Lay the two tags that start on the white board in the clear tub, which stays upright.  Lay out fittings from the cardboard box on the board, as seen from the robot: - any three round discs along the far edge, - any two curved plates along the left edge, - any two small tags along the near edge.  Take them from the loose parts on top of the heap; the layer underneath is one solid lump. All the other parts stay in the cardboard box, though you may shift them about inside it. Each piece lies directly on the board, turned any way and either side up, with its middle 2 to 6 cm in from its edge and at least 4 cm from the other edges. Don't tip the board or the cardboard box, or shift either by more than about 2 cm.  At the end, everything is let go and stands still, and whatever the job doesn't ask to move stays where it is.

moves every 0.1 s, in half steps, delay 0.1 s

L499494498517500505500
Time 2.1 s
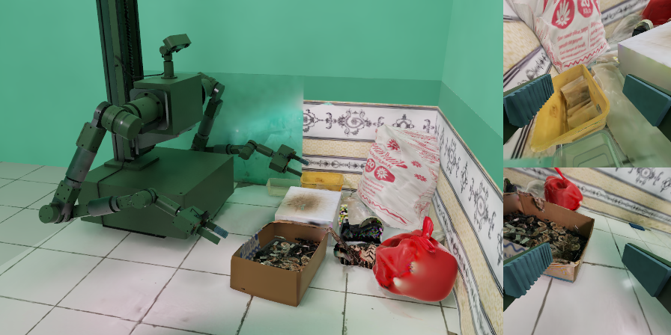C520 R477683581586540469479473406086e333675609 L566690766589534470458533415086e433686826

L504482499532498508500
L501474455534508511489
L497476414534516518489
L496478395526518518491
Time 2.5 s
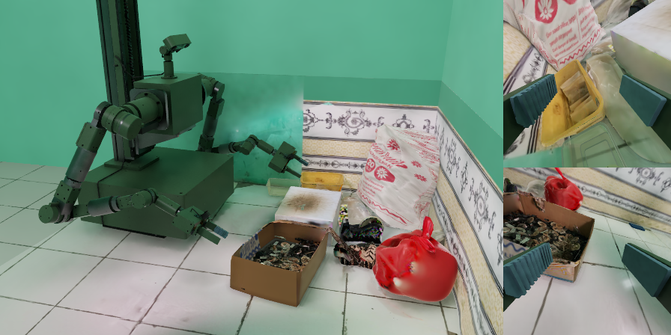C520 R477683581586540469479473406086e333675609 L564689756582552476449548429075e446688820

L496480389517518517493
L496482387517522517490
L496482387517524517492
L494486389520526520490
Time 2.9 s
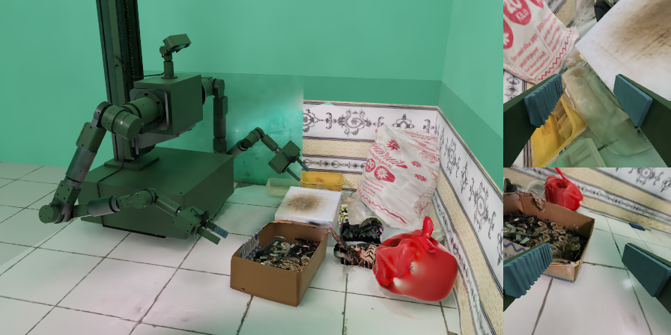C520 R477683581586540469478473406086e333675609 L561686731568567471431547445061e471688802

L494490388523528524491
L493492390532528529490
Re500500500 L499492439521516516492e582458439
L501490438521518518500
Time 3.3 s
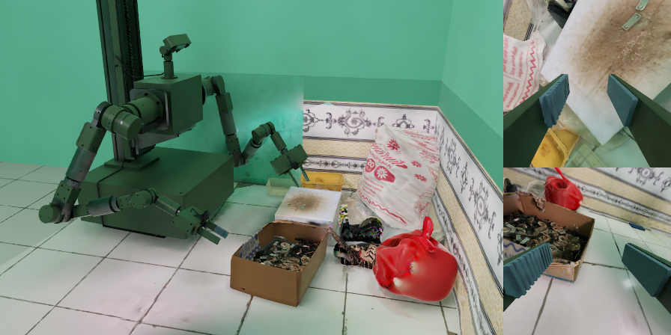C520 R477683581586540469478473406086e333675609 L558686710549583473414541468045e492679779

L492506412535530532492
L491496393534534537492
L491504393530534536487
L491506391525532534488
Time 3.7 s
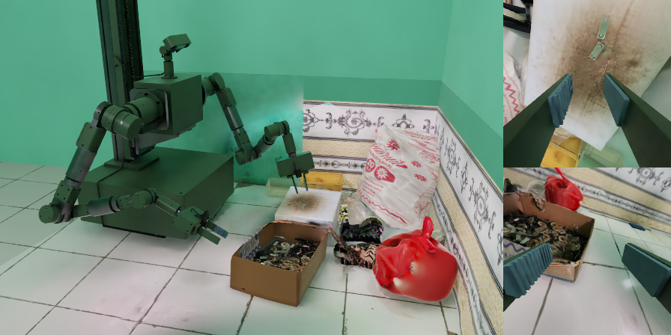C520 R477683581586540469478473406086e333675609 L555690689519598490402519500029e506663760

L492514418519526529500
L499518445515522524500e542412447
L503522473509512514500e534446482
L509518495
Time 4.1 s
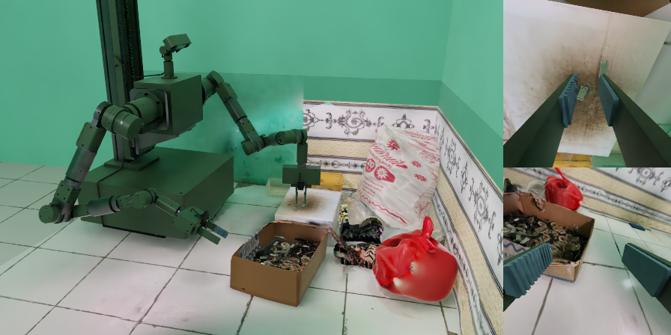C520 R477683581586540469478473406086e333675609 L553695676500600500401500517026e513648746

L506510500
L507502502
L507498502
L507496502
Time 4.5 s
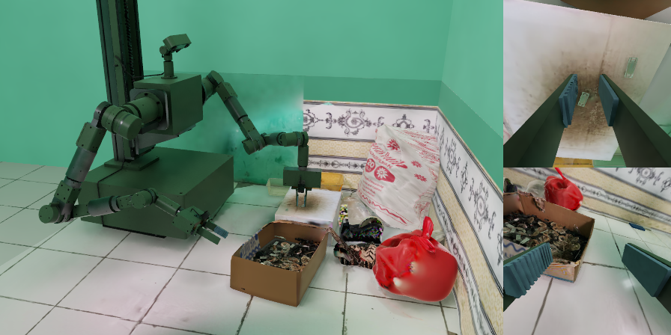C520 R477683581586540469478473406086e333675609 L553697676500600500401500517026e513647745

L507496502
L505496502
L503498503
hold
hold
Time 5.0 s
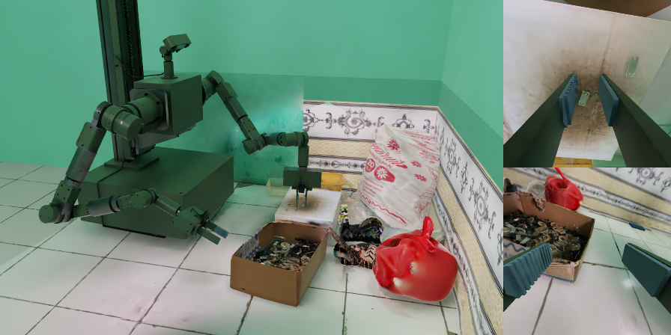C520 R477683581586540469478473406086e333675609 L553697677500600500401500517026e513648746

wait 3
L477496495
L455494493
L443502490
L437510491e487520507
L451510494e500512511
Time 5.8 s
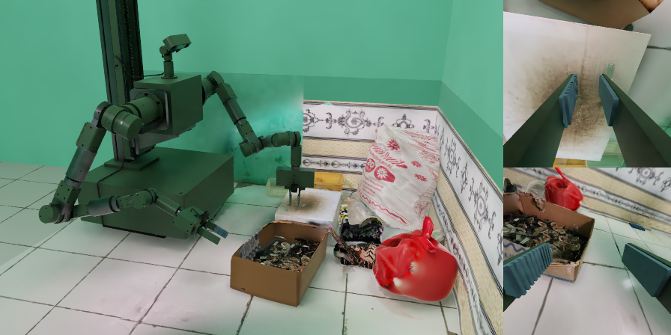C520 R477683581586540469478473406086e333675609 L544696675500600500401500517026e510650745

L471508497
L487504498
L496502499
hold
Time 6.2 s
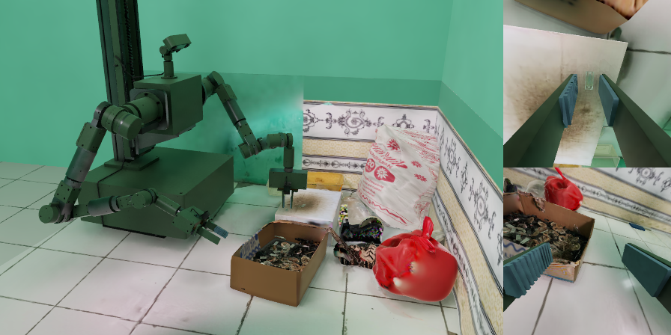C520 R477683581586540469478473406086e333675609 L538698674500600500401500517026e509652747

hold
L501504502501504502500
L503506503501506502500
L505508502500506500500
L503506501e517492513
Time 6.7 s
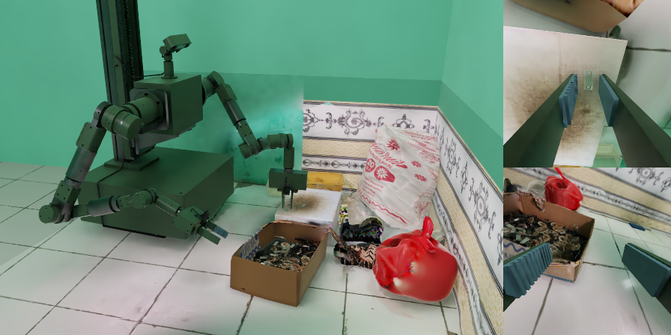C520 R477683581586540469478473406086e333675609 L538699674499600500402499521026e510652747

L500506500e519492512
L503508501
L501510502
L500506500
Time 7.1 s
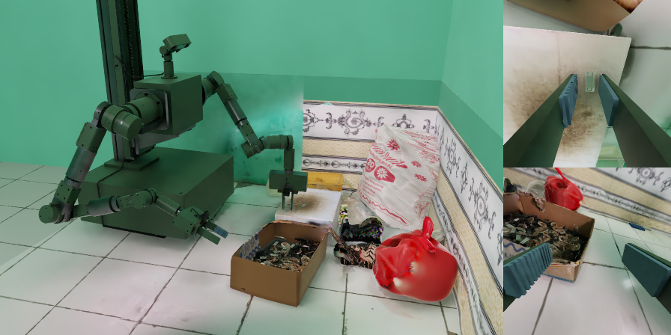C520 R477683581586540469478473406086e333675609 L539700674500600500402500521026e512652749

L500506500
L500510500
L500510500e509496507
L500508500e509496507
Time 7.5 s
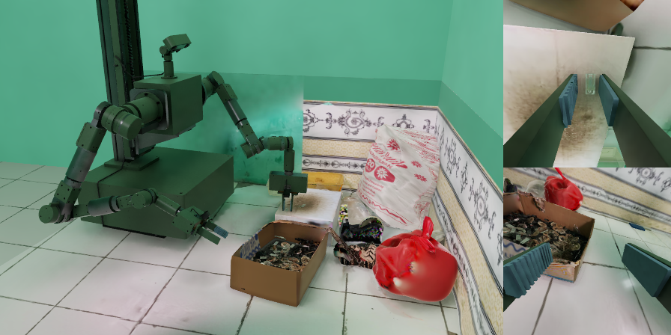C520 R477683581586540469478473406086e333675609 L538701674500600500402500521026e512652749

L500500500
L500500500
hold
L500500500
L500498500
hold
L500500500500500500474
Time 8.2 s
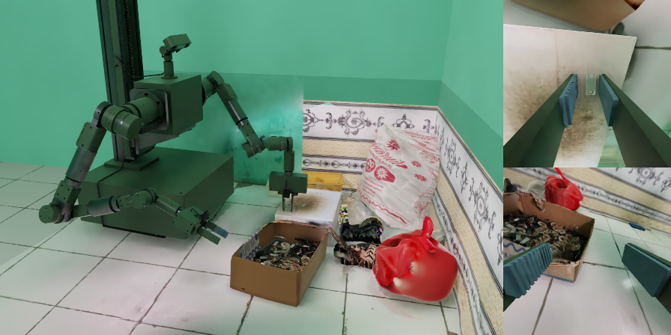C520 R477683581586540469478473406086e333675609 L538701674500600500402500521025e513651750

L500500500500500500474
L501500502500500500491
L501500502500500500491
L500500500500500500491
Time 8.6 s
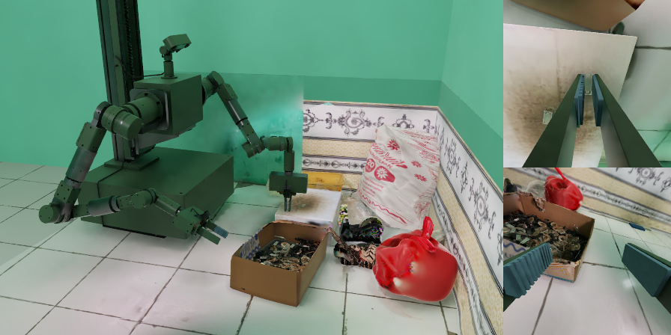C520 R477683581586540469478473406086e333675609 L539701674500600500402500521009e513652750

hold
L500490500501492496491
L500482500501484491491
L501478504499472485491
L501476508497462480491
L505474538495454474491
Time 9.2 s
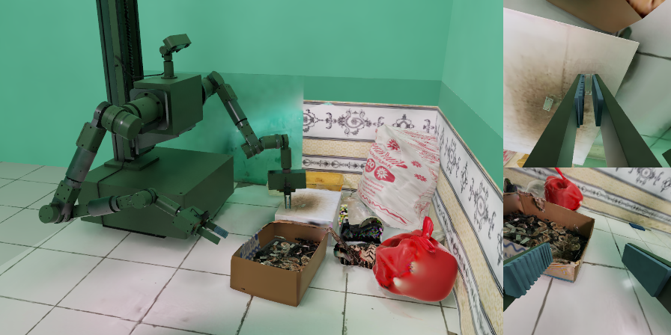C520 R477683581586540469478473406086e333675609 L539697676510599501401510499009e511655752

L509472567493446469491
L512486598492450471491
L511494615491456474491
L514500622488454472491
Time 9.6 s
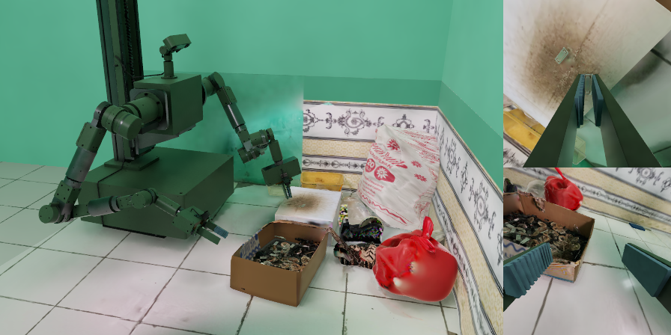C520 R477683581586540469478473406086e333675609 L542692695532595502413530461009e505666763

L514502622485452471491e447568585
L514502622481452471491e434568583
L511502619479452471491
L508504623479452478491
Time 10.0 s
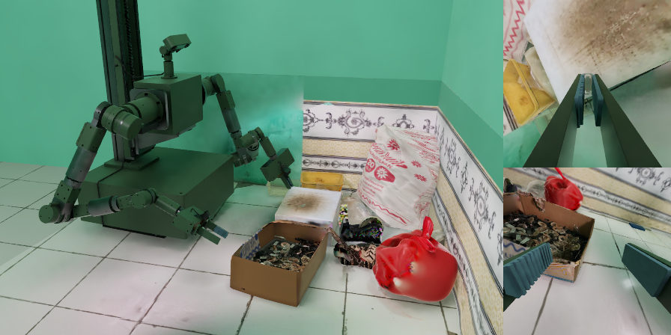C520 R477683581586540469478473406086e333675609 L545692721552585506443539428009e494678781

L506504623478454485491e424544574
L504504624478454493491e420538556
L499506621479452501491
L501506621479450501491
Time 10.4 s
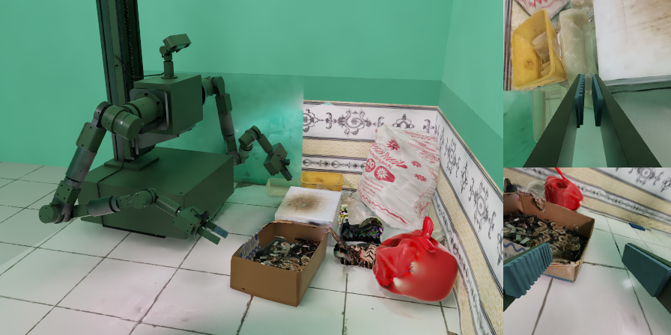C520 R477683581586540469478473406086e333675609 L547692747554583510476528407009e481686796

L501506621478450499491
L499512621478450499491e431518520
L500516619480446499491e428516507
L498552596482450496491
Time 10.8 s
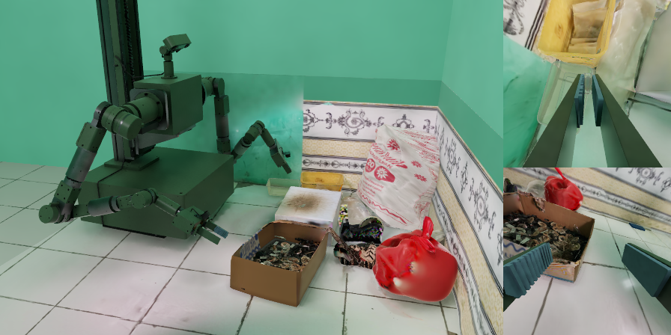C520 R477683581586540469478473406086e333675609 L547694774549585518515512402009e467689803

L500582577482456492491
L495606546486468490491
L495618517490478491491
L493598505494484494491e425500497
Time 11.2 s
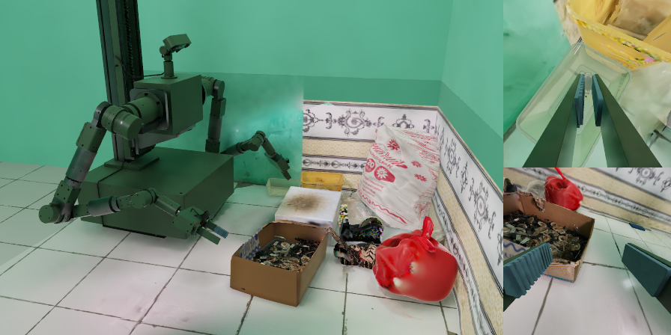C520 R477683581586540469478473406086e333675609 L548715784551583521541498409009e449691807

L495574504495490493491e446498492
L498546501496494495491
L498524501
L500508500500498500518
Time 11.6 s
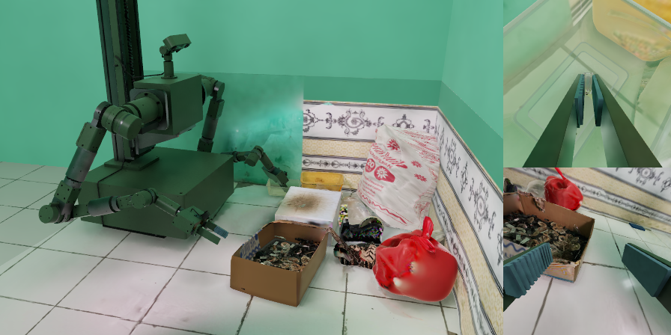C520 R477683581586540469478473406086e333675609 L547727784552583522546495411009e440690807

L500502500500498500518
L500500500500500500510
hold
hold
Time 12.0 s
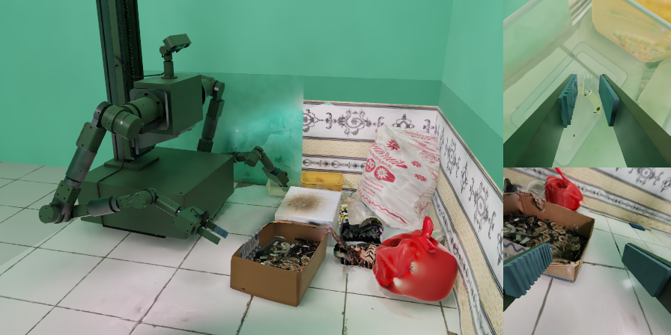C520 R477683581586540469478473406086e333675609 L547727784552583522546495412026e440691807

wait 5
L500474500503506503500
L500446500506514506500
L502412499509524507500
L501386497512530510500
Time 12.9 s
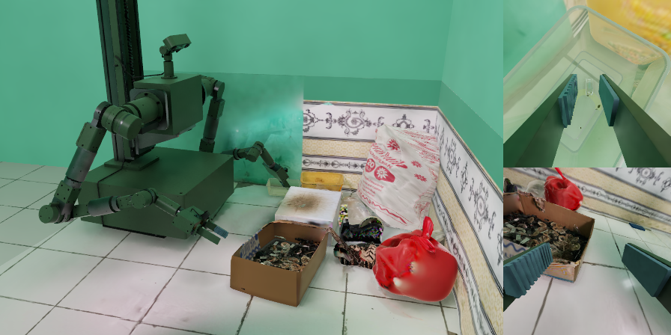C520 R477683581586540469478473406086e333675609 L546716784550584521536502407026e448690807

L507382483513538512500
L509386465515544512500
L514416438517550511500e606486464
L518446415517558511500e592484454
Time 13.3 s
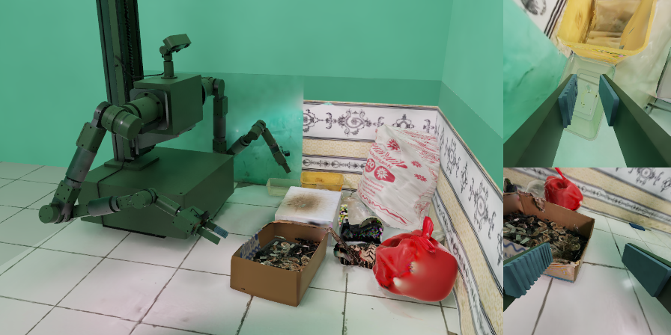C520 R477683581586540469478473406086e333675609 L548693777548586515502515401026e468689805

L522472395514560510500
L522488384516560509500
L521494380515562507500
L519494381515560505500
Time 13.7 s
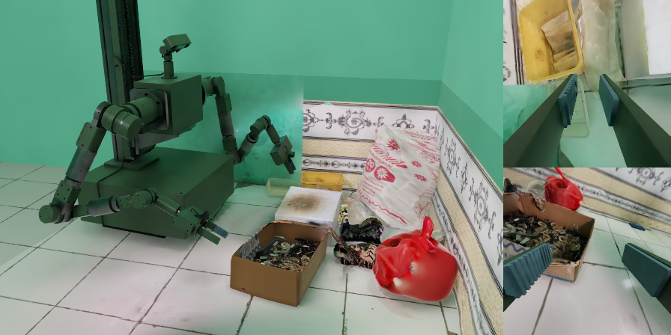C520 R477683581586540469478473406086e333675609 L552690753545589503455525414026e485684797

L516496384517560507500
L515496388518562508500
L512496396522560513500
L507498402523558517500e568450435
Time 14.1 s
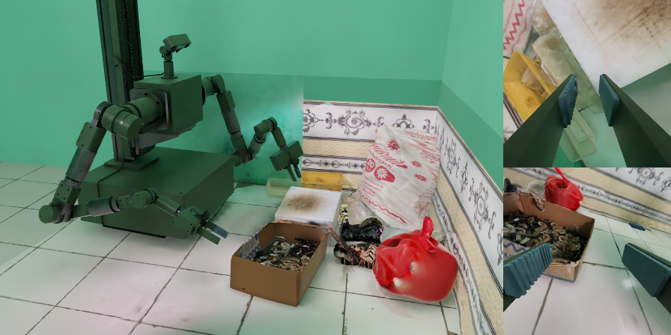C520 R477683581586540469478473406086e333675609 L554690728537593496420530449026e500676787

L506496404522560520500
L505498407520560520500
L504498405516560522500
L504498403516560522500
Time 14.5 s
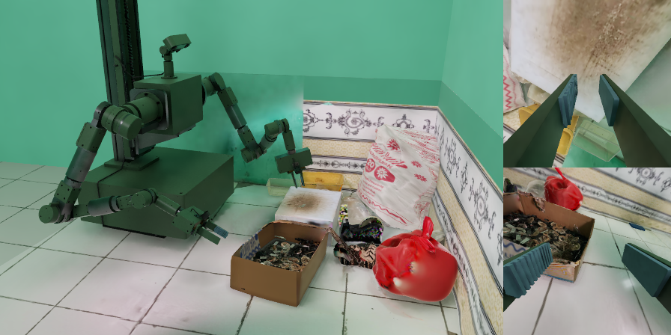C520 R477683581586540469478473406086e333675609 L555691708520598498402520497026e512664773

L503502397512560521500
L504506392508560523500
L503518420506550517500e527434444
L501526449503540514500
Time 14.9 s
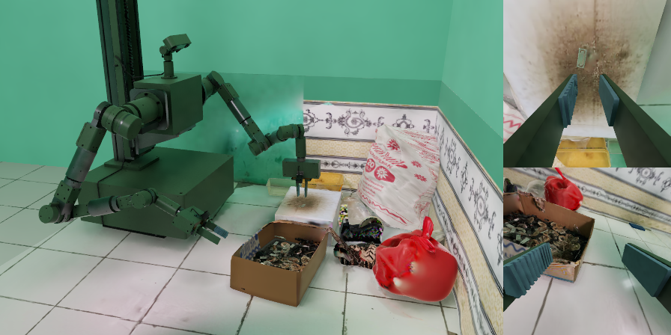C520 R477683581586540469478473406086e333675609 L555693687504600499409504541026e520650760

L500530477501522508500
L500528494499506503500
L500516500
L500504500
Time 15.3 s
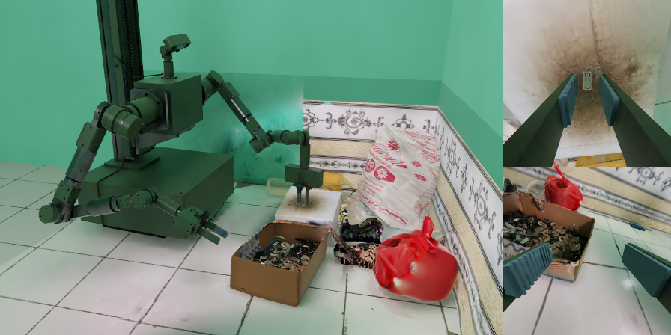C520 R477683581586540469478473406086e333675609 L555699684500600500413500550026e521647757

hold
hold
L503504501
L504508501
L504508501
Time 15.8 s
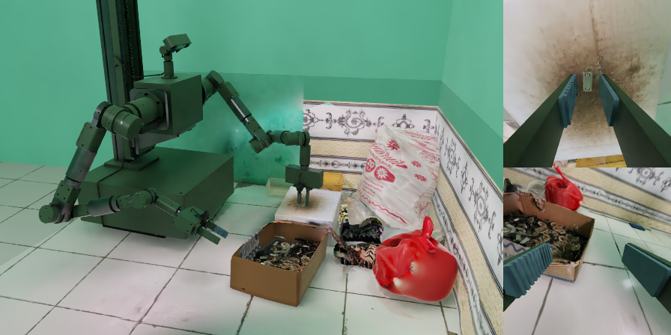C520 R477683581586540469478473406086e333675609 L556699684500600500413500550026e521647757

L503506501
L501506502
L500508500
L500510500
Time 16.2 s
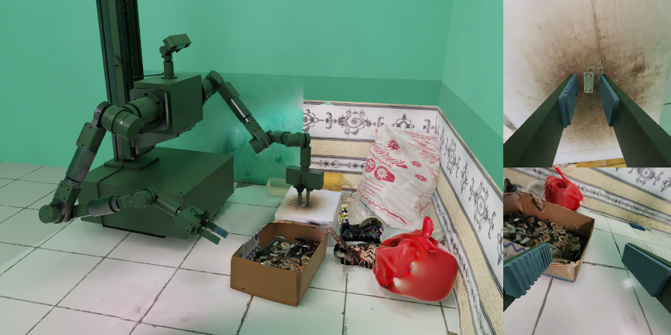C520 R477683581586540469478473406086e333675609 L556701684499600500413500550026e521647757

L500508500
L500508500
L500500500
L500500500
L498502501
L498498501
L501498502
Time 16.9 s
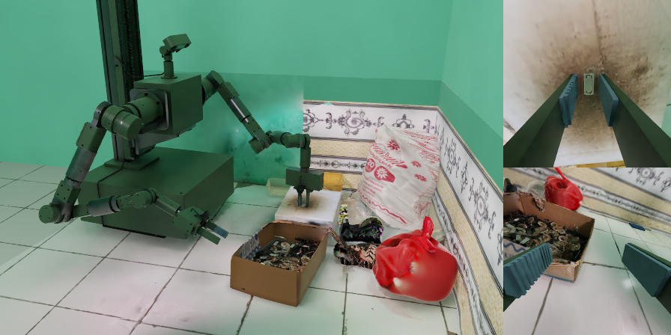C520 R477683581586540469478473406086e333675609 L556701684500600499413500550025e521647757

hold
L500500500500500500474
L500500500500500500474
L500500500500500500491
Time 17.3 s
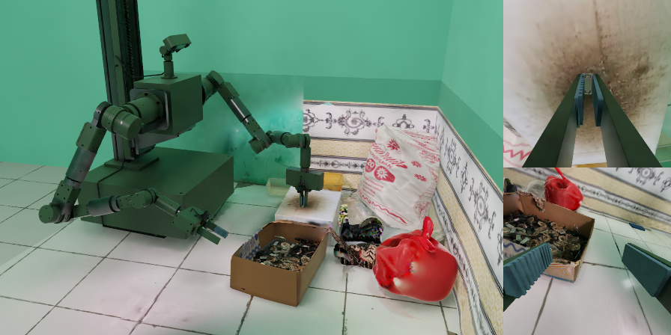C520 R477683581586540469478473406086e333675609 L556701684500600499413500550009e521648757

L500500500500500500491
L500500500500500500491
hold
L500492500501490497491
L500482500501480496491
L499480504501468491491
L500478506500456487491
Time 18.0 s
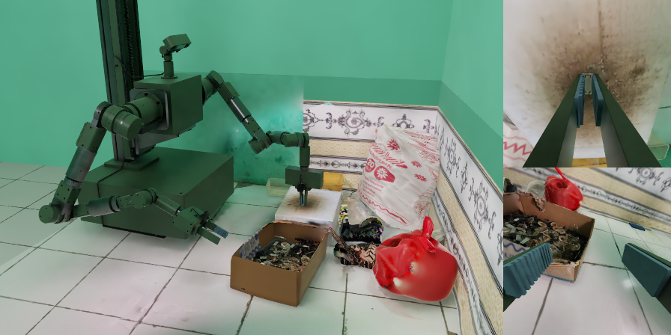C520 R477683581586540469478473406086e333675609 L556699685504600501407503536009e520650758

L497476533496446482491
L492474560494436477491
L486486596489440476491
L483492619486446478491
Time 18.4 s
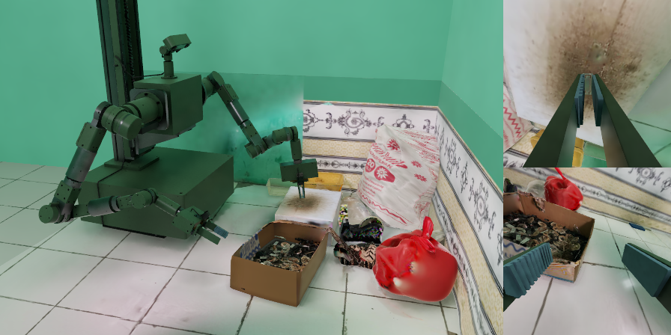C520 R477683581586540469478473406086e333675609 L554693697520598500402520491009e513660766

L483500629483442476491
L480502628480438473491
L478504629477438476491
L478504629475440477491e424558603
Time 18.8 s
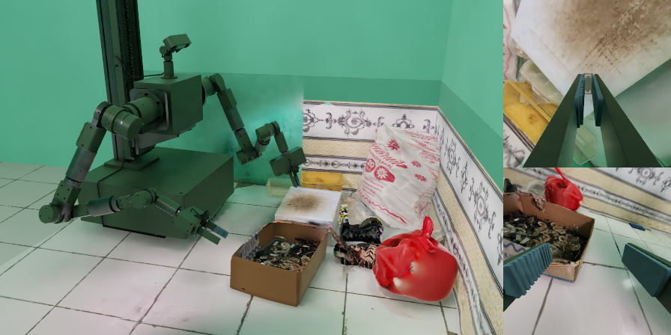C520 R477683581586540469478473406086e333675609 L551692724538592498423531444009e501675786

L476504630479440482491e426546590
L472506631481442490491
L470506625483442493491
L471506627483440493491
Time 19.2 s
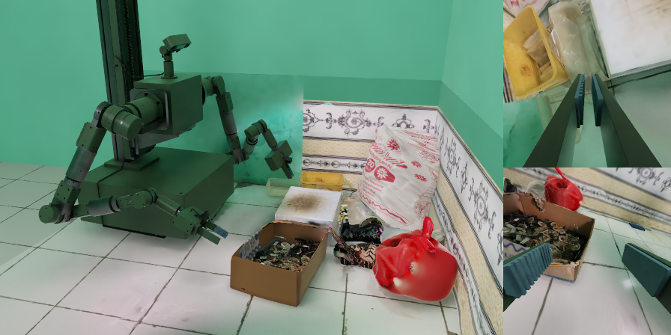C520 R477683581586540469478473406086e333675609 L546692752548588505461526412009e483685803

L470510625482440492491
L470514623483440489491e390524531
L474546605483442487491e363522528
L476578587480446486491
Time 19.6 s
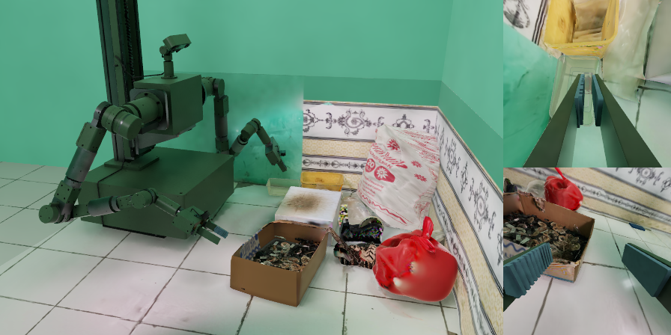C520 R477683581586540469478473406086e333675609 L541696778551585515508513401009e461689812

L482606551485462486491
L488624521488474490491
L492606507491482493491
L495580504494488494491
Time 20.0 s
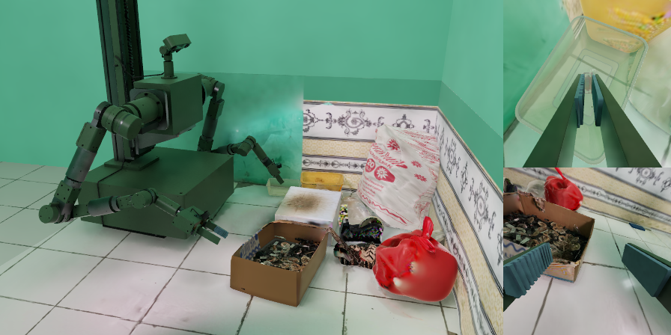C520 R477683581586540469478473406086e333675609 L538720785554582519531501405009e438689817

L498548501495492498491
L498524501e481500488
L500510500499498498517e488500490
L500502500499500498517
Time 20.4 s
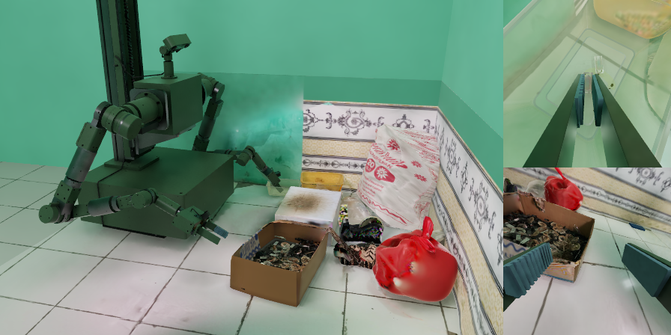C520 R477683581586540469478473406086e333675609 L539726785555581519535498406015e432688817

L500500500500500500510
hold
hold
hold
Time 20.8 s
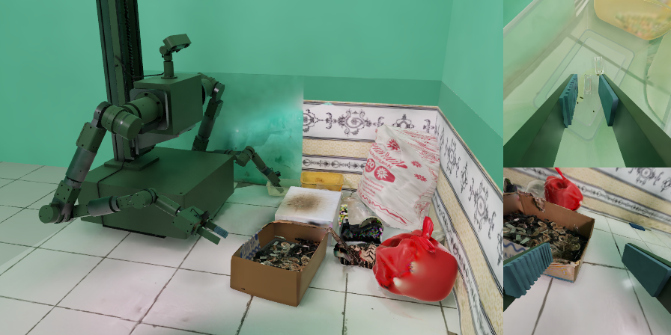C520 R477683581586540469478473406086e335675606 L539727785555581519535498406025e432688817

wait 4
R500496500491494512500 L500486500501502502500
R500492500483488523500 L500472500
R507490502472476535500 L502454499497504503500
R511492507466468546500 L501442497496506506500
R545492520463464545490 L504438499496506506500
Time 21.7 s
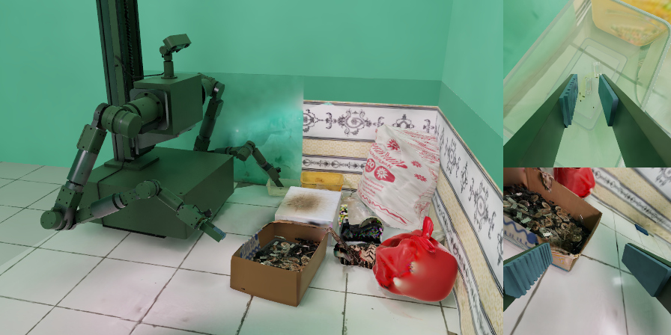C520 R477683582577557473504453412086e349677592 L538718785553583517533498406025e436689816

R577494538464462543490 L504438499498506505500
R595496547467460539492 L504450499498506505500
R604500552471460538494 L504460499497504503500
R599502552474456539492 L501472497e519504483
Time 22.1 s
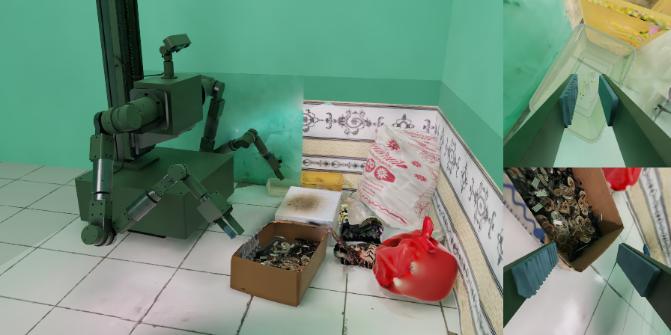C520 R495685591563575478547442434071e388680579 L539707785550586513528498404025e444690814

R594504549476452540493 L501480497501502502500e512502485
R586506546484450544493 L500490500
R582506545491450546494
R581510543497448544493
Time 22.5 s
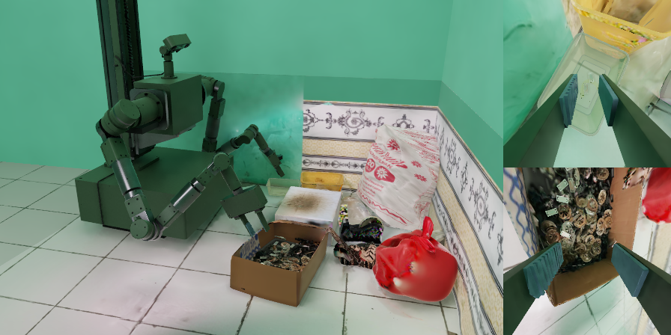C520 R513688601540591488585458467059e425671579 L539704785550586512528498404025e447690812

R581512541501446544494
R571520538505446543491
R562526537508446540492
R549558531510448535500
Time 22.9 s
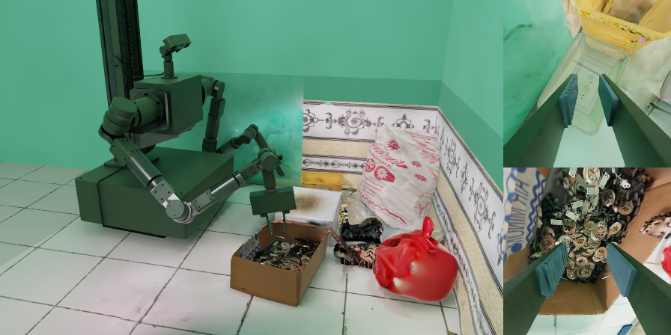C520 R528694609509600502599491507046e449658584 L539704785550586512528498404025e447690812

R542584529513448531500
R521584518513462523500
R503572509508478512500
R496558506504490505500e501514527
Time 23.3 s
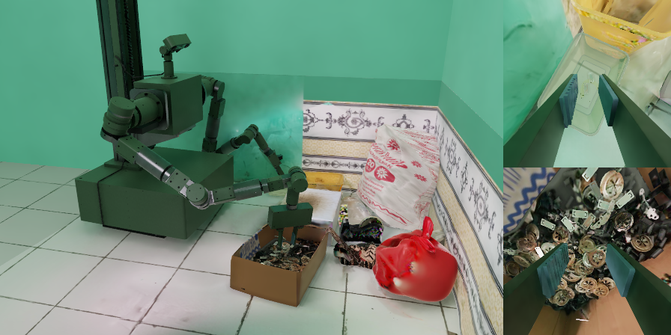C520 R533711613491599511593505536046e459652591 L539704785550586512528498404025e447690812

R496542506e494518525 Le492502490
R496528506 Le492502490
R497516503
R500506500
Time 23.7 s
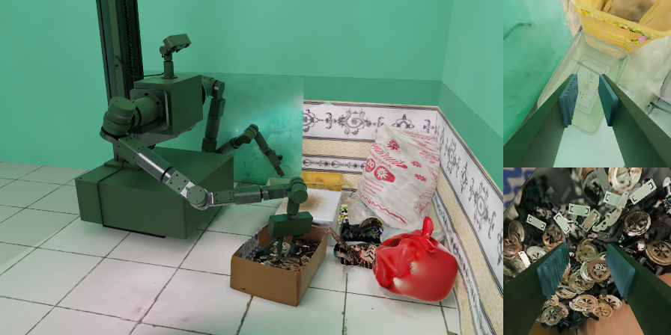C520 R533717614490599511593505536046e458653593 L539704785549586512527498404025e446690811

hold
hold
hold
R499504504
R500506506
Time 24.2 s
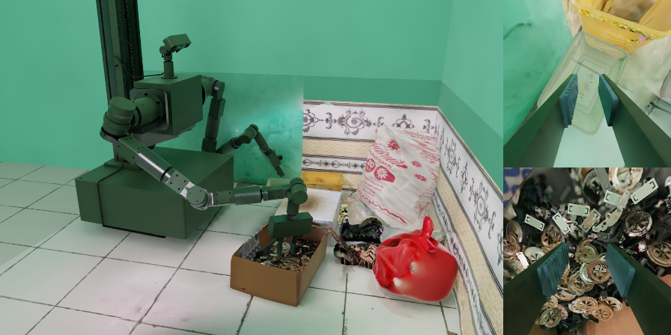C520 R533717614490599511593505537046e458654594 L539704785549586512527498404025e446690811

R499506504
R499506504
R499504503
R501504502
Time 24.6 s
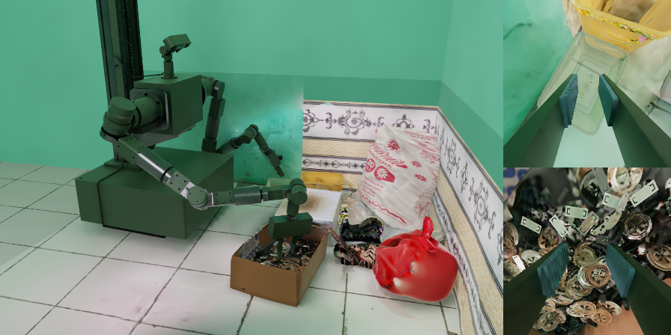C520 R533718615490599511593505537046e458654595 L539704785549586512527498404025e446690811

R500508500e501506515
R498508501e499508515
R497506503
R498506501
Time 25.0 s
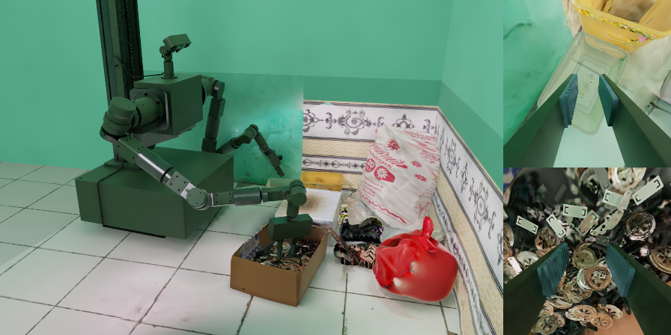C520 R533720615491599511593505537046e458655596 L539704785549586512527498404025e446690811

R500508500
R498508501
R499504503
R501506502
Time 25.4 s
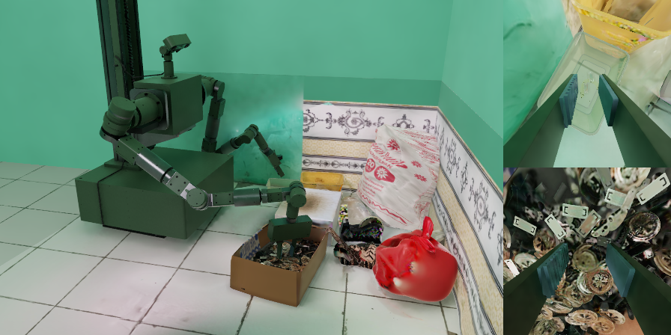C520 R533721615490599511593505537046e458656597 L539704785549586512527498404025e446690811

R500508500
R498508501
R498504501e499506515
R500502500500500500481e501504515
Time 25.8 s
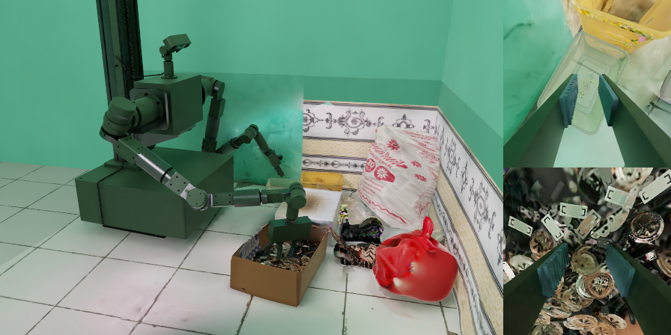C520 R533722615491599511593505537046e458656597 L539704785549586512527498404025e446690811

R499502503500500500481
R498502501500500500492
R500500500501500502493
R500500500501500502493
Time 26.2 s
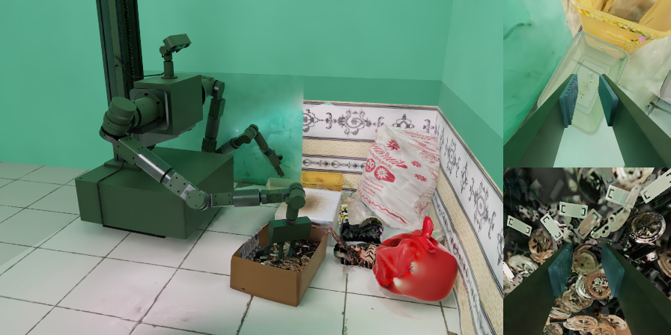C520 R533723615490599511593505537034e457657599 L539704785549586512527498404025e446690811

hold
hold
hold
R500488500
R500476500502502499490
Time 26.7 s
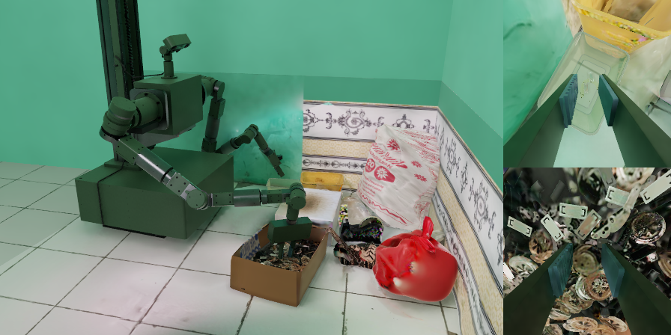C520 R533722616490599512593505537034e458656598 L539704785549586512527498404025e446690811

R499454504503508497490
R503434508502512495490
R507408513506516492490
R509388518507520491490
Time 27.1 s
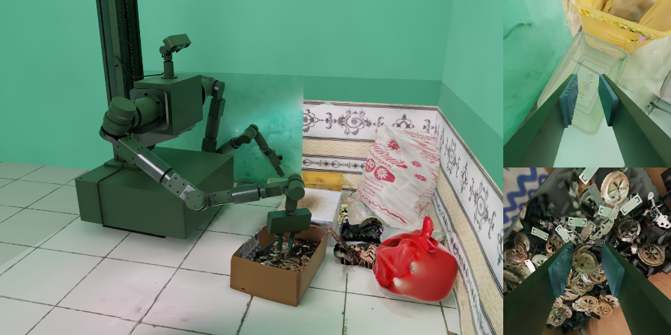C520 R533708618494599515596501528034e458656598 L539704785549586512527498404025e446690811

R527398541510528486490
R546412562512538479490
R557446584511540477490e506514566
R568474595511540477490e504518582
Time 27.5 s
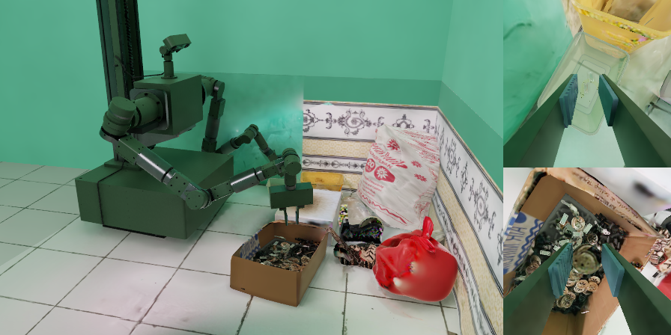C520 R543689629514597521599486501034e459656603 L539704785549586512527498404025e446690811

R569490605515540478490
R571494604517538477490
R569498603521534482490
R567498605524532485490
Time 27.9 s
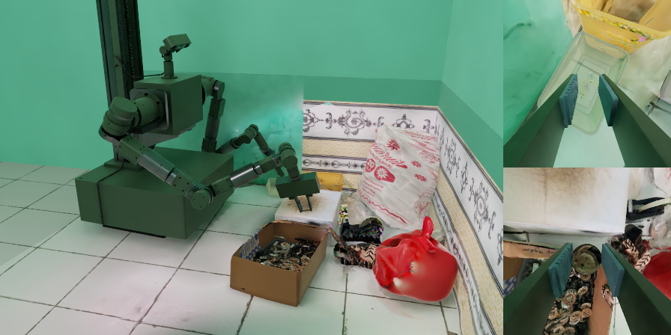C520 R558687652536590526591472469034e459659619 L539704785549586512527498404025e446690811

R566500606528530490490
R564500607532524495490
R564502607533522497490
R564502607533522497490
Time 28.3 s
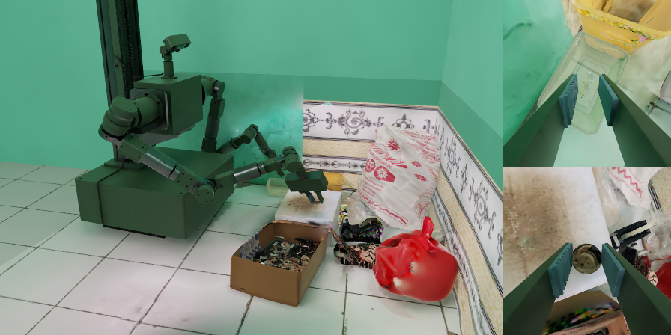C520 R573689674547580537580478445034e460656633 L539704785549586512527498404025e446690811

R563510605533522499490
R561520606535520498490e521462535
R539530569533520497490e502492518
R518538527531522497490
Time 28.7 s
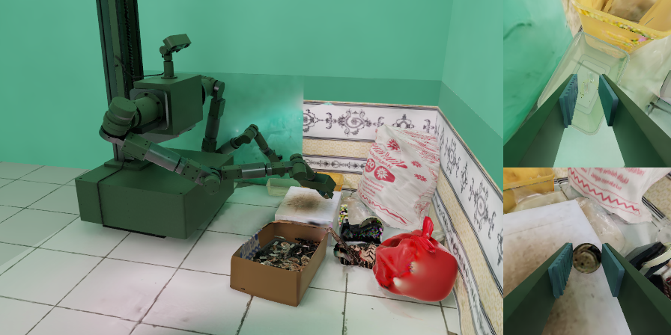C520 R586692694556568547570492429034e463651641 L539704785549586512527498404025e446690811

R506532511521514499490
R499524504509506501490
R500510500504502501514
R500502500502500499513
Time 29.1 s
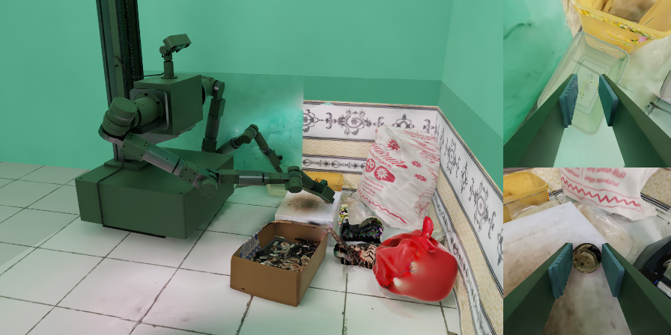C520 R586698695559563550564500423041e460654643 L539704785549586512527498404025e446690811

R500500500500500500505
hold
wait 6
R495478491498504511500
R489454483495510521500
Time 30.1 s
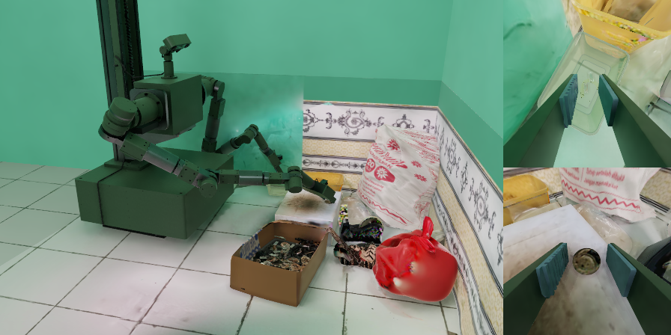C520 R584698694557567549563503423047e461654642 L539704785549586512527498404025e446690811

R472456440490510520500
R450472401488510519500
R444490384488514519500
R440500386488512519500e484532438
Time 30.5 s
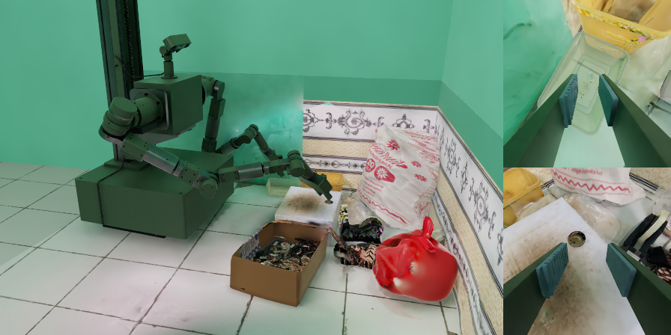C520 R576688677550577539555506417047e461655636 L539704785549586512527498404025e446690811

R439502384485512518500e487526433
R440502381483514519500
R440504386482516521500
R438502386480518522500
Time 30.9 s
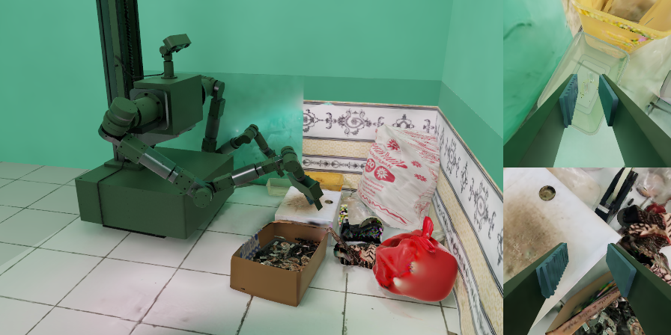C520 R563689652541588524545504411047e458659624 L539704785549586512527498404025e446690811

R438502386478520523500
R437504384477522525500
R437514389476524523500
R441520389474524522500
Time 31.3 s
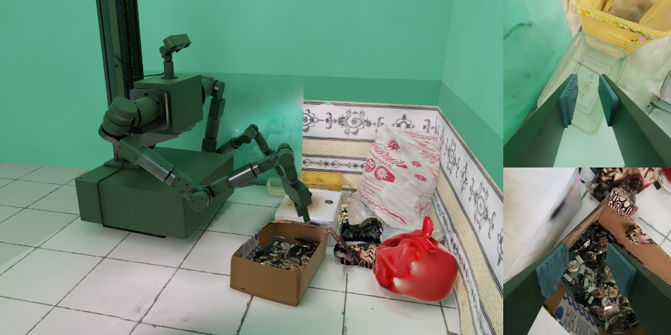C520 R548691628526597503530495405047e457661616 L539704785549586512527498404025e446690811

R453556404477520519500
R468586422480518516500
R481588454485512512500
R496576478490508508500
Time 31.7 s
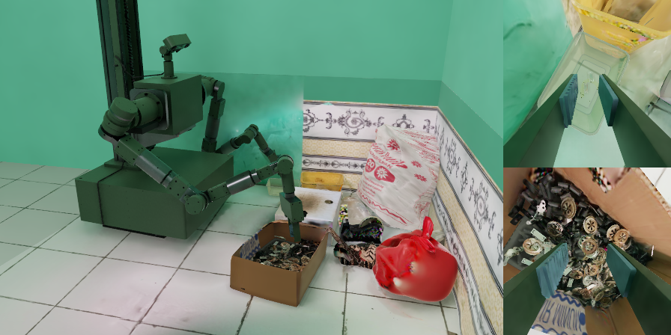C520 R541705611513598485518483403047e455662611 L539704785549586512527498404025e446690811

R502558489497504503500
R504542494
R501526496
R499516498
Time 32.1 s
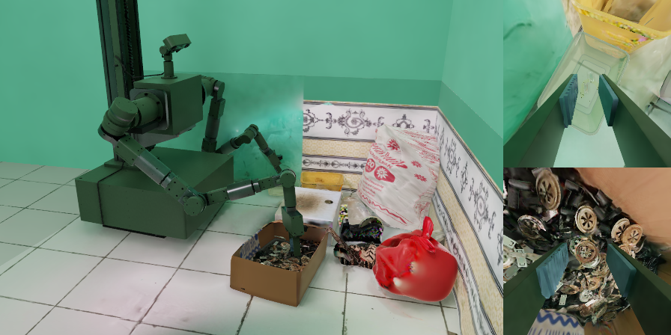C520 R542715609512598483516481403047e453664611 L539704785549586512527498404025e446690811

R502506499
hold
hold
hold
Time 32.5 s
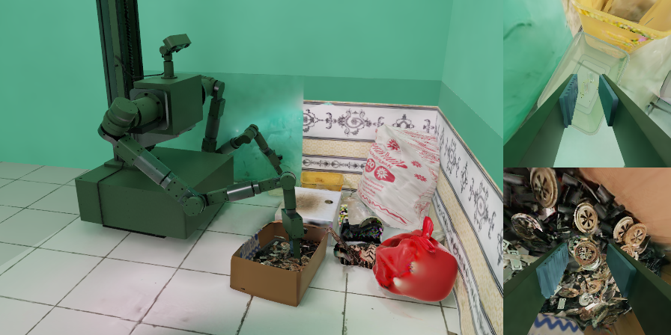C520 R542716609512598483516481403047e453664611 L539704785549586512527498404025e446690811

R500504500
R500508500
R501508502
R499506503
R501506502
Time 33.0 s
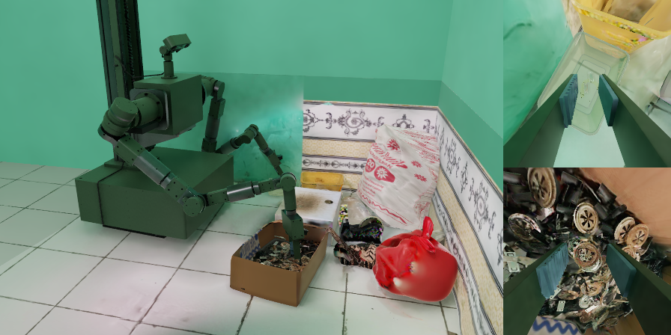C520 R542717609512598483516481403047e453664611 L539704785549586512527498404025e446690811

R502508499
R502508499
R500508500
R500504500
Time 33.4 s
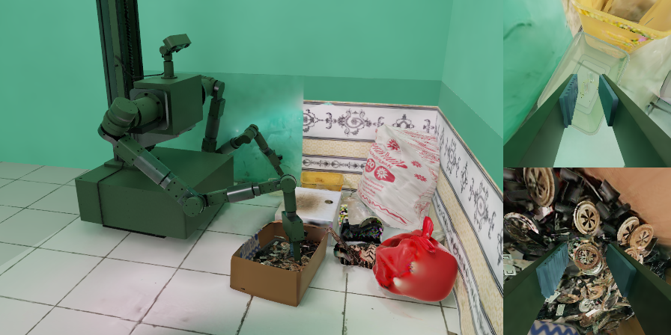C520 R542719609512598483516481403047e453664611 L539704785549586512527498404025e446690811

R500506500
R501508497
R501508497
R500508500
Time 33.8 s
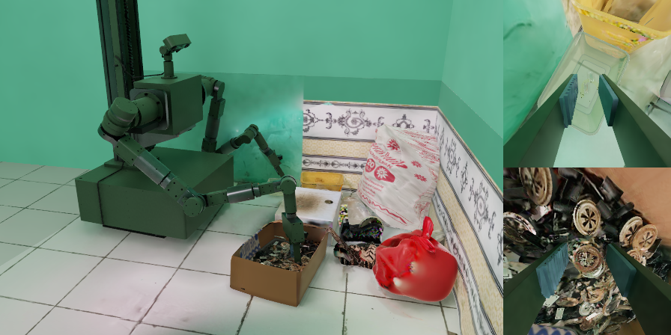C520 R542720609512598483516481403047e453664611 L539704785549586512527498404025e446690811

hold
R500500500500500500479
R500500500500500500479
R500502500500500500493
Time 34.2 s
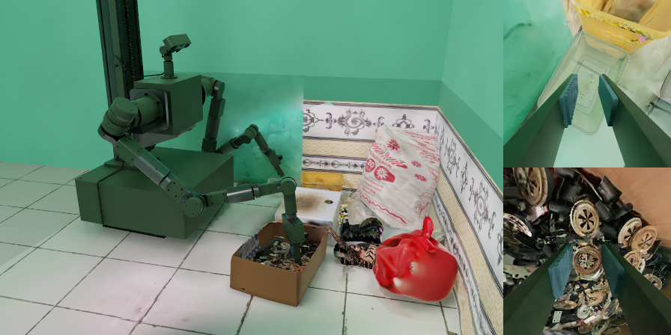C520 R543721608512598482516481403034e453664611 L539704785549586512527498404025e446690811

R500502500500500500493
R500500500500500500493
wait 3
R500490500
R501478502
R501454502503498497490
R501432504505496496490
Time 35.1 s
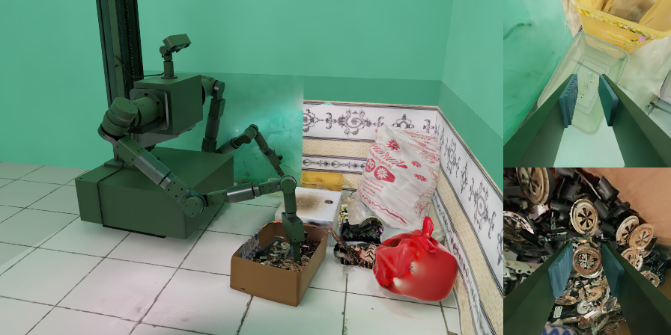C520 R542716609512598484517482403034e453664611 L539704785549586512527498404025e446690811

R505406507504494494490
R508388512506492494490
R526400542512488487490
R540418571514486480490
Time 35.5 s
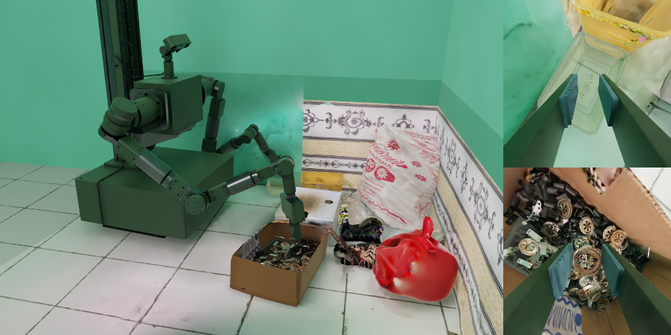C520 R545695613519598491522487403034e456661611 L539704785549586512527498404025e446690811

R550452593513484478490
R556480603513484478490
R557490607513484478490
R558494609513484478490
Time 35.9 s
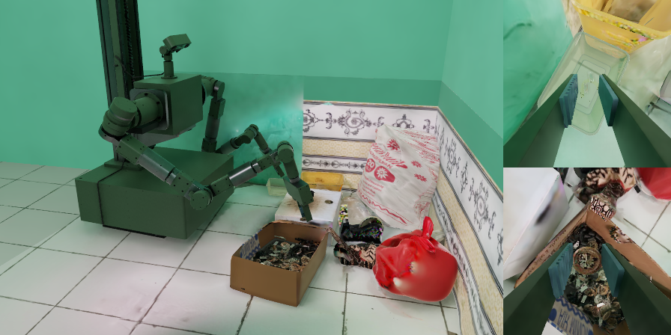C520 R557688635536593504532492405034e459659619 L539704785549586512527498404025e446690811

R556498609512486481490
R555500608511486483490
R558500609510484486490
R557500607509484488490
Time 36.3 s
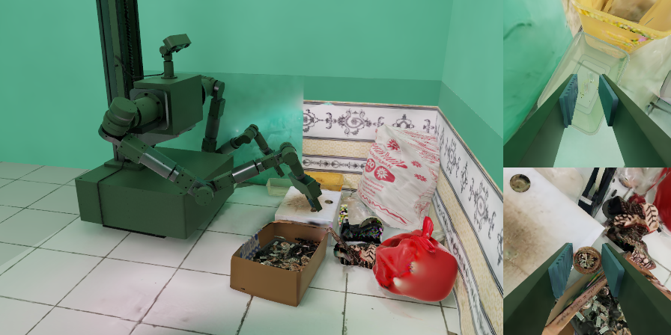C520 R569690658546587517541496409034e460657629 L539704785549586512527498404025e446690811

R557504607509486488490
R559512606508486487490
R542524576509486484490
R523536547508486482490
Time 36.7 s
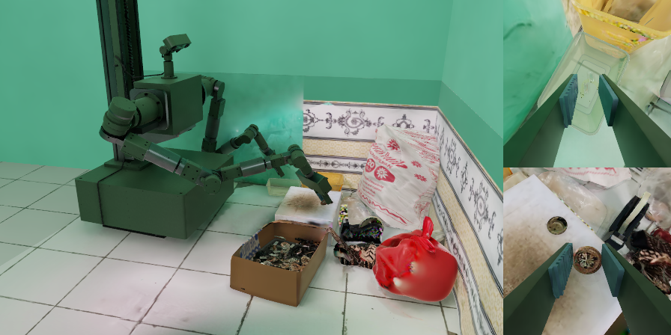C520 R581691680553580529551497414034e463652636 L539704785549586512527498404025e446690811

R511532519504492488490
R501522504503496497490
R500510500501498497514
R499502498500500500513e500504489
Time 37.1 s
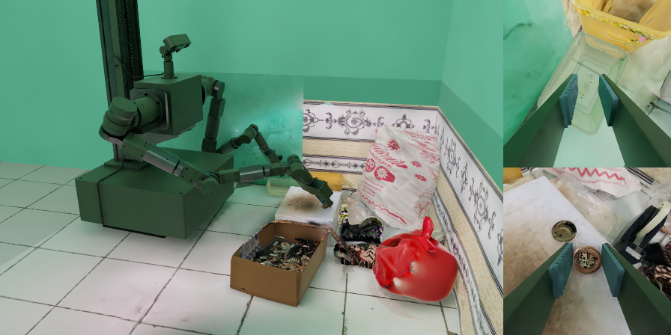C520 R582697682556576533554496416041e462654637 L539704785549586512527498404025e446690811

R501498497500500500506e502500489
hold
hold
hold
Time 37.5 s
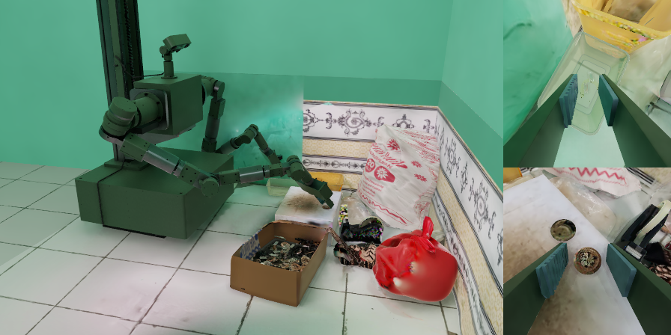C520 R582698682555577533554496416047e463653637 L539704785549586512527498404025e446690811

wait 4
R500488500503512508500
R499478498504522518500
R489470474507534525500
R477464449508548529500
R462476418504540524500
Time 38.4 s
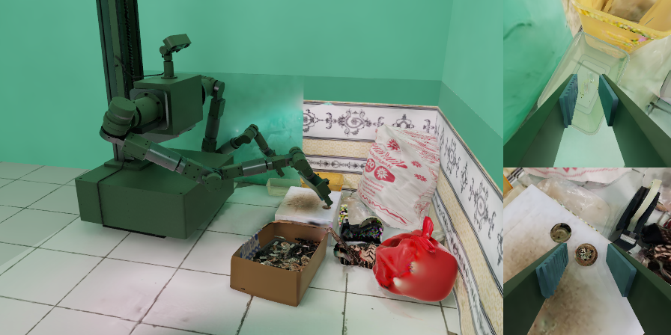C520 R579692676548585523529510405047e464651636 L539704785549586512527498404025e446690811

R453488398502530518500
R449496388502534516500
R447502387502536518500
R447500387502538518500e486522450
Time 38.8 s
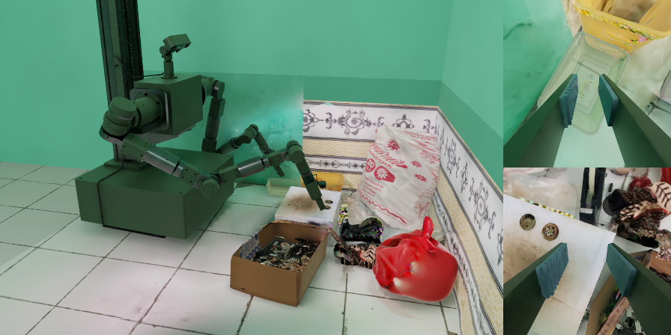C520 R569689653541590513502514401047e463654629 L539704785549586512527498404025e446690811

R448500389500540517500e487518452
R446502390499542515500
R444502391499544515500
R441504389497546514500
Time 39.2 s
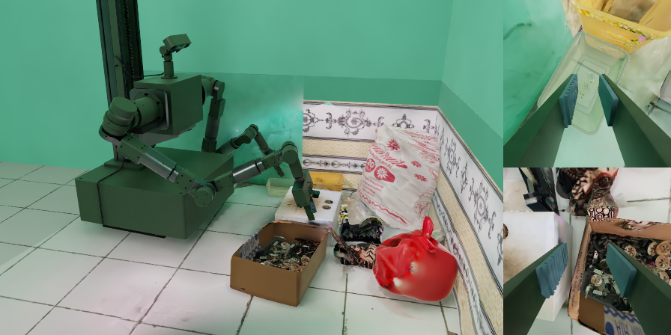C520 R557689629532595501468512406047e460658620 L539704785549586512527498404025e446690811

R440504392496546512500
R441512394496548512500
R443520393493550511500
R459552409492548507500
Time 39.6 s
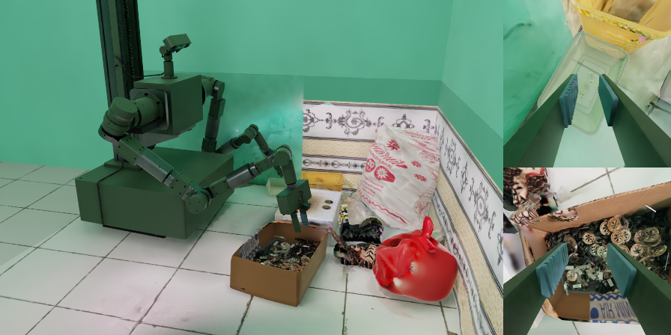C520 R544691606521597487435504424047e456661614 L539704785549586512527498404025e446690811

R472582423492546507500
R486582456494532506500
R501572480494520502500
R505556490498510501500
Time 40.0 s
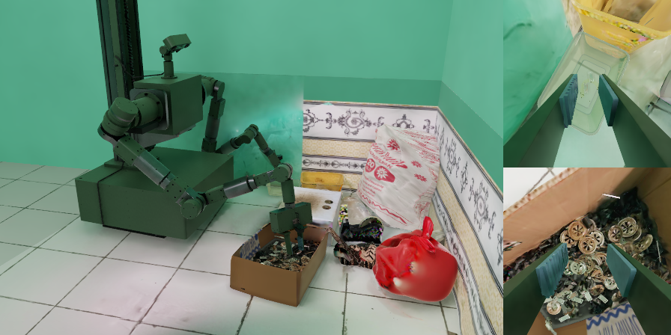C520 R541707594513597478417499444047e453664612 L539704785549586512527498404025e446690811

R504542492
R504526494
R501514497
R499506498
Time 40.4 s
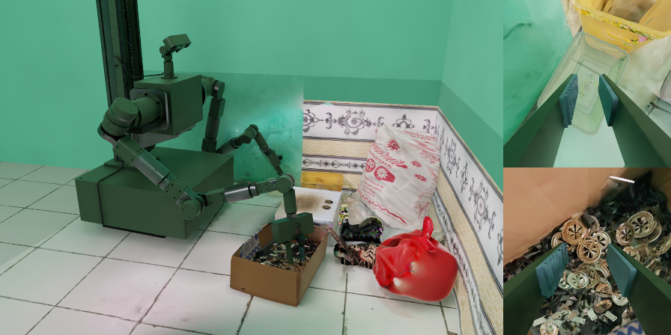C520 R542714593513597478417498445047e452665612 L539704785549586512527498404025e446690811

hold
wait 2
R499504498
R499506498
R499508498
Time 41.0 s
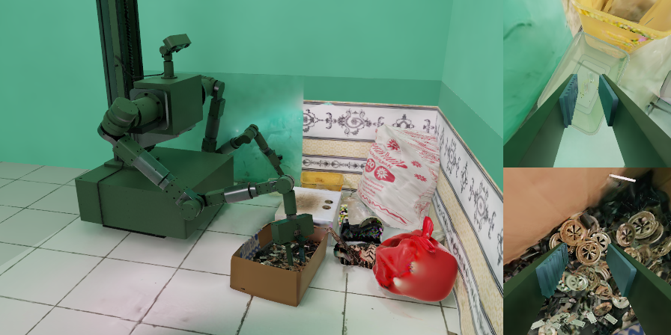C520 R541715593513597477417498445047e452665612 L539704785549586512527498404025e446690811

R499506498
R499506498
R501506497
R501508497
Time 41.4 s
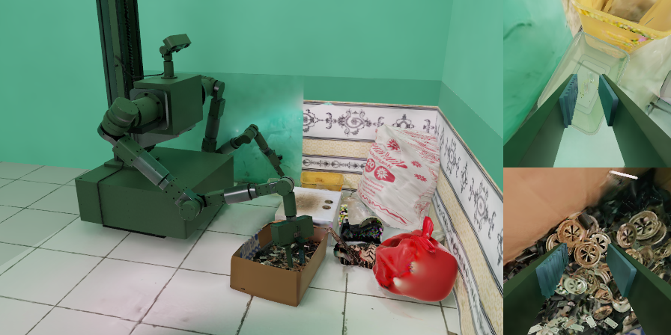C520 R541716592513597477417498445047e451665612 L539704785549586512527498404025e446690811

R501508497
R500506500
R500506500
R501506497
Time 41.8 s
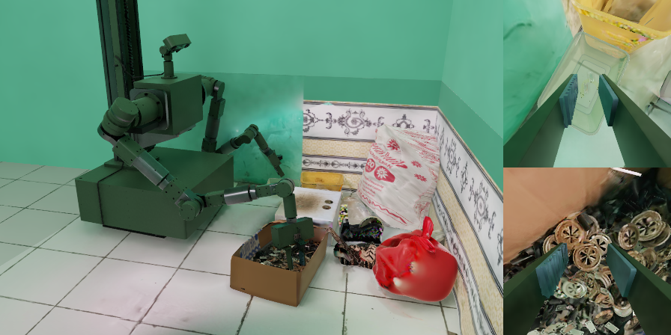C520 R542718592513597477417498445047e451665612 L539704785549586512527498404025e446690811

R501506497
R501508497
R502506499
R500502500500500500479
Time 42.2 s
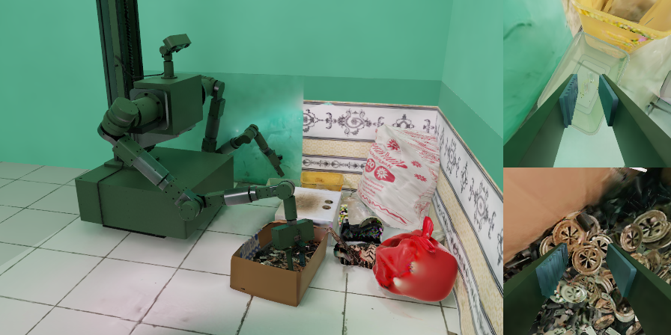C520 R542719591513597477417498445047e451666612 L539704785549586512527498404025e446690811

R500500500500500500479
R500500500500500500492
R500500500500500500492
R500500500500500500492
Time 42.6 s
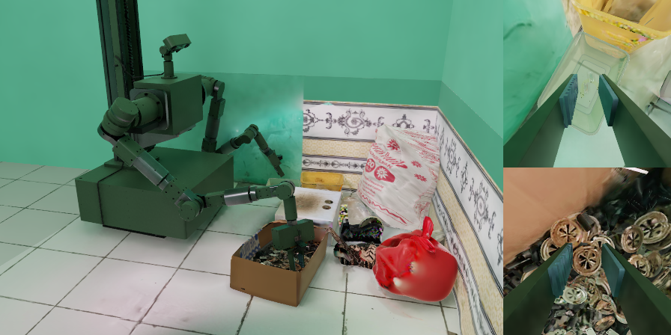C520 R542719591513596477417498445035e451666612 L539704785549586512527498404025e446690811

hold
R499490503
R498478505500498500490
R494454513502492499490
R492436520504486499490
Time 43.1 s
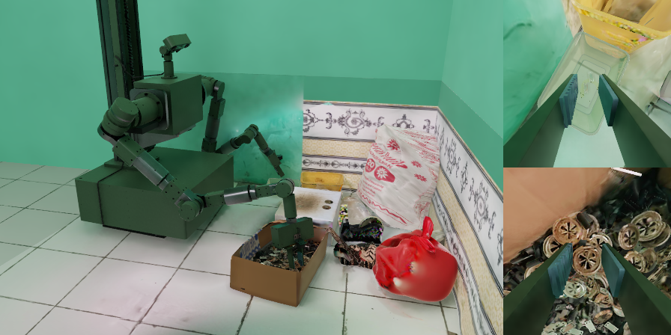C520 R541714593513597478418498442034e452665612 L539704785549586512527498404025e446690811

R494412530503480497490
R495392538505476496490
R518406562506464494490
R538426582507450489490
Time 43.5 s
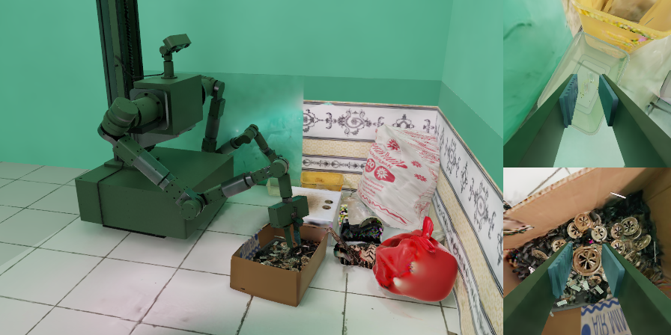C520 R541695602520597486432503427034e453664612 L539704785549586512527498404025e446690811

R555456595506448487490
R567480599503450486490
R569490603501450485490
R567496604500452483490
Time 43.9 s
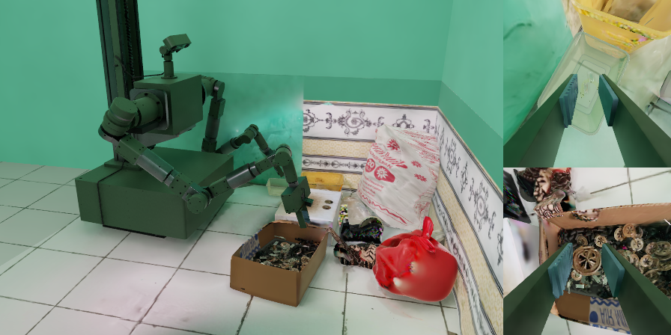C520 R555689623533594499467511406034e458660617 L539704785549586512527498404025e446690811

R562498607500454483490
R558498609498454484490
R557500611498456482490
R555502612496460482490
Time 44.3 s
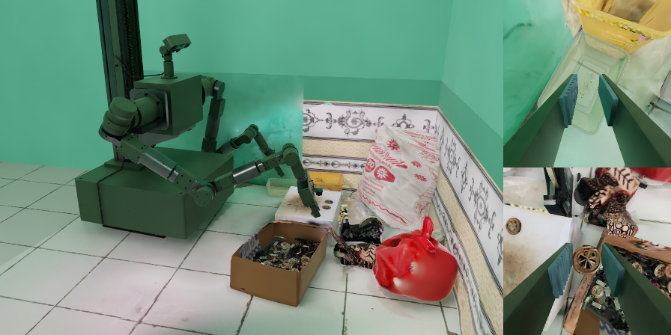C520 R568689646543589512503512401034e461656624 L539704785549586512527498404025e446690811

R550514610495460480490
R548524606494456477490
R528536566493462479490
R510542528496470482490
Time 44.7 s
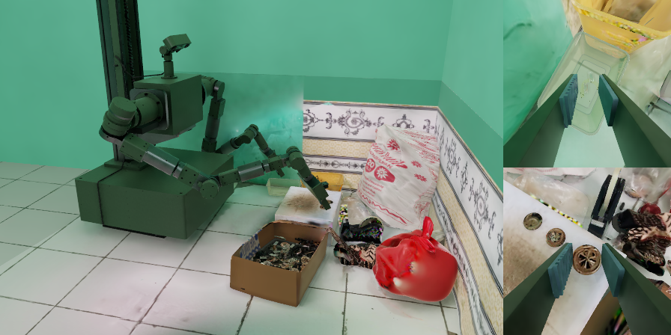C520 R578693668552582523536504407034e462655629 L539704785549586512527498404025e446690811

R503536508497484491490
R500524500499494496490
R500510500499496496514
R500502500499500498514
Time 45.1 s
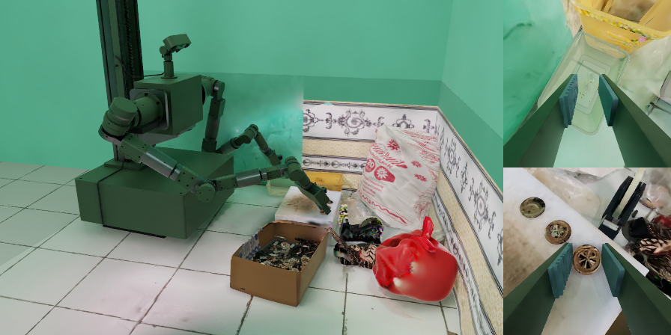C520 R578699668554580526543500410038e460658629 L539704785549586512527498404025e446690811

R500498500500500500506
hold
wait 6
R500484500506510511500
R497466499511520519500
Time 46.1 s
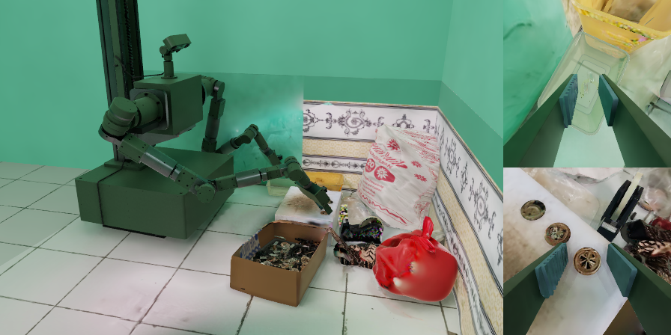C520 R577699668551582526540504409048e461657629 L539704785549586512527498404025e446690811

R471454483515532529493
R441456466518542538493
R421474452516544539493
R407490442513544536495
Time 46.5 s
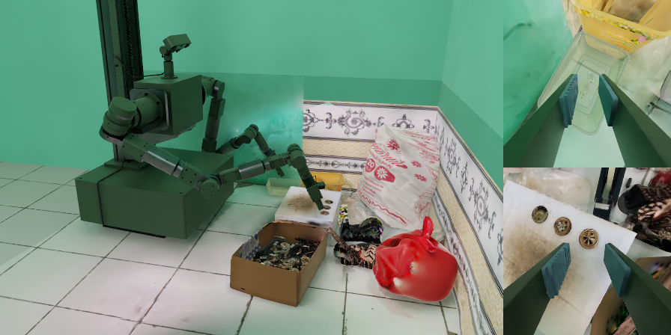C520 R569690663539589524514520403039e463654630 L539704785549586512527498404025e446690811

R401500438511546536494
R401504436510548539495
R406508438505552538491
R411516441503552539492
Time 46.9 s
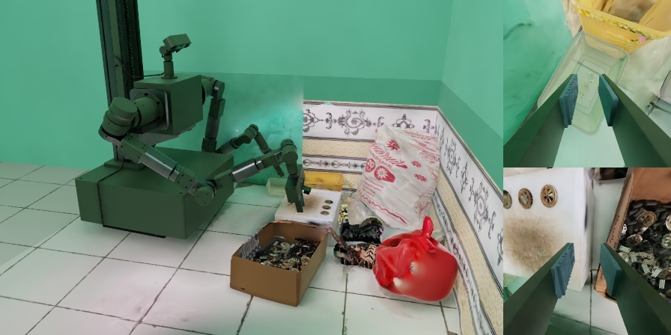C520 R545689648518597519464524410025e459658627 L539704785549586512527498404025e446690811

R429552457501546533500e480522486
R448584472499540528500e476526492
R471584491499526520500
R493572505500514511500
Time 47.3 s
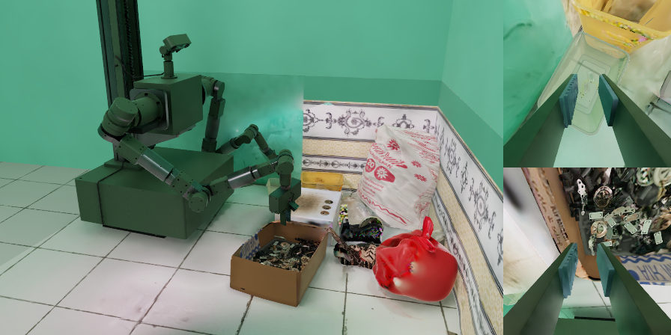C520 R533704641502599516436514425024e455662625 L539704785549586512527498404025e446690811

R498554507499506504500
R498542507
R499526504
R499516503
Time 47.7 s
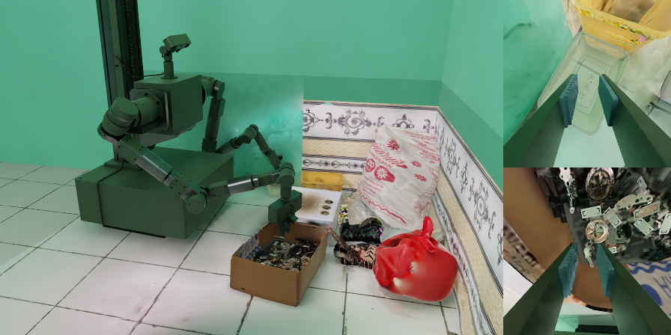C520 R533713642500599516433512427024e453664626 L539704785549586512527498404025e446690811

R501506502
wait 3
R498504501
R497508497
R497508497
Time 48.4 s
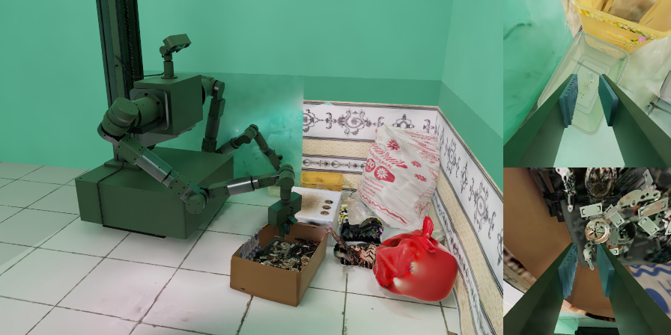C520 R533714643501599516433512427024e453665627 L539704785549586512527498404025e446690811

R497506499
R500508500
R500508500
R500508500
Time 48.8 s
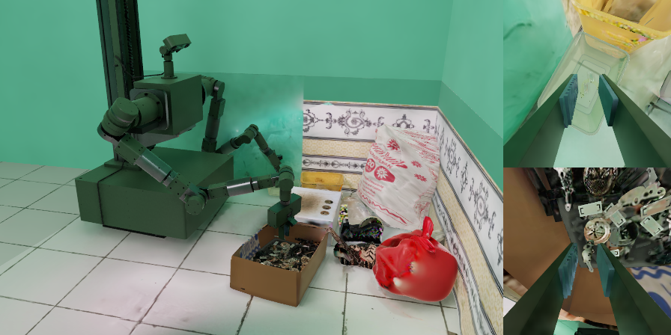C520 R533716643501599516433513427024e452665627 L539704785549586512527498404025e446690811

R500506500
R499506503
R499506503
R500508500e500500487
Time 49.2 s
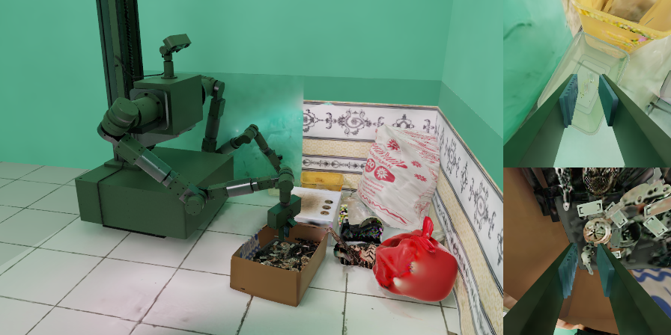C520 R533717643501599516433513427024e452666626 L539704785549586512527498404025e446690811

R500506500e502500487
R500504500
R501506502
R501508502
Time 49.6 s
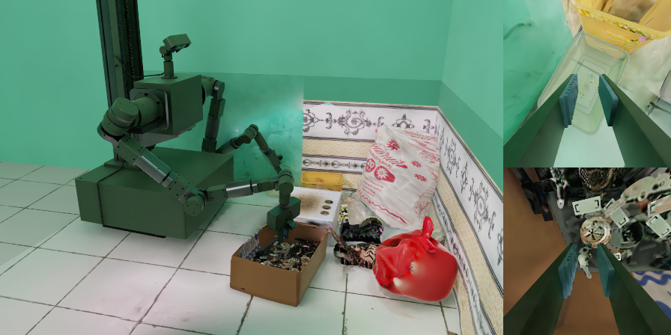C520 R532719643500599516433512426024e452666625 L539704785549586512527498404025e446690811

R500506500
R500502500500500500490
R501500502500500500490
hold
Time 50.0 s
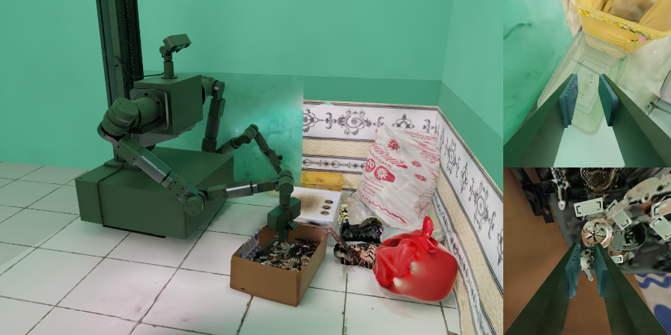C520 R533719643501599516433512427016e452666625 L539704785549586512527498404025e446690811

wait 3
R499490498500498500500
R501478497501496497500
R502454493502488495500
R500436489504482492500
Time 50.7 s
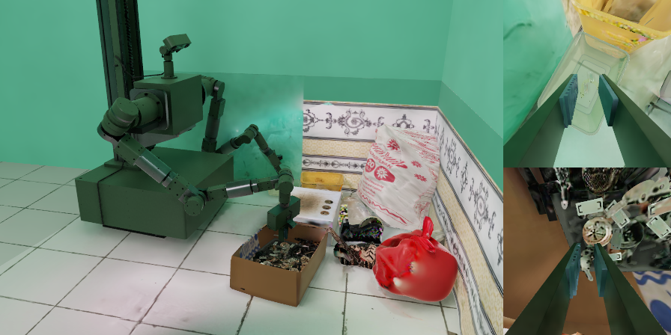C520 R532715643501599517437514423016e452666624 L539704785549586512527498404025e446690811

R503410486503472486500
R505390485506462481500
R514408514503452473500
R519430546499446467500
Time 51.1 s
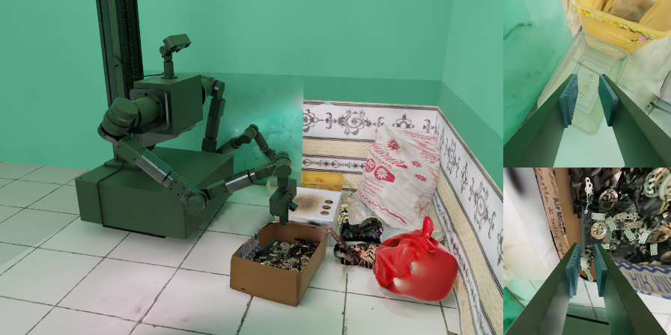C520 R535694641510597521465524410016e454664621 L539704785549586512527498404025e446690811

R521458582494444466500
R526480601490446465500
R527490611487446464500
R527492616487444464500
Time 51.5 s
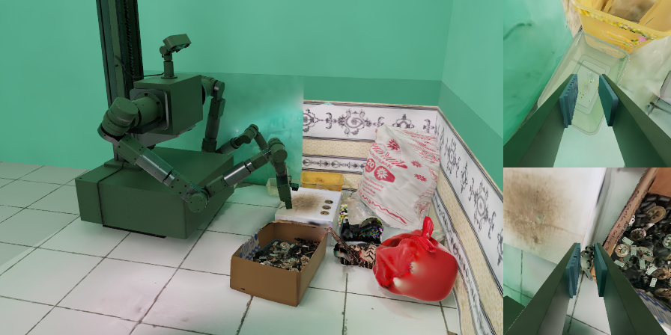C520 R540688662527594522512520403016e454664624 L539704785549586512527498404025e446690811

R528496615485446465500
R530496613483448464500
R532498612483446466500
R533500611484446467500
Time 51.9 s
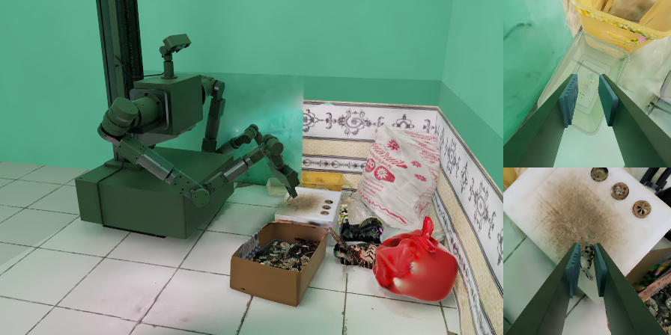C520 R546688687541588526555499416016e454663630 L539704785549586512527498404025e446690811

R537500608486446467500
R537500608487446469500e523474511
R538504607487454471500e526468520
R540504607487458471500
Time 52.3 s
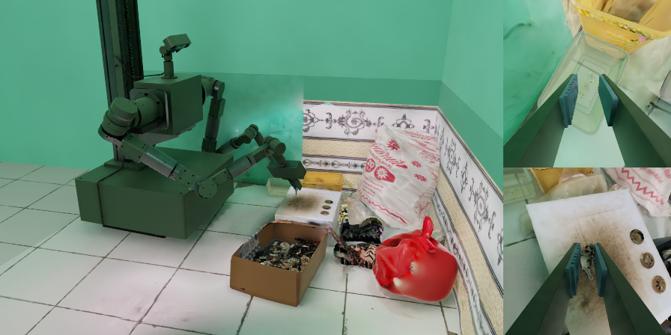C520 R555689710549580535580475445016e458660635 L539704785549586512527498404025e446690811

R530510585483456466500
R522514562480454461500
R511518530482464468500
R503514509487474475500
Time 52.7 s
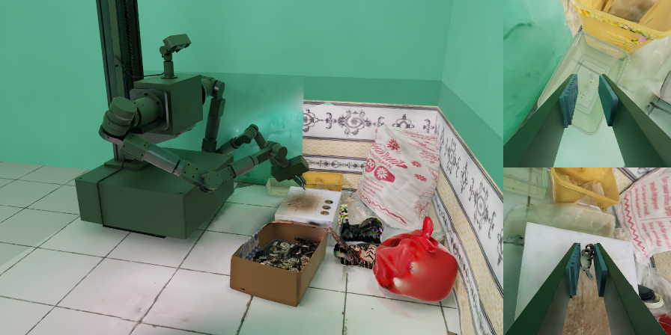C520 R560692724556571542583448478016e459657638 L539704785549586512527498404025e446690811

R503512501492486484500
R499512498495494493500
R498506501497496497514
R500502500500500500514
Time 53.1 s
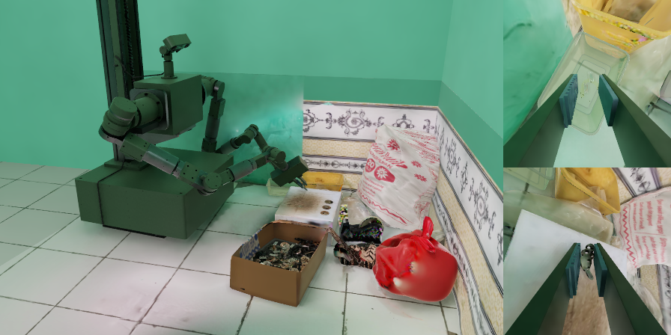C520 R561693724559568543579440487026e459658636 L539704785549586512527498404025e446690811

hold
hold
hold
hold
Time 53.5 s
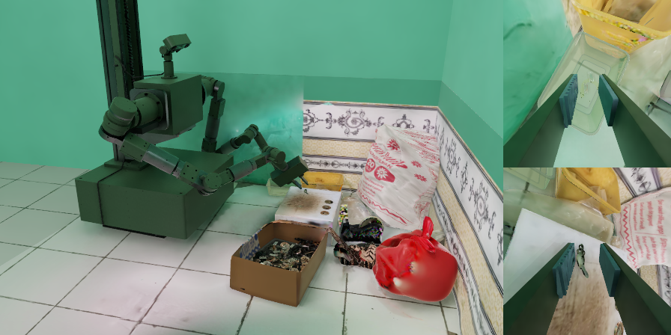C520 R561693724559568543579441487030e460658635 L539704785549586512527498404025e446690811

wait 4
R497490492501504515500
R492480484503510531500
R479478442503510527500
R463482403503506520500
R461498384501508521492
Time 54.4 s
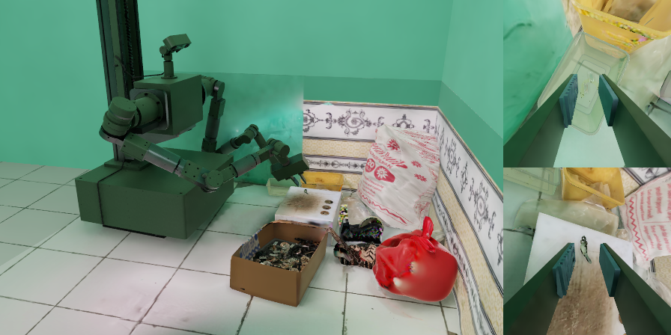C520 R556689712547578542588458480030e461656630 L539704785549586512527498404025e446690811

R459502385500508519492
R458498388500506519500
R459500385500508519500e476522445
R460500387499508520500e474520452
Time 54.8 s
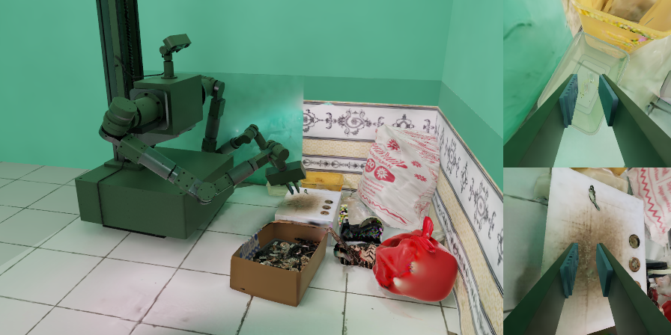C520 R546688689537584540592472474022e457660615 L539704785549586512527498404025e446690811

R458502388499508520500
R460502387500508519500
R459504385499510520500
R460504387499510520500
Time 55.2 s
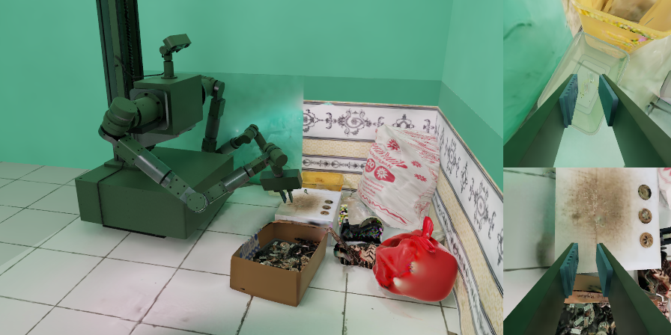C520 R537689664526589537594485469022e453663602 L539704785549586512527498404025e446690811

R461504386499508520500
R461514386499510520500
R459524391497510522500e474504458
R470562428497510520500e476514485
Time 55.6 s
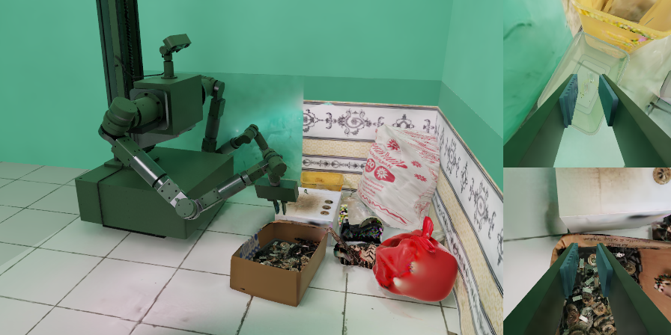C520 R528692640514593535593500462022e448663592 L539704785549586512527498404025e446690811

R483596464499510520500
R491592493499506515500
R498574511499502509500
R500554517
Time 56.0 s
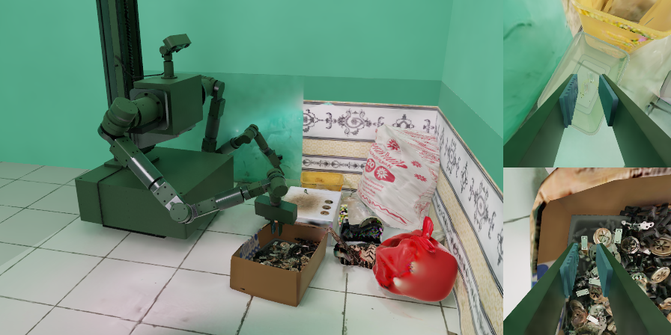C520 R526710637506594534590510457022e445666592 L539704785549586512527498404025e446690811

R501540515
R501524510
R500514506
R501506502
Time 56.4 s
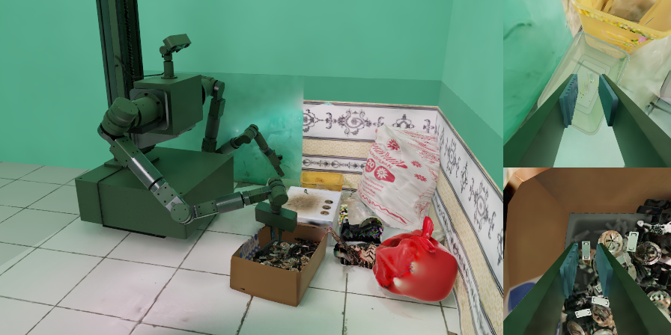C520 R526716639505594534590510458022e444668595 L539704785549586512527498404025e446690811

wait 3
R498502501
R497506503
R497508503
R497506503
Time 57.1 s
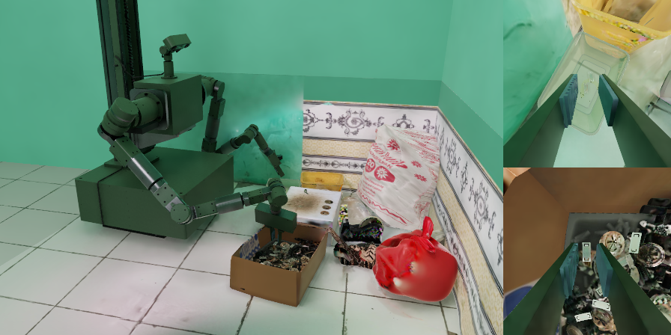C520 R525717639505594534590510457022e443668595 L539704785549586512527498404025e446690811

R497504503
R499504503
R501506502
R501508502
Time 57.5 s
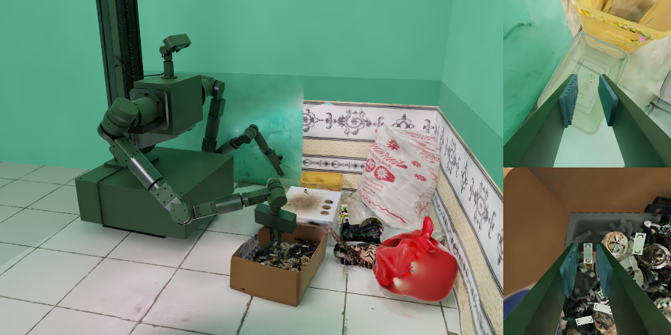C520 R525718640505594534590510458022e443669595 L539704785549586512527498404025e446690811

R501506502
R499506503
R499508504
R501508502
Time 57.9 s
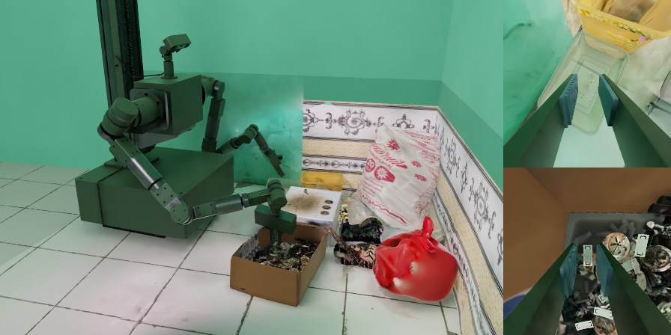C520 R525720640505594534590510458022e443669596 L539704785549586512527498404025e446690811

R501506502
R501504502500500500486
R501502502500500500486
R498500501
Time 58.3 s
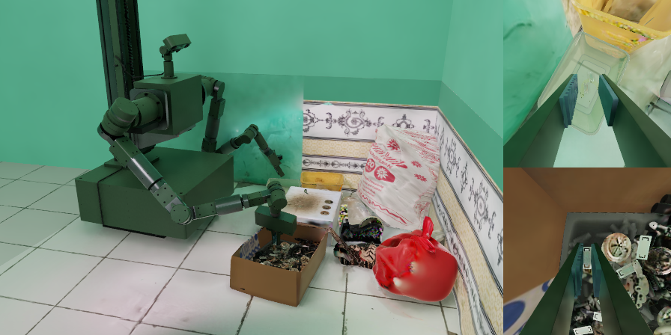C520 R526721641506594534590510457010e443669596 L539704785549586512527498404025e446690811

hold
hold
hold
R499490496
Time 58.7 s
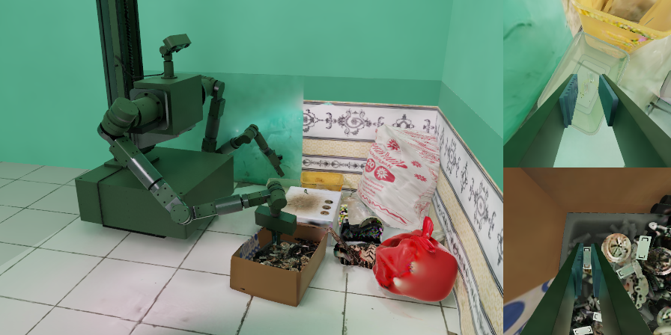C520 R526721641506594533590510458010e443669596 L539704785549586512527498404025e446690811

R500478494
R500456487500504500500
R500436481
R502410476499506498500
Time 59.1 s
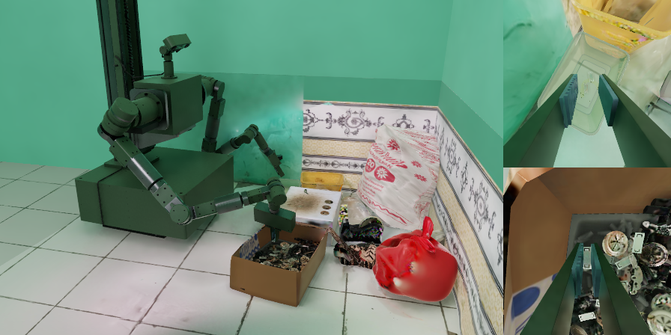C520 R524713638505594533589511456010e444667594 L539704785549586512527498404025e446690811

R504390475499510498500
R514398516499514496500
R526412554496518495500
R532446589498516494500
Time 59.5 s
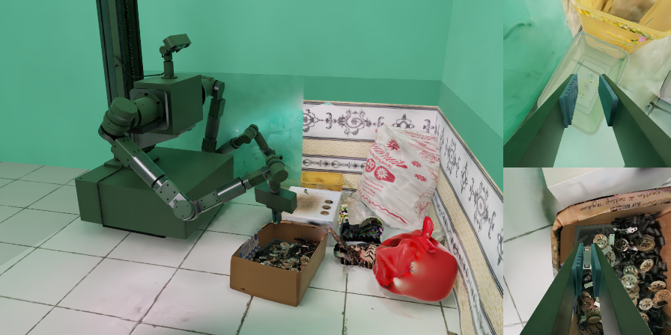C520 R527692641510595531584509446010e450663596 L539704785549586512527498404025e446690811

R535478609499514496500
R535492617499514496500e527496594
R535496617500514494500e522496596
R536498619502518493500
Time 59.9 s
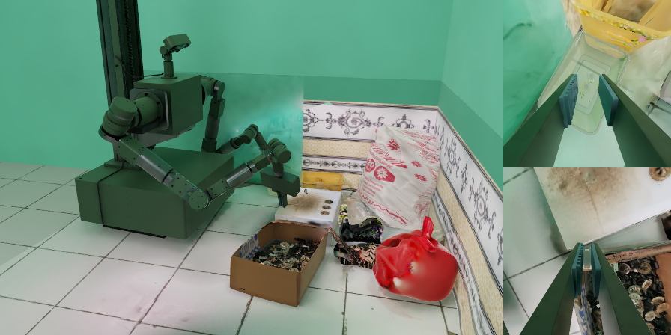C520 R536688665518594528577504437010e457660613 L539704785549586512527498404025e446690811

R537500616500522494500
R539508614500520494500
R539516614502520493500
R527532575502518493500
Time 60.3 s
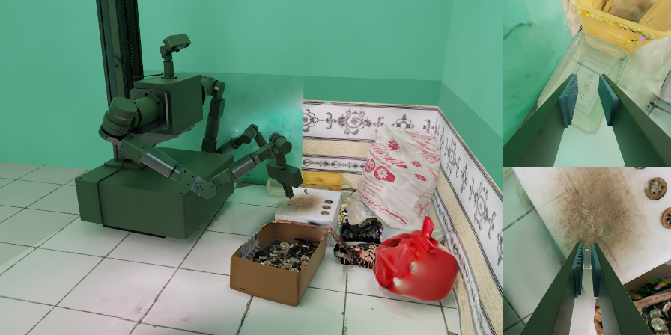C520 R544691689526593525565502424010e459659629 L539704785549586512527498404025e446690811

R513546542502516493500
R504538516501510497500
R499522504502504499500
R500510500500502500513
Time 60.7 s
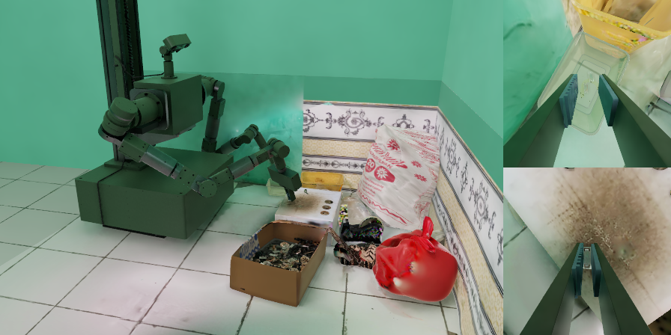C520 R546698695531592524559501419010e457660635 L539704785549586512527498404025e446690811

R500502500500500500513
hold
hold
hold
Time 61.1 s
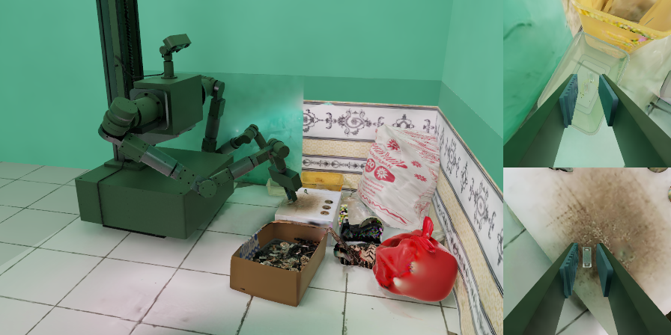C520 R546698695532592524559500419022e458659634 L539704785549586512527498404025e446690811

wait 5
R500478494501494502500
R499456485502486506500
R498458441502484506500
R495468402503486503500
R492486384503488503500
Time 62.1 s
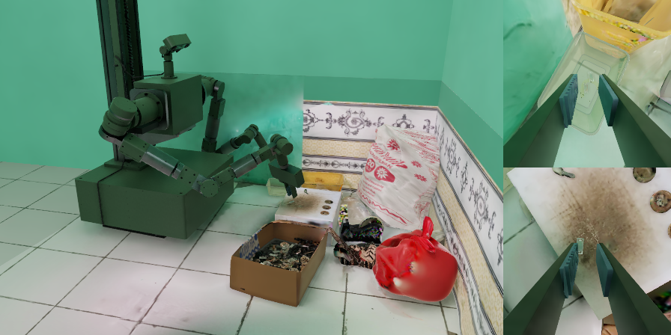C520 R545691686526592528567504426022e460658629 L539704785549586512527498404025e446690811

R492494384501488504500
R492498382502488506500
R491500384503488503500
R489502385503488503500
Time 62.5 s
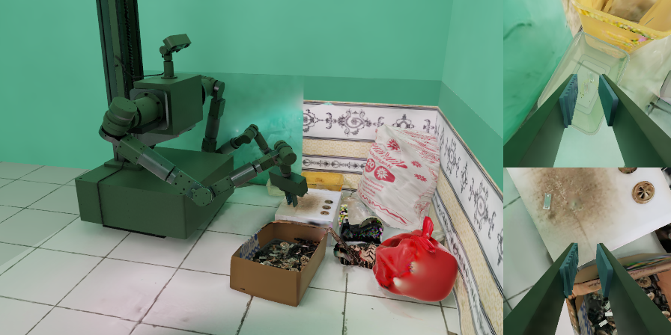C520 R543690658519593532574508434022e458659610 L539704785549586512527498404025e446690811

R486504384503488503500
R489516387503488503500e482500445
R491532391504486505500e483500453
R495568434504490505500
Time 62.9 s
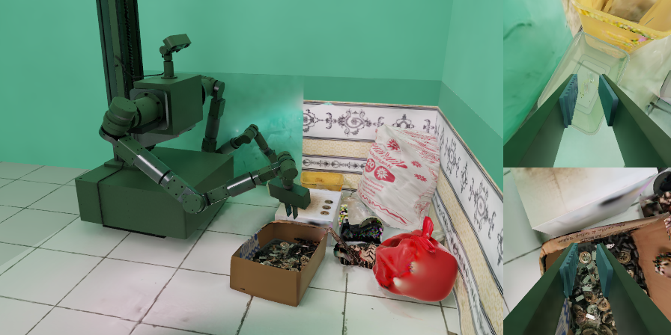C520 R540693634513592537581511443022e455659599 L539704785549586512527498404025e446690811

R501598472503492503500
R501590502503494501500
R504570518
R505552520
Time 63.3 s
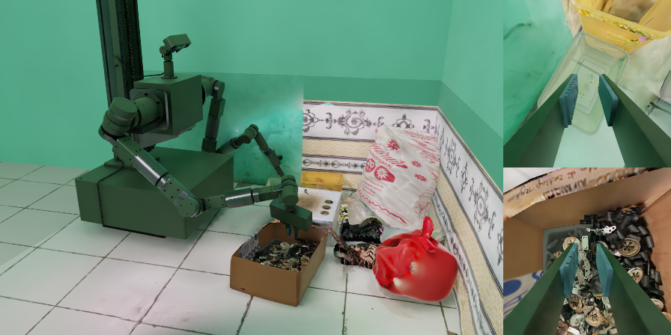C520 R541710632511591539583513446022e452662597 L539704785549586512527498404025e446690811

R502540518
R502524512
R501514508
R501506504
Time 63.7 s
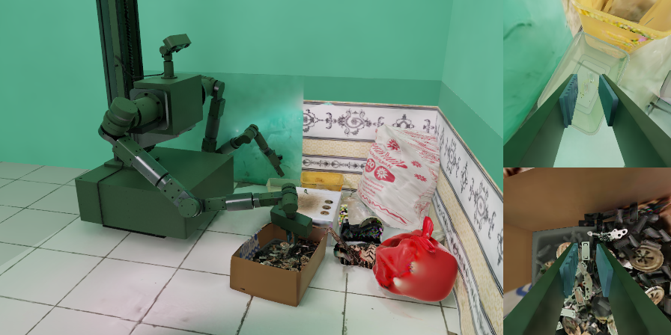C520 R542716634511591539583513446022e452663600 L539704785549586512527498404025e446690811

hold
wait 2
R499504503
R497506503
R498506505
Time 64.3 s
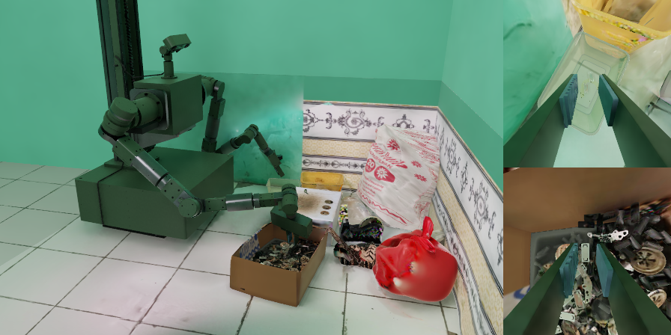C520 R541717635511591539583513446022e451663600 L539704785549586512527498404025e446690811

R499506504
R499506504
R501508502
R501508502
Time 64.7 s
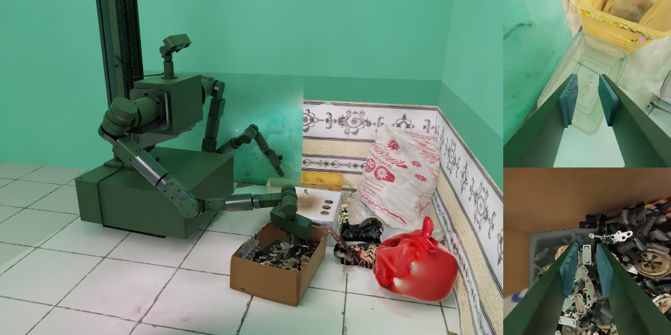C520 R542719636511591539583513446022e451664601 L539704785549586512527498404025e446690811

R499506504
R499506504
R501508504
R501508504
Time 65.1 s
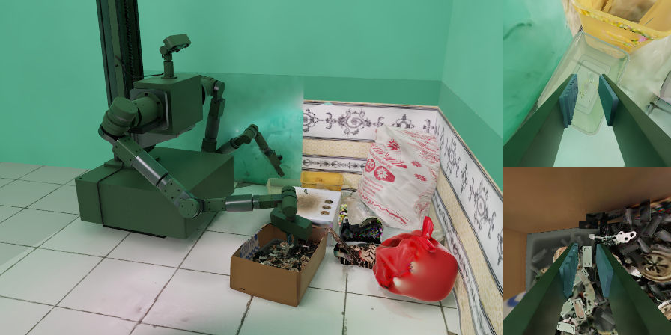C520 R542720636511591539583513446022e451664601 L539704785549586512527498404025e446690811

R501506502
R501504502500498500486
R500502500500498500486
hold
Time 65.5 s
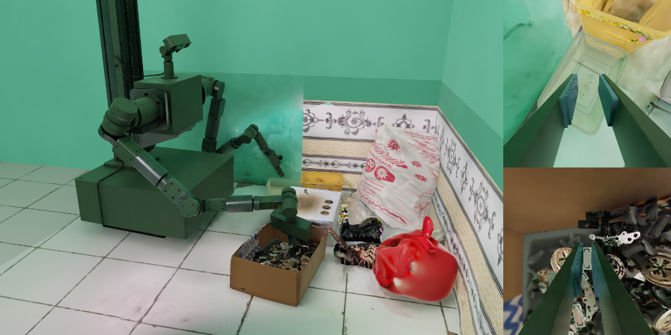C520 R542721637511591539584513447010e451664602 L539704785549586512527498404025e446690811

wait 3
R499488496
R497478491
R496456482500502500500
R494434477498504501500
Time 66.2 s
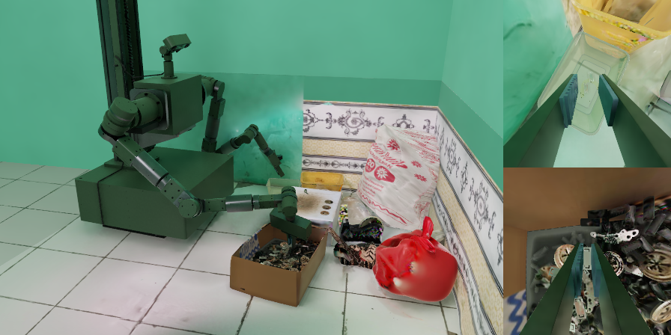C520 R540717635510592539584513447010e451663600 L539704785549586512527498404025e446690811

R494406470497506499500
R492386467497508499500
R498396511495512498500
R503410561493516498500
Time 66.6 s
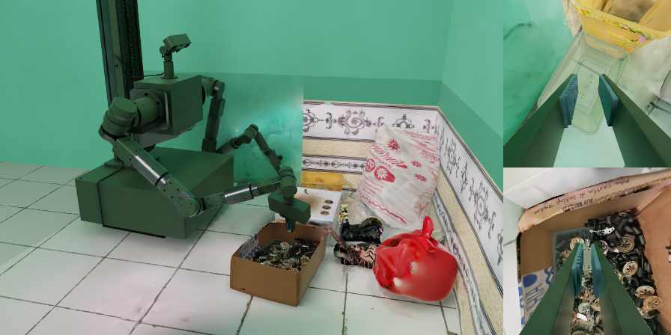C520 R540695631514593535579511440010e454660599 L539704785549586512527498404025e446690811

R506448600493516498500
R510484622493514498500e520504591
R510496628495514498500e515504601
R506498630495518498500
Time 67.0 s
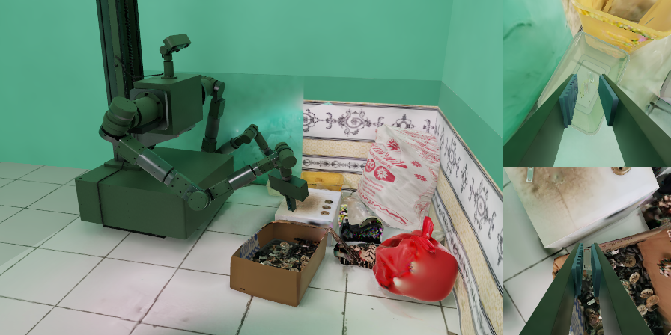C520 R542688655519594529571507430010e458659613 L539704785549586512527498404025e446690811

R503508626493524498500
R501516627492526496500
R499534585494520496500
R499552545497514497500
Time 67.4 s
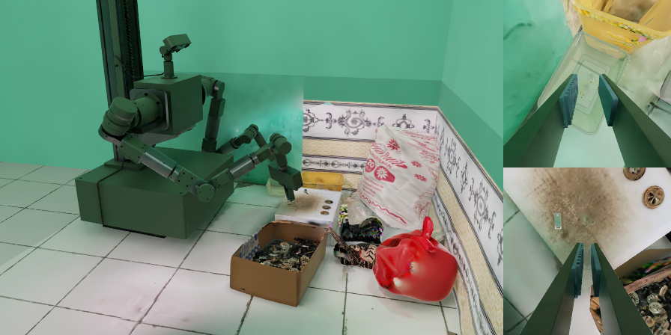C520 R542692680526594520558501419010e458660629 L539704785549586512527498404025e446690811

R499542515497508499500
R498524505498504501500
R500510500500502500518
R500502500500500500518e502500489
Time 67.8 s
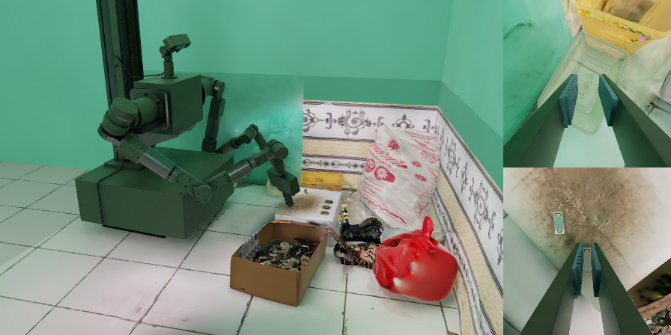C520 R542698681527595517554500416022e455663633 L539704785549586512527498404025e446690811

R500500500500500500505e504498488
hold
hold
hold
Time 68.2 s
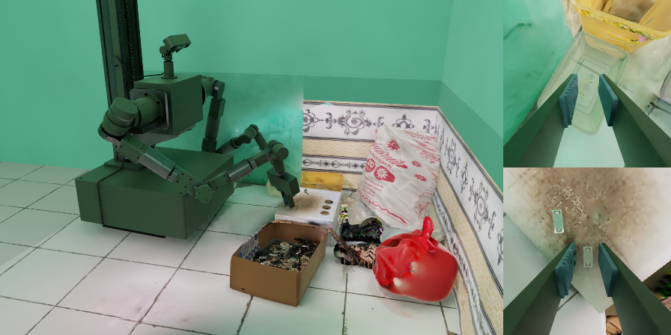C520 R542699681526595517554500416027e456662630 L539704785549586512527498404025e446690811

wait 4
R500476494498490501500
R498452488499478503500
R496456442499474503500
R491468397499474503500
R489486379499476503500
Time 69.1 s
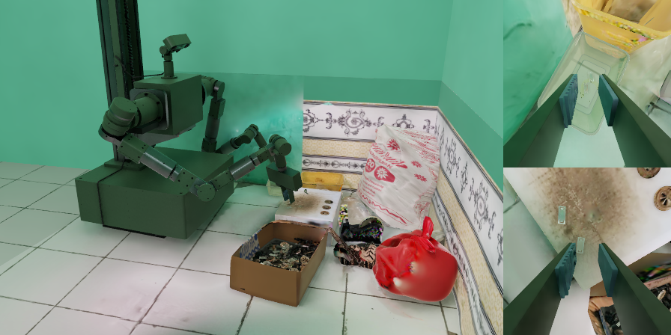C520 R540691670521596521569501428027e458660622 L539704785549586512527498404025e446690811

R487496379501476502500
R485500380501476502500
R487502379500476500500
R485508380500476500500
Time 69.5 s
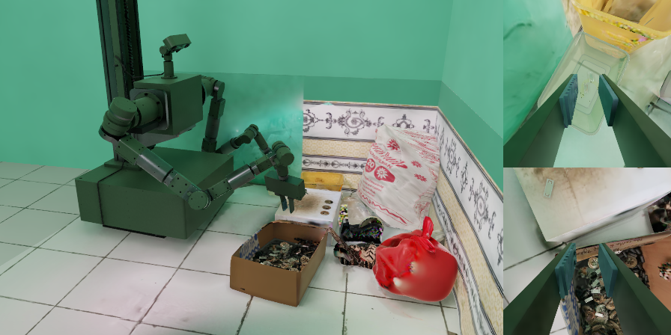C520 R537690644516596525582502443027e456660604 L539704785549586512527498404025e446690811

R485516380501476502500
R490556412501478502500e473512461
R495592444500480500500e471522485
R496590484501486502500
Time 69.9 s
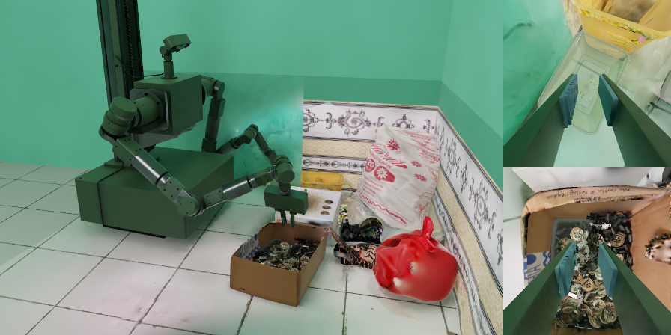C520 R535700625511595528591501460027e452660594 L539704785549586512527498404025e446690811

R503574508503494501500
R504556516
R502542512
R501524508
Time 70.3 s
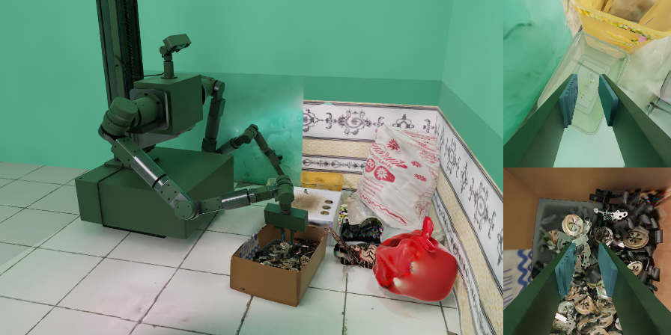C520 R536713627510595530592502462027e449664595 L539704785549586512527498404025e446690811

R500514506
R501508502
hold
hold
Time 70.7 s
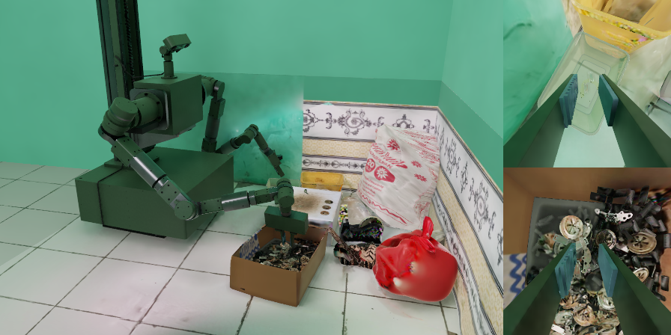C520 R536715627510595530592503462027e449664596 L539704785549586512527498404025e446690811

hold
R499502503
R499506503
R497508503
R497508503
R499508503
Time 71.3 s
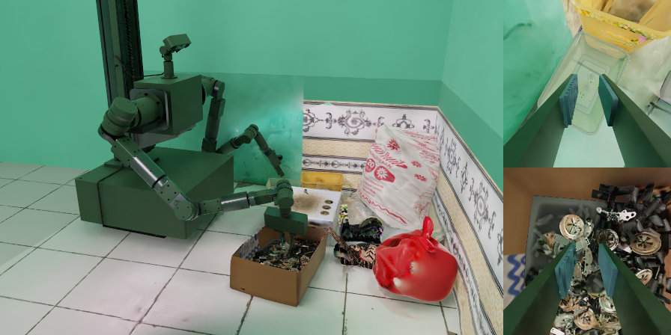C520 R536716628510595530592503462027e448665596 L539704785549586512527498404025e446690811

R501506502
R501506502
R501506502
R501506502
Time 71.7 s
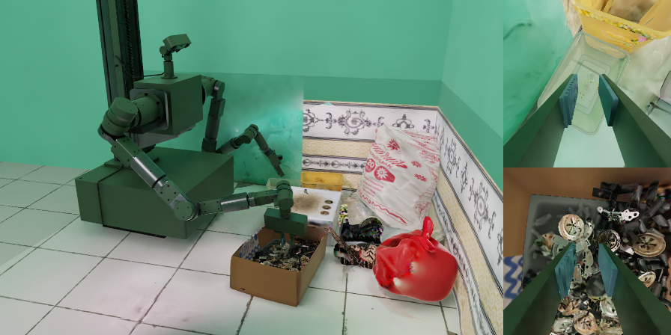C520 R536717628510595530592502462027e448665597 L539704785549586512527498404025e446690811

R501508502
R501508502
R499506503
R501506502
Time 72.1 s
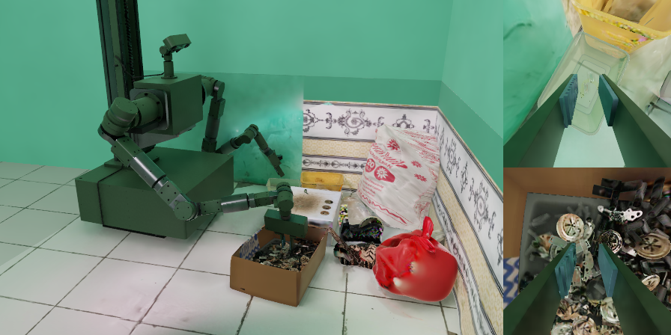C520 R536719629510595530592503462027e448665597 L539704785549586512527498404025e446690811

R501508502
R501508502
R501506502
R501502502498500501486
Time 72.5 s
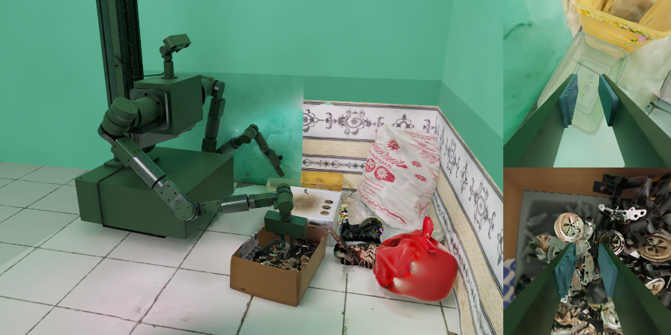C520 R536720629510595530592503462027e448666597 L539704785549586512527498404025e446690811

R500500500500500500486
R498500501500500500495
R498500501500500500495
R500500500500500500495
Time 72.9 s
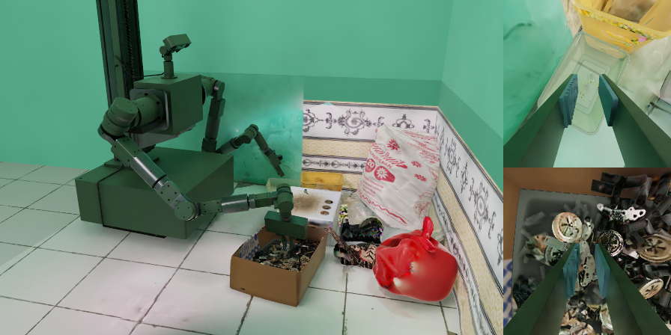C520 R537721629510595529592502462019e448666598 L539704785549586512527498404025e446690811

R500502500500500500505
R500500500500500500514
R500500500500500500505
R500498500
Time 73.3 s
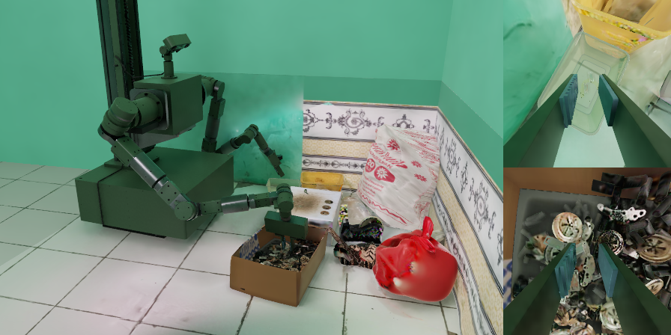C520 R537721629510595529592502462025e448666598 L539704785549586512527498404025e446690811

R500496500
R500498500500500500490
R500498500500500500490
R498500501501500502495
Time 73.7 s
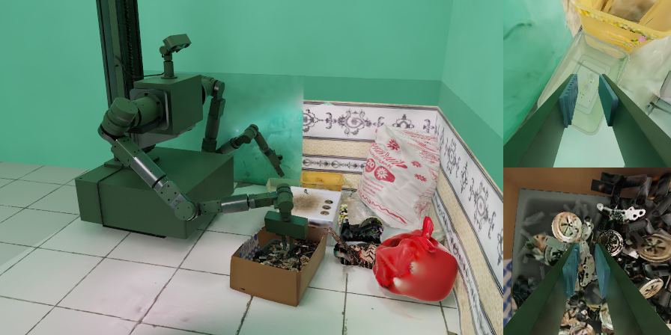C520 R537721629510595529592502462019e448666598 L539704785549586512527498404025e446690811

R498500501501500502495
R498500501500500500495
R500500500500500500505
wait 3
R498500501500500500514
R500500500500500500505
R500498500
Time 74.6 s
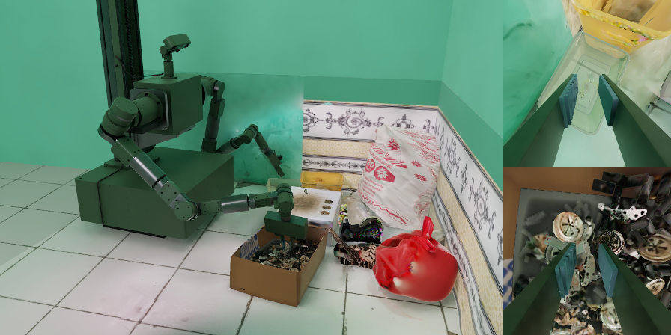C520 R536721629510595529592502462025e448666598 L539704785549586512527498404025e446690811

R501494502
R501496502500500500490
R500498500500500500490
R500500500500500500495
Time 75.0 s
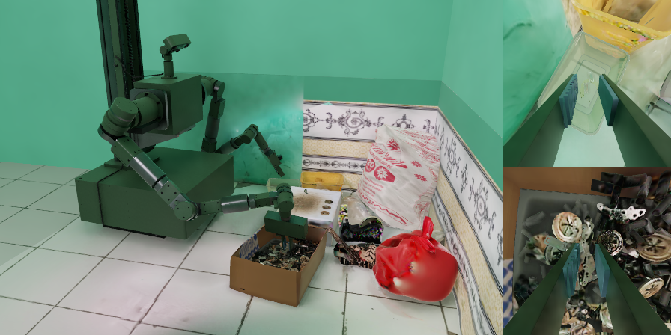C520 R536720629510595529592502462018e448666598 L539704785549586512527498404025e446690811

R500500500500500500495
R501500502500500500495
R501500502500500500506
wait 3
R500500500500500500514
R500500500500500500505
R501502502500500500495
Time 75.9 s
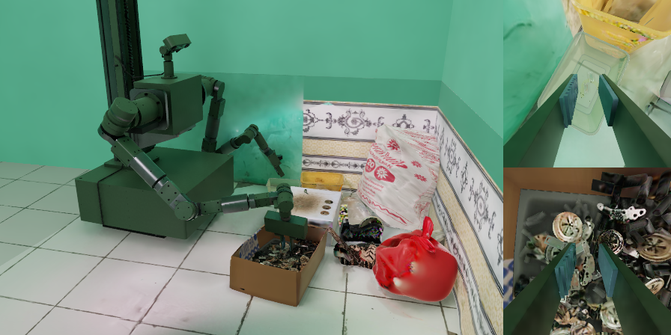C520 R536720629509595529592502462025e448666598 L539704785549586512527498404025e446690811

R504502505
R501500504500500500491
R500500500500500500491
R500500500500500500495
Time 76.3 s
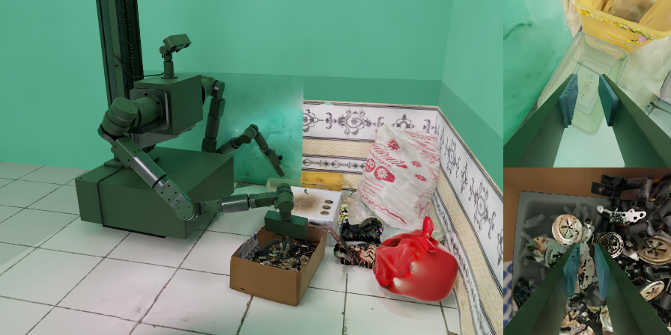C520 R536721630510595529592502462018e448665598 L539704785549586512527498404025e446690811

R500500500500500500495
hold
R500500500500500500506
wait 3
R500498500
R500496500
R498496501
R500500500
R500500500
hold
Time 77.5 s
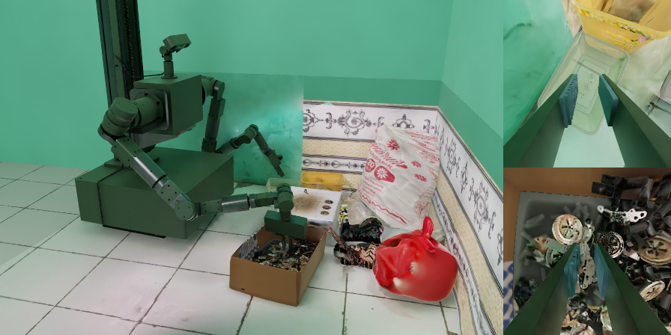C520 R536721630509595529593502462018e448666598 L539704785549586512527498404025e446690811

hold
hold
R500500500500500500514
R500500500500500500505
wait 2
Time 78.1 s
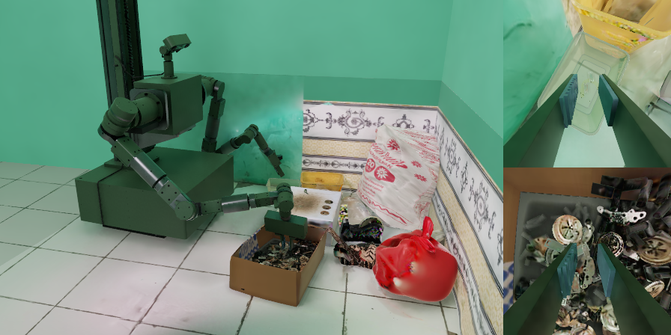C520 R536721630509595529592502462022e448666598 L539704785549586512527498404025e446690811

hold
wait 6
R500496500
R500494500
R502498499500500500491
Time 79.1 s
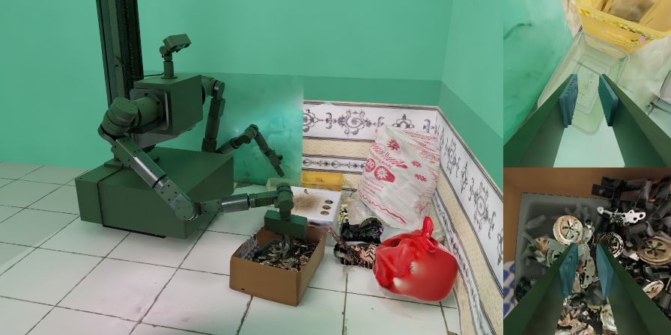C520 R536720630509595529593502462022e448665598 L539704785549586512527498404025e446690811

R502500499500500500491
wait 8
R500496500
R500492500
R500486500
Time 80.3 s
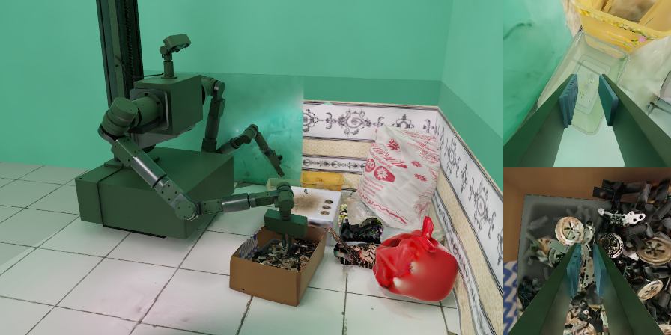C520 R536719630509595529593502462015e449665598 L539704785549586512527498404025e446690811

R498484501
R497476499
R500470500
R500482500
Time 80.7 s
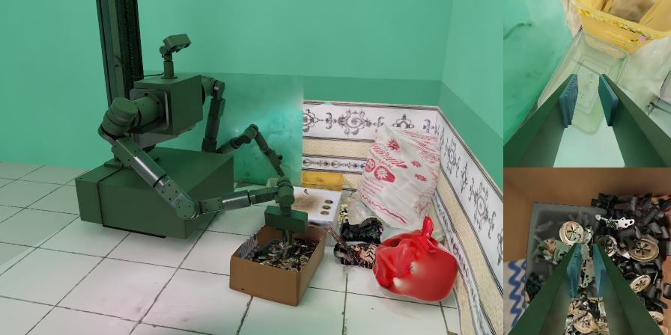C520 R536714630509595529593502462015e449664598 L539704785549586512527498404025e446690811

R498496501
hold
hold
R500488500
R500476500501500497500
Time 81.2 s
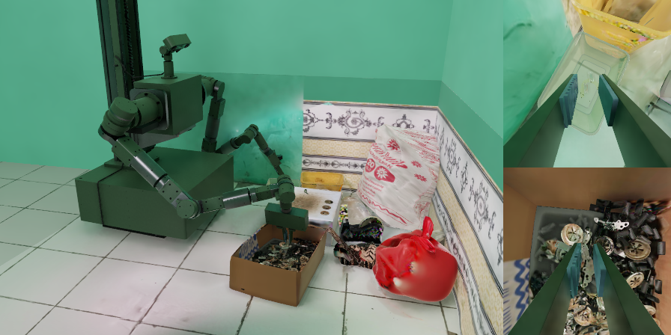C520 R536712630509595529593503462015e450663597 L539704785549586512527498404025e446690811

R503450503504498492500
R501430504503496490500
R511414530506492481500
R522404556507490472500
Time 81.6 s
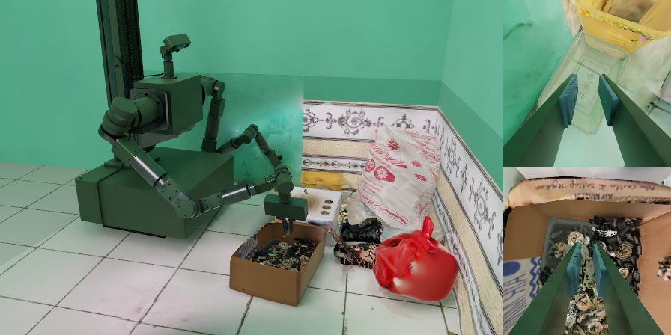C520 R537700632515594531593497465015e450663597 L539704785549586512527498404025e446690811

R530438589503492473500
R537472616503492478500
R538488624501492478500
R538494624500494477500
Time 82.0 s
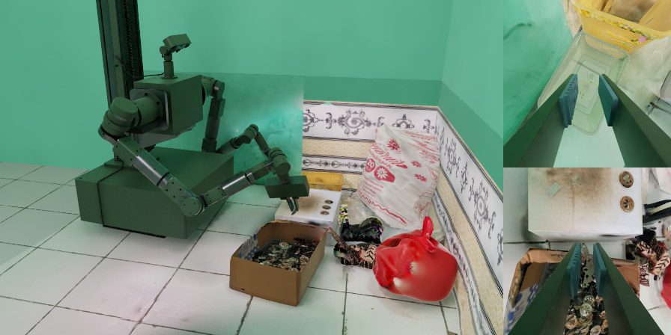C520 R546688655533587536593477471015e453663606 L539704785549586512527498404025e446690811

R538498624500494477500e504508577
R543498625500492477500e507502578
R546498624503488480500
R550498622506486481500
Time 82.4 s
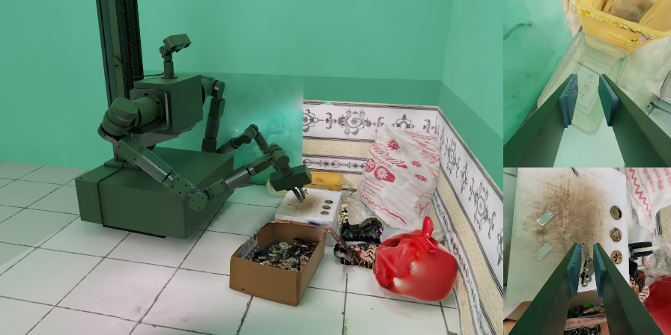C520 R556688682545580539589462476015e455663621 L539704785549586512527498404025e446690811

R553502619507486483500
R553500619507486483500
R553504619507488483500
R555506618507488483500
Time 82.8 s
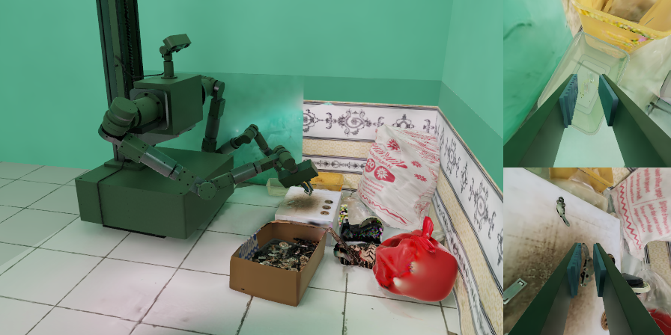C520 R568689707551572547585451482015e458659635 L539704785549586512527498404025e446690811

R541516590505488479500
R526524561506490475500
R512526528503494484500
R499522509502496493500e497508491
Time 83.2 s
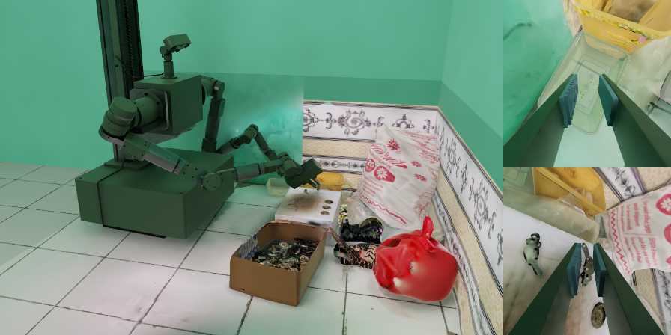C520 R575694721558562553578439486015e459656643 L539704785549586512527498404025e446690811

R499510503501498496514e500504487
R501504497499500498514
hold
hold
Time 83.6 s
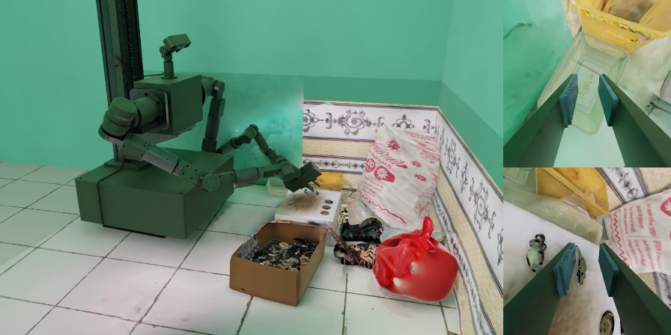C520 R574695722558560555577438487029e459657641 L539704785549586512527498404025e446690811

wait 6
R494472494
R485448488
R460442453504512516506
R436444421507524531506
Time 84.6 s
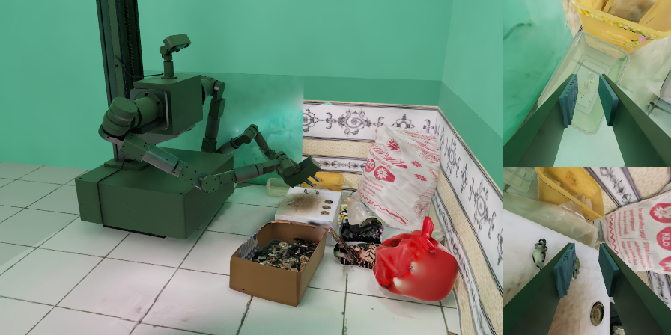C520 R570684717557562554579442483033e458659637 L539704785549586512527498404025e446690811

R430466404506528536505
R425488397506530536500e482526443
R424494395506534536500e482522445
R424494393505536538500
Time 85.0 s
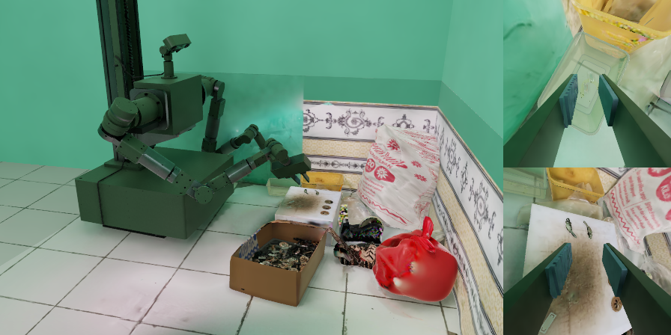C520 R553679696549575544586467460037e454664627 L539704785549586512527498404025e446690811

R424494395503538537507
R425492397502540535507
R423492398501542533507
R422494396501542532506
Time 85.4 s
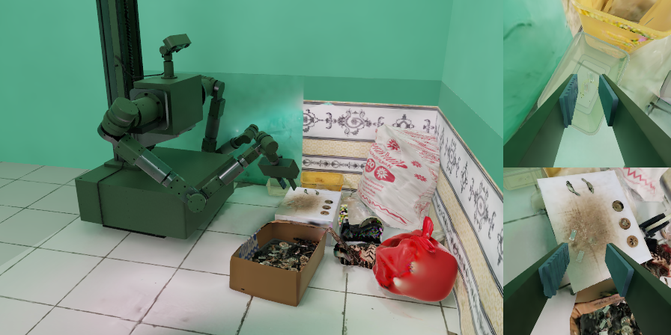C520 R536677673539586532575491434048e451667620 L539704785549586512527498404025e446690811

R437494414501534525500
R452496432499528520500
R467498455498520513500
R477498470499514509500
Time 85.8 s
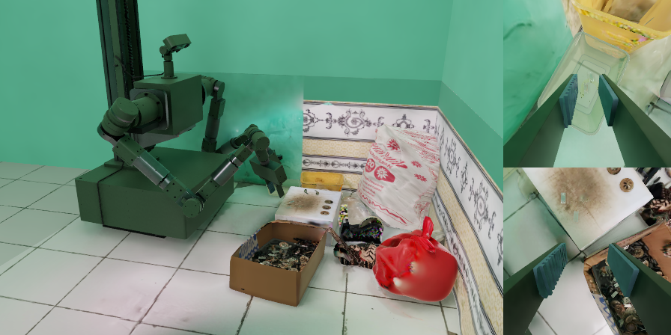C520 R525676658531592524559501419050e449668617 L539704785549586512527498404025e446690811

R489498487499506504500
hold
hold
hold
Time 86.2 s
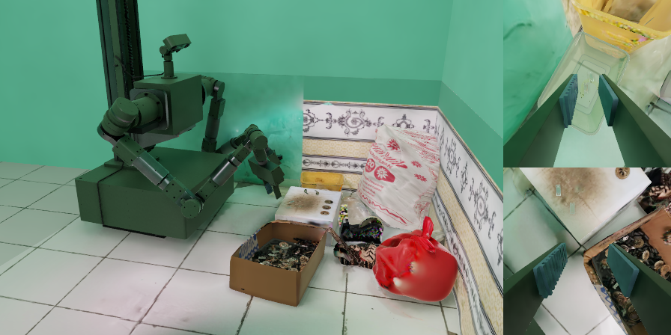C520 R524676657530593523557502418050e449668616 L539704785549586512527498404025e446690811

hold
hold
hold
hold
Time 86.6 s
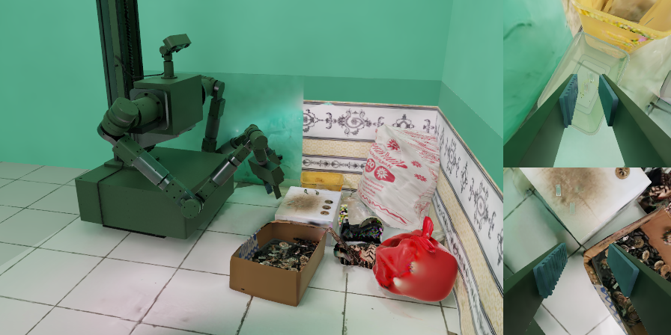C520 R524676657530593523557502418050e449668616 L539704785549586512527498404025e446690811

hold
hold
hold
hold
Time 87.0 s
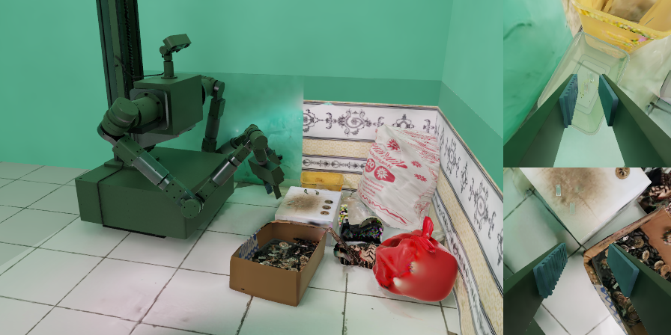C520 R524676657530593523557502418050e449668616 L539704785549586512527498404025e446690811

hold
hold
hold
hold
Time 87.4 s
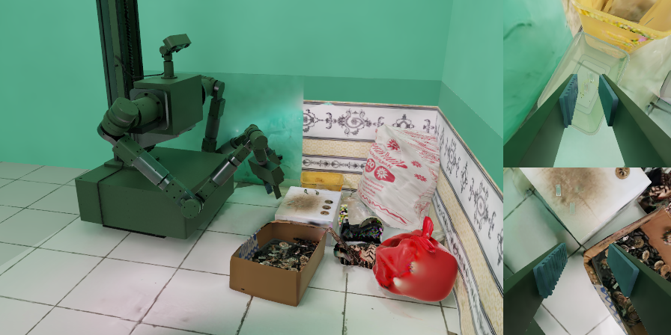C520 R524676657530593523557502418050e449668616 L539704785549586512527498404025e446690811

done
